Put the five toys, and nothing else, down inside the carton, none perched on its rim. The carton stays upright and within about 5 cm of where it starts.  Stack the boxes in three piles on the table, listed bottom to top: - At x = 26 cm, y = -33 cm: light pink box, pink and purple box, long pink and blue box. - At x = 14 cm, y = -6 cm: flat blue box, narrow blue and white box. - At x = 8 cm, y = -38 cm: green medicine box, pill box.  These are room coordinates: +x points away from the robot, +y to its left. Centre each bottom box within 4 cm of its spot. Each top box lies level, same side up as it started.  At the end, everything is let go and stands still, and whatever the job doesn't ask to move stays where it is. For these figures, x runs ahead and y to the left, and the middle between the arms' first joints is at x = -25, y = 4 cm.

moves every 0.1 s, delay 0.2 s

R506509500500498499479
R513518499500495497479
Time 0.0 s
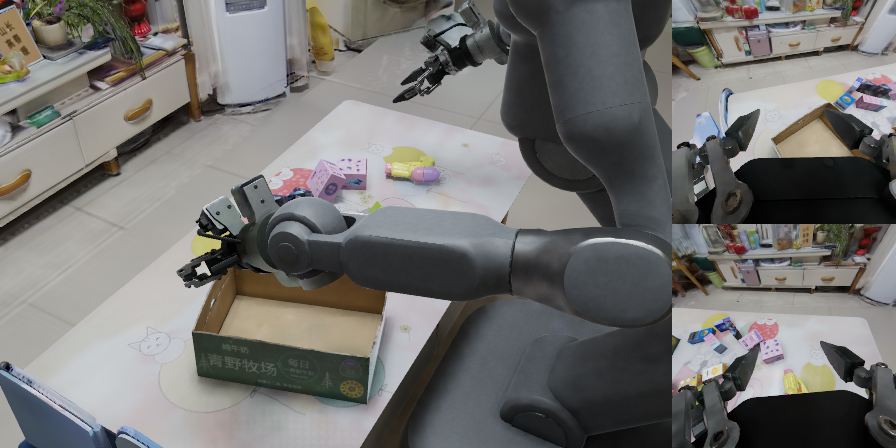C538 R527679601425564517524503597089e666602551 L445676451441560553569504572088e571615376

R526534499500489492484
R533543498499483489495
R537547501500482488500
R535546503500482488500
R527537502500487491500
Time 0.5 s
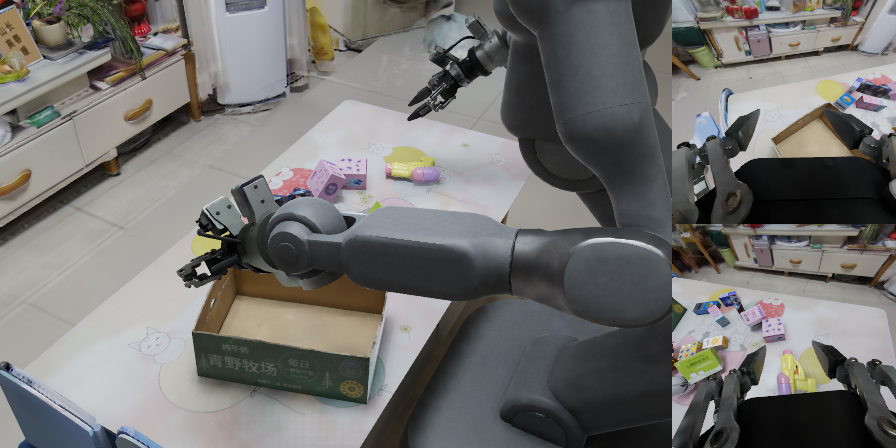C538 R538694599431573501502501600068e665597559 L445676451441560553569504572088e571615376

R520527504501492495500
R510514500500497498500
R504506501
hold
hold
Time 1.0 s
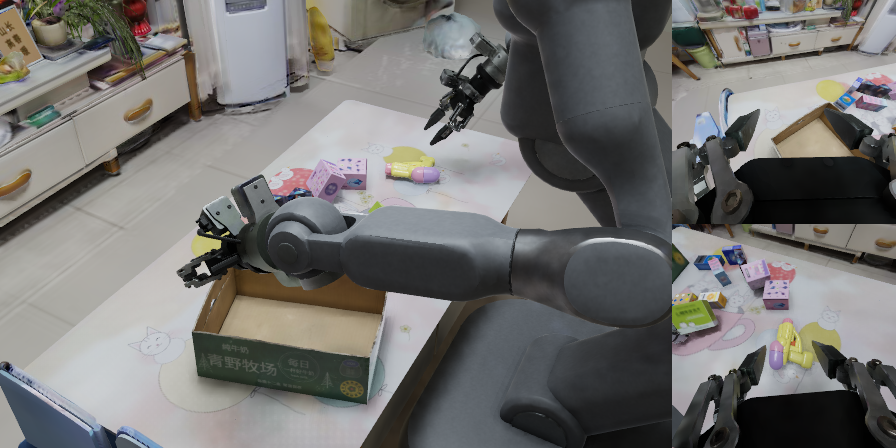C538 R546705599438578492489502599068e661596567 L445676451441560553569504572088e571615376

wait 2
R492511500
R484521499500501499500
R475531497
R469536497500501501500
R468537497
R469535498
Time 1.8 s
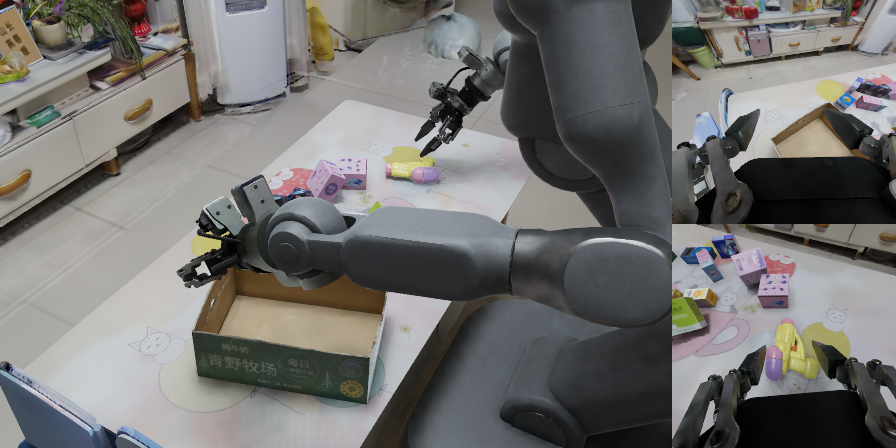C538 R538717598439579493490501600068e654604566 L445676451441560553569504572088e571615376

R476525500
R483516500
R492508500
R497502499
hold
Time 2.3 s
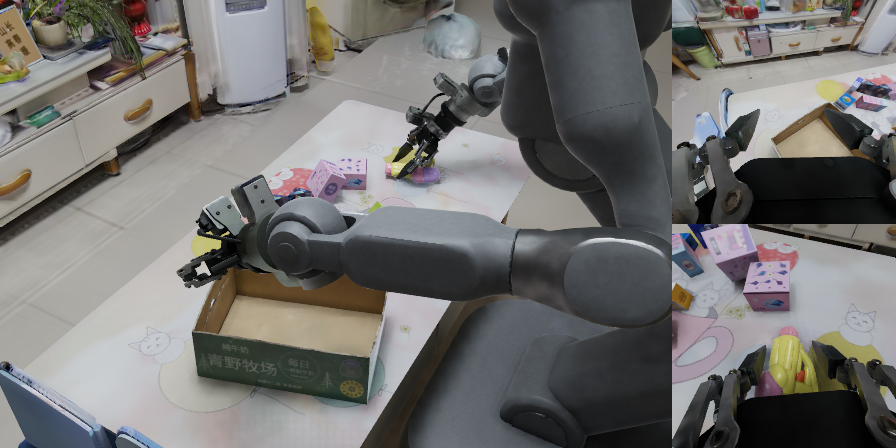C538 R528728598439579493491502600068e642614564 L445676451441560553569504572088e571615376

hold
R500500499500500500460
R500500499500500500460
R500500499500500500460
R500500500500500500460
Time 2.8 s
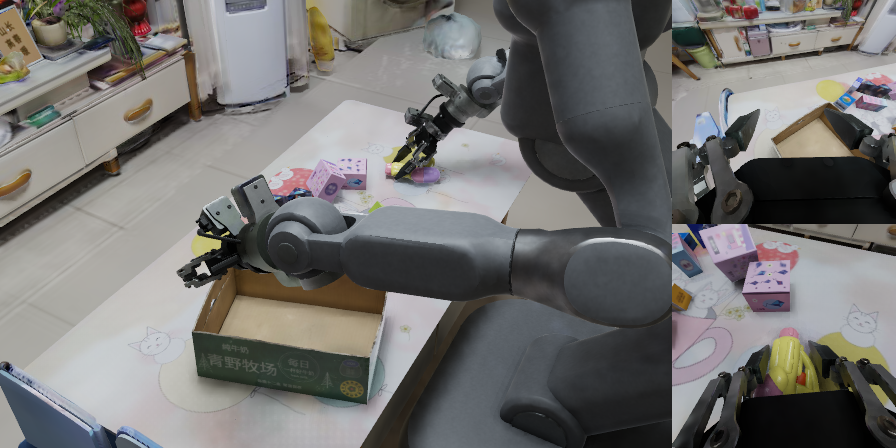C538 R528729598439579493491502600052e641615564 L445676451441560553569504572088e571615376

R500500500500500500460
R500500500500500500460
R499489497500499500490
R498478495500498500490
R496460487500495500490
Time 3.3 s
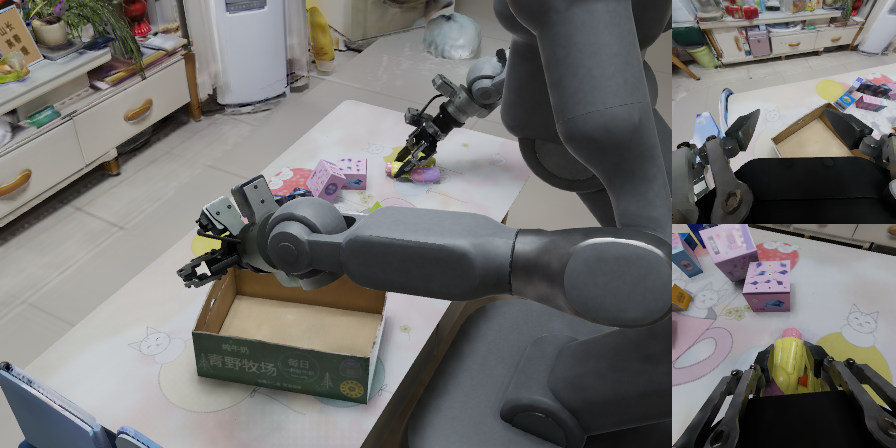C538 R528728597439579493491502600045e643613564 L445676451441560553569504572088e571615376

R495449479500492500490
R492449473500490501490
R492455471500490501490
R492466465500490501490
R491472462500490501490
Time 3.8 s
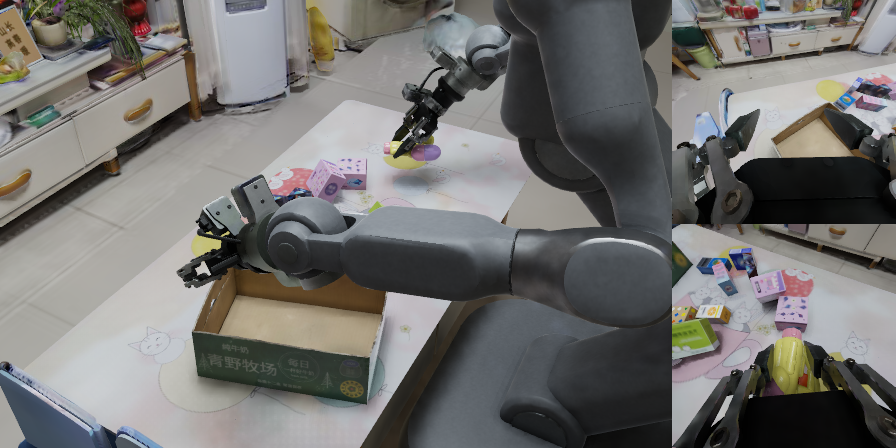C538 R525708589440579486480502598045e649606568 L445676451441560553569504572088e571615376

R490481452500488500490
R487486445500486500490
R484491437499484500490
R481494435499482501490
R480496431499481501490
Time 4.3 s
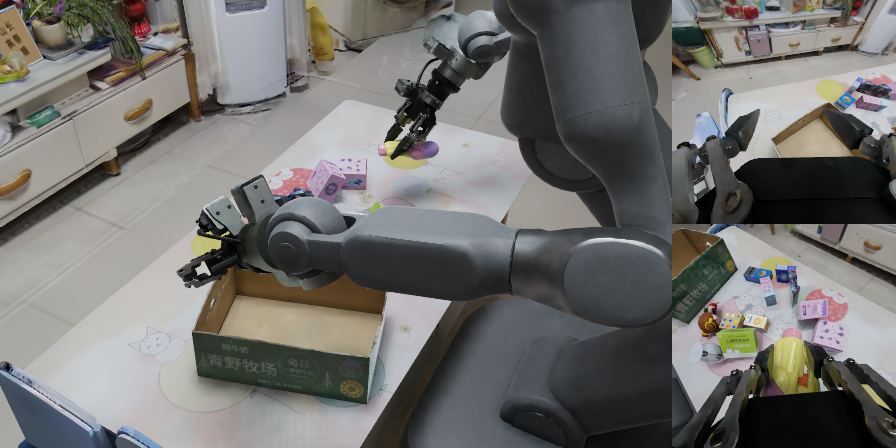C538 R520698563445579473458502591045e649604571 L445676451441560553569504572088e571615376

R480497431499481501490
R480496430499480501490
R481497431500480501490
R480496431500480501490
R480497431499481500490
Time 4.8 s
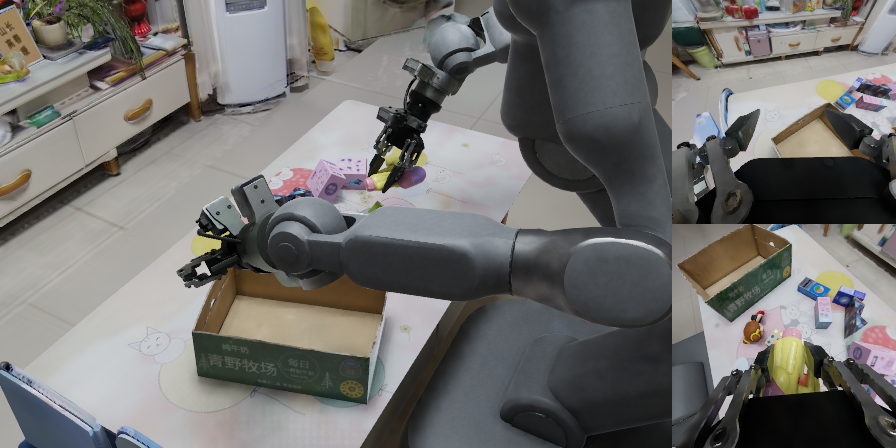C538 R512698528457579456430502571045e635612571 L445676451441560553569504572088e571615376

R480498432499481500490
R480498432499481501490
R481498432500483501490
R481498433500483500490
R482498432499484500490
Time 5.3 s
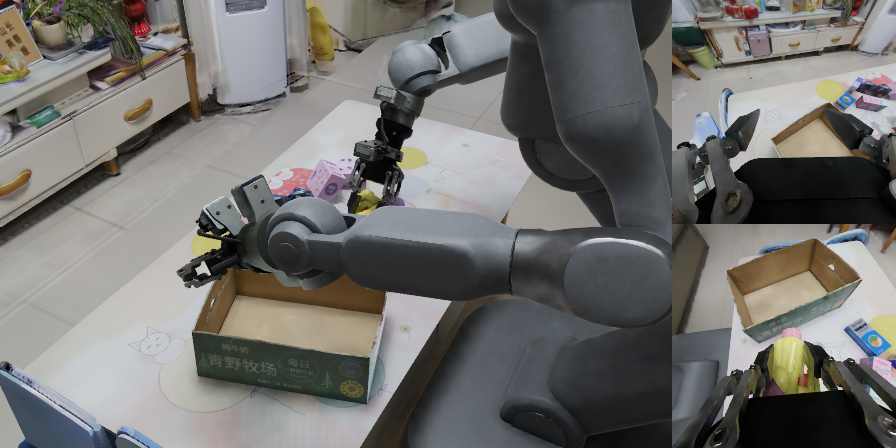C538 R503697493474579444410502544045e612622565 L445676451441560553569504572088e571615376

R480499434500486501490
R483501435500488500490
R484501436500489500490
R488504452500492500490
R492506466500495500490
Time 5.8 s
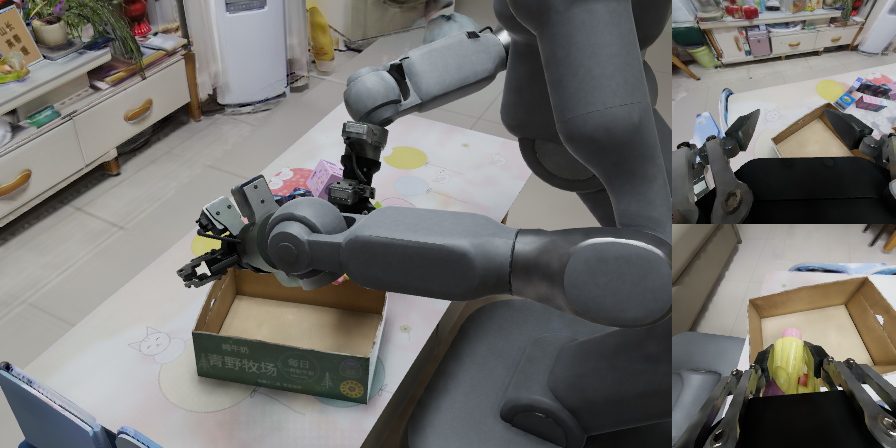C538 R496697462487578439403502524045e591627554 L445676451441560553569504572088e571615376

R496506485
R498502495
hold
hold
hold
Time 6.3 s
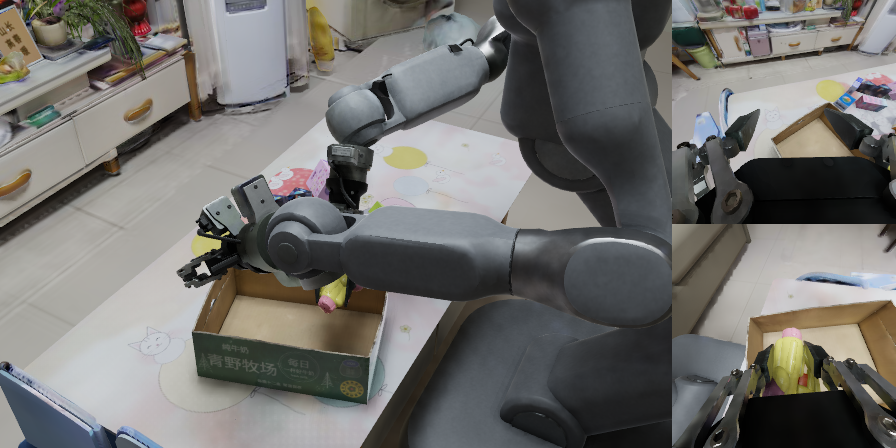C538 R494699450491578439402502518045e582628546 L445676451441560553569504572088e571615376

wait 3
R500510502
R499520504
R501532503
R502539500
R505543499e491499493
R505543499e488498493
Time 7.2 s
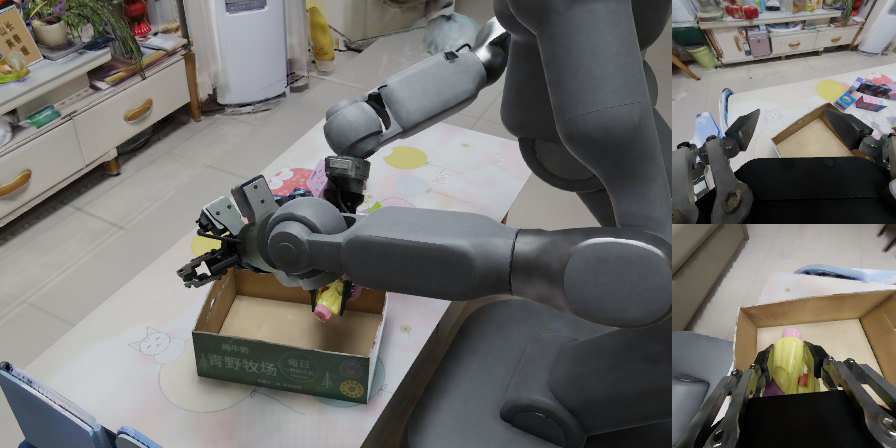C538 R492707451490578439402501517045e581628545 L445676451441560553569504572088e571615376

R503539502
R502533501
R501523500
R501516500
R500507499
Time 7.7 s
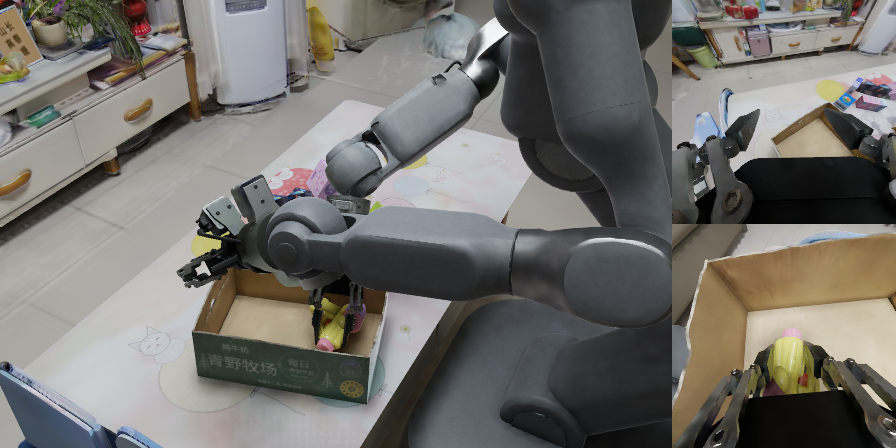C538 R493726451490578439402502518045e577628540 L445676451441560553569504572088e571615376

R500502499e495498503
Re496498504
R501502502
R501501502
hold
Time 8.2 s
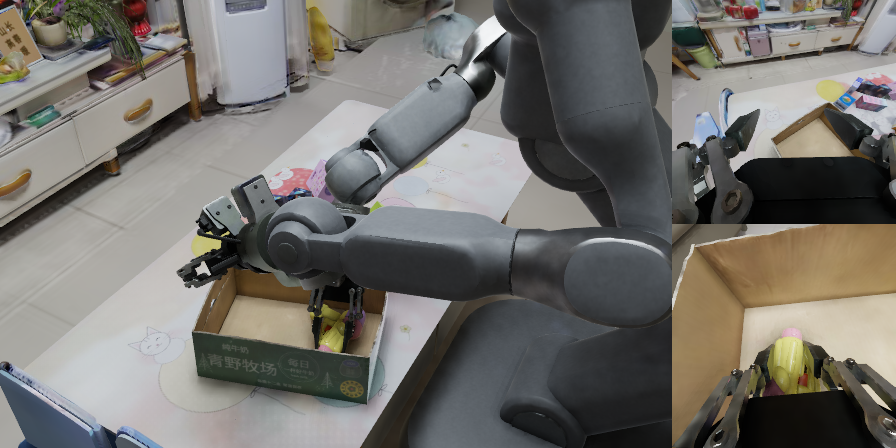C538 R493728451490578439402502517045e575628539 L445676451441560553569504572088e571615376

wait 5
R501501500500500500514
R501500500500500500513
R501500500500500500511
hold
R500488498e498497510
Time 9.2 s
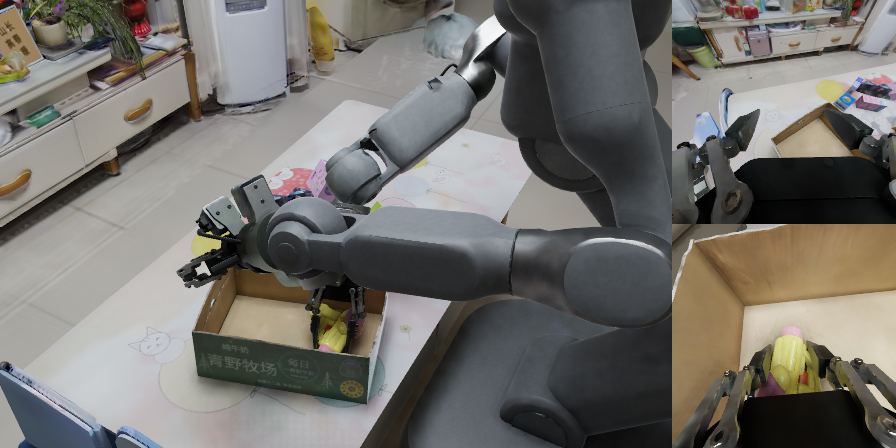C538 R493728451490579439402502518056e575627541 L445676451441560553569504572088e571615376

R500477498e499496517
R498460500
R498448499
R500448502501499503500
R502455506503499505500
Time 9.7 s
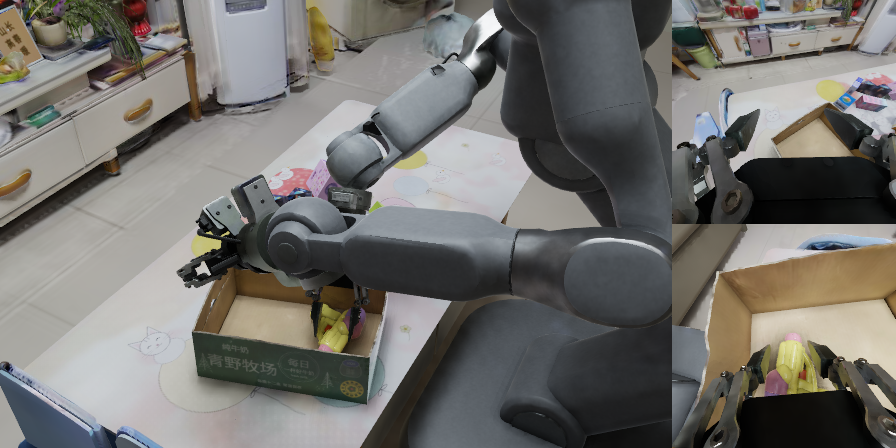C538 R494718452491579440402503518056e576626547 L445676451441560553569504572088e571615376

R508464513504499506500
R512468518505499506500
R517477525507499507500
R519482527507499508500
R525490534509499509500
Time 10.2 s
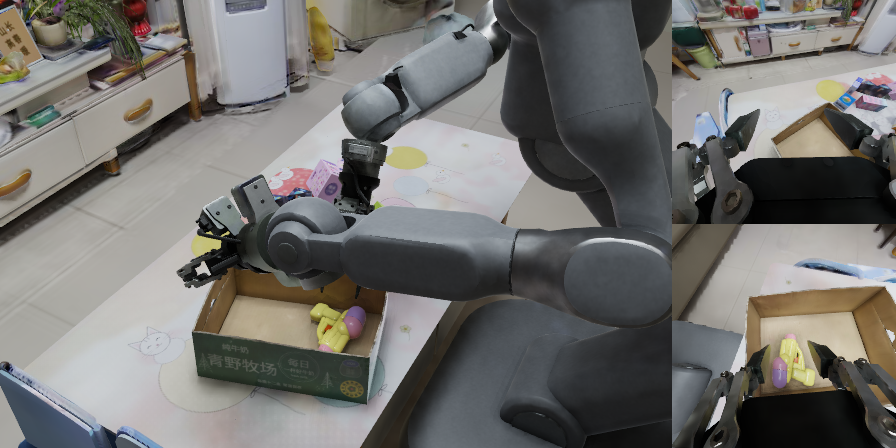C538 R498698461483583447402491517056e585622561 L445676451441560553569504572088e571615376

R529494538510499510500
R536497545513498512500
R540499550516498514500
R544500551516498514500e559478525
R544500550516498514500e563477519
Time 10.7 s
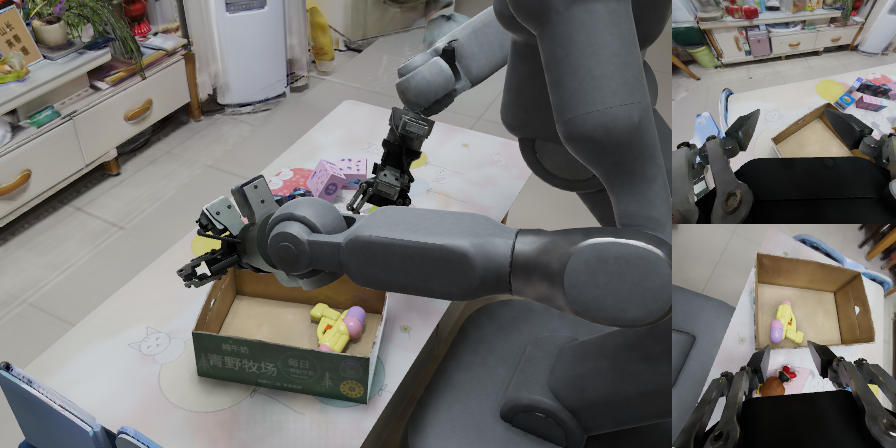C538 R510696484464588468407466511056e603614577 L445676451441560553569504572088e571615376

R544500551516499514500
R545501551515499513500
R546503551514499511500
R545504553514500511500e553465505
R543506551512500509500e549467501
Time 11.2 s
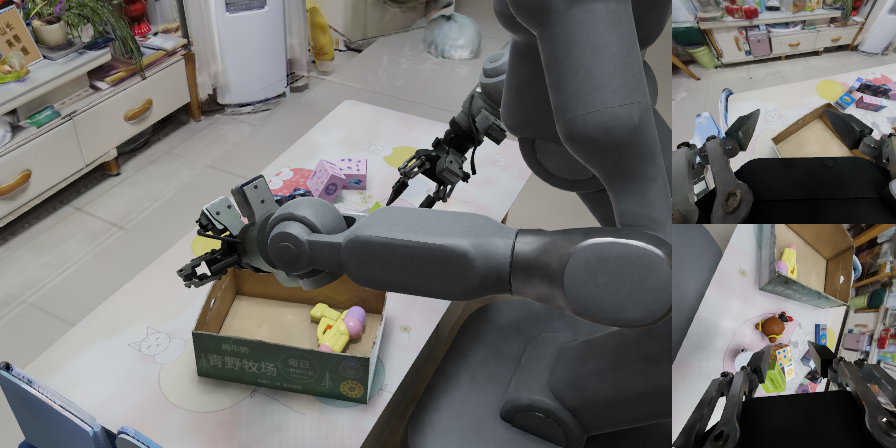C538 R526694510442581490419442497056e627601586 L445676451441560553569504572088e571615376

R545511550510500506500
R532513540508500504500
R523517528505500502500
R511510513e512498494
R506506505e509500494
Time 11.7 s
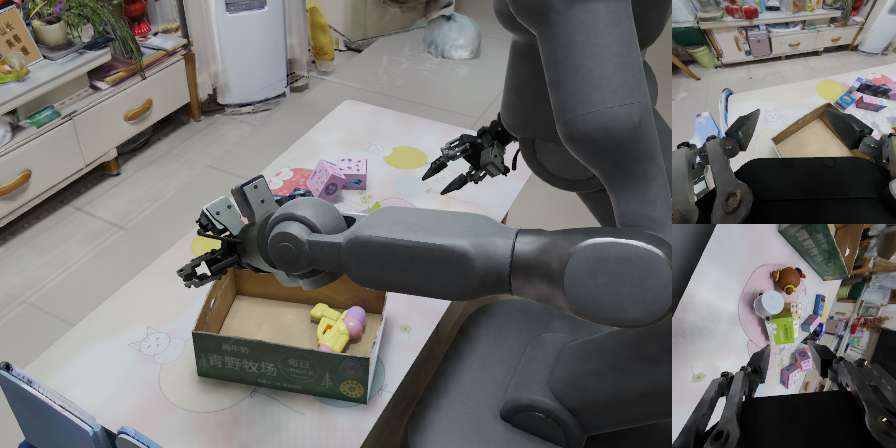C538 R543697534429571504430431485056e644587589 L445676451441560553569504572088e571615376

R502502500
R501501499
R501501498
hold
hold
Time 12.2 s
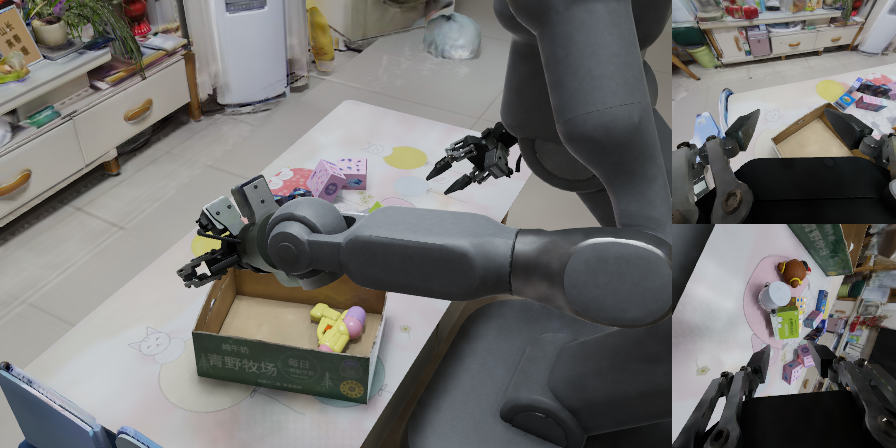C538 R545699535430571504429431484056e646587588 L445676451441560553569504572088e571615376

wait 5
R493508500500500500531
R485515500500499500531
R474522501500499500523
R468527502501499500508e493531481
R466529501e493535477
R468531502
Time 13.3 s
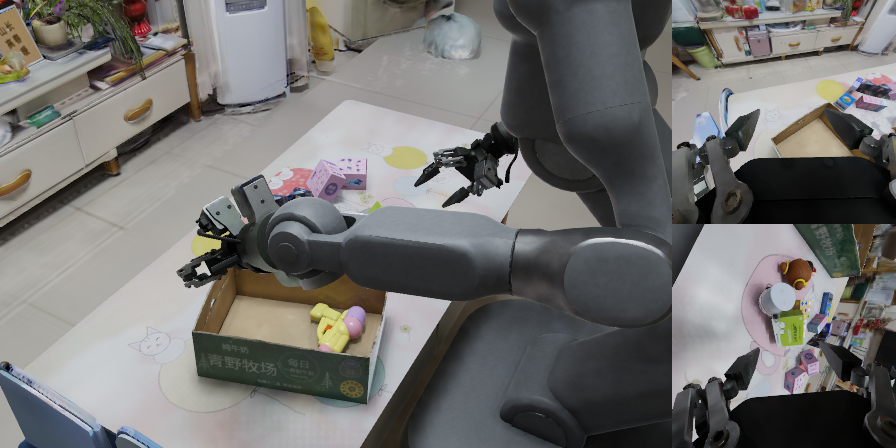C538 R537707533430572502429432482087e643595584 L445676451441560553569504572088e571615376

R472528502
R472523504
R479517504
R485512503e495513487
R491505502e500508491
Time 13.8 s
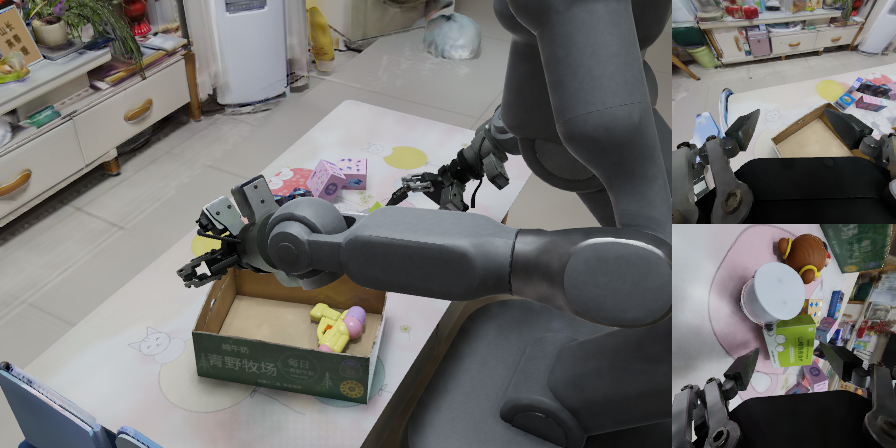C538 R524720533430572503429432483087e638607576 L445676451441560553569504572088e571615376

R498502502
hold
hold
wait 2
R500500500500500501460
R500500500500500501460
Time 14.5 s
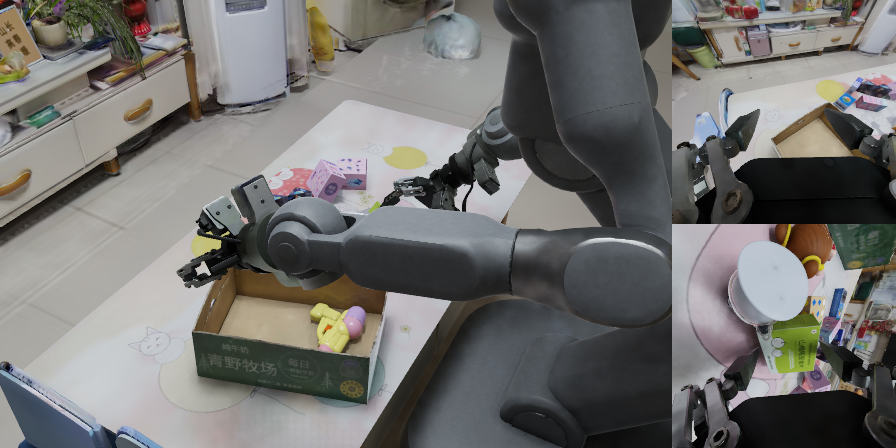C538 R522722534430572503429432483087e637610573 L445676451441560553569504572088e571615376

R500501500500500500460
R500500500500500499460
R500500500500500500460
R500500500500500500460
R502495504500501499490
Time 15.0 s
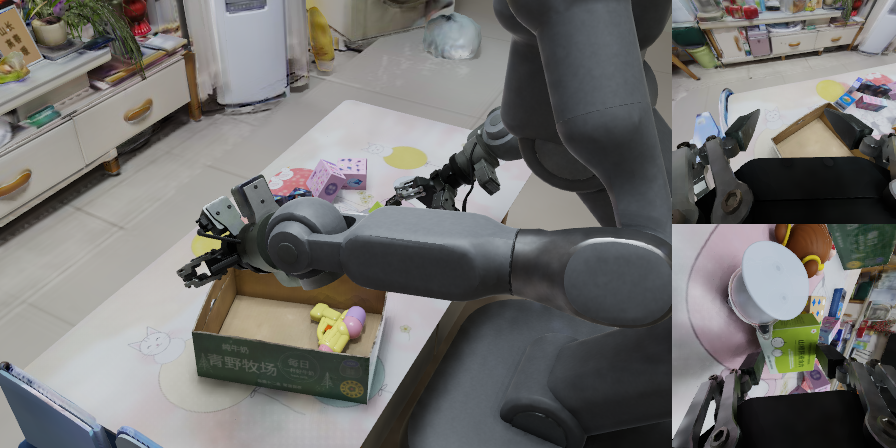C538 R522721534430571503430431483067e637610574 L445676451441560553569504572088e571615376

R504490508
R509490524500505496490
R515493537500508492490
R519494550501513487490
R522495558502516483490e508486508
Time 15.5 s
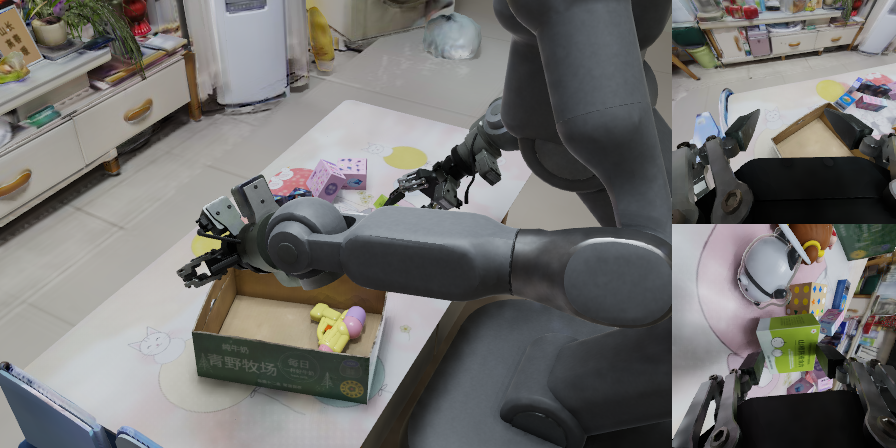C538 R526720542436576507424437488067e639606577 L445676451441560553569504572088e571615376

R520493560502519482490e503492505
R521493562502522480490
R520494560502522479490
R515492563502522480490
R516494564502521481490e478511501
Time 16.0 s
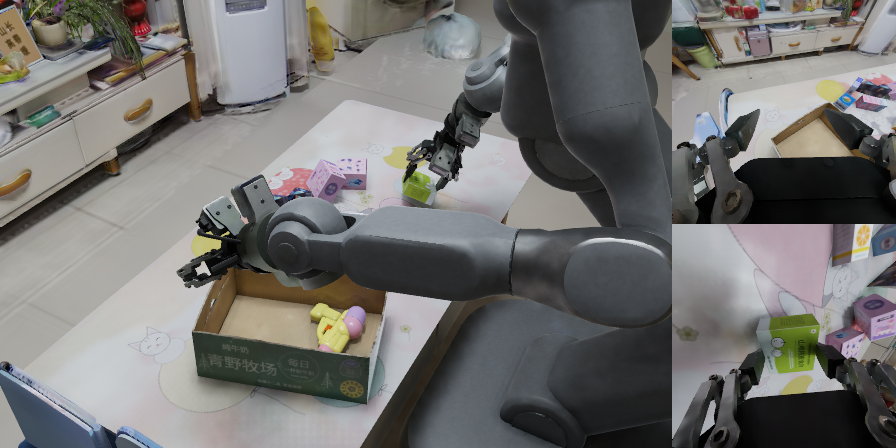C538 R540721569471593524407467514067e639602581 L445676451441560553569504572088e571615376

R516495565502520482490e476513499
R517498559502517485490
R515500557502513488490
R511505540501508493490
R506509527501505497490e492509494
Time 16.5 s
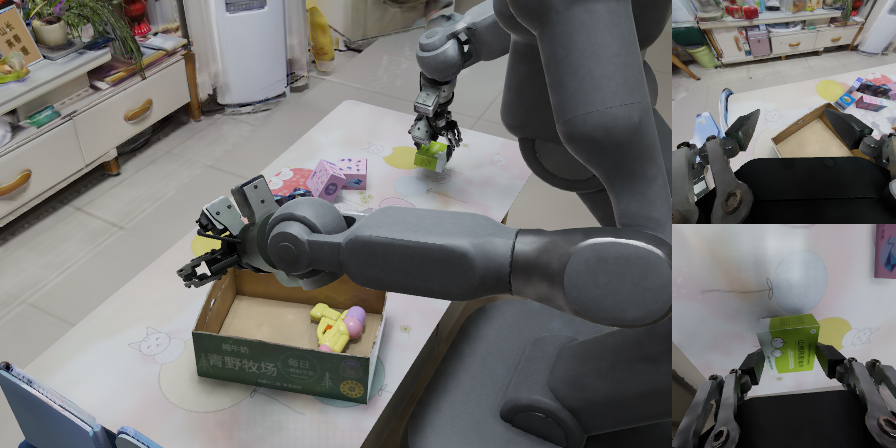C538 R552721600513595530410498544067e628605583 L445676451441560553569504572088e571615376

R502507510e497509493
R502503501
hold
hold
hold
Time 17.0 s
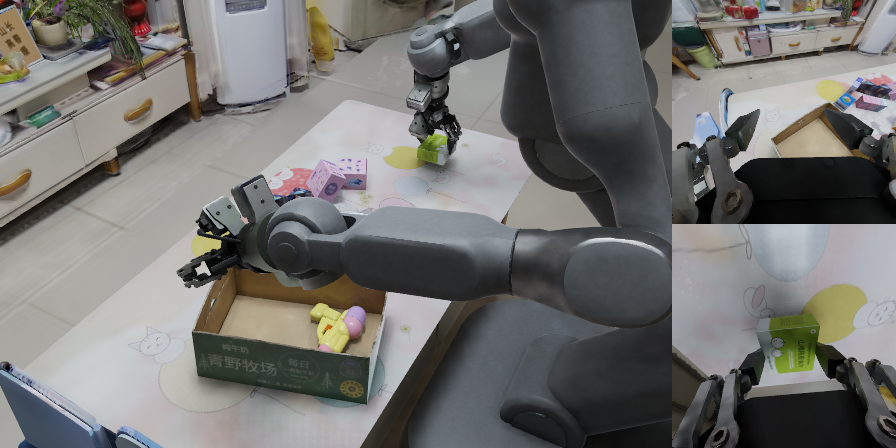C538 R555723609519594530413502550067e625608582 L445676451441560553569504572088e571615376

hold
R499509499
R498519498
R499519498
R499514500
R498507502e497508492
R498502502e499506494
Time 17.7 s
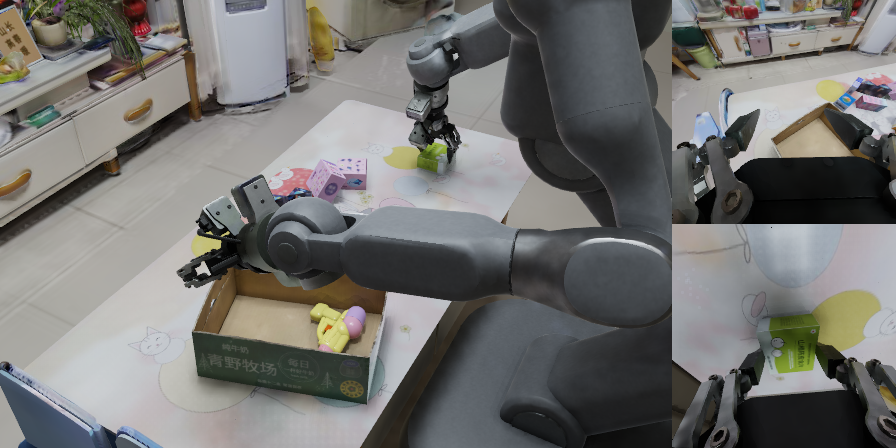C538 R555730608519594529413502550067e623610580 L445676451441560553569504572088e571615376

R500502500
R500502499
R500502499
R500502499
R500502499
R500502499
R500502499500499500520
R500502499500499500520
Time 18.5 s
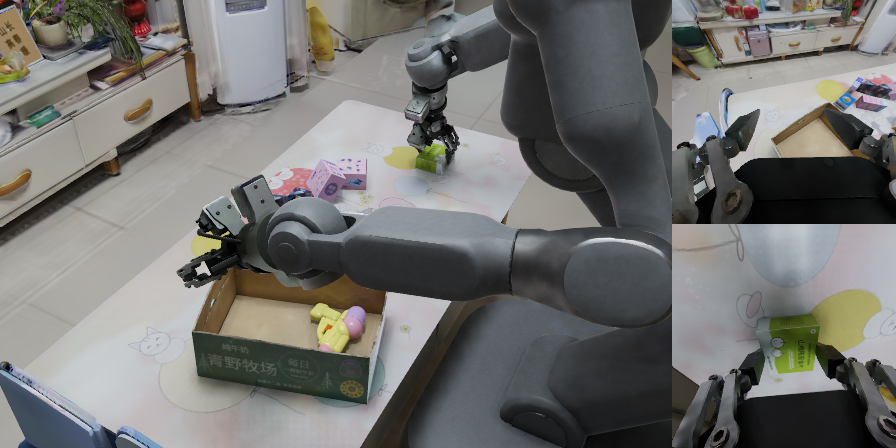C538 R554730609519594530413502550067e623612578 L445676451441560553569504572088e571615376

R501501499500500500518
R501500500500500500507
R498492497e503502496
R496483494e505500498
R483482478498497501500
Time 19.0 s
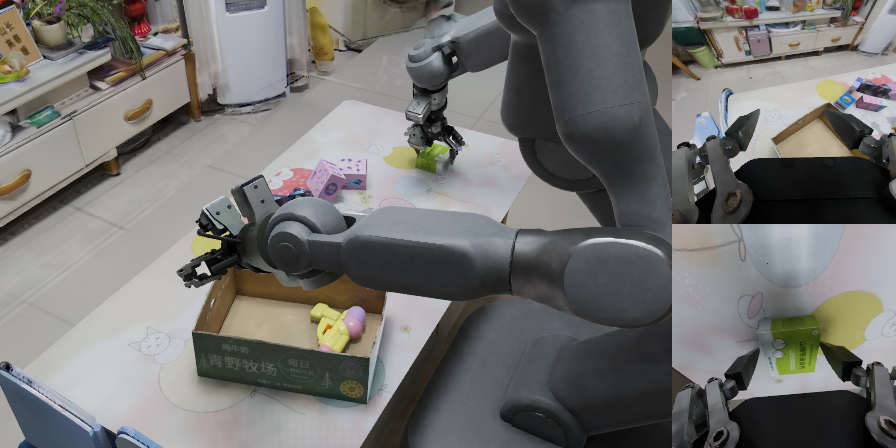C538 R555729609520593530413502550086e623612578 L445676451441560553569504572088e571615376

R475483467497495501500
R463486453495491502500
R456489446493488503500
R455491442492486503500
R455491444492486503500
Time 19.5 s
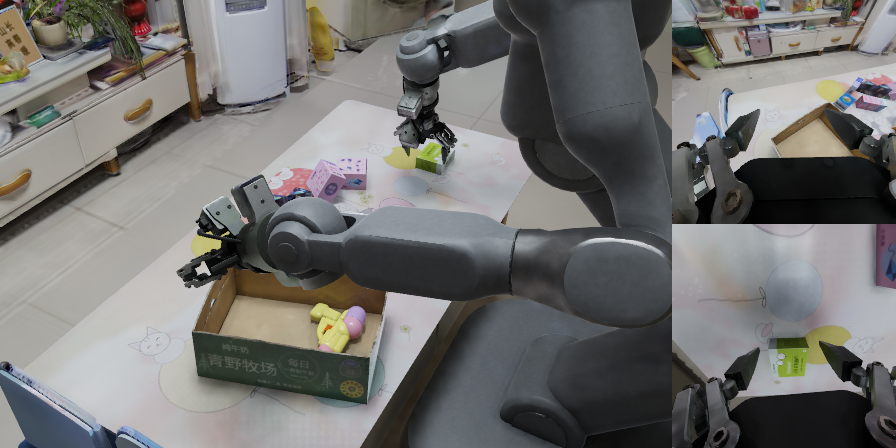C538 R543722590516596525408505540086e620614576 L445676451441560553569504572088e571615376

R455492443491485504500
R455492443491485504500
R457492443491485503500
R456491443492486503500
R458492446493488502500e462503495
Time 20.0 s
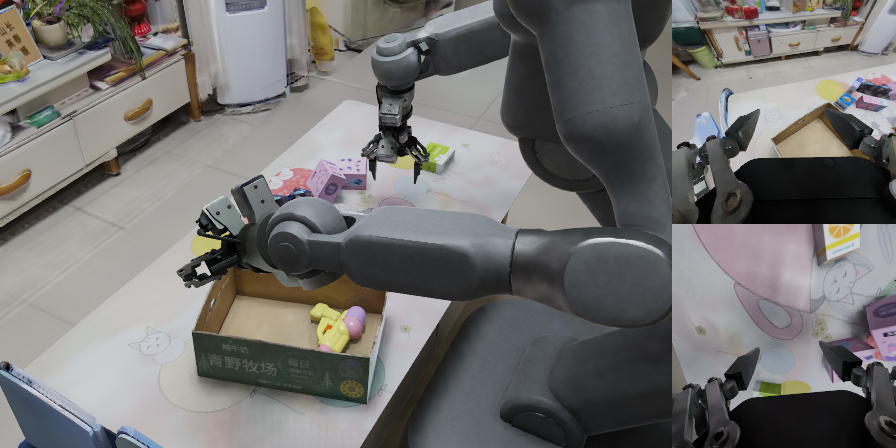C538 R523718560506599512401505514086e608619572 L445676451441560553569504572088e571615376

R460493447494490502500e459501496
R467494462497493502500
R475495471498496501500
R488498486
R494499496e493497504
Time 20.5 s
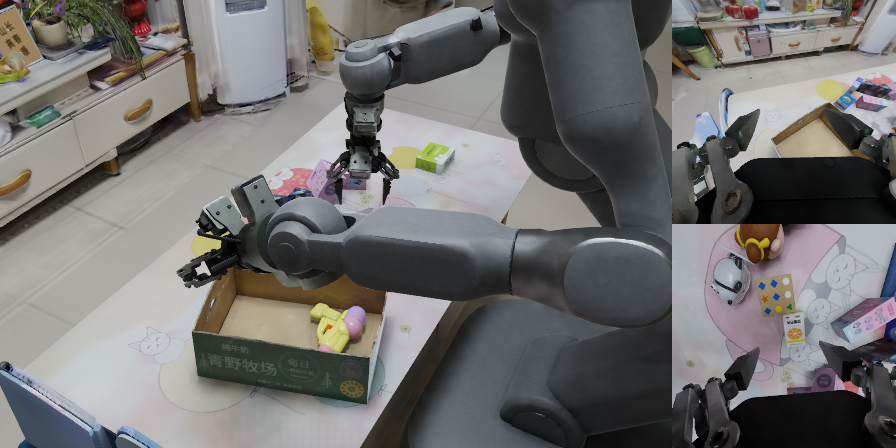C538 R508715538503600503400503499086e594621568 L445676451441560553569504572088e571615376

R499500502e497496506
R498499504
R499499503
R499499502
hold
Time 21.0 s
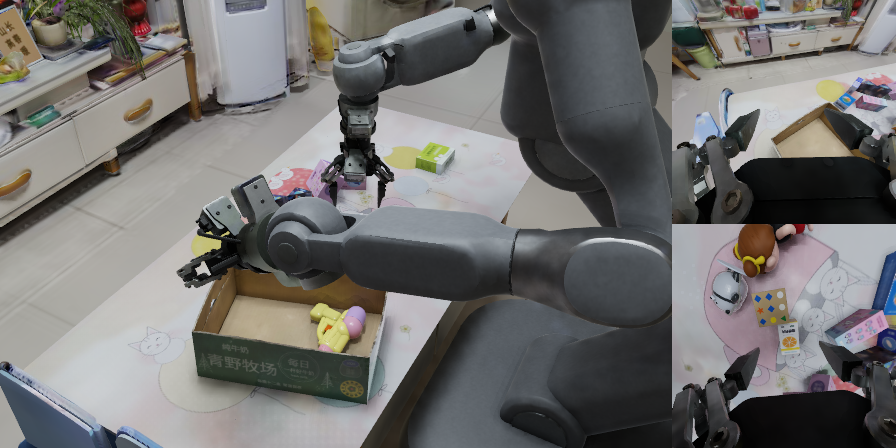C538 R506715536503600503400503498086e591620568 L445676451441560553569504572088e571615376

hold
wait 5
R499511501500499501475
R498521502500499501475
R503530501500499499481
R504533500500499499494e493502495
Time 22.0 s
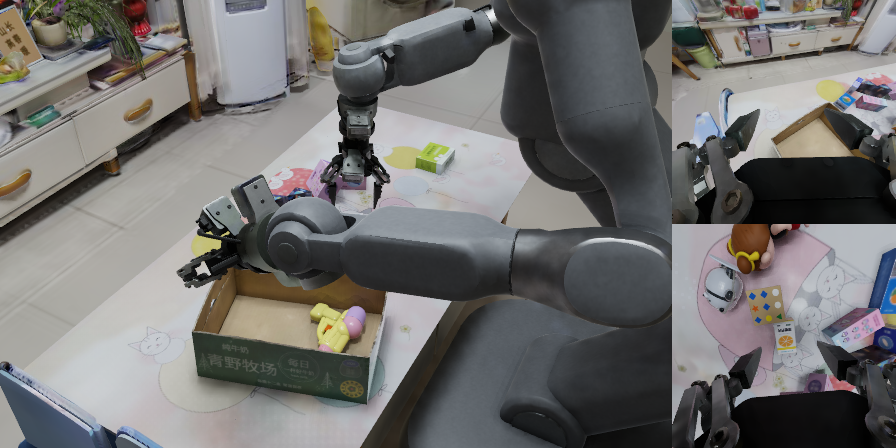C538 R504718537501600503400501497067e590620567 L445676451441560553569504572088e571615376

R504528499e493500497
R503520502
R501509500
R501504500
hold
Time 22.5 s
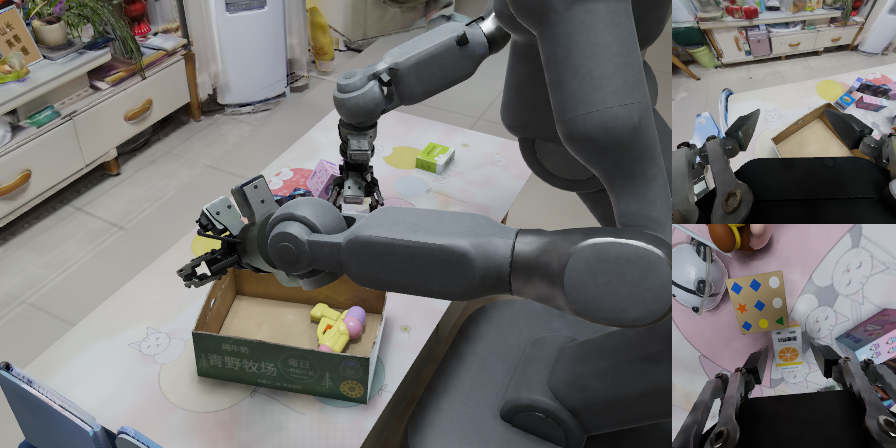C538 R505729537501600503400501497062e588621566 L445676451441560553569504572088e571615376

hold
hold
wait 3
R500500499500500500460
R500500499500500500460
R501500500500500500460
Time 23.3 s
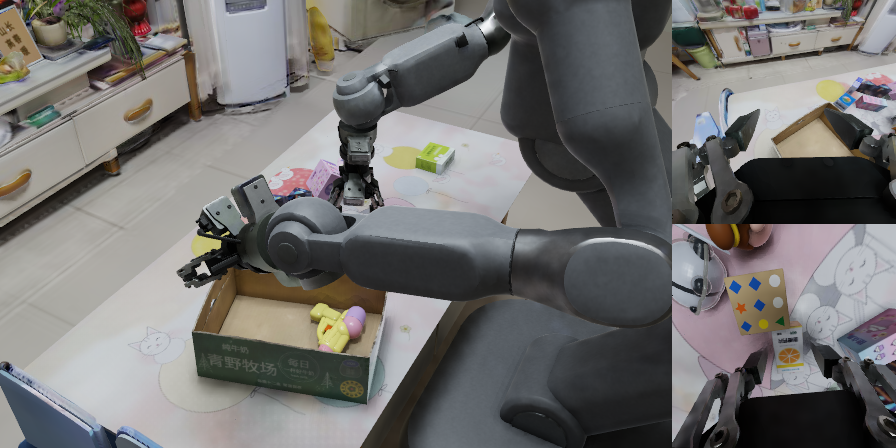C538 R505730537501600503400501496057e588621565 L445676451441560553569504572088e571615376

R501500500500500500465
R501500500500500500464
R501500500500500500464
R504494505500501500490
R507488509
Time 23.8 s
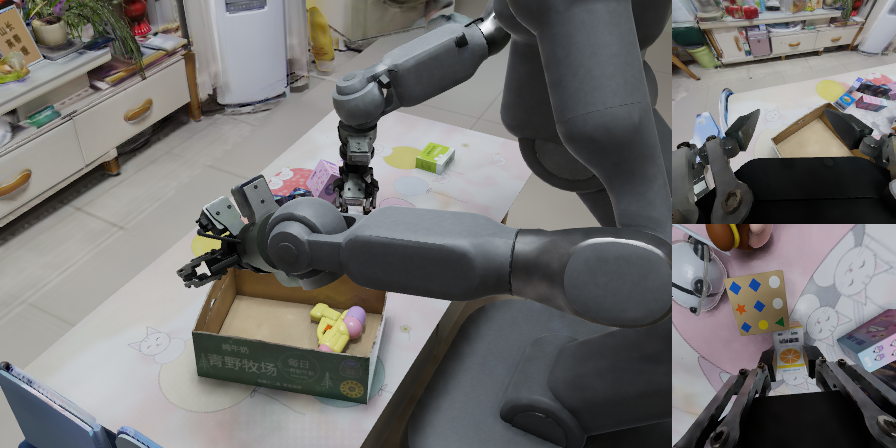C538 R505730537501600503400501496036e590621567 L445676451441560553569504572088e571615376

R518485526500504500490
R528485539500507500490
R538487553501510499490
R540487555501512499490e541478530
R541487558501514500490e542475528
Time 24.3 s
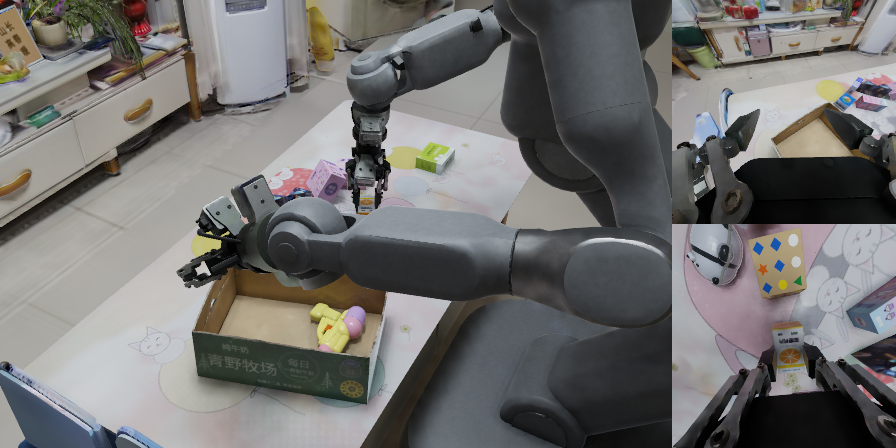C538 R515723551502600503400502505036e600616574 L445676451441560553569504572088e571615376

R541487560501515500490
R542488559501515500490
R541488559501515500490
R542488558501515500490
R542487559501514500490
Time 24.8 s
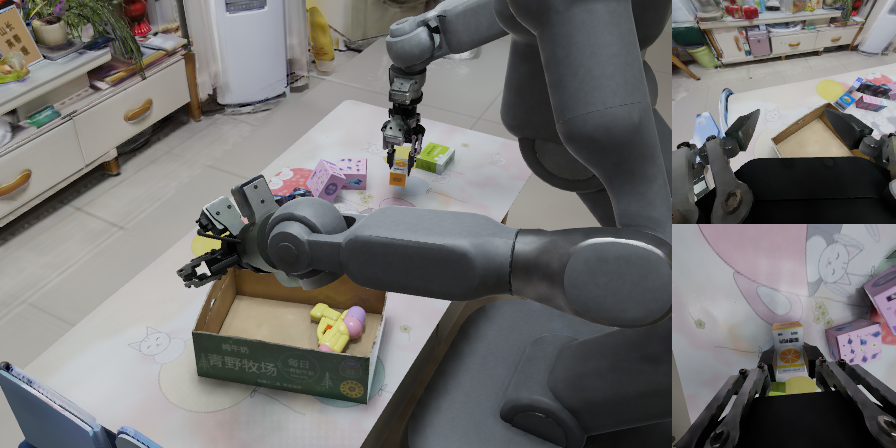C538 R534717580502600502405501531036e620604586 L445676451441560553569504572088e571615376

R541490557501511499490
R539492555501509499490
R530500540501506499490
R521507528501504499490
R510507510
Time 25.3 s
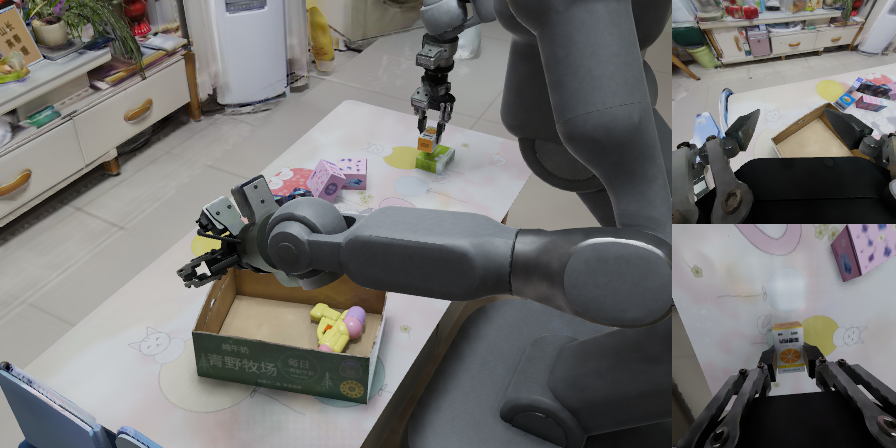C538 R550712604502600502411501546036e632594591 L445676451441560553569504572088e571615376

R505502505
hold
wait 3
R501510500501500499490
R501520500502500498490
R500520497
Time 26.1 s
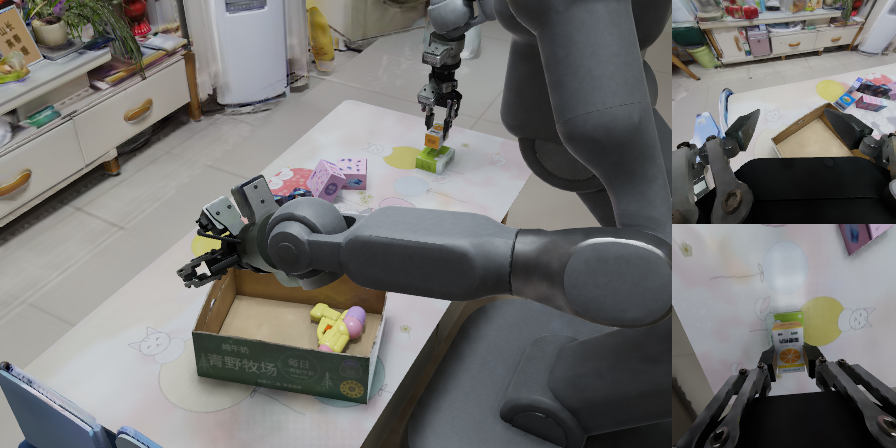C538 R554715609503600503413501549036e633593591 L445676451441560553569504572088e571615376

R498515499
R498508501
R498503500
hold
hold
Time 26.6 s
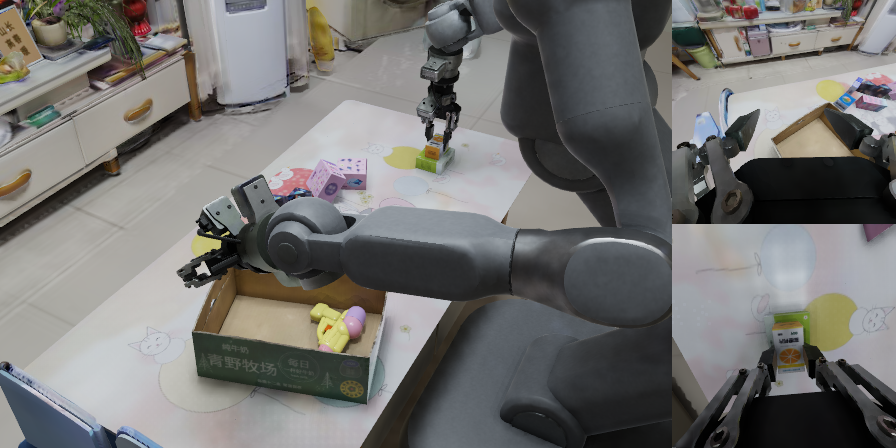C538 R554722609505600504413502549036e631597589 L445676451441560553569504572088e571615376

hold
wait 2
R500500500501500500520
R500500500501500500520
R500500499500500500518
R500500499500500500507
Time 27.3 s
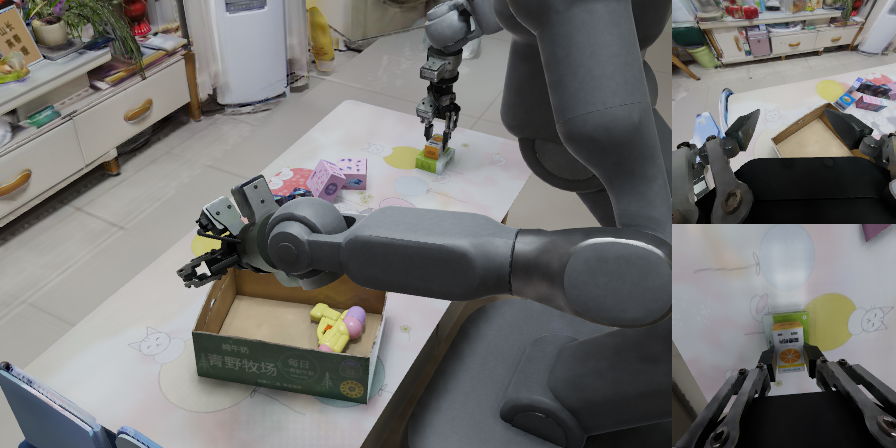C538 R554722609504600505413502549048e631596589 L445676451441560553569504572088e571615376

R500488499
R500477499
R497471500498498499500
R495471500496496497500
R480472498491494496500
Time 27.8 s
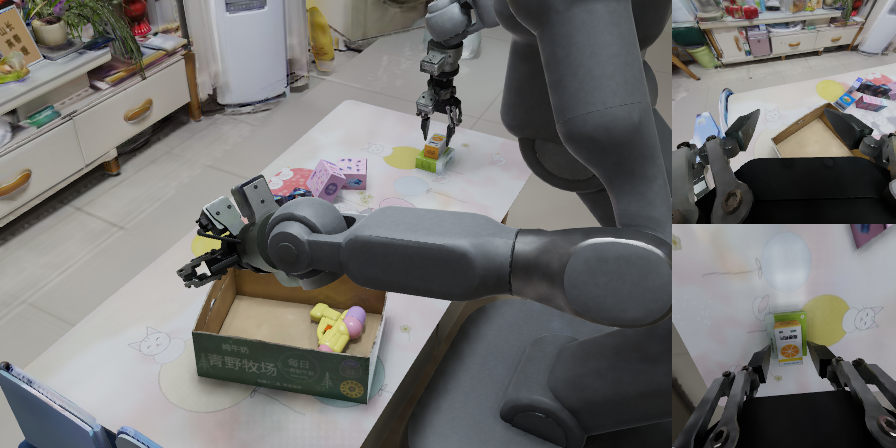C538 R554715608506600503412504548054e629595591 L445676451441560553569504572088e571615376

R469474496488492495500
R455480492485492494500
R447485488483492493500
R436490483481494493500e403509498
R432493481480497492500e381482500
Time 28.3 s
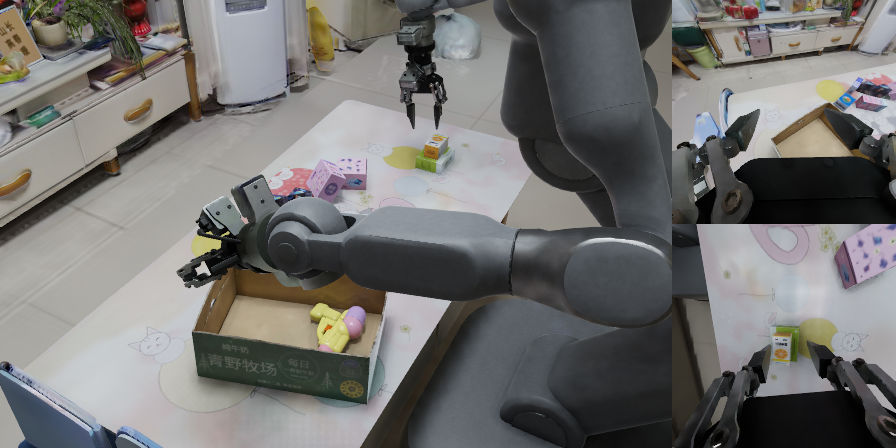C538 R541705602519596481408525531054e609596591 L445676451441560553569504572088e571615376

R434495482484503493500
R439496488490508493500
R443498479495518498500
R446499480502526501500e490492500
R447498466503533511500e551495530
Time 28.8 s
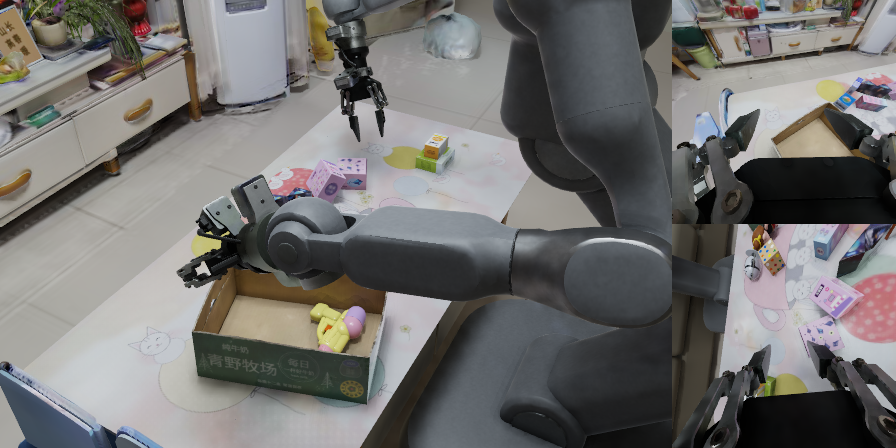C538 R508703586522585452414540531054e571593588 L445676451441560553569504572088e571615376

R458500460506534515500
R463501452506534518500e582516519
R464502446506533519500
R472508449504523516500
R479515458503516512500
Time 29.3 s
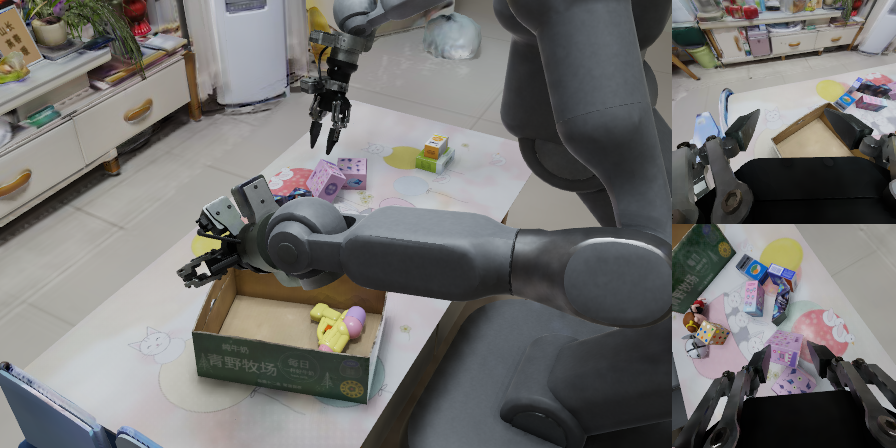C538 R480704573468588466445512583054e587596592 L445676451441560553569504572088e571615376

R486520473501512508500
R493522478500507505500
R498514491500504502500
R501505496
hold
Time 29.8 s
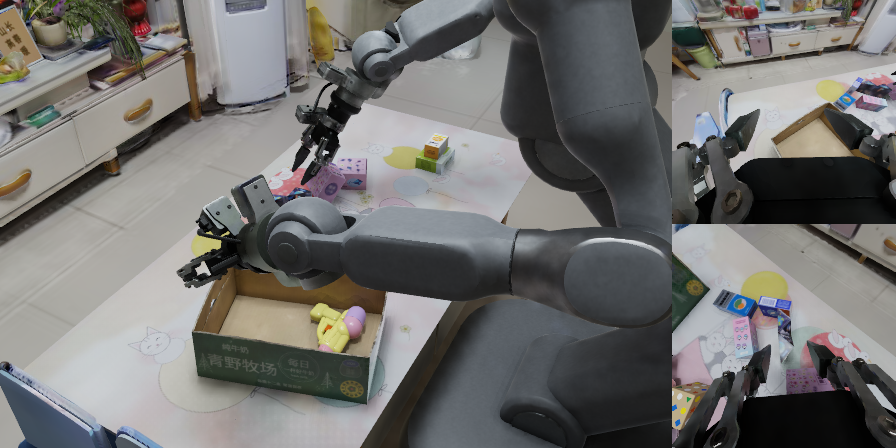C538 R473712561450584477460502592054e596607585 L445676451441560553569504572088e571615376

hold
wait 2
R496510499
R490519497500501499500
R485525492
R482525491
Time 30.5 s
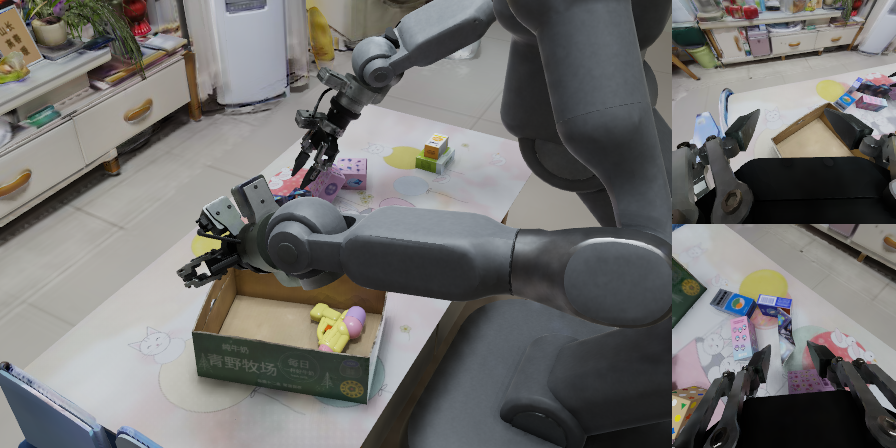C538 R472715561451584478461502592054e594609582 L445676451441560553569504572088e571615376

R486520494
R489515497
R493506499
R497501499
hold
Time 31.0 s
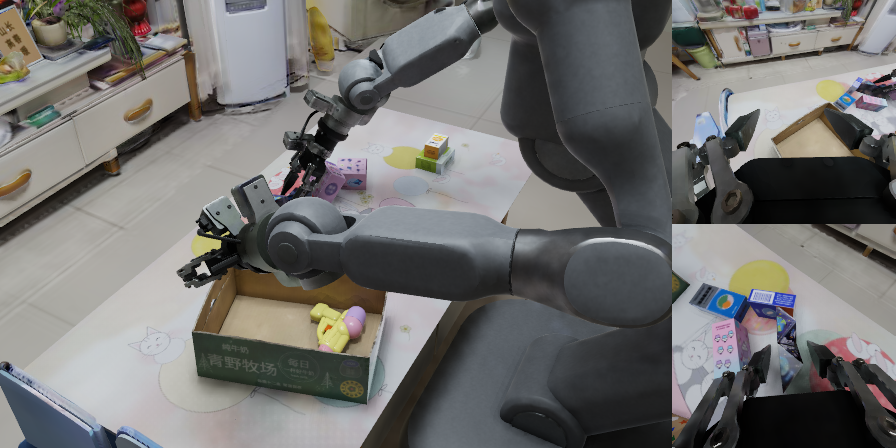C538 R466724558451584477462502592054e586613576 L445676451441560553569504572088e571615376

hold
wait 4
R499500500500500501460
R500500500500500501460
R501501500500500500460
R501501500500500499473
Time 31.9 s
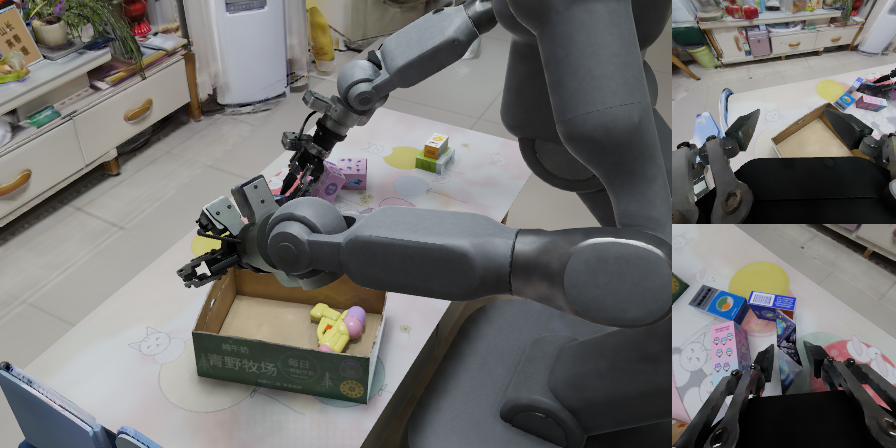C538 R465724558450584477461502592027e585613576 L445676451441560553569504572088e571615376

R501501500500500499474
R502501500500500500474
R504490498
R506479496
R504461486500499500490
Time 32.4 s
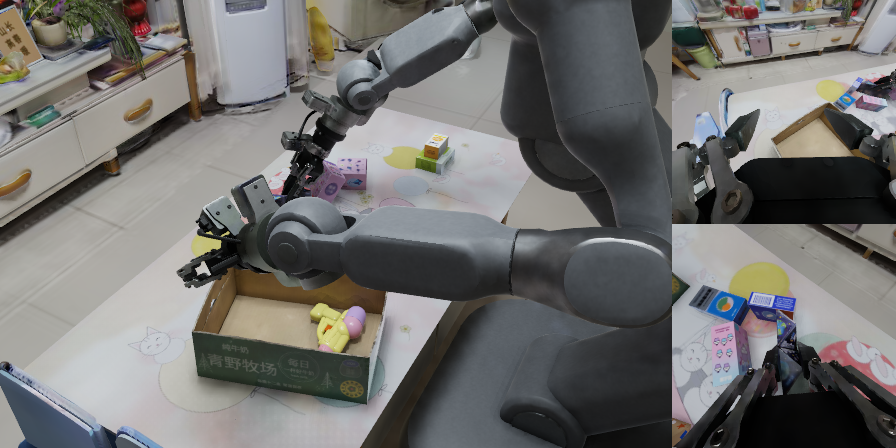C538 R466723558450584477461502592027e586613577 L445676451441560553569504572088e571615376

R502449476499497500490
R499448469499496501490
R498455470500496502490
R499463462500496502490
R500469456499496501490
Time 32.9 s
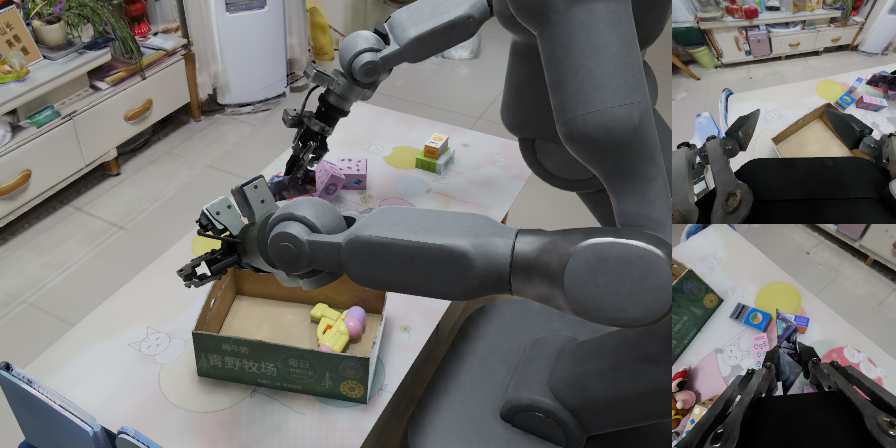C538 R468703548452584476457502590027e592609582 L445676451441560553569504572088e571615376

R502479446499495500490e491499499
R502486441499495500490e486501496
R503492434500493500490
R502495430499493501490
R503498427500493501490
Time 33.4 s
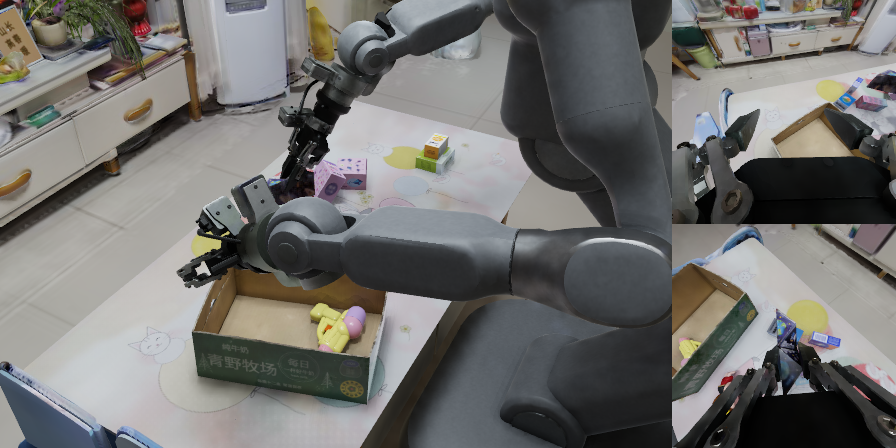C538 R468694526454584473452502588027e589609581 L445676451441560553569504572088e571615376

R504499426500493500490e462498487
R504498424500493500490e459498483
R502497427500493500490
R504499428500494500490
R504501431500495500490
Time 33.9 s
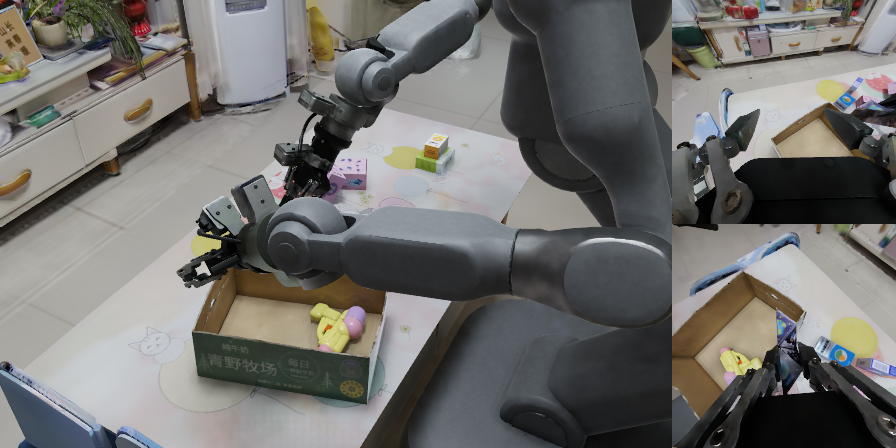C538 R470693486457584467442502581027e572610573 L445676451441560553569504572088e571615376

R504504446500496500490e472502473
R502506462e477499479
R499505484
R500501494
hold
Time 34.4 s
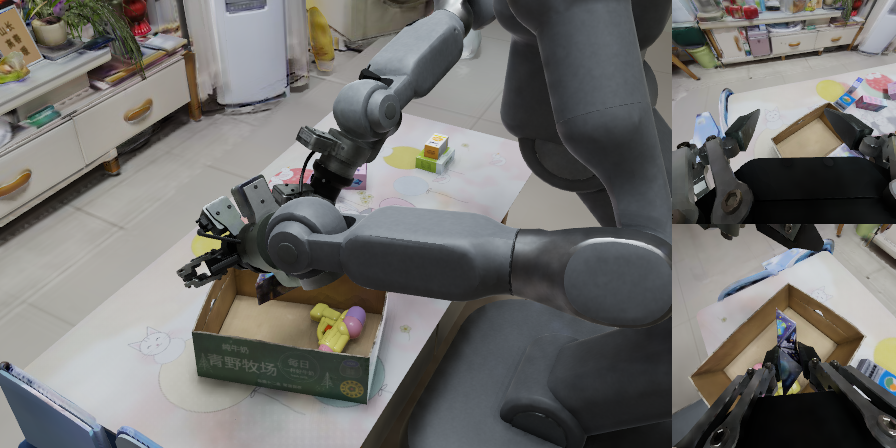C538 R472694462458584465438502578027e560612561 L445676451441560553569504572088e571615376

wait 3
R499514502
R499528503
R502543503
R504550500e492502486
R504551500e491503483
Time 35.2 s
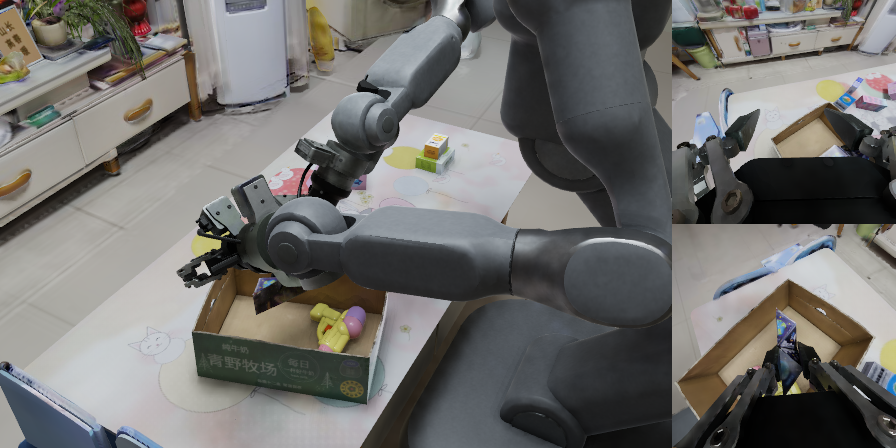C538 R470703463457583465438502579027e559613558 L445676451441560553569504572088e571615376

R502549502
R501535502
R505525500
R503511498
R503505498
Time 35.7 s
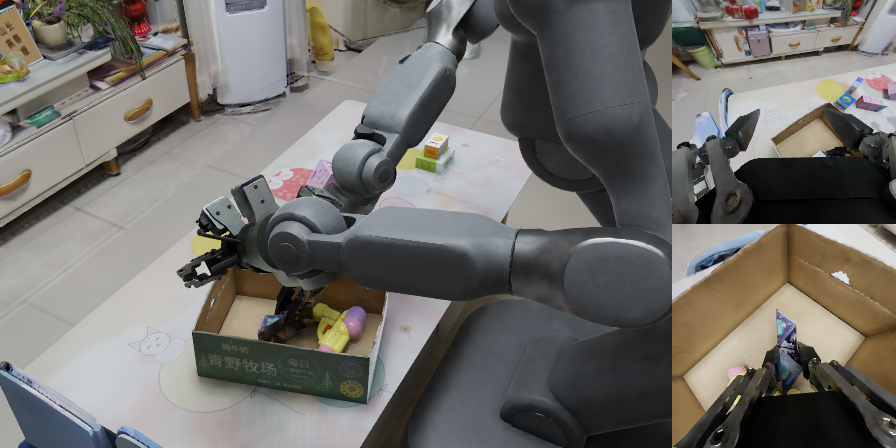C538 R470722463458584465438502579027e557615552 L445676451441560553569504572088e571615376

R502502498
R502502498
R503502498
R503502498
R503502498
R503502498
R503502498
R503502499
R503501499
R502501499
R502501499500500499514 L500500500500500500491
R502501499500500499513 L500500500500500500491
R502501500500500500511 L500500500500500500493
hold
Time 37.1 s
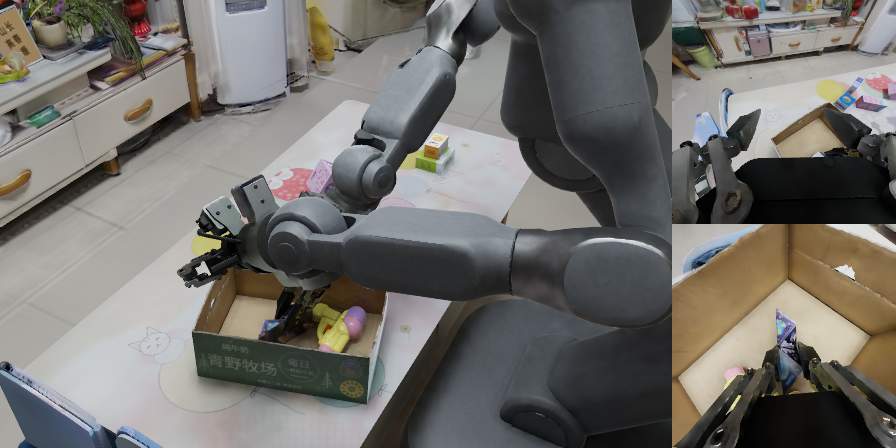C538 R471723463458584465438502579035e557615551 L445676451441560553569504572082e571615376

R500488501
R500476501
R500460507501501500500
R502451513502502500500
R506455520501503501500
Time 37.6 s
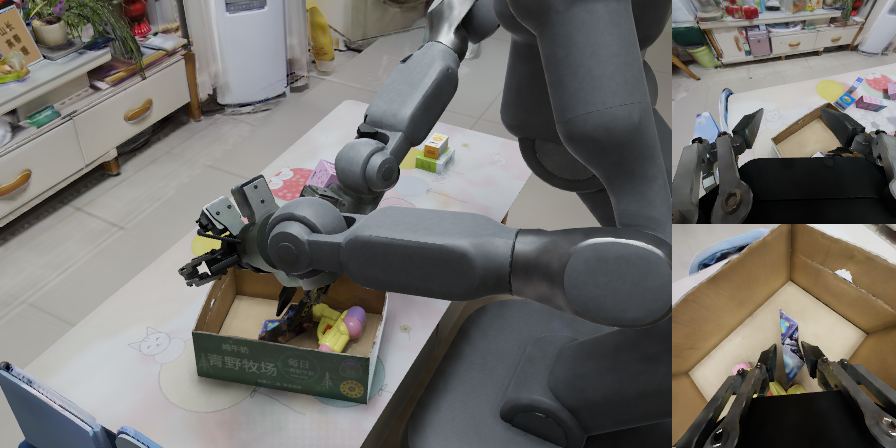C538 R473716464459585467439502579038e559613555 L445676451441560553569504572080e571615376

R511463526501503500500
R520472540503504499500e511479540
R522474548504505500500e513475544 Le497497495
R527479556506504500500 Le497497495
R530482557505505499500
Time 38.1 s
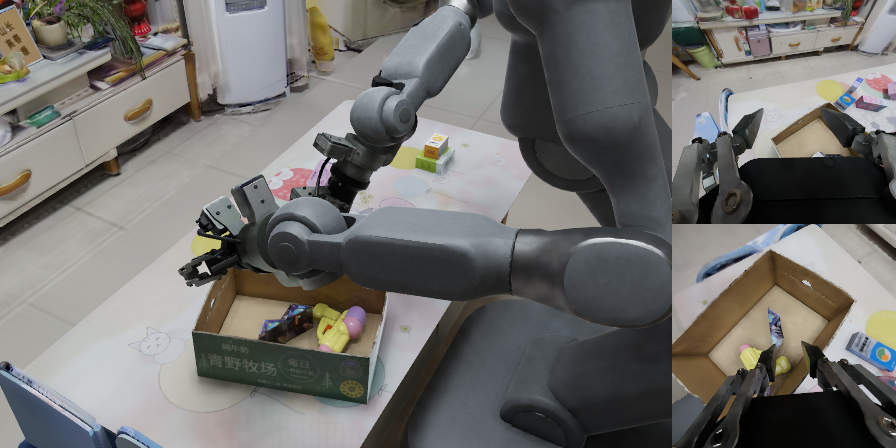C538 R480701478458587473444499583038e564608570 L445676451441560553569504573080e571615376

R531483558505506498500
R530483559506507498500e527473535
R529483558506507499500e525469533
R529483558507507499500
R531484559507507498500
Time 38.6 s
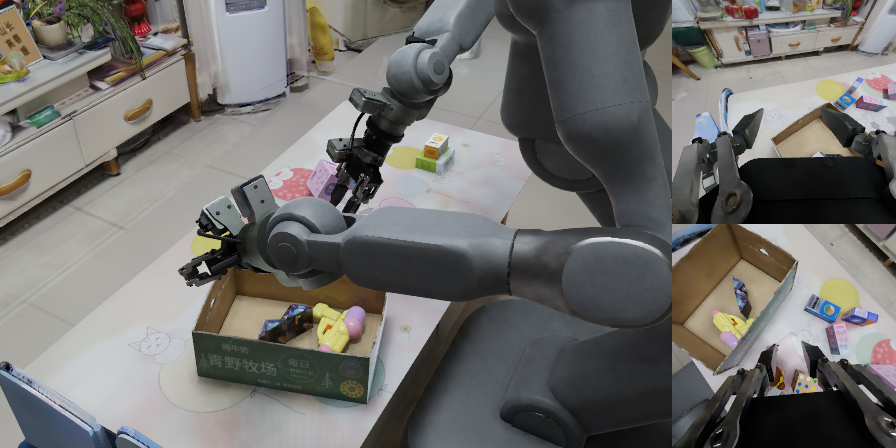C538 R496693511459590488455491589038e580595590 L445676451441560553569504572080e570614375

R531484558506507498500
R530484559506508499500e532464524
R531484559506507499500e530462521
R530483560507506499500
R530484560506507499500
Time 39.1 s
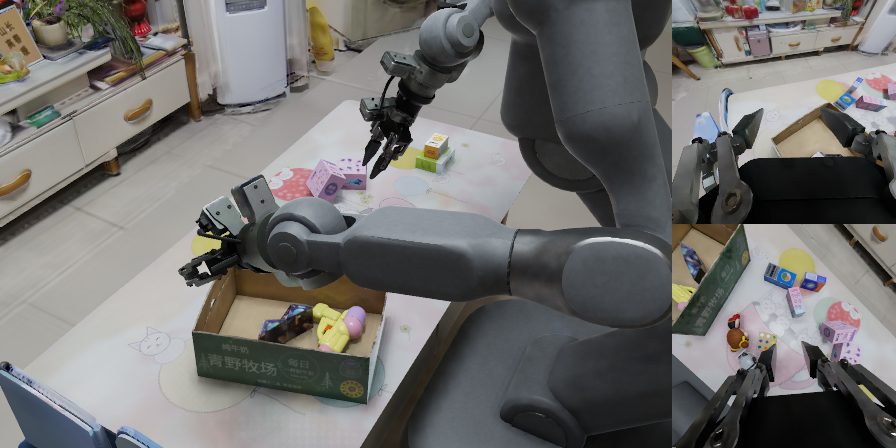C538 R513687541462592503466483592038e597581602 L445676451441560553569504572080e570614374

R531484559505506498500 Le497497496
R531484560505506498500 Le497497495
R529484559505505499500e543463503 L509504506498503500500
R529485556504505499500e543465499 L518508513497505500500
R522488544503504500500 L533514523495512499500
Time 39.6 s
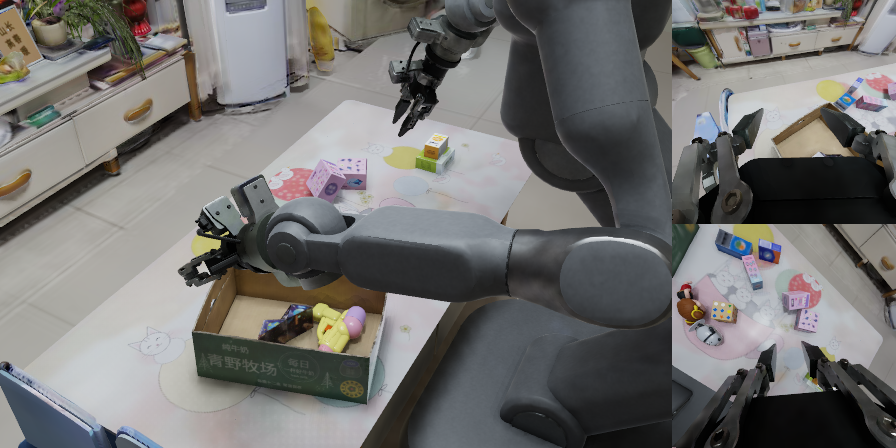C538 R529680570466593515474475593038e617565606 L446677451441561553570505572080e569613372

R515490533503503501500 L543519529492518498500
R507494516 L550522534489524498500
R501496506 L553523537487528498500
R498497500 L553522538485532498500
R498498500 L552521538484534498500
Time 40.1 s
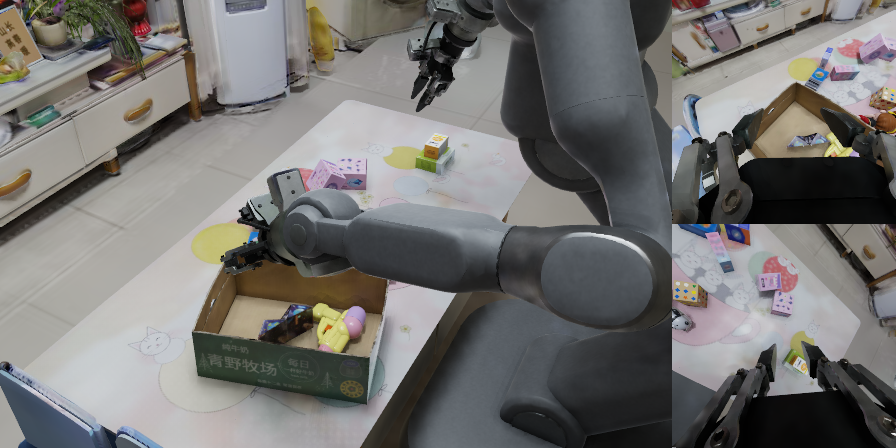C538 R536677584467592520478472593038e629556605 L467687466462572559590512542080e560609368

R498498500 L551520537484534498500
R498498500 L552520537485533498500
R498498500e495494502 L551522537485532498500
R498498500e494494502 L550523537486530498500
R497497500 L546524536489525498500
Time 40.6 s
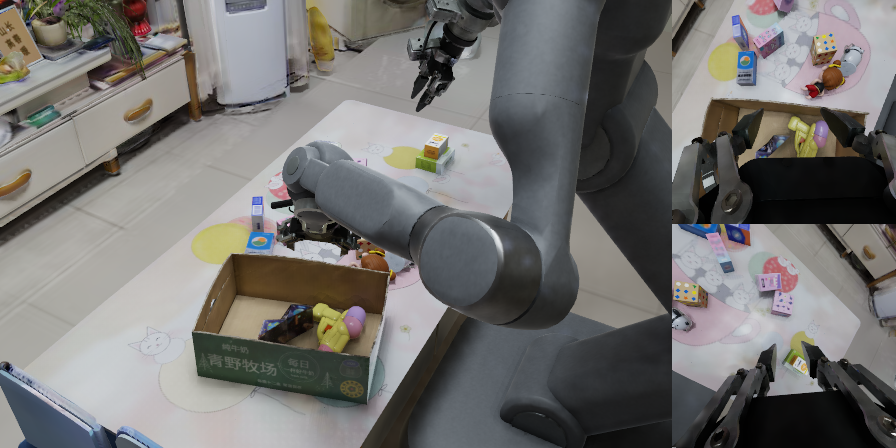C538 R536677584467592520478472594038e629555606 L493699484499589546597512480080e536611372

R496497500 L543527532490521498500
R497498499 L529526521493514499500
R497498500 L517523514496509500500e502516527
R498498500 L506515504497504500500e507510514
R498498500 L504504503
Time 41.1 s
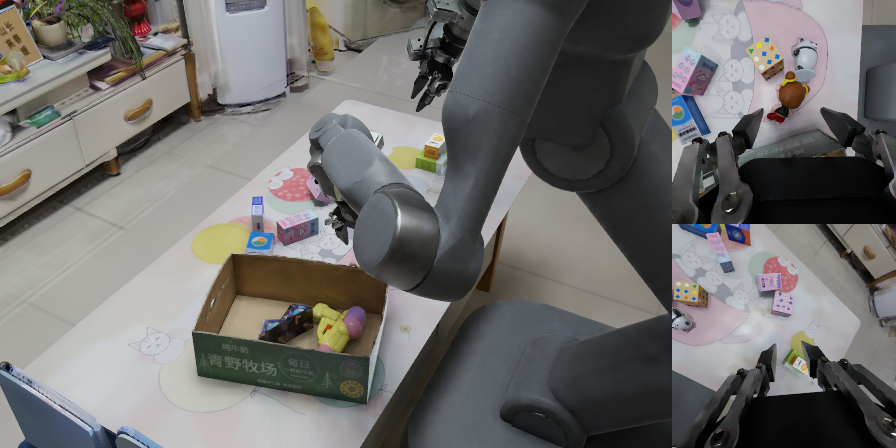C538 R536677584467592520478472593038e627554606 L510711498513595530585505448080e522619389

R498498500 L498500500
R497498500
R497498500
R498498500
R498498500
R498498500
R498498500
R498498500
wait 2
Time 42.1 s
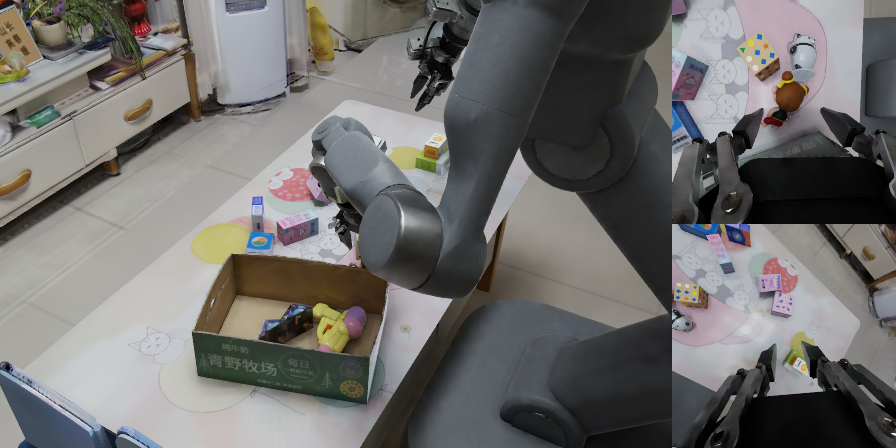C538 R535676584466592520478472593038e627554606 L511712499514595529585503447080e524622393

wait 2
L503511504
L505521507500499500500
L508529508
L508533507e517513516
L507527505e516511514
L506519503
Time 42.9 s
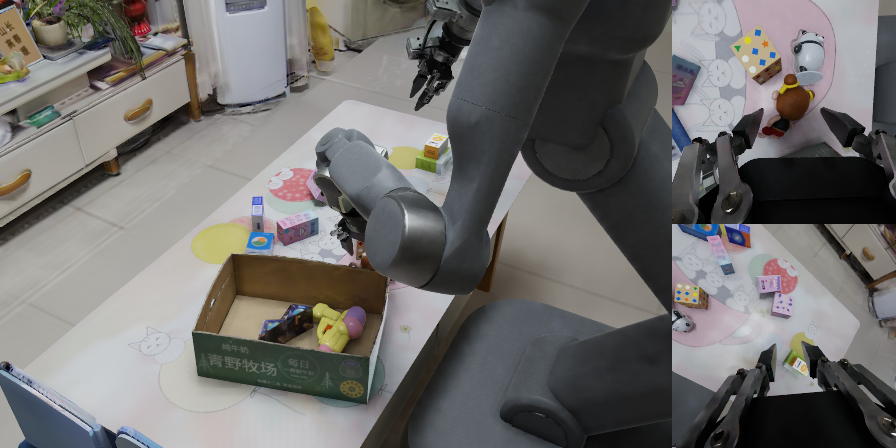C538 R535676584466592520478472593038e627554606 L513720502513595529585504448080e526624396

L501510501
L501504500
hold
hold
hold
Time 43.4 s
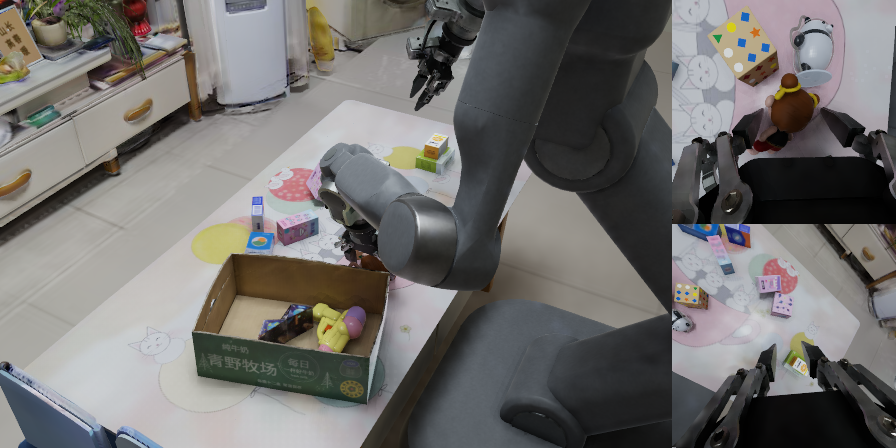C538 R535676584466592520478472593038e627554606 L514727503514595529585503448080e530627400

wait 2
L500500500500500500460
L500500500500500500460
L500500500500500500460
L500500500500500500460
L500500500500500500460
L500500500500500500460
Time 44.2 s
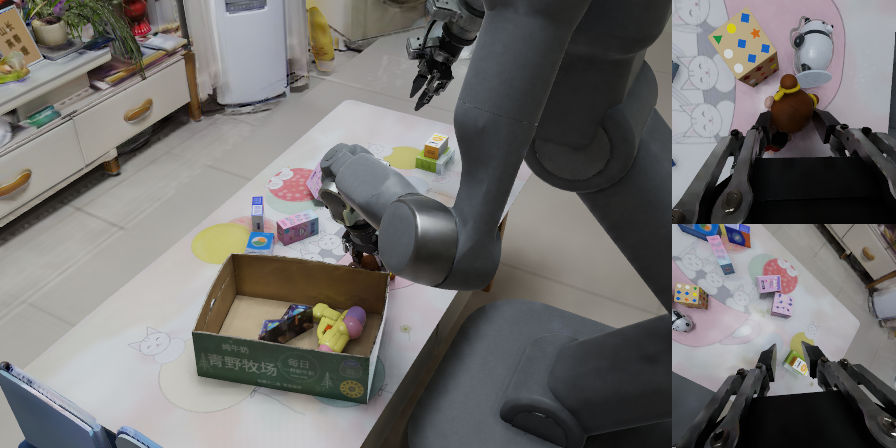C538 R535676584466592520478472593038e627554606 L514727503514595529585503448048e530627400

L500500500500500500460
L500488500
L500477500
L499459500
L497447500
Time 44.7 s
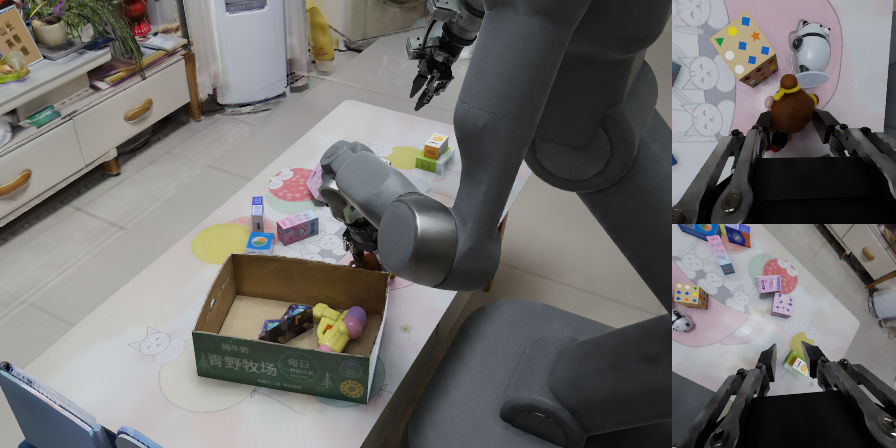C538 R535676584466592520478472593038e627554606 L515724503514595529585503448048e530627399

L489448500e499495490
L485454498e502497492
L479465491501495500490
L473472486501491500490
L466481479500485500490
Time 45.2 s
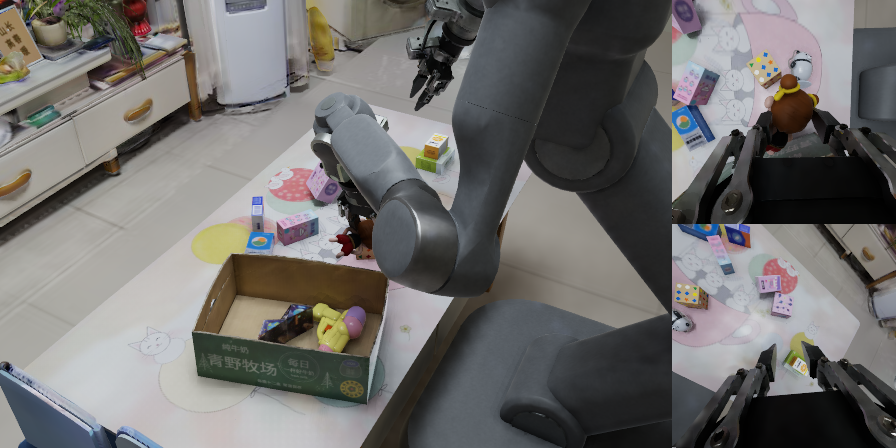C538 R535676584466592520478472593038e627554606 L510701500514595529586503450048e530624394

L462487477500481500490e521500487
L453493471500473501490e555516505
L448497468501465500490
L446499464501460498490
L442500461501459498490e560522568
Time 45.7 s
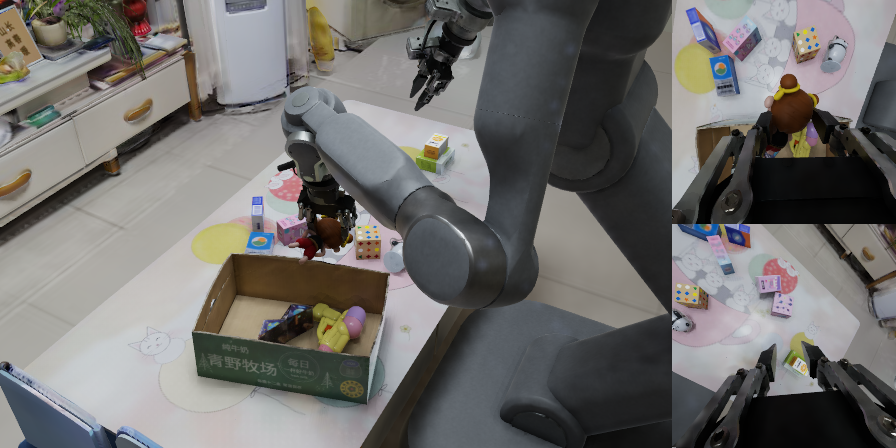C538 R535676584466592520478472593038e627554606 L488695487500595532599504488048e542627396

L446500465502464499490
L448501465501469499490
L459502475501480499490
L470503484501488499490
L485503490500494500490
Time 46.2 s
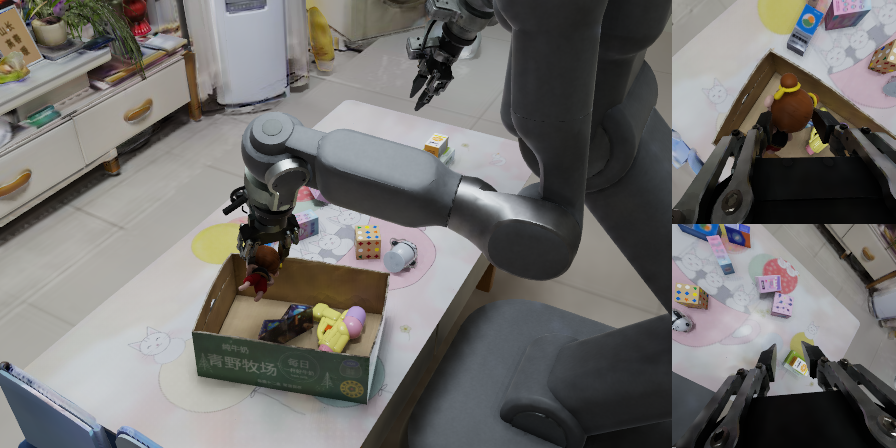C538 R535676584466592520478472593038e627554606 L465696470484595528591504540048e562634421

L495501498
hold
hold
hold
hold
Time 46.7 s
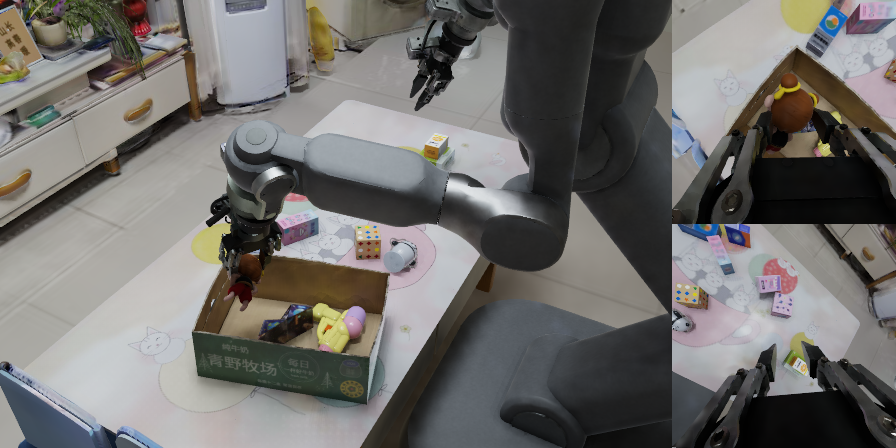C538 R535676584466592520478472593038e627554606 L459697467482595526588503547048e559635425

L499513502
L498527503
L501541502e498500496
L501547501e496500493
L503549496
L504547499
L502533500
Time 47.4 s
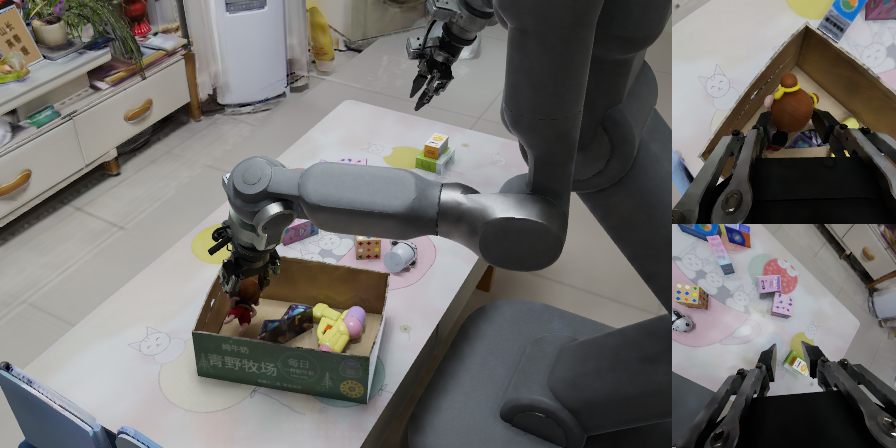C538 R535676584466592520478472593038e627554606 L458713467481594527588504548048e559635425

L503522500e492500489
L500509500e493500486
L501504496
hold
hold
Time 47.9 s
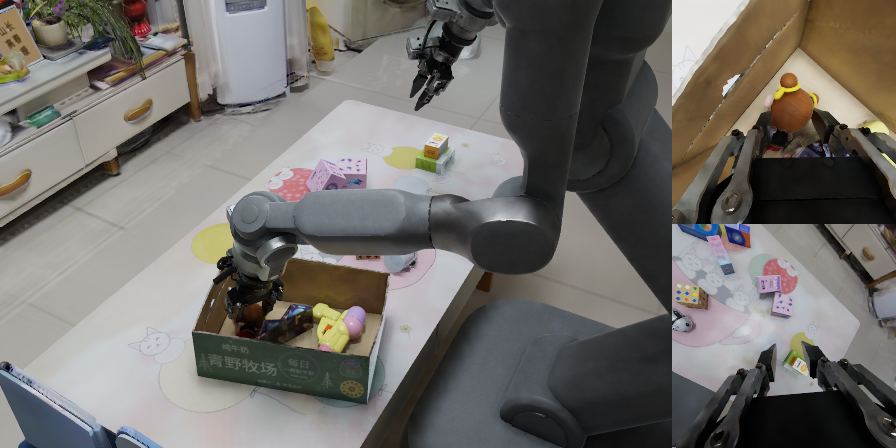C538 R535676584466592520478472593038e627554606 L459726468482595527588503547048e557635424

hold
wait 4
L500500500500500500514
L500500500500500500513
L500499500500500500511
Le496499489
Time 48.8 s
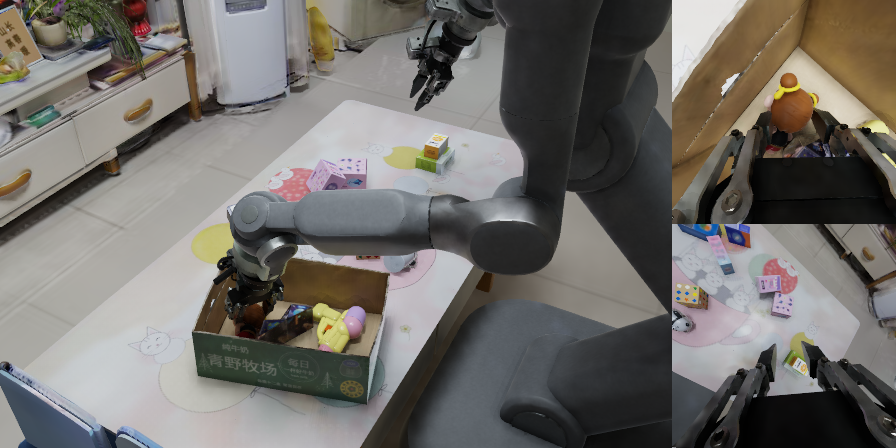C538 R535676584466592520478472593038e627554606 L459726467482595527588503547056e557635423

L500488500e497499484
L500477498
L500460503
L500451503
L503454508502503502500
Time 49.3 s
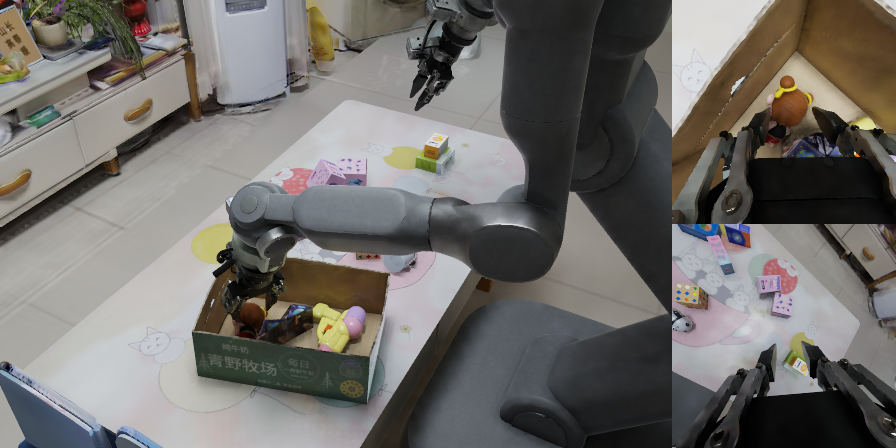C538 R535676584466592520478472593038e627554606 L460717467483595526588502548059e557635419

L509461514504503502500
L518471516503505501500
L524475524504505501500
L531484529504507501500
L537489534505508501500
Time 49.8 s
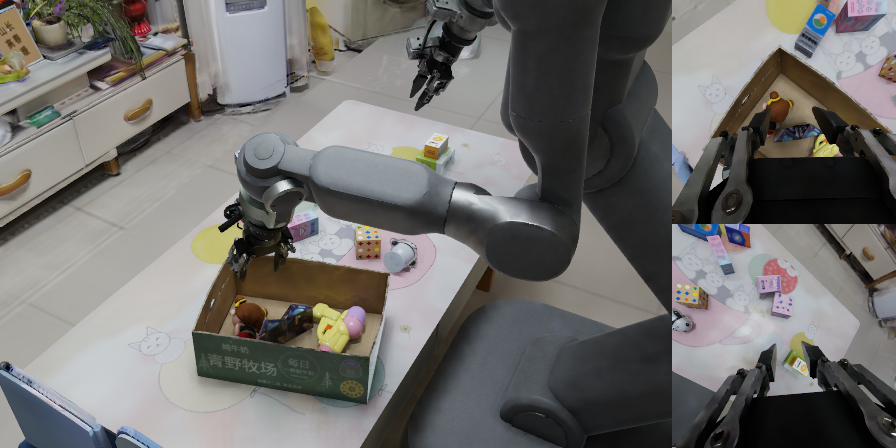C538 R535676584466592520478472593038e627554606 L466700473483593531591503542059e564634419

L544495539506511502500
L549497544507512503500e524493484
L554500545507513502500e520492478
L554501542506514502500
L551505542507512501500
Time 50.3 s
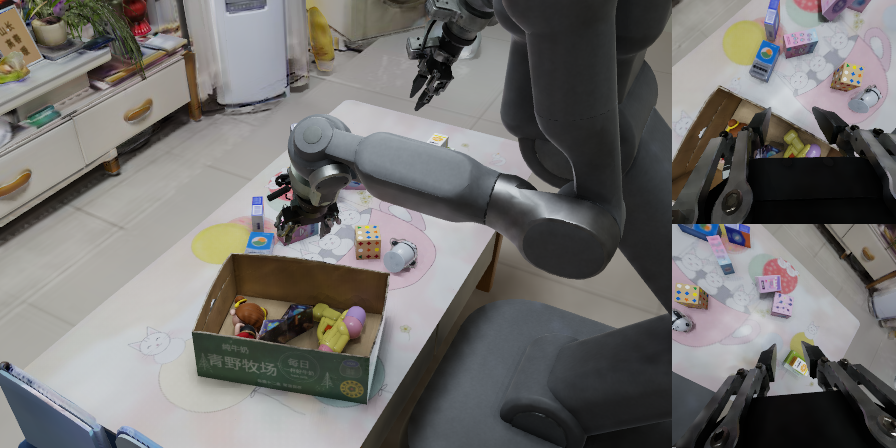C538 R535676584466592520478472593038e627554606 L485697492486589543596502527059e574632418

L547508541506510501500e509495488
L540518533504508501500e499497484
L535525525503508501500
L526528518502506500500
L518527512501503499500e488502492
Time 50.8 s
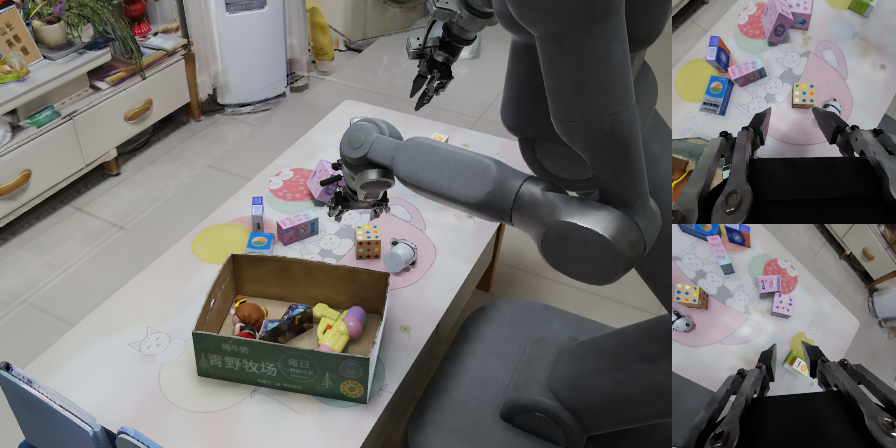C538 R535676584466592520478472593038e627554606 L508703512492584554600505507059e579630412

L508516507e486502490
L502507499
hold
hold
hold
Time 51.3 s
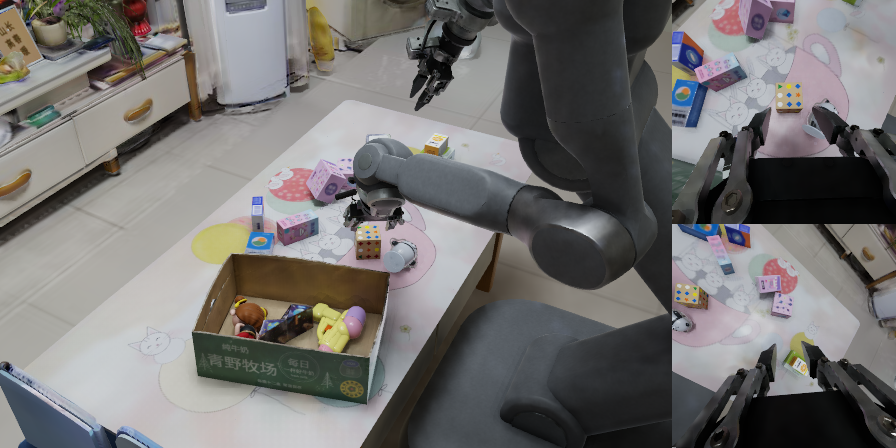C538 R535676584466592520478472593038e627554606 L512710515494583555600504505059e577630411

hold
L498508507
L497517513
L500524518e481506506
L501526519e476506504
L500523512
L501517510
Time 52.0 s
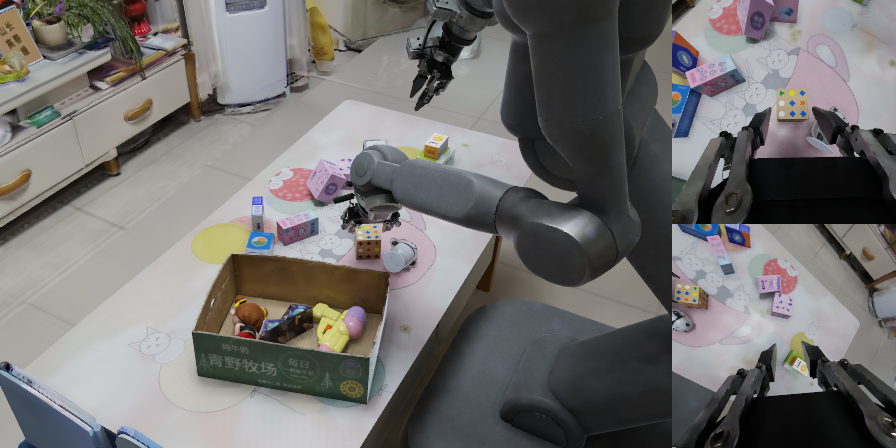C538 R535676584466592520478472593038e627554606 L511718522494583555600504505059e572632413

L501508507e490502499
L502503504e492501495
hold
hold
hold
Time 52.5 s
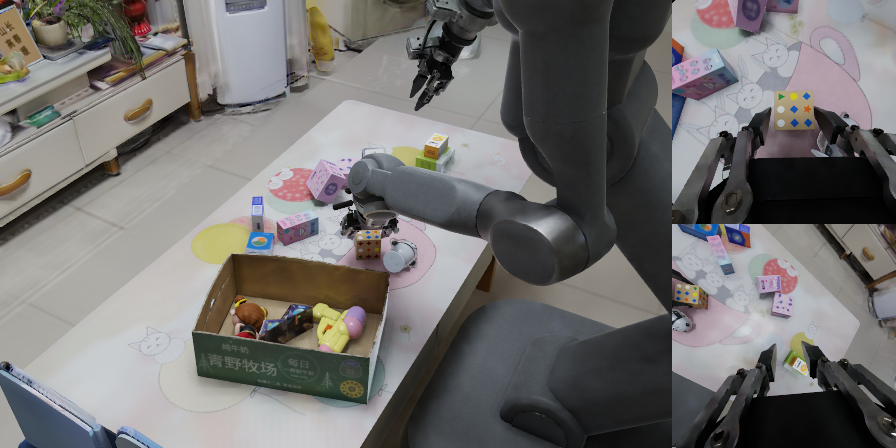C538 R535676584466592520478472593038e627554606 L511722524494583555600504505059e567633414

hold
L500500500501500501460
L500500500501500501460
L501500499500500500460
L501500499500500499460
L501500499500500499460
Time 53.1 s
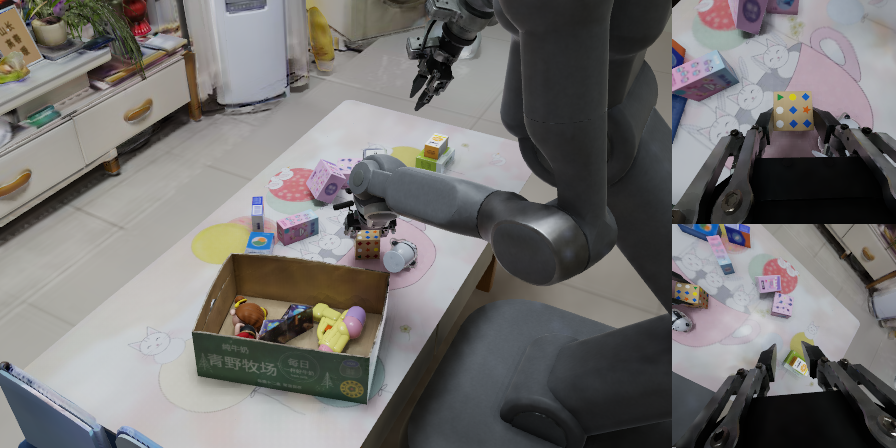C538 R535676584466592520478472593038e627554606 L511722524493583556600505505049e567633414

L500500499500500500460
L498490497
L497480495500499500490
L491462490500497500490
L487450485500496500490e494495474
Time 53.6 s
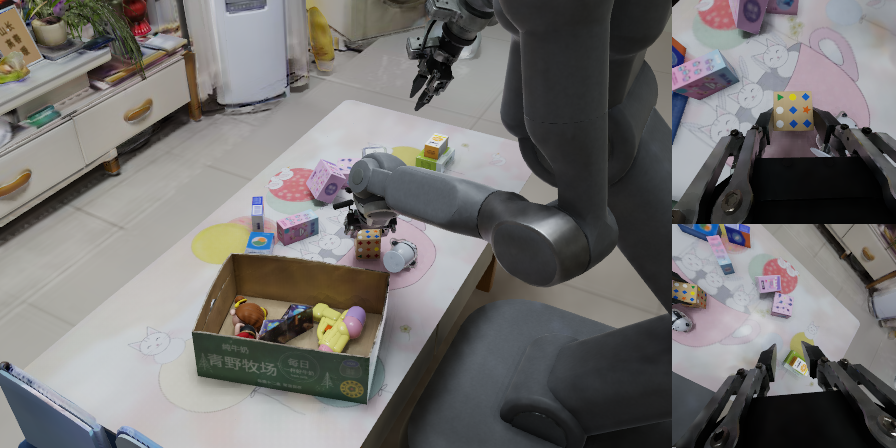C538 R535676584466592520478472593038e627554606 L511719523494583555600504506049e567632411

L481449482501496502490e492494472
L481454482501496502490
L482463478501496500490
L477470474501495501490
L472479466500494501490
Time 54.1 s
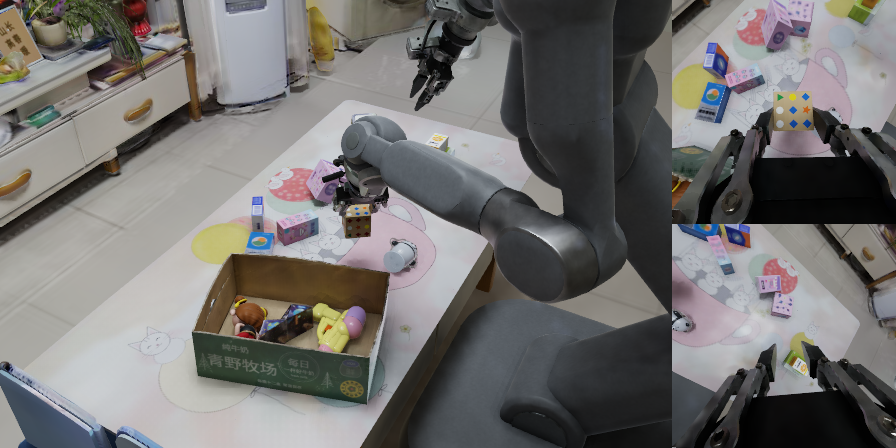C538 R535676584466592520478472593038e627554606 L504699514490583554599504512049e566630402

L470484463500494500490
L463491455500493500490
L460495450500493500490
L459500448500494500490
L460502450500494501490
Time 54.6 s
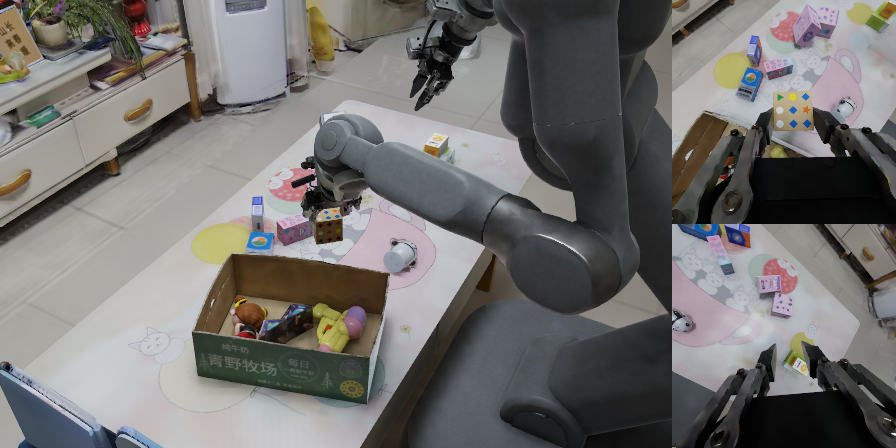C538 R535676584466592520478472593038e627554606 L487691493484583554597504524049e567627394

L470505460499496500490e499497495
L480507471
L489504487
L496501495
hold
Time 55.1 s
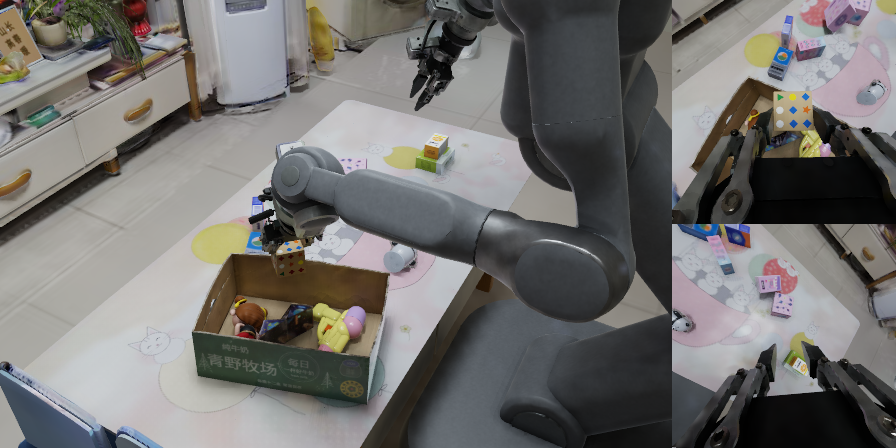C538 R535676584466592520478472593038e627554606 L474693476481583552596504529049e565625390

hold
L497513502
L494526503
L497541502
L499548501
L502550499
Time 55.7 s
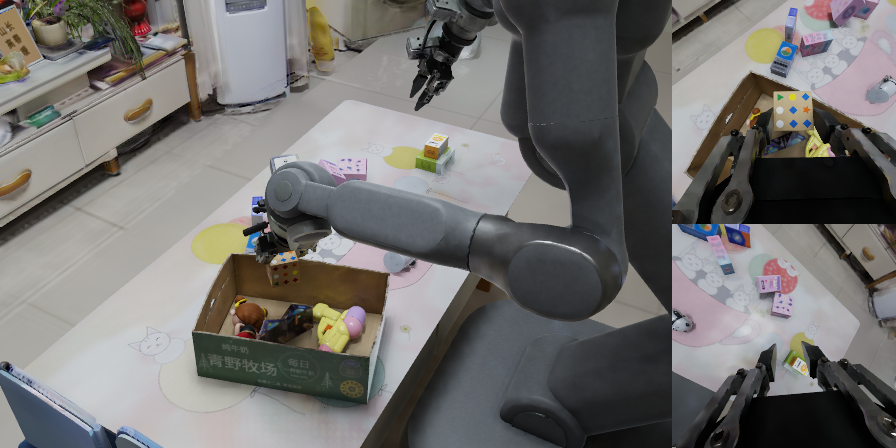C538 R535676584466592520478472593038e627554606 L472701477480583553596505528049e563626392

L502548499
L502535499
L502523500
L500510500
L501504501e498498496
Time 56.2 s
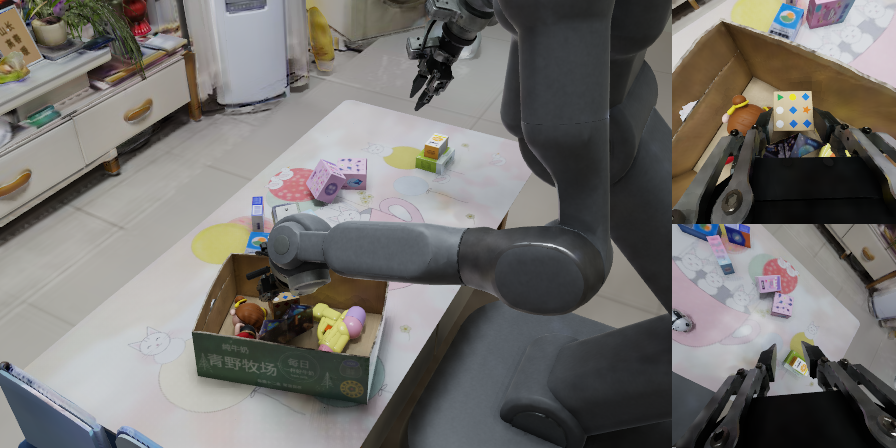C538 R535676584466592520478472593038e627554606 L472720476481583552596504529049e562629396

Le498498495
hold
hold
hold
hold
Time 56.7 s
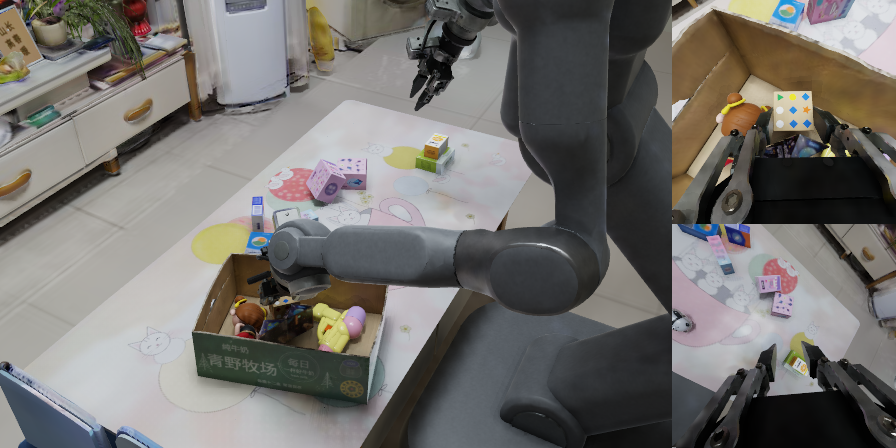C538 R535676584466592520478472593038e627554606 L472721477481583552596504529049e561629396

L500500500500499500514
L500500500500499500513
L501499500500500500511
hold
L501488500
L501477500e500494486
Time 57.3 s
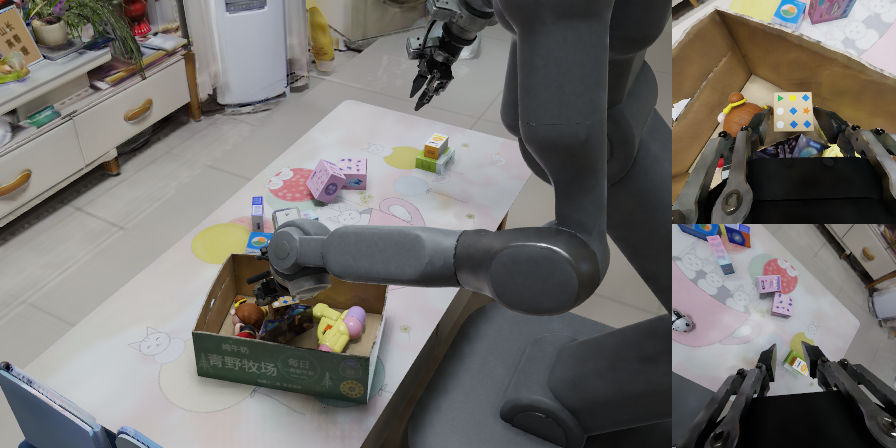C538 R535676584466592520478472593038e627554606 L472721477481583552596504529060e561628395

L500457501500502501500e498491480
L501445501498504502500
L507448508497507502500
L511458511496510502500
L523474518495513502500
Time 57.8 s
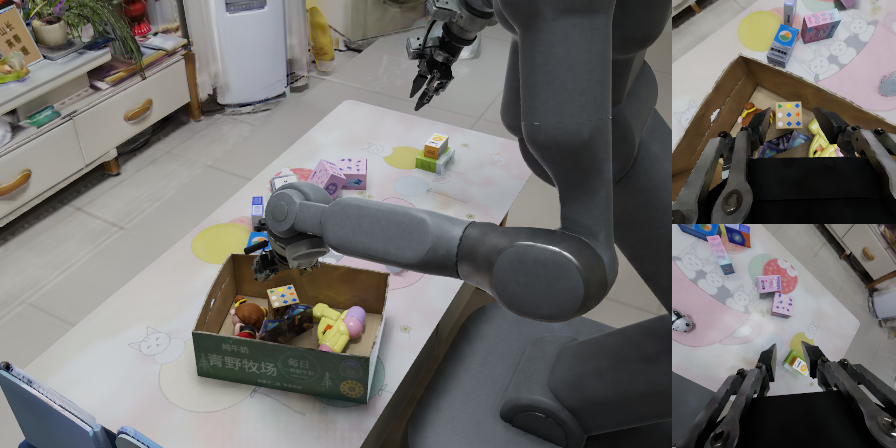C538 R535676584466592520478472593038e627554606 L473704476482585550596505526060e560625389

L528483522494514503500e492500500
L543492530492520502500e487504506
L550496537490525503500
L556497540488529503500
L559498541486531503500e475516538
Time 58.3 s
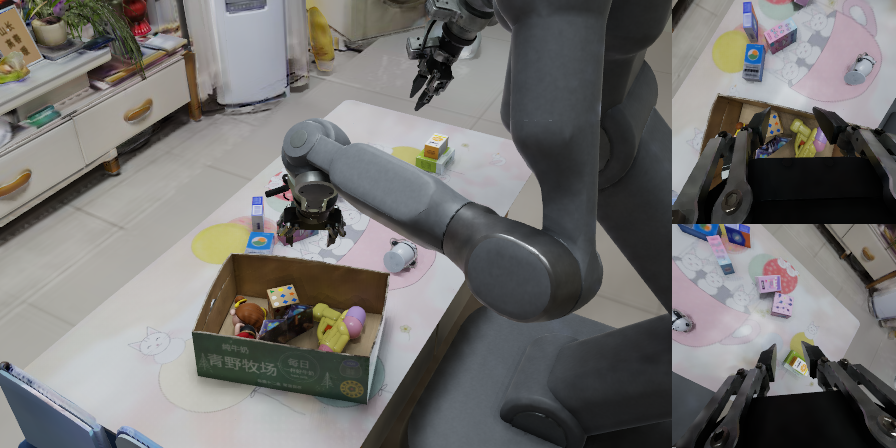C538 R535676584466592520478472593038e627554606 L490695488493591540599511493060e551625390

L555498541487529503500e482518548
L554498541489527502500
L544508532490523502500
L538516528492519502500
L530529519492517502500e502508536
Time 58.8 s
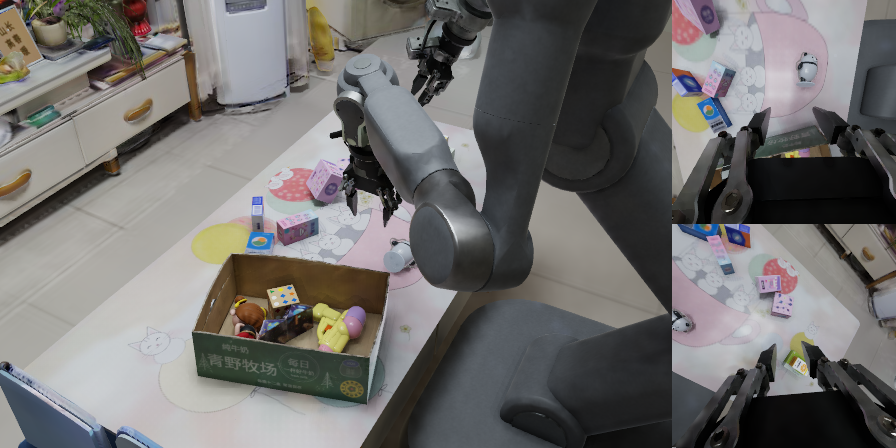C538 R535676584466592520478472593038e627554606 L515695507503598519583508445060e539631406

L526537515492516501500e508507534
L520536510493510500500
L513531507495507501500
L506517503498504501500
L503506501
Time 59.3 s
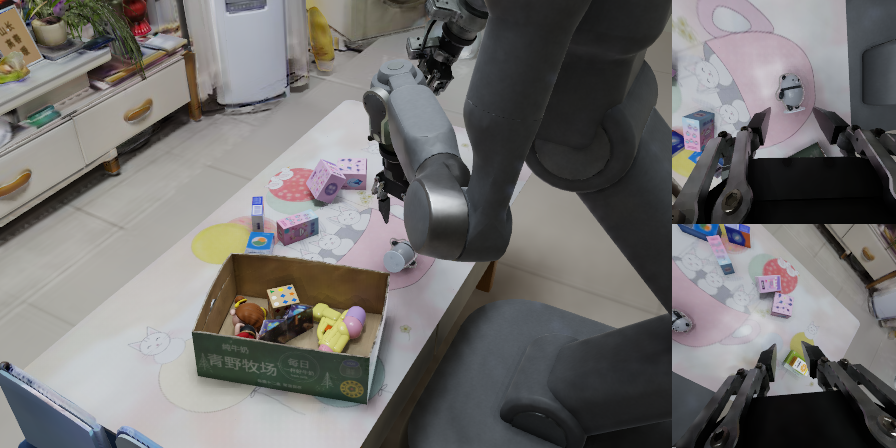C538 R535676584466592520478472593038e627554606 L526711515503600507568503427060e538633420

hold
hold
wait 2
L503510503500499500514
L505521504500497499514
L506529501499498499510
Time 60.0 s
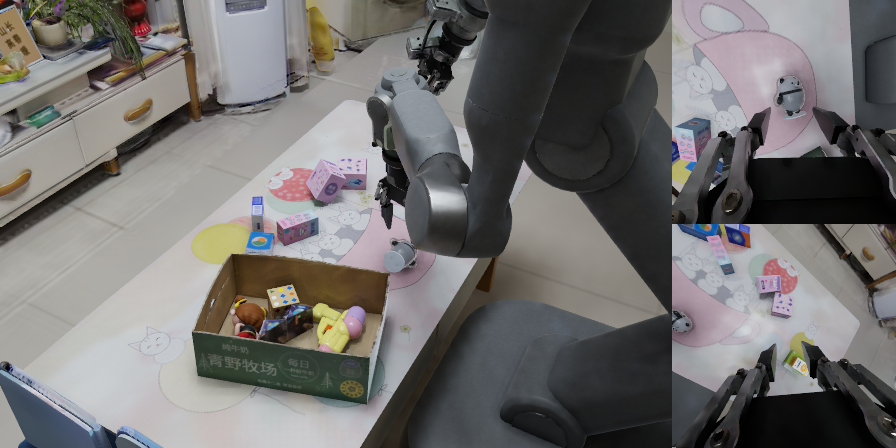C538 R535676584466592520478472593038e627554606 L527713516502600507568504427064e539634423

L504532500
L504526499
L503519498
L501510499
L501503500
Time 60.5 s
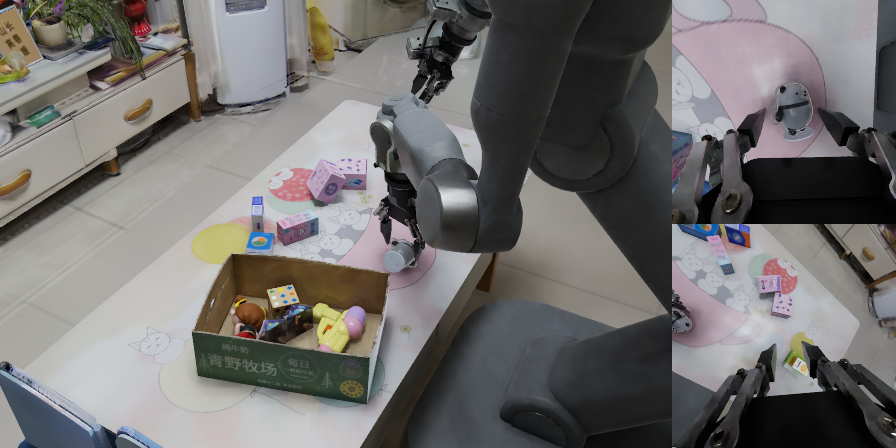C538 R535676584466592520478472593038e627554606 L528725517502600506569503428073e542634425

hold
hold
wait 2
L501500500500500500460
L501500500500500500460
L501500500500500500460
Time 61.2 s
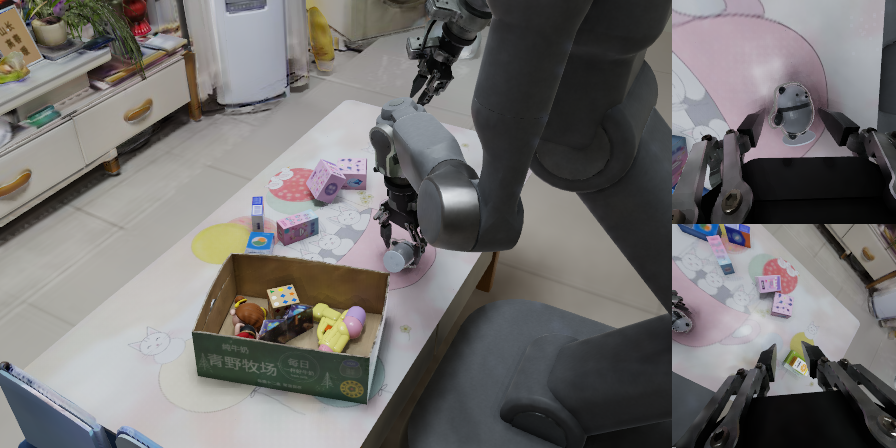C538 R535676584466592520478472593038e627554606 L529727517503600506569502428065e543635426

L501500500500500500460
L500500500500500500460
L500500500500500500460
L499488498
L497477495500499500490
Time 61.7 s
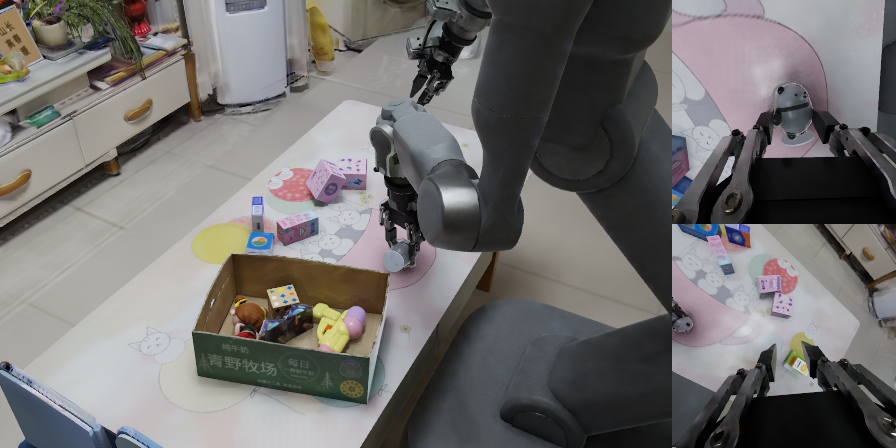C538 R535676584466592520478472593038e627554606 L529727517503600506569502428048e543634425

L489460488501498500490
L484448482501497500490
L479449480501496501490
L479456481502496502490
L475466474501496501490
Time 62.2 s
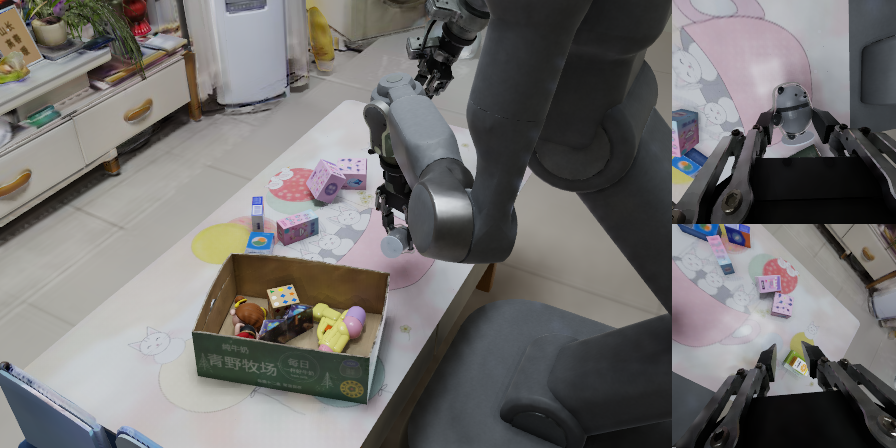C538 R535676584466592520478472593038e627554606 L525708509504600505572501431048e537632416

L472472468501496501490e464482463
L464480461500496503490
L469486459500495501490
L464494451500494500490
L458497446500493500490
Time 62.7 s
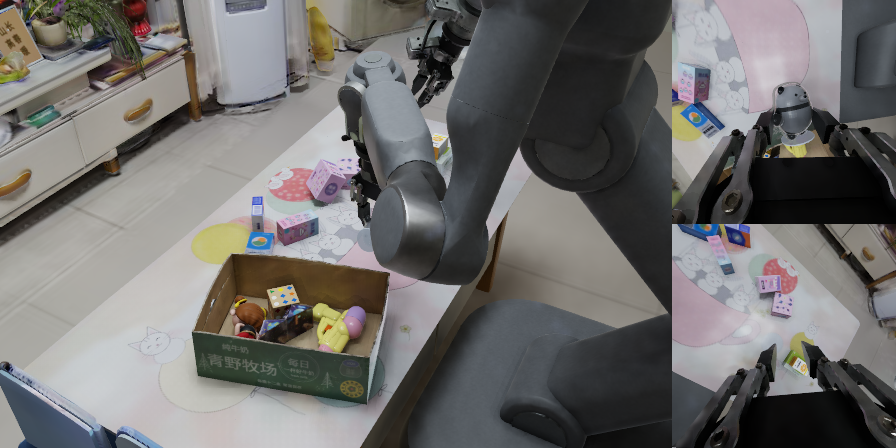C538 R535676584466592520478472593038e627554606 L512696492503600506577502437048e527625398

L455499441499493501490
L456499441500493501490
L458500442500494501490
L457501443499495501490
L467504455499496501490
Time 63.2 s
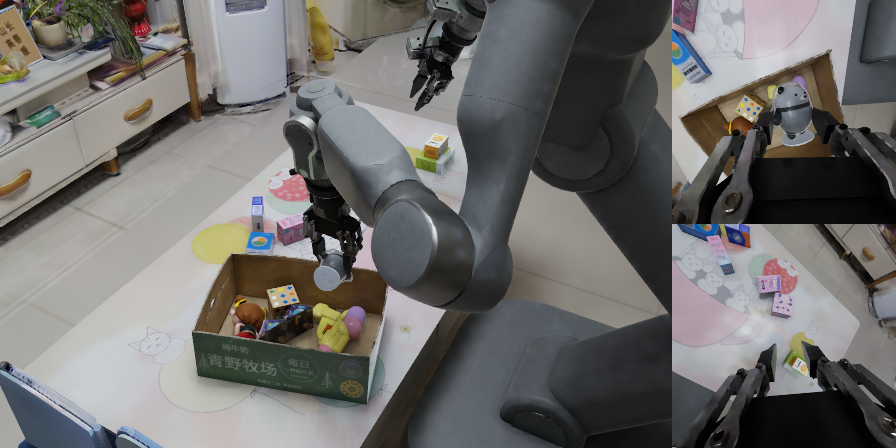C538 R535676584466592520478472593038e627554606 L494696467502600507583502444048e528615380

L475505466499497501490
L490504483e495489491
L494501492e493493495
L498500498
L498499499
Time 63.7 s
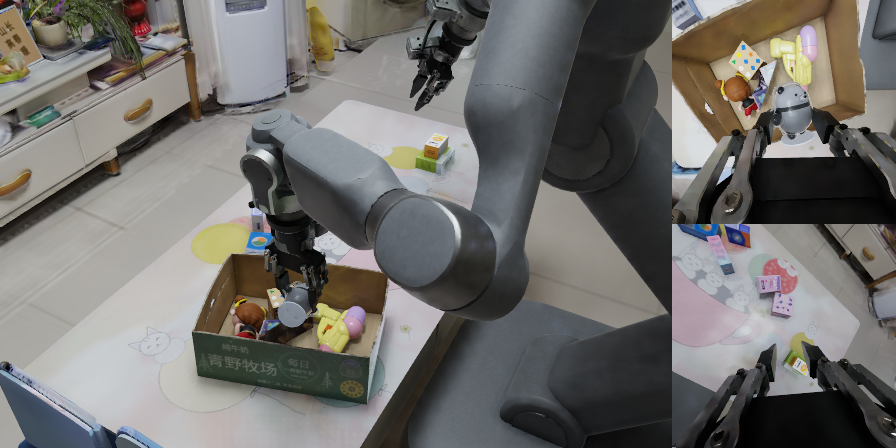C538 R535676584466592520478472593038e627554606 L482697450501600507586502448048e528607370

L498499499
L498499499
L498499499
L499499499
L499500499
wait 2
L498509496
L497518492
L500530493
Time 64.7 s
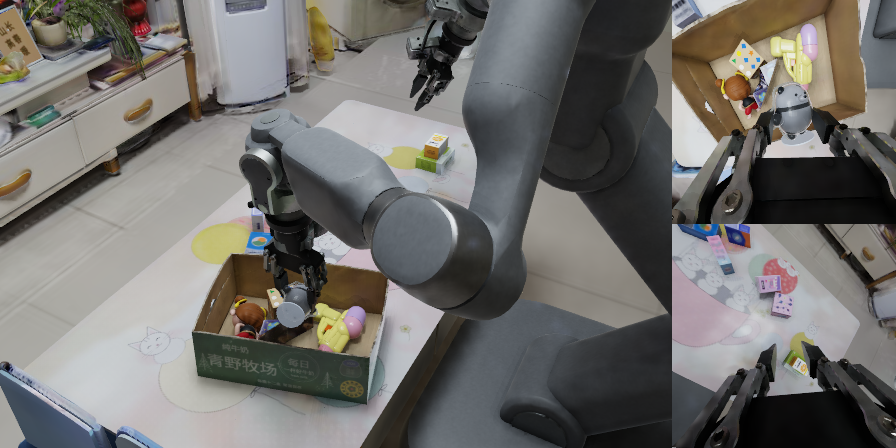C538 R535676584466592520478472593038e627554606 L481698450501600507586503448048e528608370

L502538497
L503542498
L502541497e501511512
L501536498e500510511
L501532499
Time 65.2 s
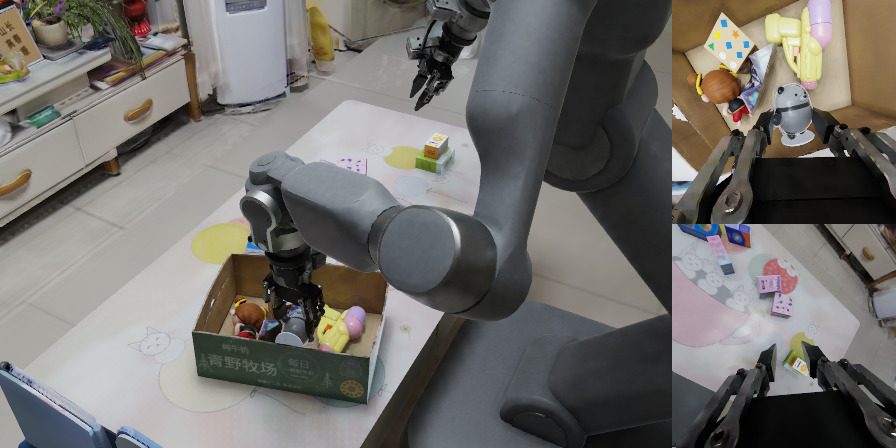C538 R535676584466592520478472593038e627554606 L480714448501600507586503448048e530611373

L501522500
L501514499
L499507500
L500503501
hold
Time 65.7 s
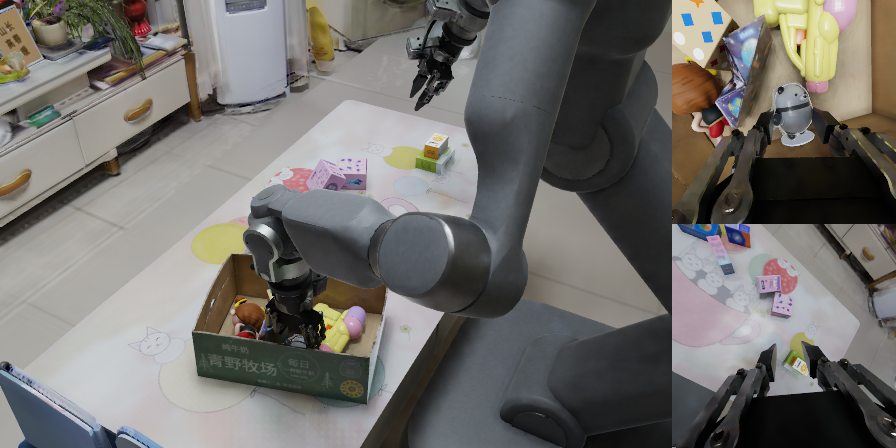C538 R535676584466592520478472593038e627554606 L481726447501600507586502449048e530615377

hold
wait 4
R493509501498501498540 L500500500500500500520
R486517503497502497540 L500499500500500500520
R472529508495505495539 L500499500500500500518
R464539510492509493521 L500499500500500500507
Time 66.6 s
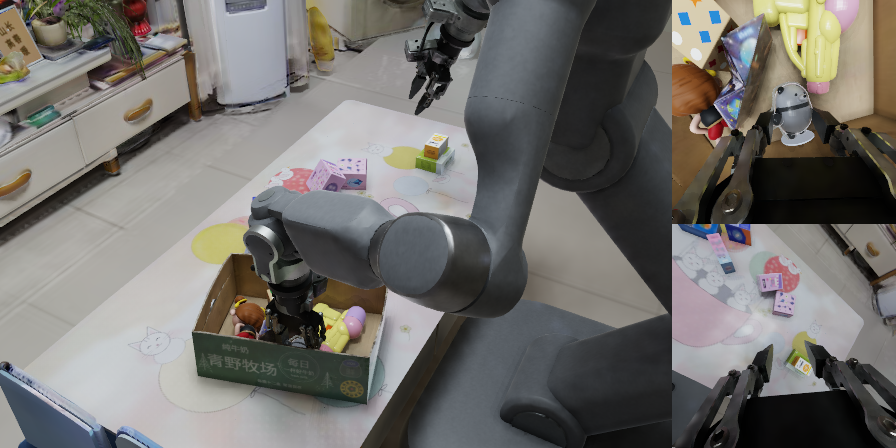C538 R533680584469593518479475594067e621557607 L481726448501600507586502449060e530615377

R456545513490512491510 L500490500
R455548514489513489500e425520496 L499480499
R455546516491512490500e426519490 L491467499503493504500
R456542519493511491500 L486459499507486507500
R467534515495508494500 L480452498512478511500
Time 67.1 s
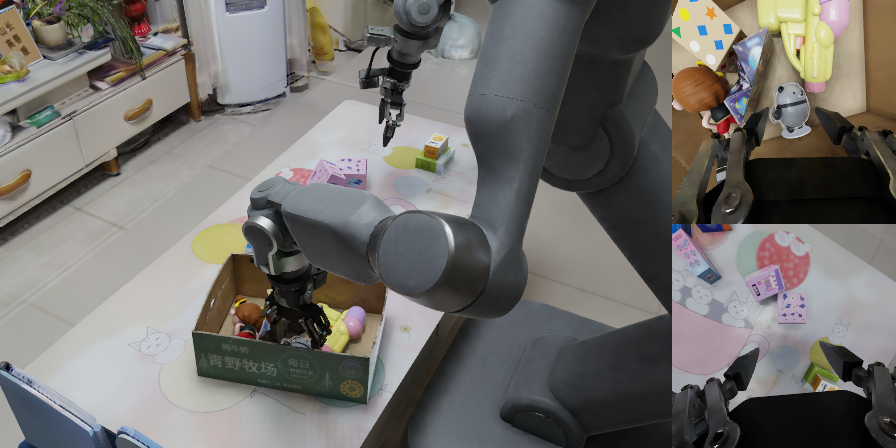C538 R517700586486599504495495600087e596565607 L480720448500600508587504450066e532613375

R477526511498504497500 L475448497515472515500
R491515506499502498500e473499491 L474448496516470516500
R497505502e479489496 L475449497516469515500e575510507
R499499505 L477454496514473513500e569517520
R498499503 L477456496512477511500
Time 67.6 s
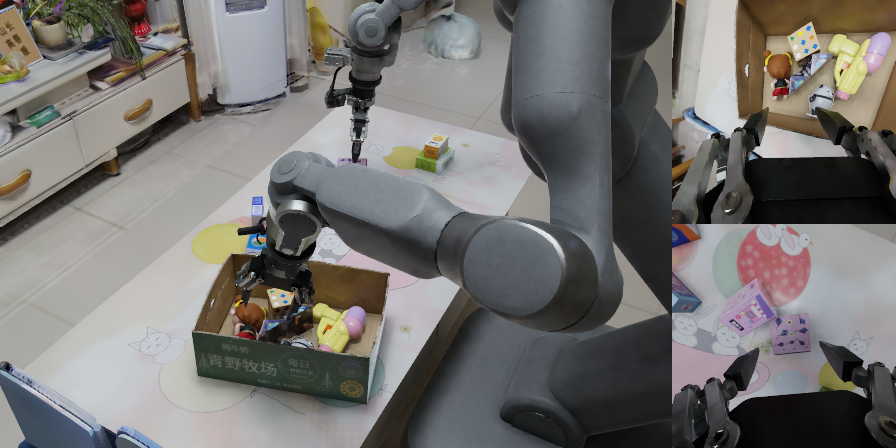C538 R505714590495600497505503600087e575571601 L466693447465591524594535503066e553609367

Re488490498 L481466496508485508500
Re485487497 L487474499505491505500e520511519
R499498504 L494488498502496501500e511509514
R499499503 L498495500
L498499499
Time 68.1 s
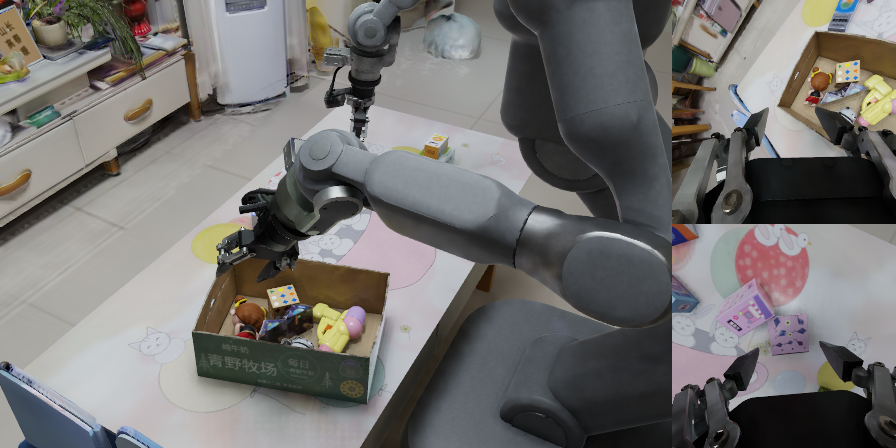C538 R505714591495600498505502600087e570567600 L459678445449582525585544530066e572614375

hold
hold
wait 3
R498510499
R497520499
R500530498
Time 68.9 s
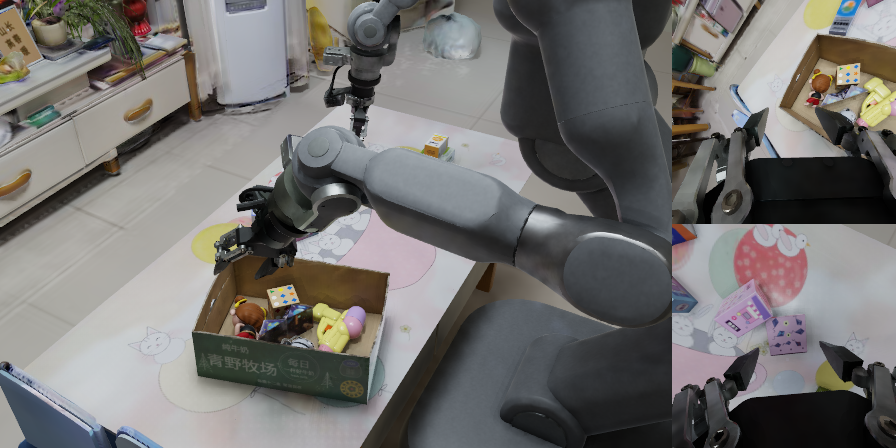C538 R504714591494600498505502600087e568568599 L459678445449582525585544530066e572615376

R501533499e482519485
R502527500e483514486
R503520502
R502511502
R503505500
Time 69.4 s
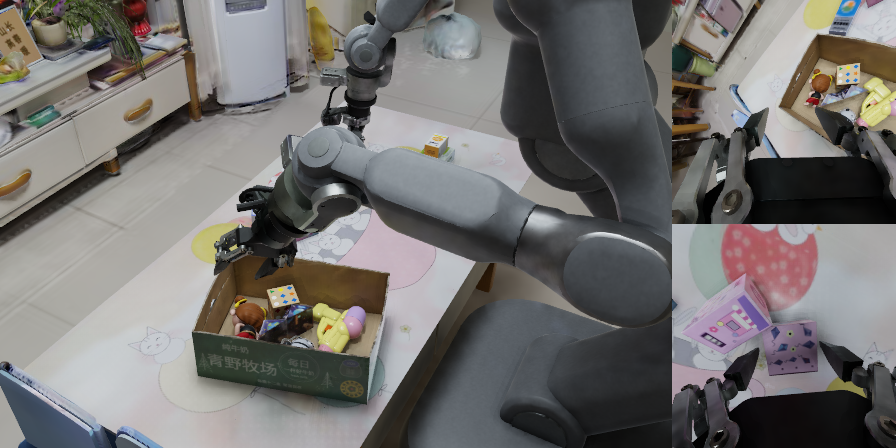C538 R503727591494600498505502600087e563574594 L459678445449582525585544530066e572615376

R502502499
R502502499
R502502499
R502502499
R502501499
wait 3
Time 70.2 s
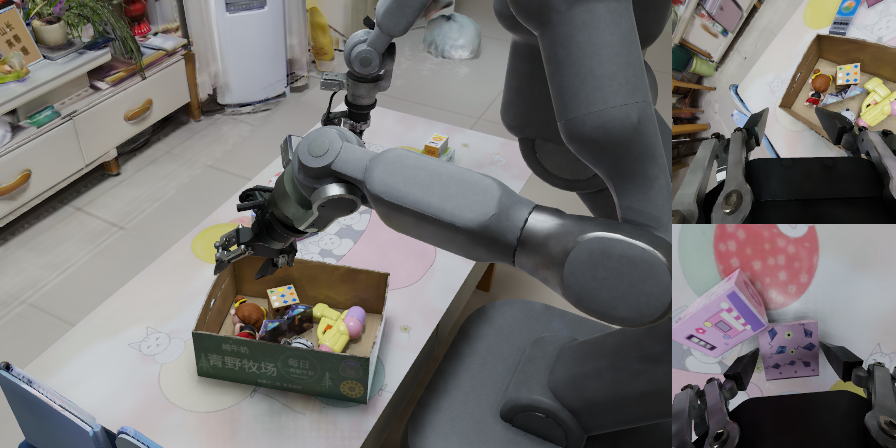C538 R503728591494600498505502600087e562576593 L459678445449582525585544530066e572615376

R501500500500500500460
R501500500500500500460
R500500501500500500460
R500500500500500500460
R500500500500500500460
R500500500500500500460
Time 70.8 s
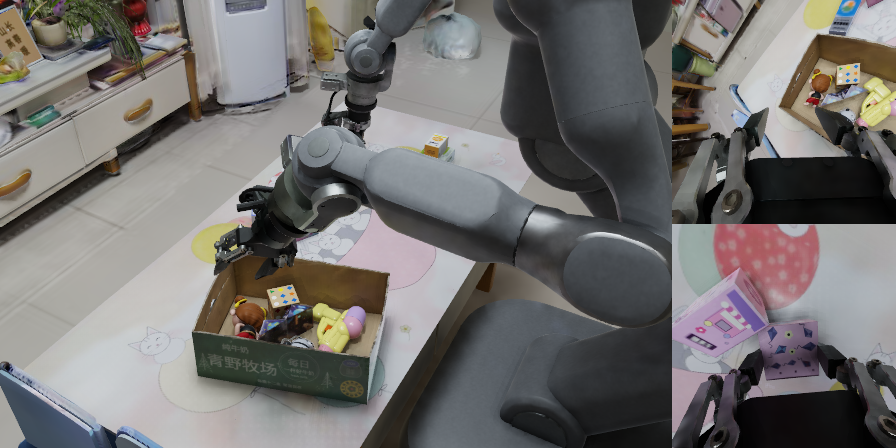C538 R503728591494600498505502600068e562575593 L459678445449582525585544530066e572615376

R505493505
R509486509
R511481531501499500490
R511480548501497500490
R512483562501497500490
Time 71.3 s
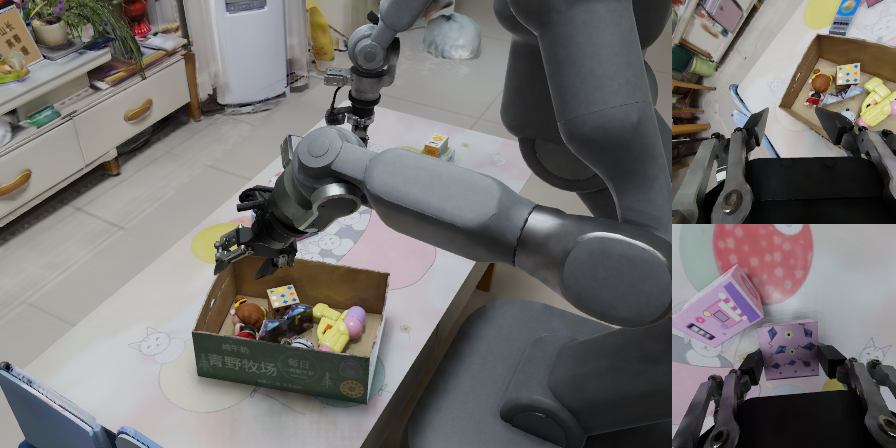C538 R506724594494600497503503600068e565572596 L459678445449582525585544530066e572615376

R511485566501497500490
R507495551
R504503536
R503505514
R503503505e495500497
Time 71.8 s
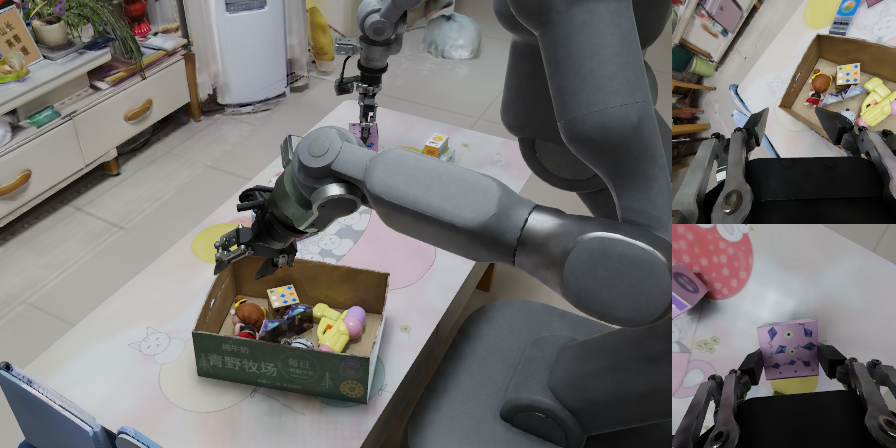C538 R510719618494600497499503600068e568568599 L459678445449582525585544530066e572615376

Re495498498
R499499502
R497498502
R497498501
R498499501
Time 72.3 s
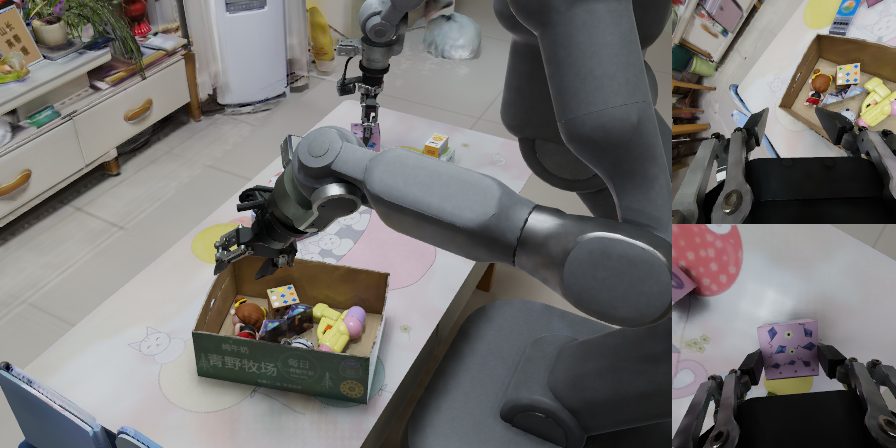C538 R511721620495600498499502600068e567569598 L459678445449582525585544530066e572615376

R498499501
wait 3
R499510500
R499520500
R503523498
R504519499
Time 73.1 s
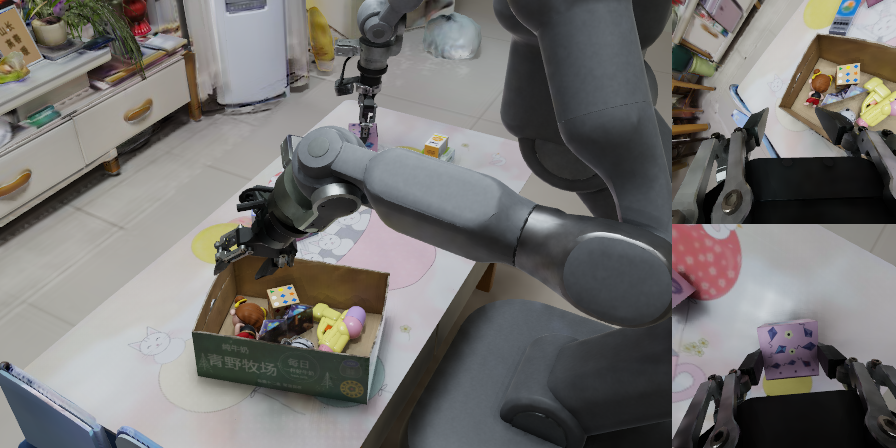C538 R510724620494600498499502600068e566571596 L459678445449582525585544530066e572615376

R502510500
R501504500
hold
R501502499
R501502499
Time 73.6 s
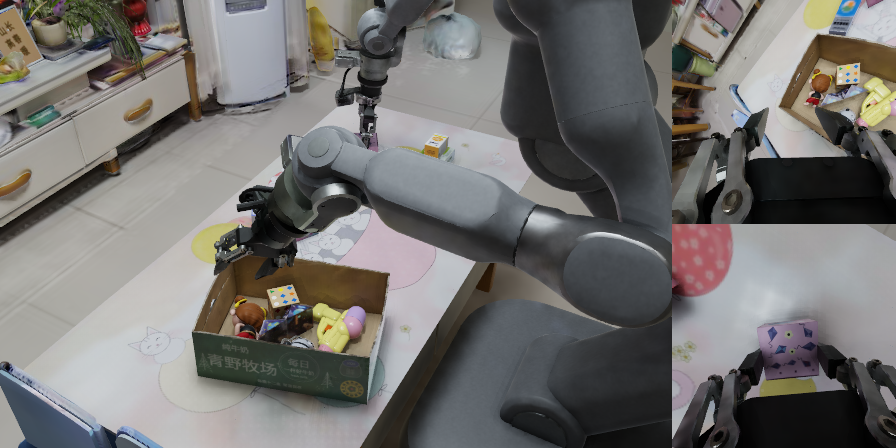C538 R511728621494600498499502600068e564576594 L459678445449582525585544530066e572615376

R501502498
R502502498
R502502498
R502502498
R502501498500499500520
R502501498500499500520
R502501499500500499518
R501500501500500499507
R502490501
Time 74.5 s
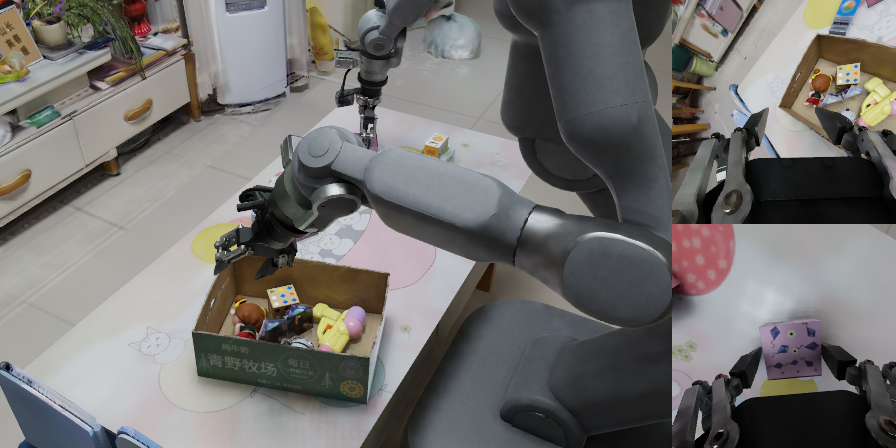C538 R511728620495600498498502600086e565575595 L459678445449582525585544530066e572615376

R503480500
R501471499500498500500
R498469495500497500500
R492476483500495499500
R486483473500494499500e487481498
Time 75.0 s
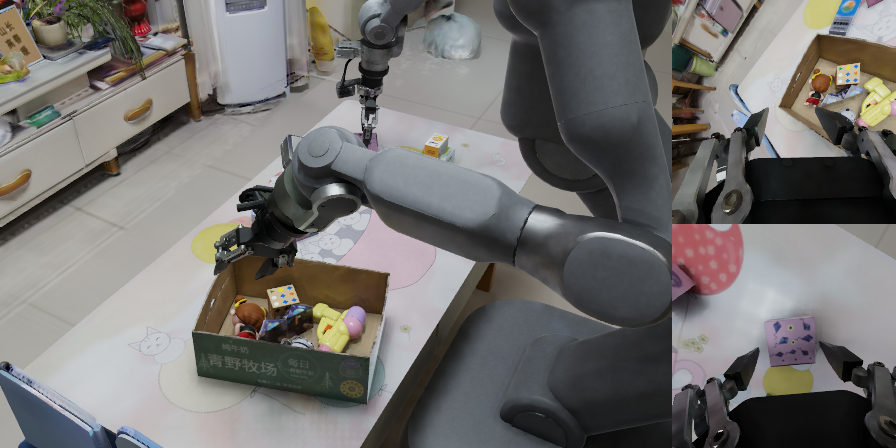C538 R511720619495600498497502600087e565569597 L459678445449582525585544530066e572615376

R478487457500490498500e477483491
R474486449501486497500
R470485443501485497500
R470486443500485497500
R471487445500487497500
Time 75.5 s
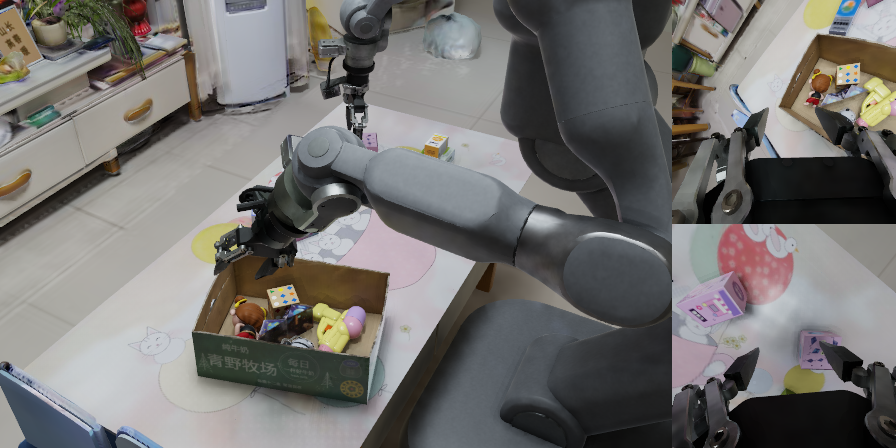C538 R501712599500600499479501598087e557560594 L459678445449582525585544530066e572615376

R472487448500489498500
R478490459500492499500
R484492470500495499500e476489480
R493496486e483490486
R497497499
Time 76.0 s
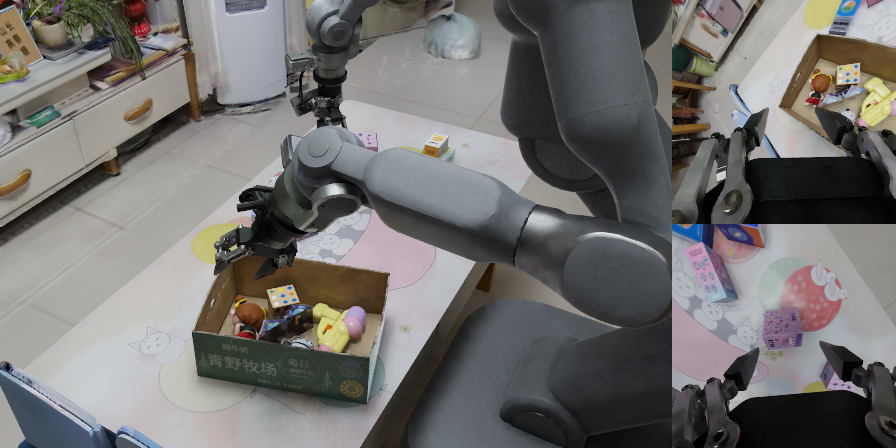C538 R489707575504600498464503593087e546557586 L459678445449582525585544530066e572615376

R501500503
hold
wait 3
R500512501500501500500
R499524502501502500500
R502535500
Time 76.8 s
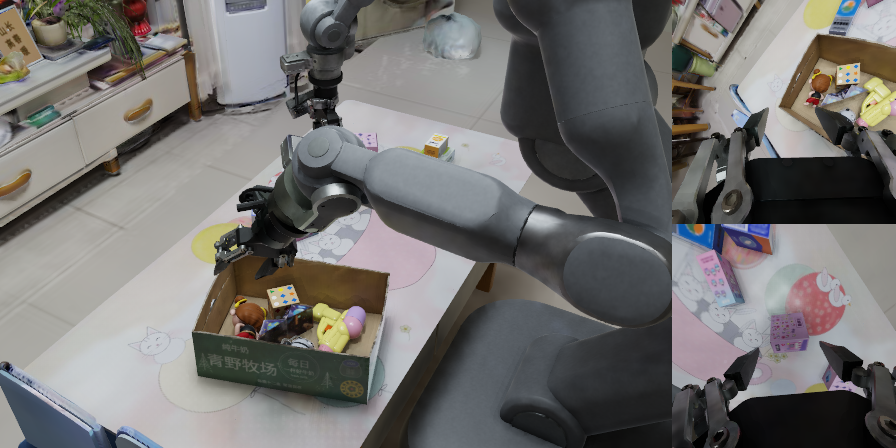C538 R488707575503600499462502593087e542557582 L459678445449582525585544530066e572615376

R501538499
R502531500
R502523501
R501512501
R501505500
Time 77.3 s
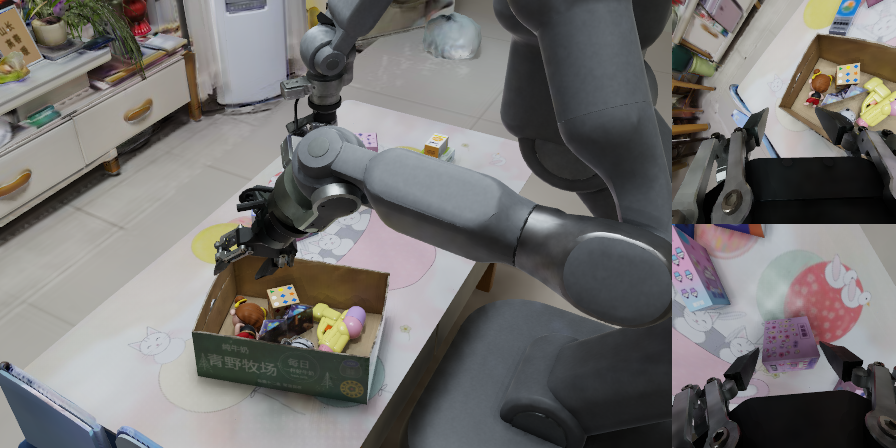C538 R488722575504600500464502593087e540568578 L459678445449582525585544530066e572615376

hold
hold
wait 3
R500500500500500500460
R500500500500500500460
R500500500500500500460
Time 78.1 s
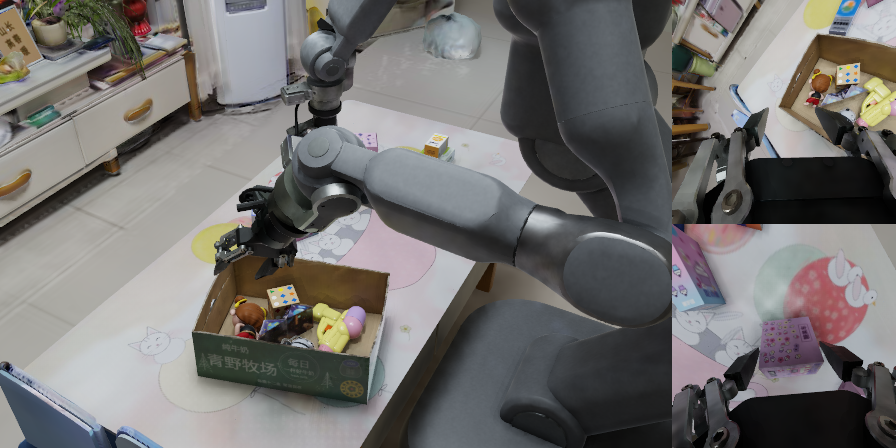C538 R488723575504600500464502593078e540570577 L459678445449582525585544530066e572615376

R500500500500500500460
R500500500500500500460
R500500500500500500460
R502493504499500502490
R505487509499501504490
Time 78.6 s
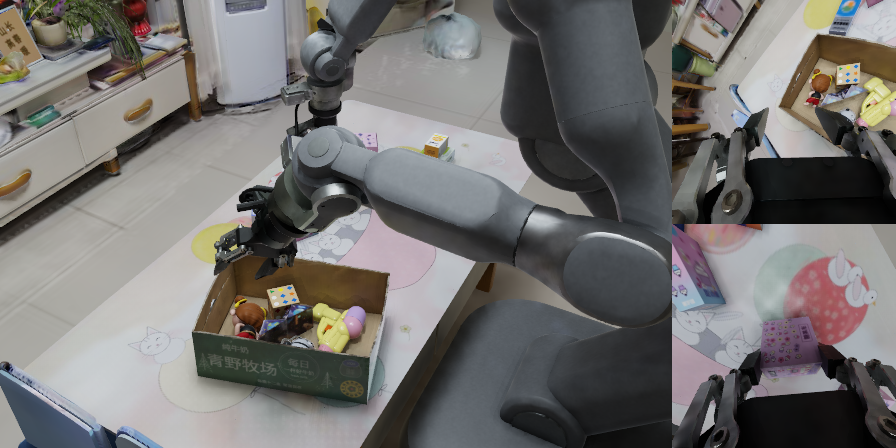C538 R488723575504600500464502593067e542569579 L459678445449582525585544530066e572615376

R511482526498505512490
R516481535496507519490
R529481548494511528490
R531481551492513536490
R540484555491515537490
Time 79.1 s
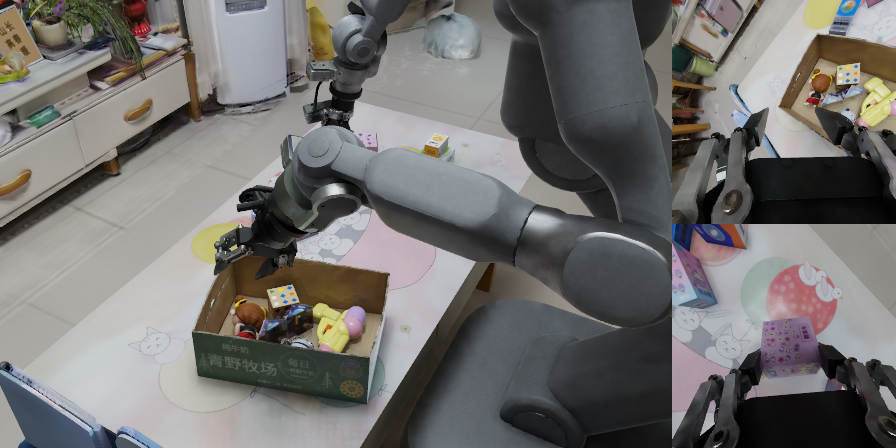C538 R490716586479598496469498595067e555564591 L459678445449582525585544530066e572615376

R541488554491516537490e589534519
R538492552493513530490e571540505
R536496552495511523490
R522501539497507514490
R517510526499504506490e520526491
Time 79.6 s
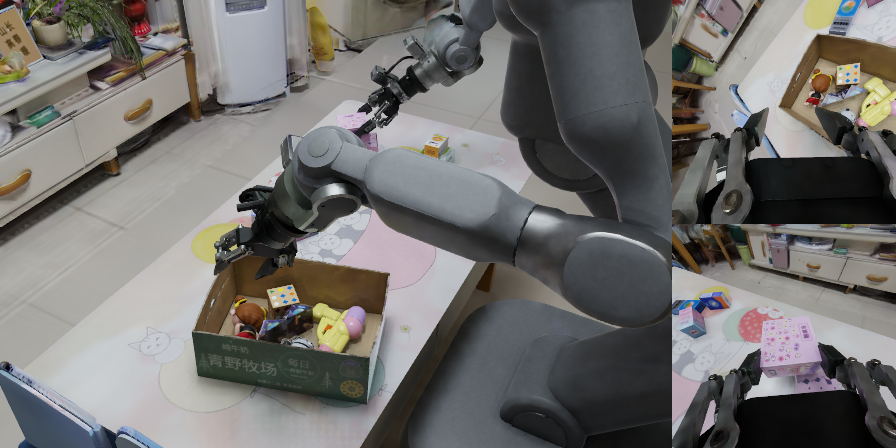C538 R505704614420560494494502600067e594574604 L459678445449582525585544530066e572615376

R506506512500502503490e513516494
R503502507
R501500503
R500499502
hold
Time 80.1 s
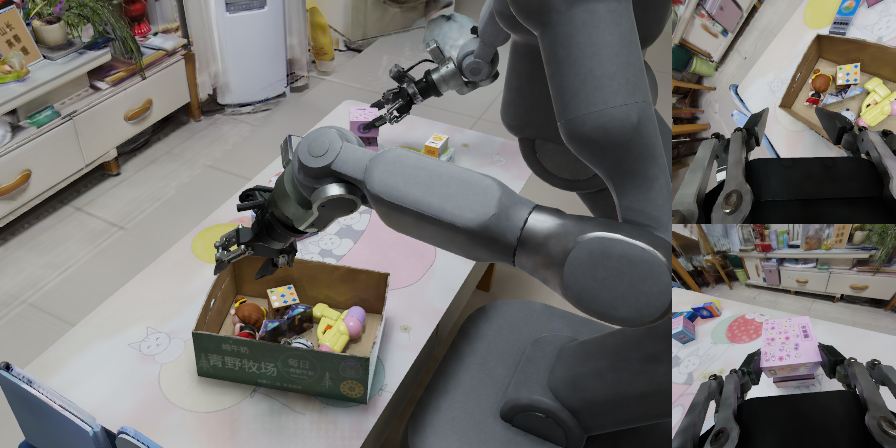C538 R509707620417556496497502600067e600583602 L459678445449582525585544530066e572615376

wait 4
R499509501
R499519501
R500522499
R501518499e505519490
R501509500e508511494
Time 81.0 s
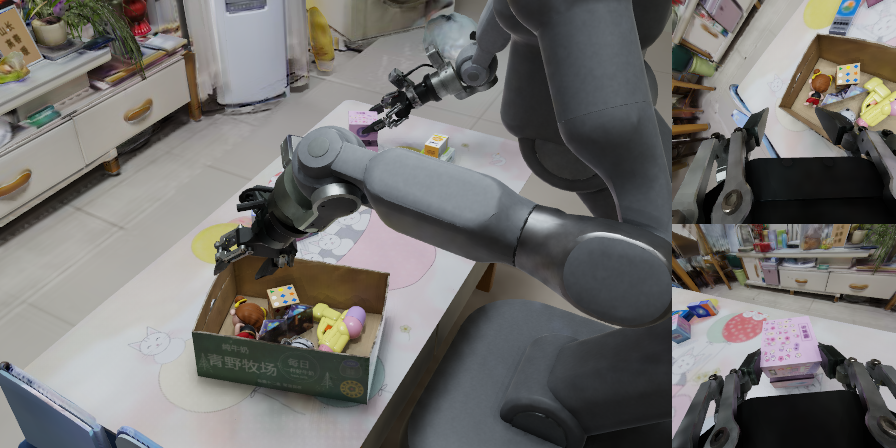C538 R509711621417555497497502600067e599586600 L459678445449582525585544530066e572615376

R501503502
R501502501
R501502500
R501502500
R501502499
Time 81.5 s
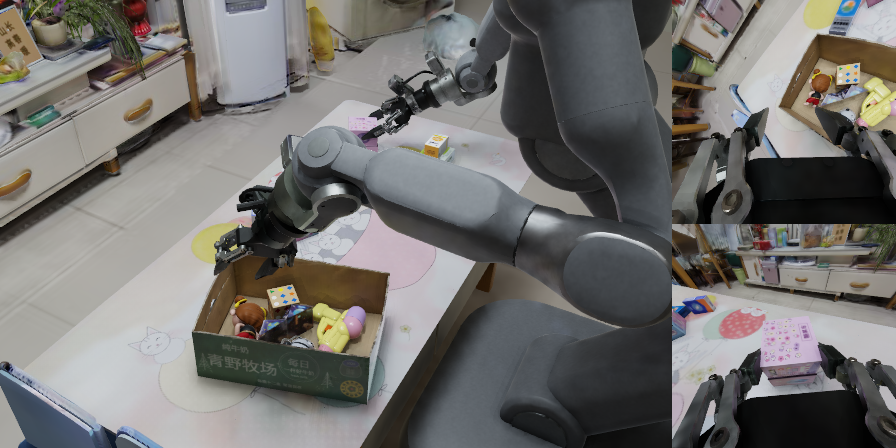C538 R509714621417555497497502600067e601590598 L459678445449582525585544530066e572615376

R501502499
R501502499
R501502499
R501501499
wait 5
R501501499500500499520
R501501499500500499520
R500500499500500500518
R498497502501500501507
R498485503e515492505
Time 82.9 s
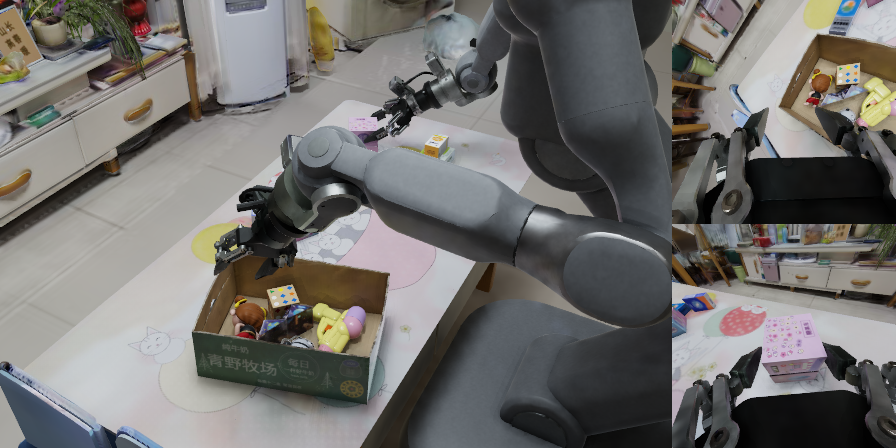C538 R510715620418557496497502600085e602589599 L459678445449582525585544530066e572615376

R498473502e523481510
R495464501500501501500
R492463493500499499500
R485467480500497498500
R482473470501496496500e514478507
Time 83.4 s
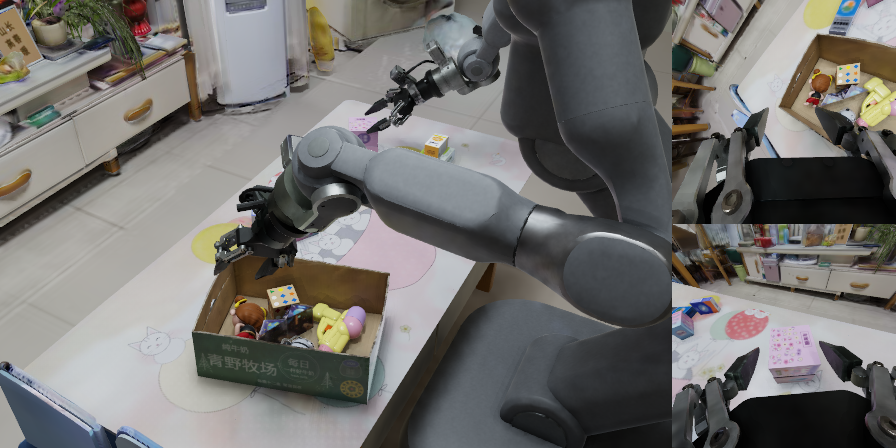C538 R510707619419558496496501600086e607583602 L459678445449582525585544530066e572615376

R476482454502494492500e507484505
R471484447502493491500
R466487437503489489500
R466491434504488486500
R464491431504487485500
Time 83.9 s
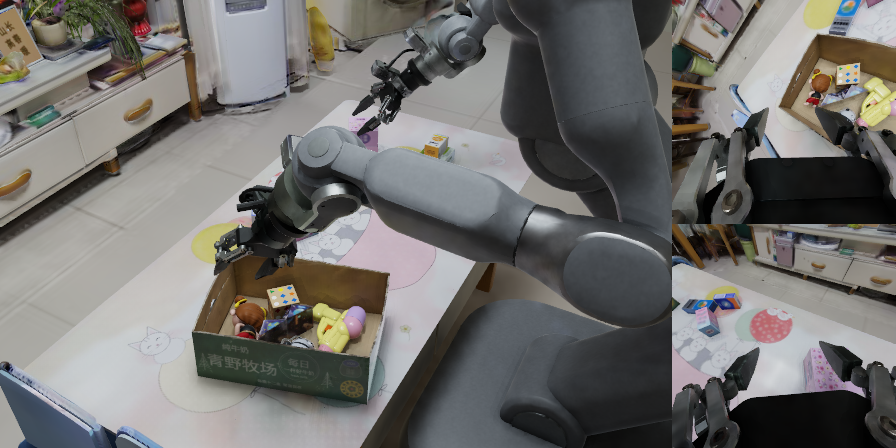C538 R503700599431572491486498599086e609573605 L459678445449582525585544530066e572615376

R464491430504486484500e459509496
R464493432504486484500e451513491
R462494432503487486500
R466501438503489488500
R469506447503491490500
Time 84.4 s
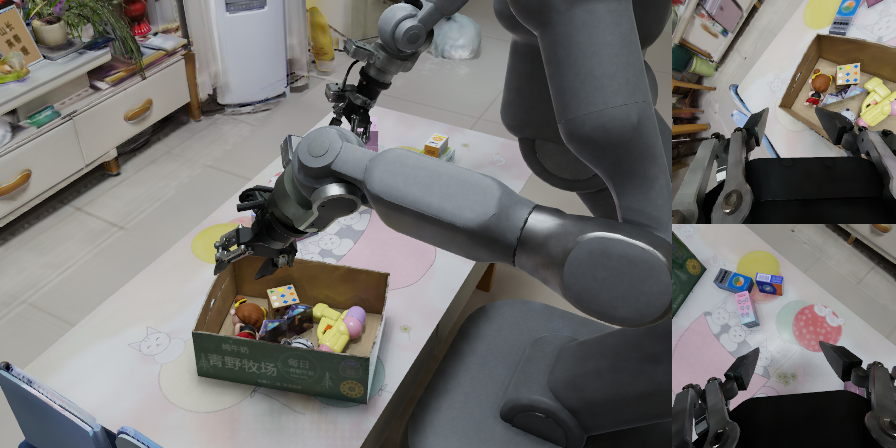C538 R490701566461591486462498593086e589575603 L459678445449582525585544530066e572615376

R476516458502493491500
R479522464502494493500e447506471
R486526477502496495500e456503473
R489525486502497497500
R493514497
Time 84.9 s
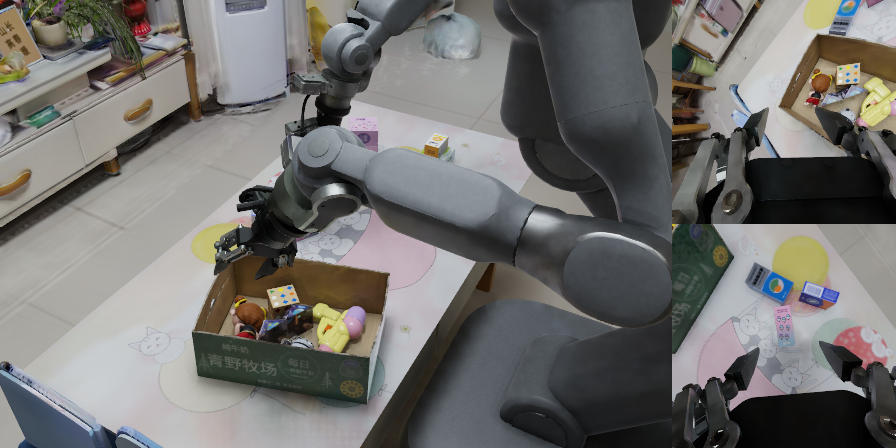C538 R479710540481597486449503586086e562580591 L459678445449582525585544530066e572615376

R497505499e493499495
R498501501
R496499502
R495498501
R496498500
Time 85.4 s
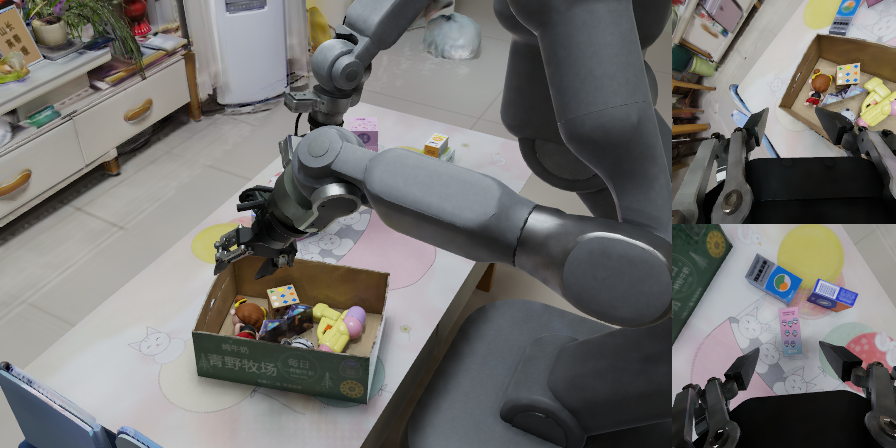C538 R478714539483598487448502585086e555581586 L459678445449582525585544530066e572615376

R496498500
R497499500
R497499500
R497499500
R498499501
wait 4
R496509499500500500473
R493519499500500500473
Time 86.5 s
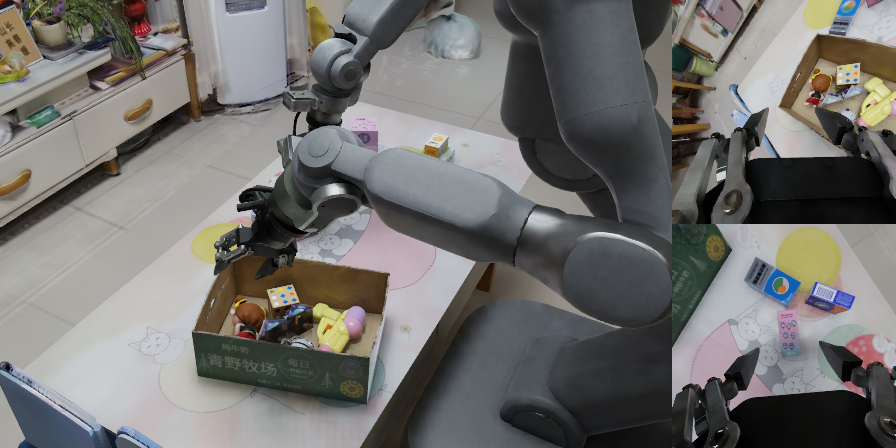C538 R477714539482597487448502586086e554582584 L459678445449582525585544530066e572615376

R495529497500500500479
R497534496500500499493e485514478
R499528496e486510480
R499520499
R501511500
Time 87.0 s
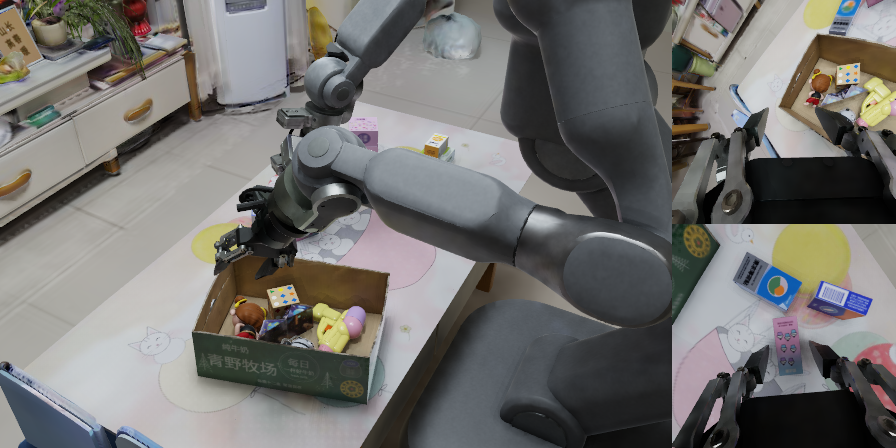C538 R473725538481597486448503586060e551586579 L459678445449582525585544530066e572615376

R503506499
R503503499
R503502498
R503502498
R503502498
R503502498
R503502498
R503502498
R503502499
R502501499
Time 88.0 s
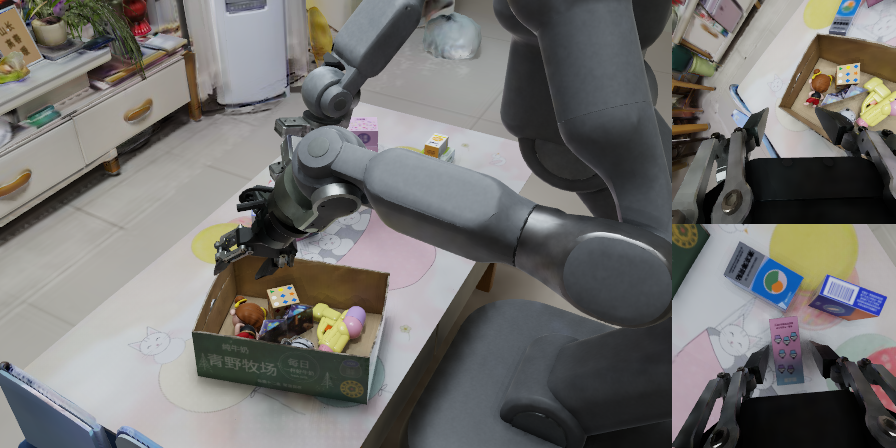C538 R473727538482597486449502586060e549588576 L459678445449582525585544530066e572615376

hold
hold
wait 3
R500500500500500500460
R500500500500500500460
R500500500500500500460
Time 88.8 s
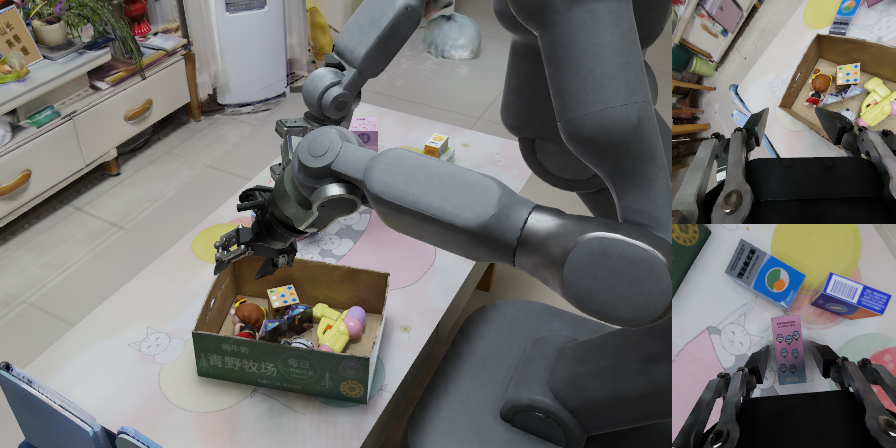C538 R473728538482597486448502586050e549588576 L459678445449582525585544530066e572615376

R500500500500500500467
R500500500500500500467
R500500500500500500467
R502494504
R504487509
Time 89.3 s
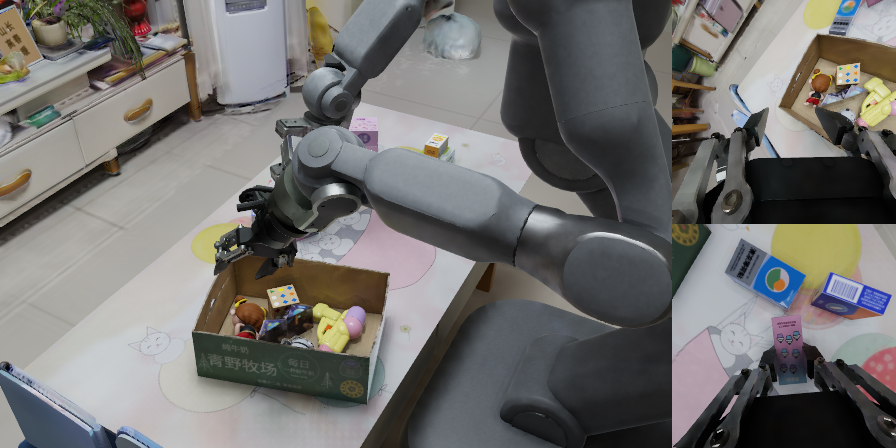C538 R473728538482597486448502586033e550587577 L459678445449582525585544530066e572615376

R508480527501503501490
R513478541501506501490
R520478552500509500490
R522477557500510500490e529472533
R523476560500511501490e531472531
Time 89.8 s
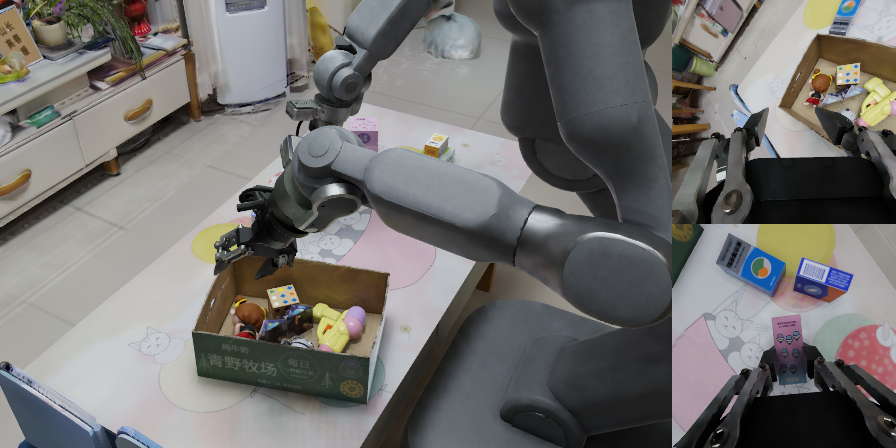C538 R480720551481597488454503589033e557581587 L459678445449582525585544530066e572615376

R523476561501512501490
R524477560501513500490
R523477559500513500490
R522477559500513501490
R523477560500514501490
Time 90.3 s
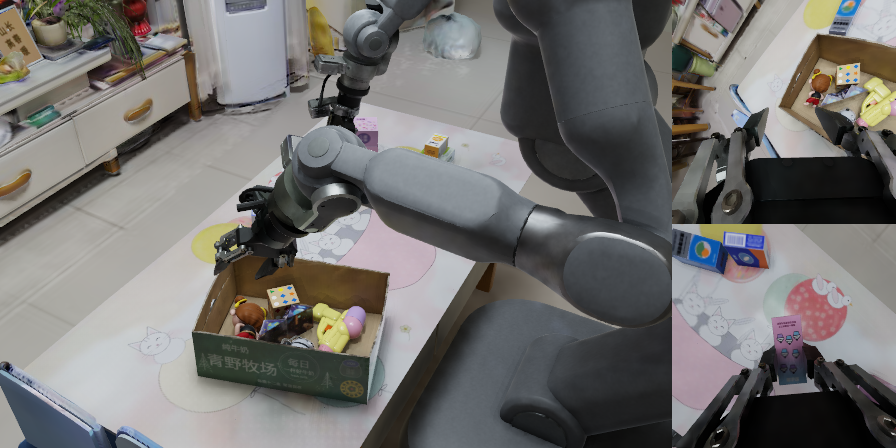C538 R492711578479597491472502596033e572570600 L459678445449582525585544530066e572615376

R523477559500513500490
R523476560500511500490
R521479557501509501490
R521484556501508501490
R514494539501505500490
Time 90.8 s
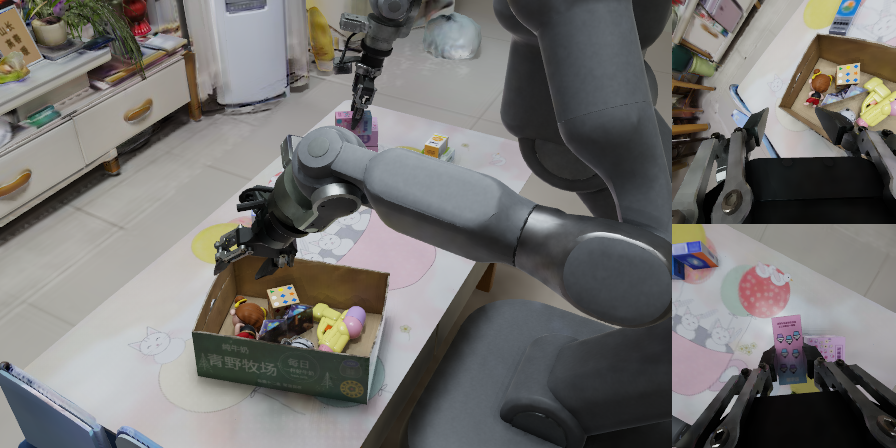C538 R506699610478597496494503600033e589562607 L459678445449582525585544530066e572615376

R508500528501503500490
R502501511
R501501506
hold
hold
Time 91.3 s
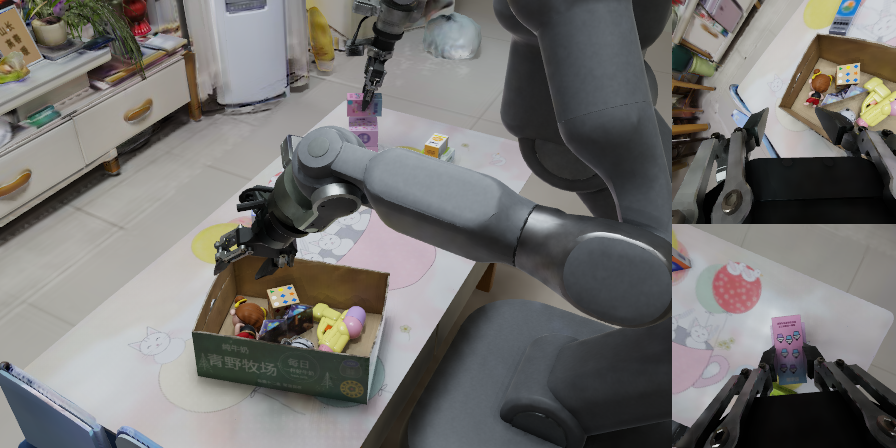C538 R510698621478597497498503600033e593560608 L459678445449582525585544530066e572615376

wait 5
R499510500
R499520500
R501521499
R502517500
R501509501
R501503500
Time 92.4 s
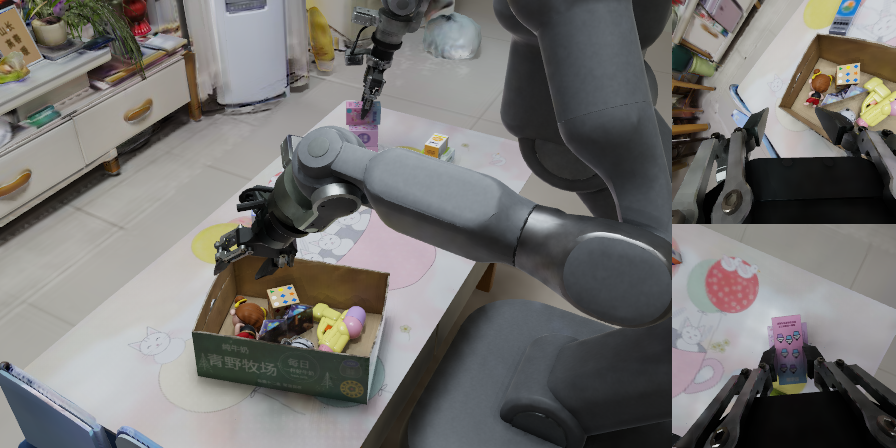C538 R509705621477597497498502600033e591563607 L459678445449582525585544530066e572615376

R501502499
R501502499
R501502499
R501502499
R502502499
R502502499
R501501499500500500520 L500504511500501499509
R502501499500500500520 L500509523501502498509
R502501499500500500518 L499516543502506495507e481522526
R501500500500500500507 L499522555502509493500e472528536
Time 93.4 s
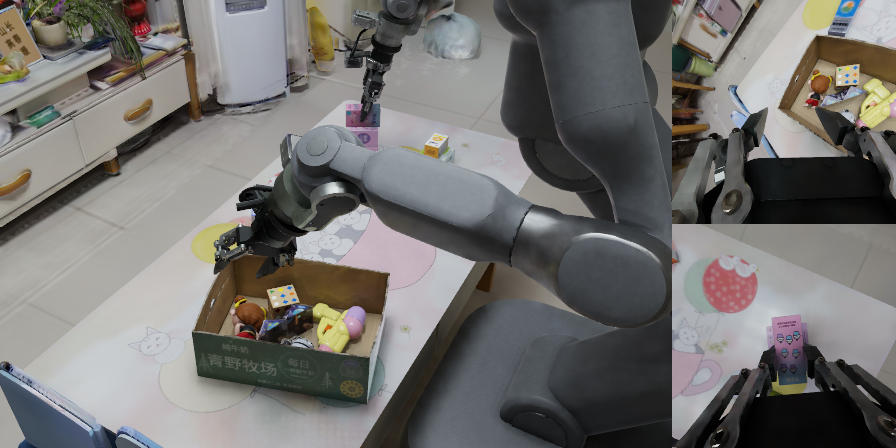C538 R509706621477597497498503600046e590563607 L458680449450583526586543529073e568618379

R503491501 L497523565504511491500
R506481500e509483504 L497525565504512489500
R509465498506501503500e528473507 L496526565504514488500
R513454495510501505500 L497527565504515487500e453517549
R516450484511501507500 L497530561503513487500e457513554
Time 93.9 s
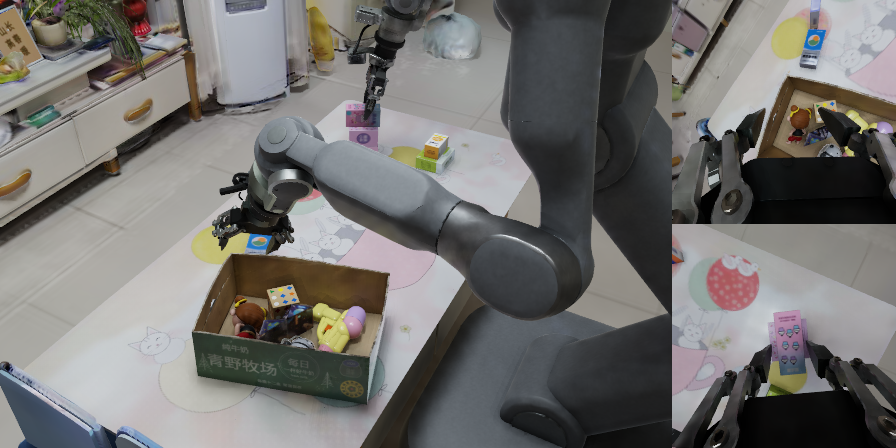C538 R512699622476597502499498600052e596559608 L457692480472588539596525512075e550627395

R515449483512501509500 L497532560503512488500
R512459481508500506500 L498537549502510490500
R508469485504500504500 L499540541502508492500
R502483493 L501537527501505494500
R500493498 L501531518500503496500
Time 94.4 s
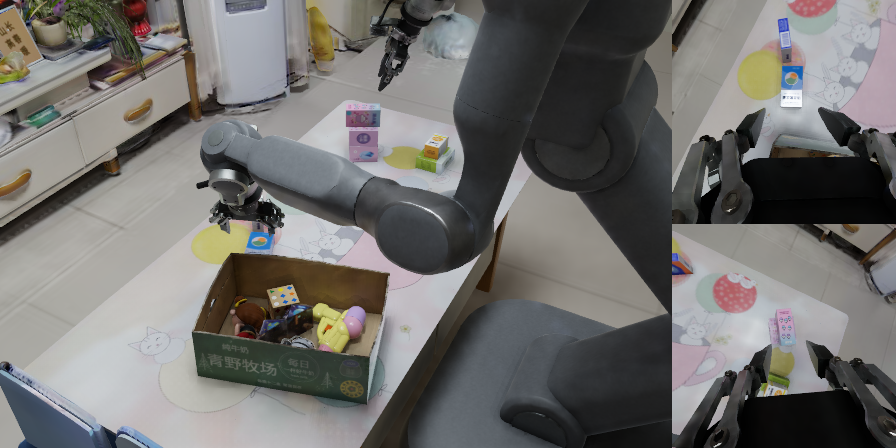C538 R519678617467592518502481598052e616551609 L455708507497588547599508492075e530631415

R499497500 L501517508e486496506
R499498500 L502506504e491497498
R499498501 L498501498
R499498501 L499500501
R499498501
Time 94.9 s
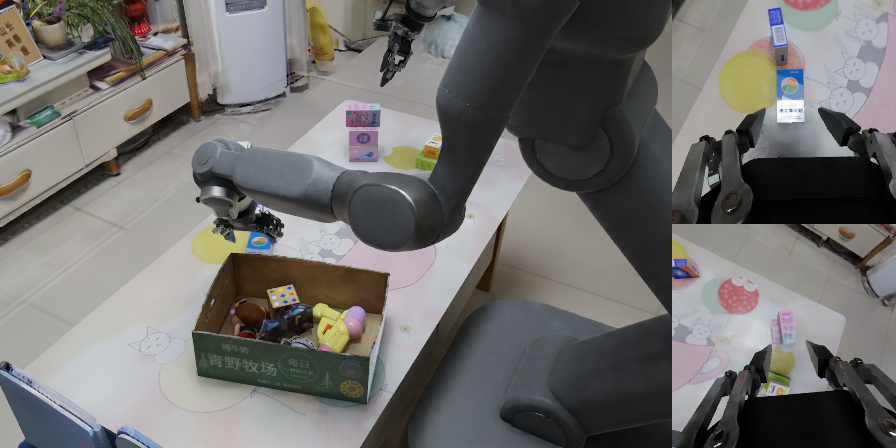C538 R520677616466592518502481598052e619550608 L456716512501588548599504489075e523630422

R499498501
R499498501
R499498501
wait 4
L502509506
L503518512501500499500
L506526516
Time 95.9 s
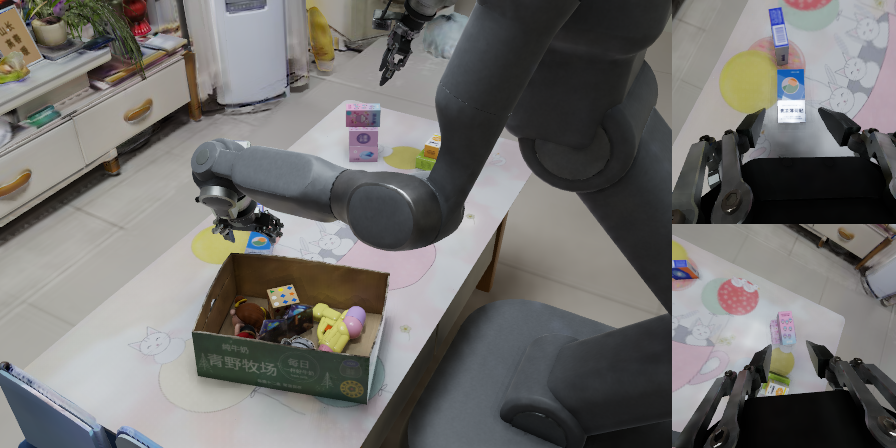C538 R519677616466592519502481598052e619550608 L455717512501588548599505490075e522629424

L503529515e488496515
L503524511e487495510
L502518505
L502509503
L502503503
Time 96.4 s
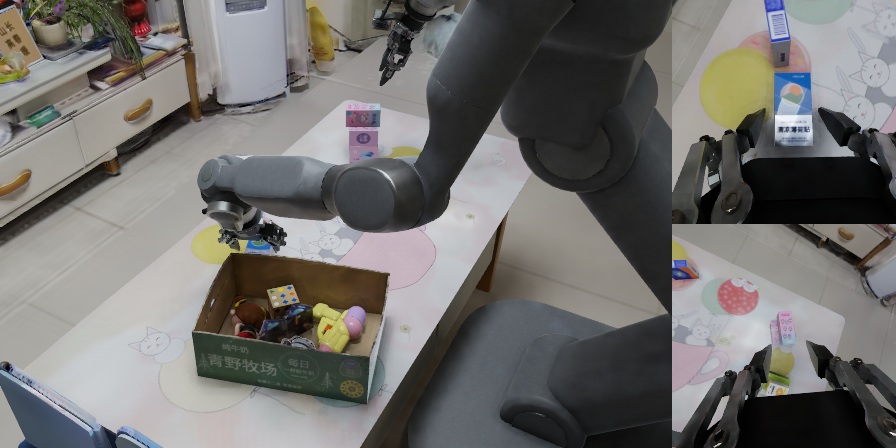C538 R519677616466592519502481598052e619550608 L456728519502587548599504490075e519628429

hold
hold
hold
hold
hold
hold
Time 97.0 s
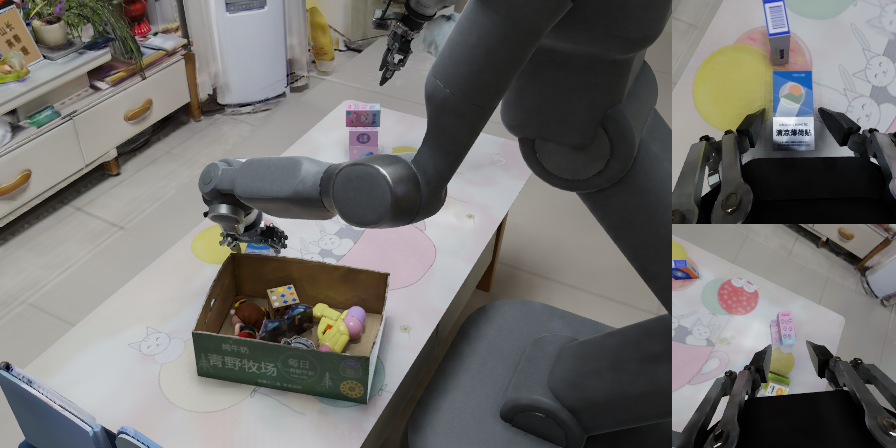C538 R519677616466592519502481598052e619550608 L456729520502588548599503489075e518628431

hold
L500500500500500500460
L500500499500500500460
L500500499500500500460
L500500500500500500460
L500500499500500500460
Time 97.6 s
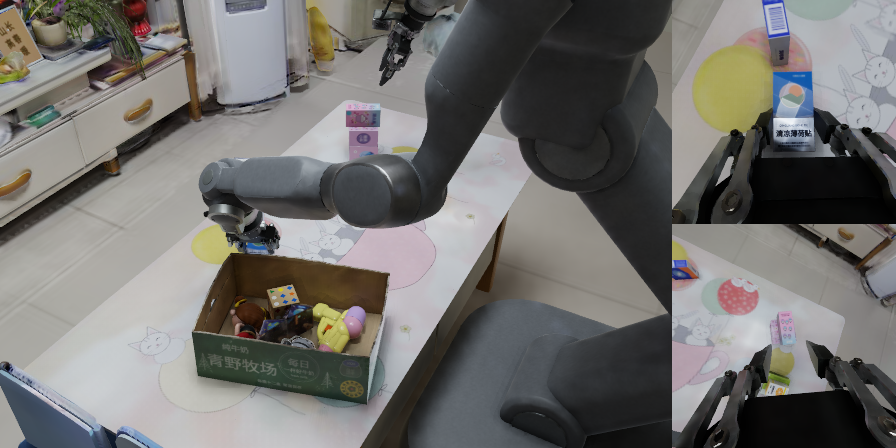C538 R519677616466592519502481598052e619550608 L456729520502588548599503489049e519628431

L500500499500500500460
L500488499
L500475499
L501464501
L504460503
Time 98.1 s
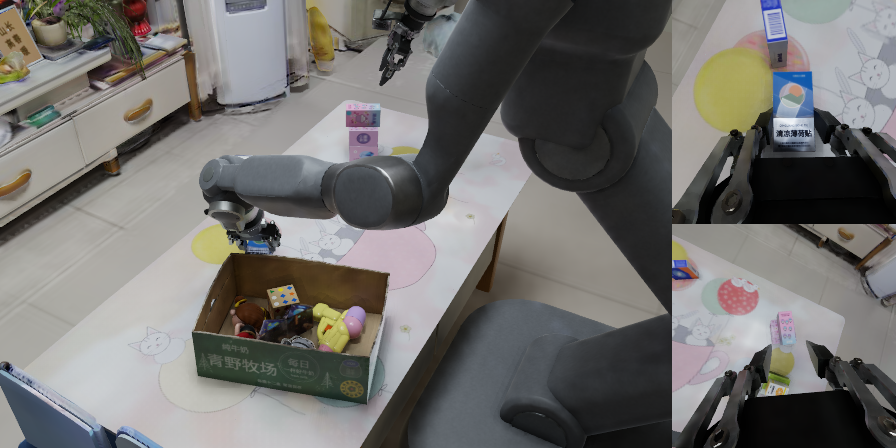C538 R519677616466592519502481598052e619550608 L457726520503588548599503489049e519628429

L516465509e505501480
L525471513500499501490e509502482
L541481519500499501490
L550486525501498500490
L561494530501498499490
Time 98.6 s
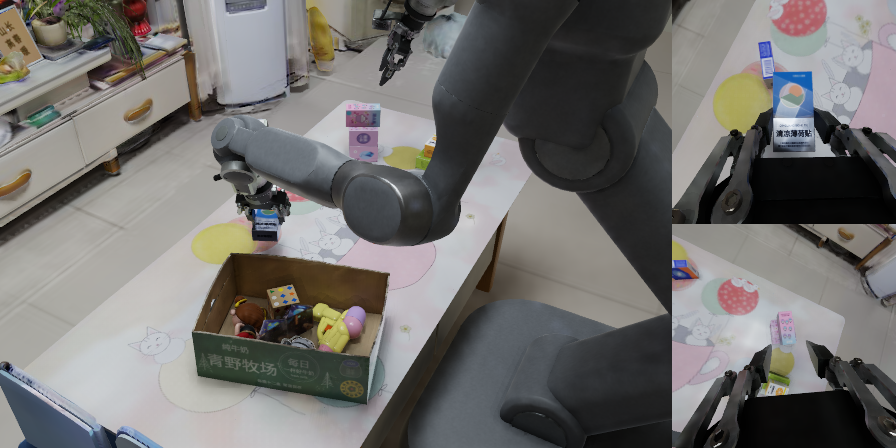C538 R519676616466592519502481598052e619550608 L466710524500588548600504492049e525630423

L565497532501497500490
L566503531
L564506530501498499490
L547515521
L536522515500499499490
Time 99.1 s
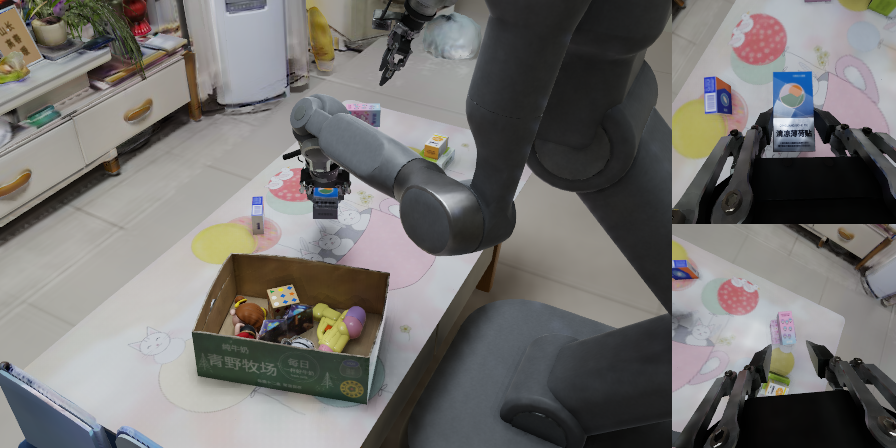C538 R519676616466592519502481598052e619550608 L496710540497587548600505497049e542634426

L518531505
L514533503
L506522498
L504508497e495500498
Le494500497
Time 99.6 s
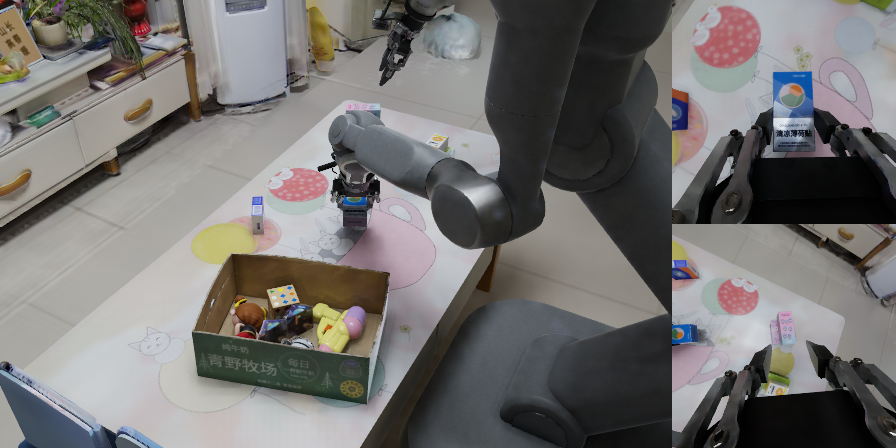C538 R519676616466592519502481598052e619550608 L506722545498588548600504498049e550635431

L498501498
hold
hold
hold
hold
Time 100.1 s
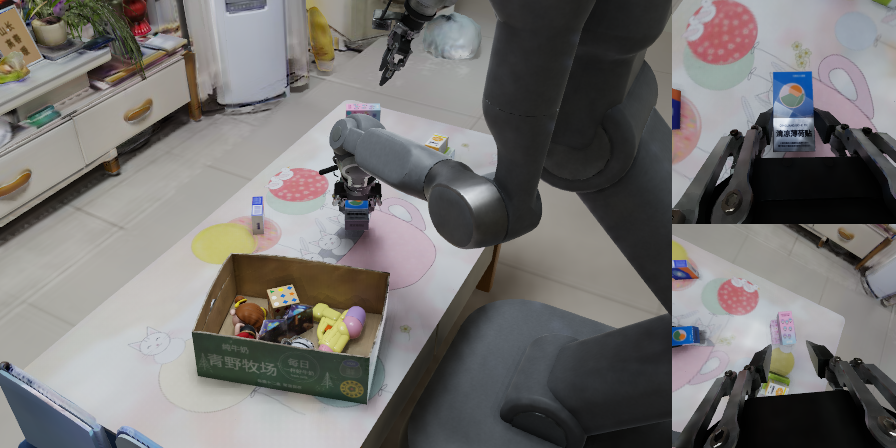C538 R519676616466592519502481598052e619550608 L506722545498587549600504498049e549635431

L499510498
L498519499
L499520499
L501515500e489499501
L501507501e490499498
L499504498
hold
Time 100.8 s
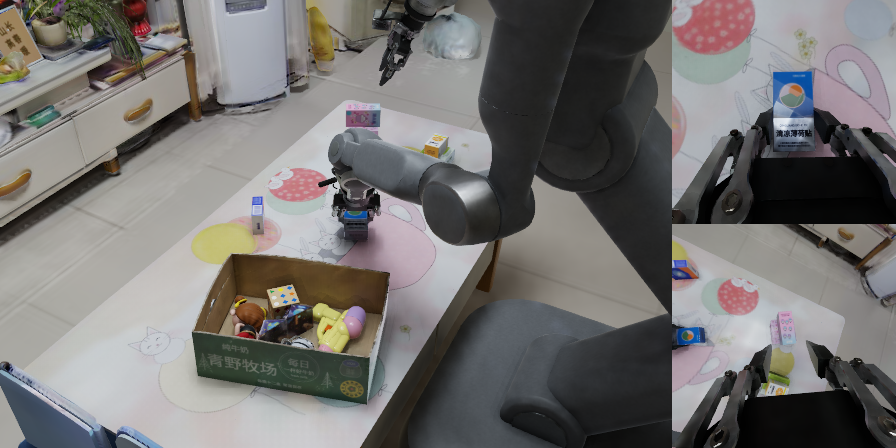C538 R519676616466592519502481598052e619550608 L505729544498587548600504498049e547635432

hold
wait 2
L500500500500499500520
L500500500500499500520
L501499500500499499518
L502499500500500499507e490499496
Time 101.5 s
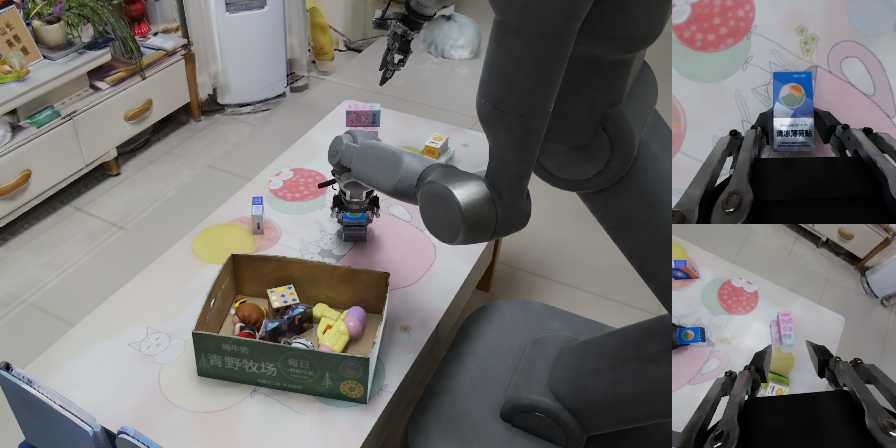C538 R519676616466592519502481598052e619550608 L505729544497587548600504499062e545635431

L502489498e488499489
L499480494
L498470498
L499468500
L484475499502499501500
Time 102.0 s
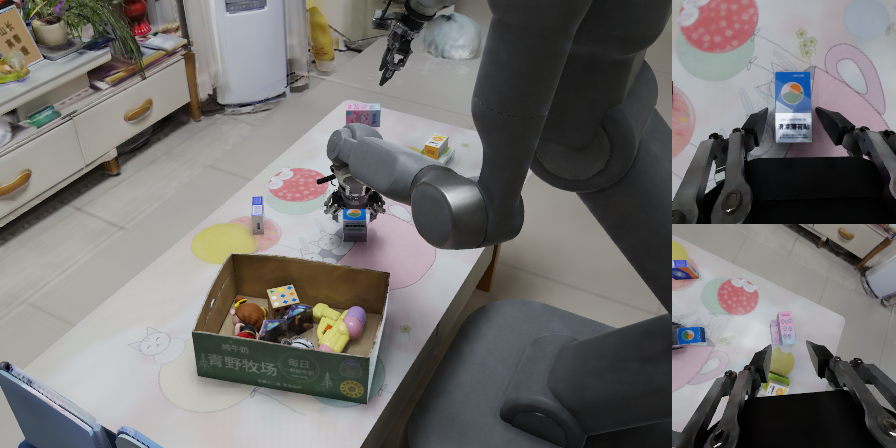C538 R519676616466592519502481598052e619550608 L505724543498588548600503499068e542634428

L471483498
L451490495502498500500e467494496
L439492495503498500500e461492498
L431496491502497502500
L435497492503497501500
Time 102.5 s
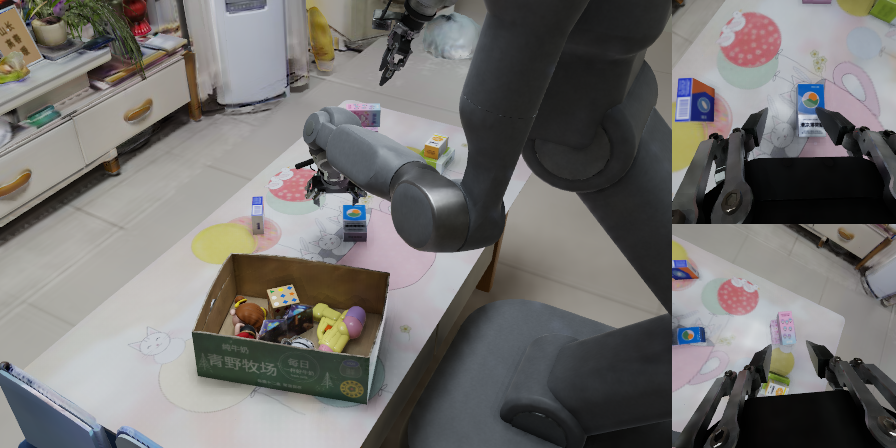C538 R519676616466592519502481598052e619550608 L488714541497586551600503501068e533632425

L438498493503497500500
L439499491501497500500
L453500493e469487507
L465500495501499500500e474488504
L483502496
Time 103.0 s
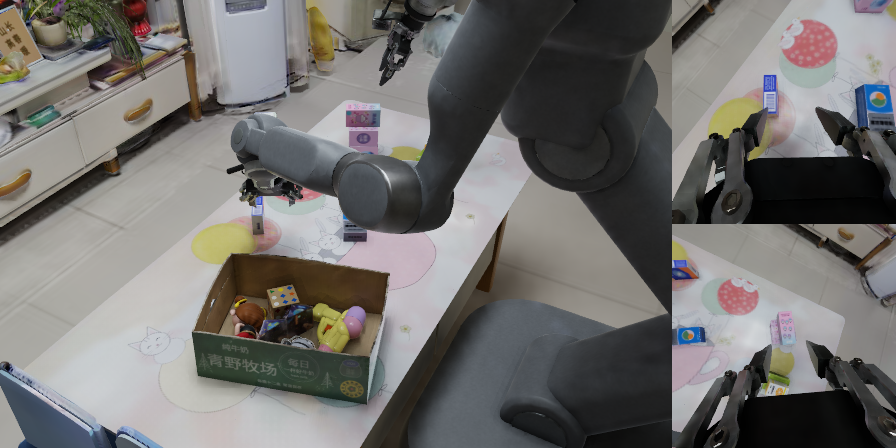C538 R519676616466592519502481598052e619550608 L458712538494583555600504505068e519628428

L496502497
L502501501
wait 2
L502499501
L502499501
L502500501
hold
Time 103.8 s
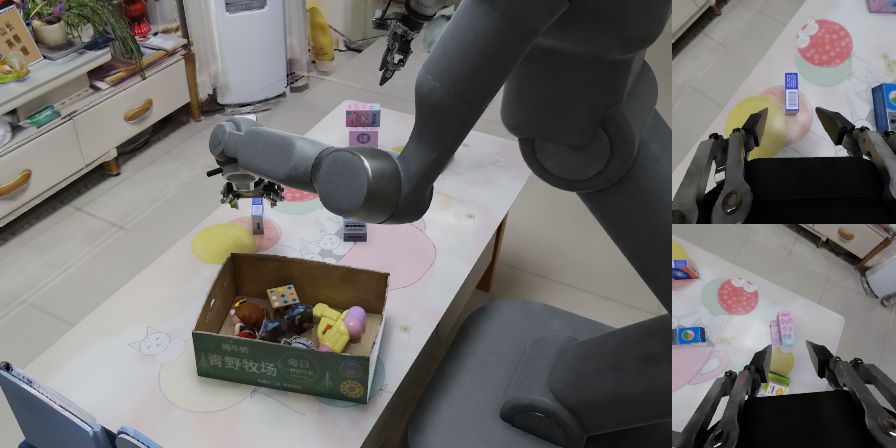C538 R519676616466592519502481598052e619550608 L454713537493583555600504506068e513626428

hold
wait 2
L502510507499500499480
L502519514499501499480
L500526519500501500485
L497530517499500500495
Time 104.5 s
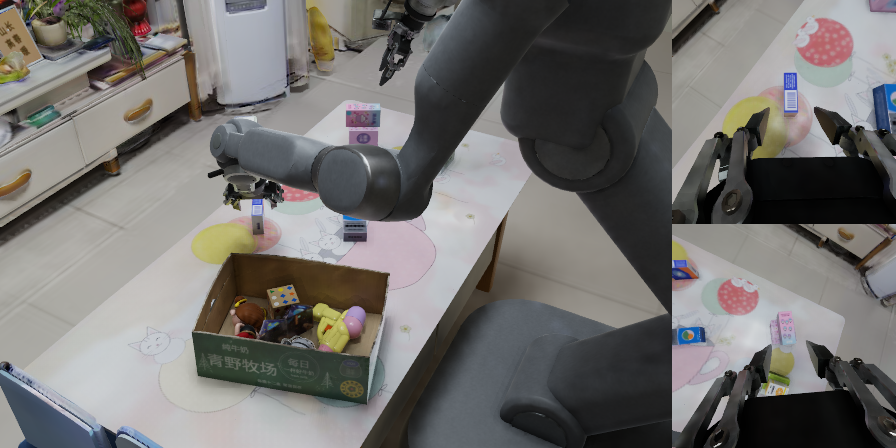C538 R519676616466592519502481598052e619550608 L455716540495583555600503505053e513625433

L498526511
L498518508
L497510502e492494508
L499504500e493496500
L497501498
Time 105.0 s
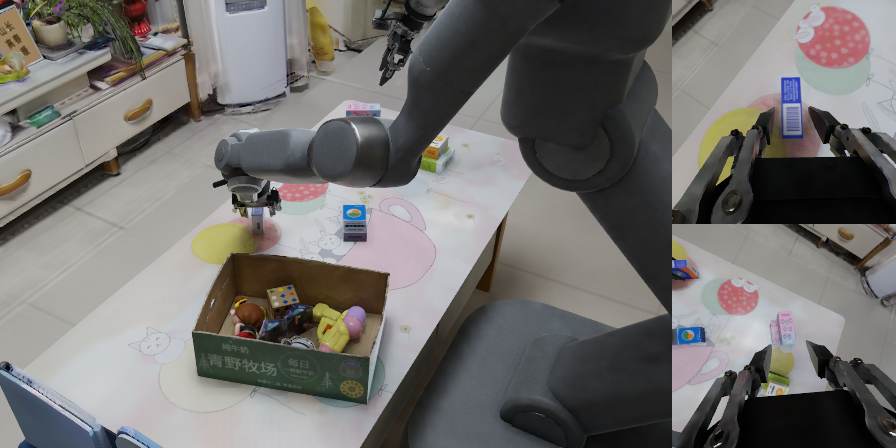C538 R519676616466592519502481598052e619550608 L455726547495583555600503505049e511623445

L497500498
L497500499
L497499499
L497499499
L498499499
L498499499
L498499499
L498500499
L498500498
L498500499
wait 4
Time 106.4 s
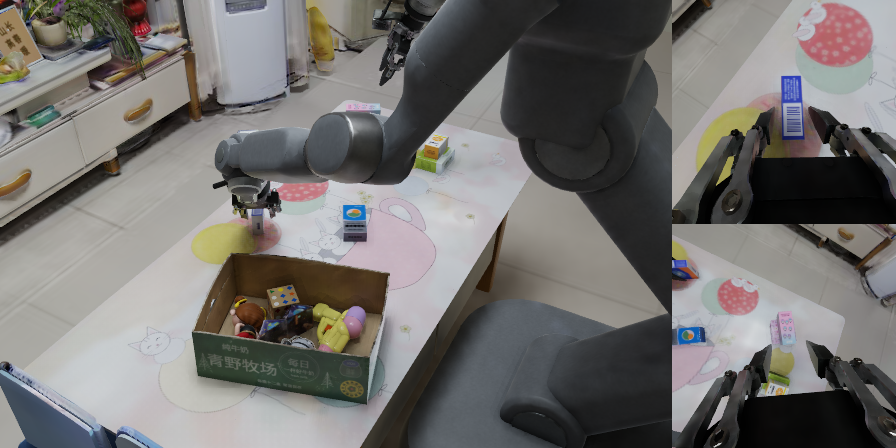C538 R519676616466592519502481598052e619550608 L454726547495584555600503505049e509622445

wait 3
L500500500500500500460
L500500500500500500460
L500500500500500500461
L500500500500500500478
L500500500500500500478
L500500500500500500478
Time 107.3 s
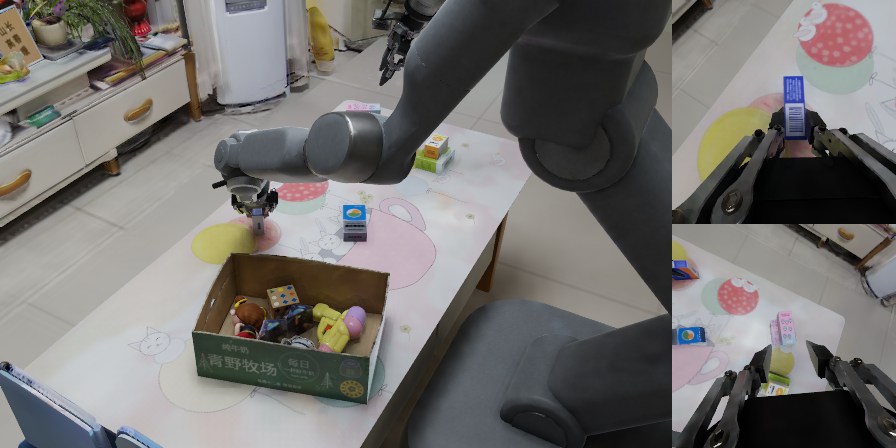C538 R519676616466592519502481598052e619550608 L454726547495584555600504505023e510622444

L505494499
L509488499
L527483500
L542481501501502501490
L558481501502503500490e522513463
L563480500502503500490e521511464
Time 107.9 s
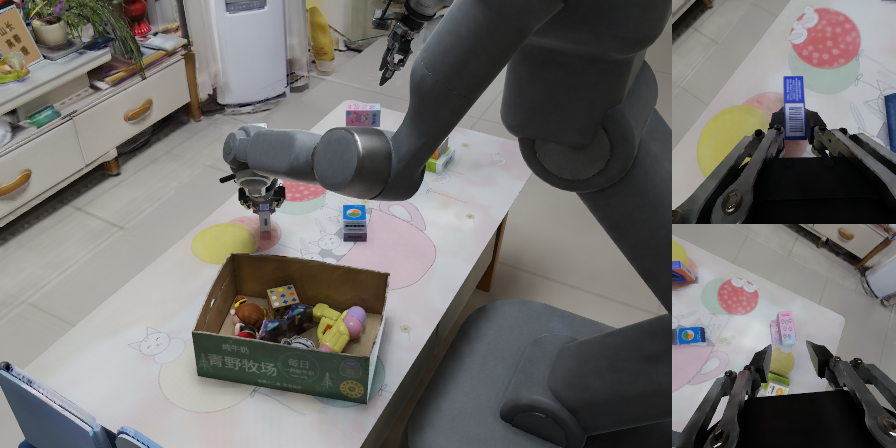C538 R519676616466592519502481598052e619550608 L463722545494584554600504505023e514625436

L566480499501504500490
L568479501501504500490
L561482501501503500490
L557486500
L540495499
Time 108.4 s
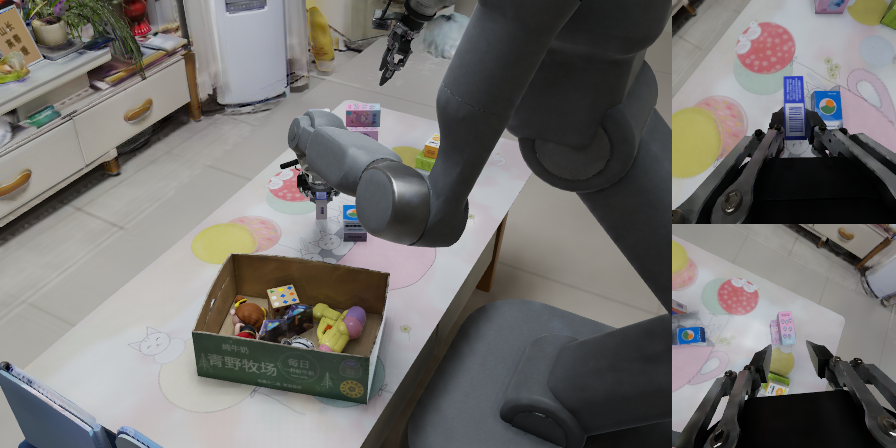C538 R519676616466592519502481598052e619550608 L494713545497584555600503501023e526630422

L527503499
L511504500e499499497
L505500502e495499498
hold
hold
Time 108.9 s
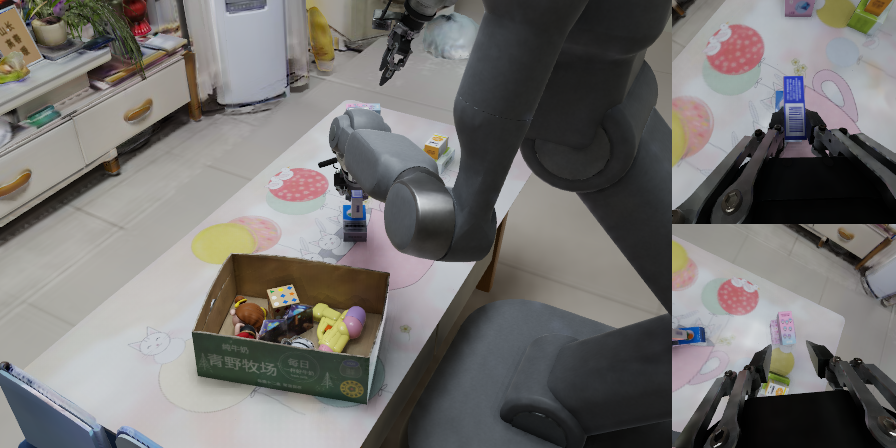C538 R519676616466592519502481598052e619550608 L506713544498584555600503500023e532632418

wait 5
L500509500
L499518500
L500521499
L501516500
L501508501e494499503
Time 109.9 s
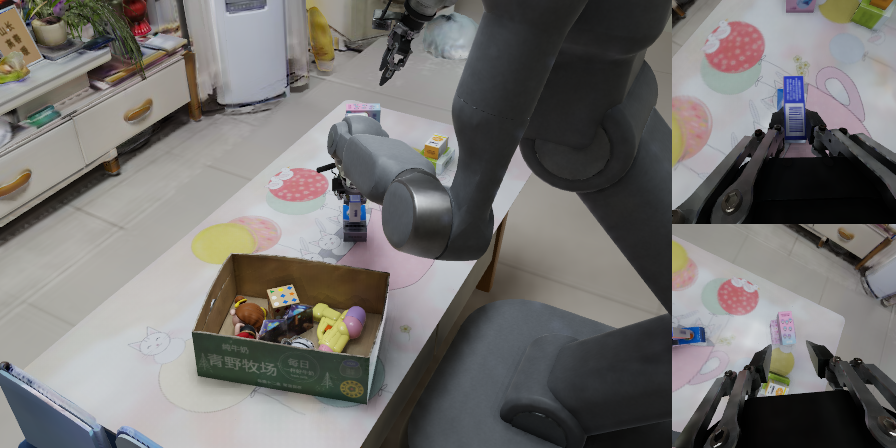C538 R519676616466592519502481598052e619550608 L505717544497583555600503500023e532632419

L501503501e493498501
hold
hold
hold
hold
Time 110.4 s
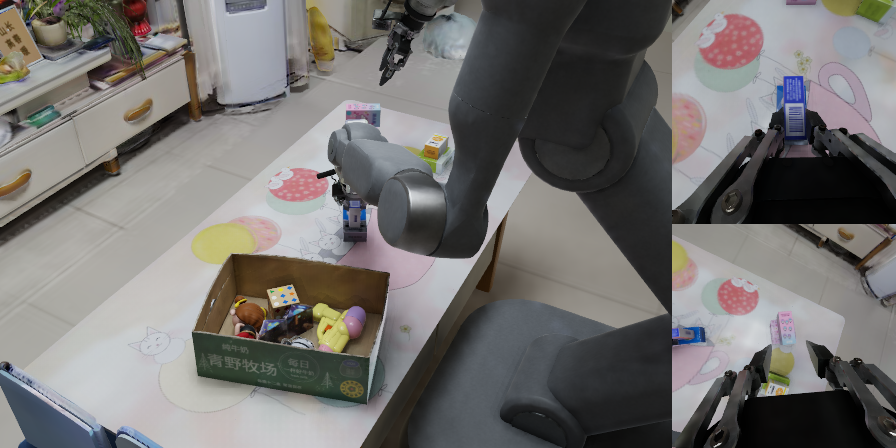C538 R519676616466592519502481598052e619550608 L505720544497583555600503500023e530632420

L500501500500501500520
L500500500500501500520
L500500499500500500518
L501500499500500500507
L502488496e492497492
L501477493e490495485
L503457490
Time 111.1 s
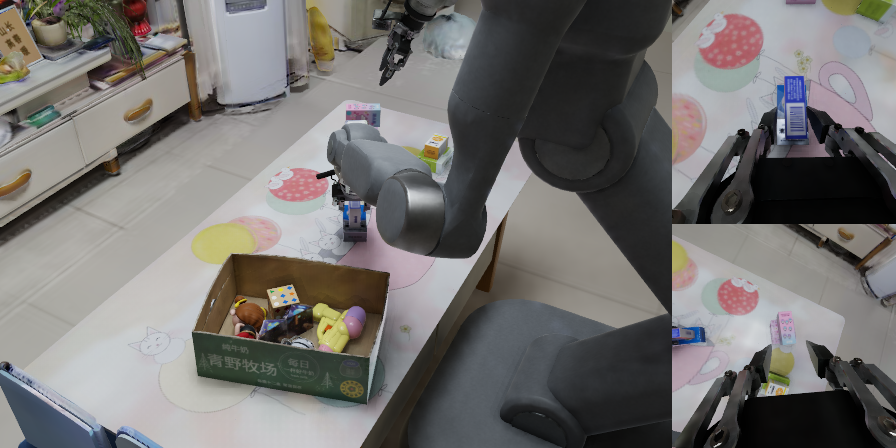C538 R519676616466592519502481598052e619550608 L505719543498584555600503500042e526630418

L507441489
L511433489e388434481
L510431479498502502500e390423488
L510440474497502502500e420433491
L511451478498503502500e449449494
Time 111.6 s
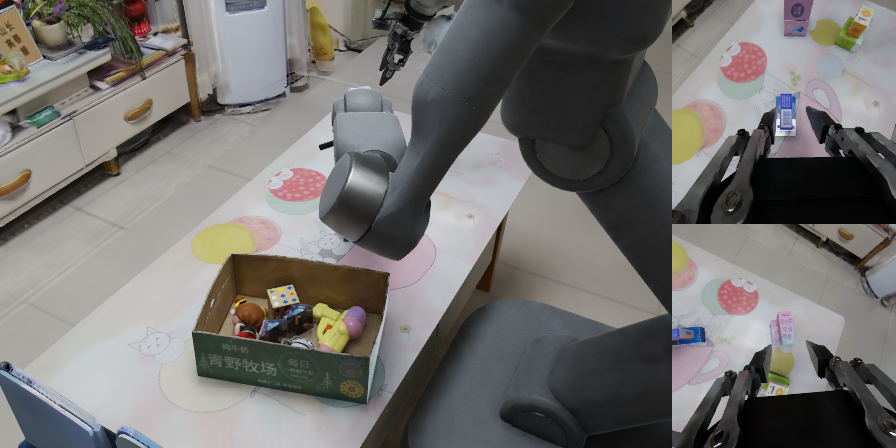C538 R519676616466592519502481598052e619550608 L507695540497582557600502502042e507618410

L508474492500503502500
L506492500
L503500500
hold
hold
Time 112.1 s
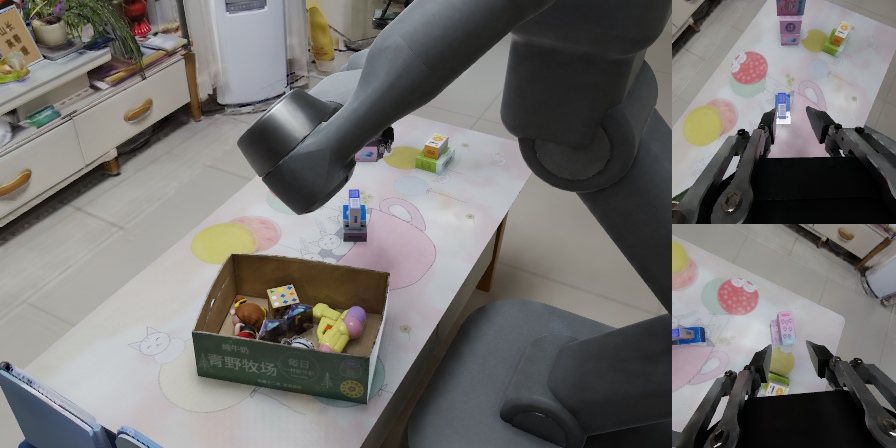C538 R519676616466592519502481598052e619550608 L509682535497583555600504500042e489603407

hold
hold
hold
hold
hold
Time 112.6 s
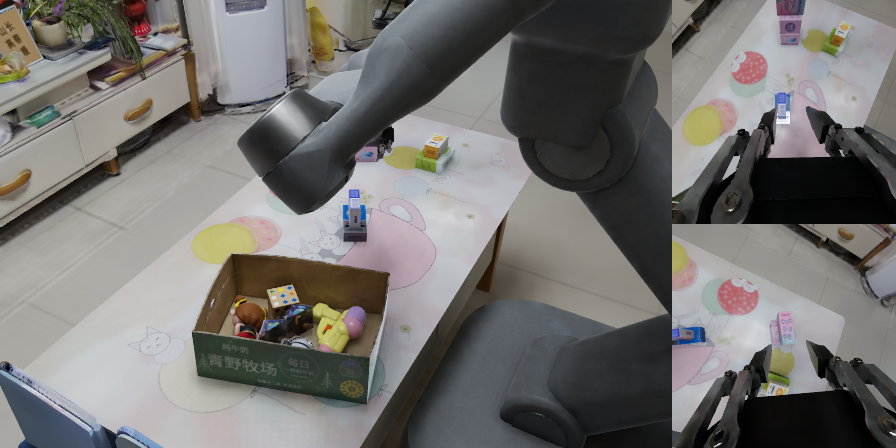C538 R519676616466592519502481598052e619550608 L509682535497583555600504500042e489603407

hold
hold
hold
hold
hold
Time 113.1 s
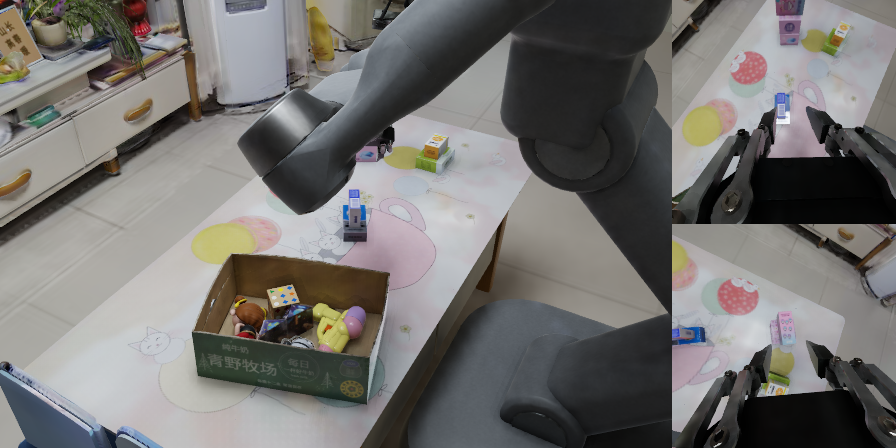C538 R519676616466592519502481598052e619550608 L509682535497583555600504500042e489603407

hold
hold
hold
hold
hold
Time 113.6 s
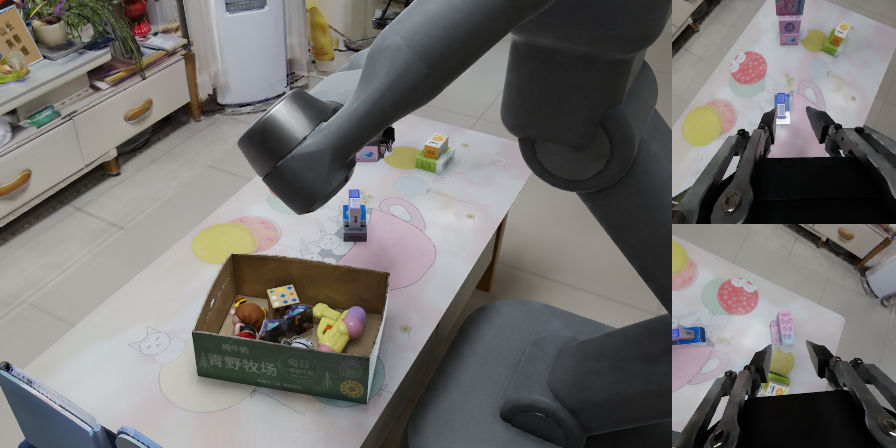C538 R519676616466592519502481598052e619550608 L509682535497583555600504500042e489603407

done
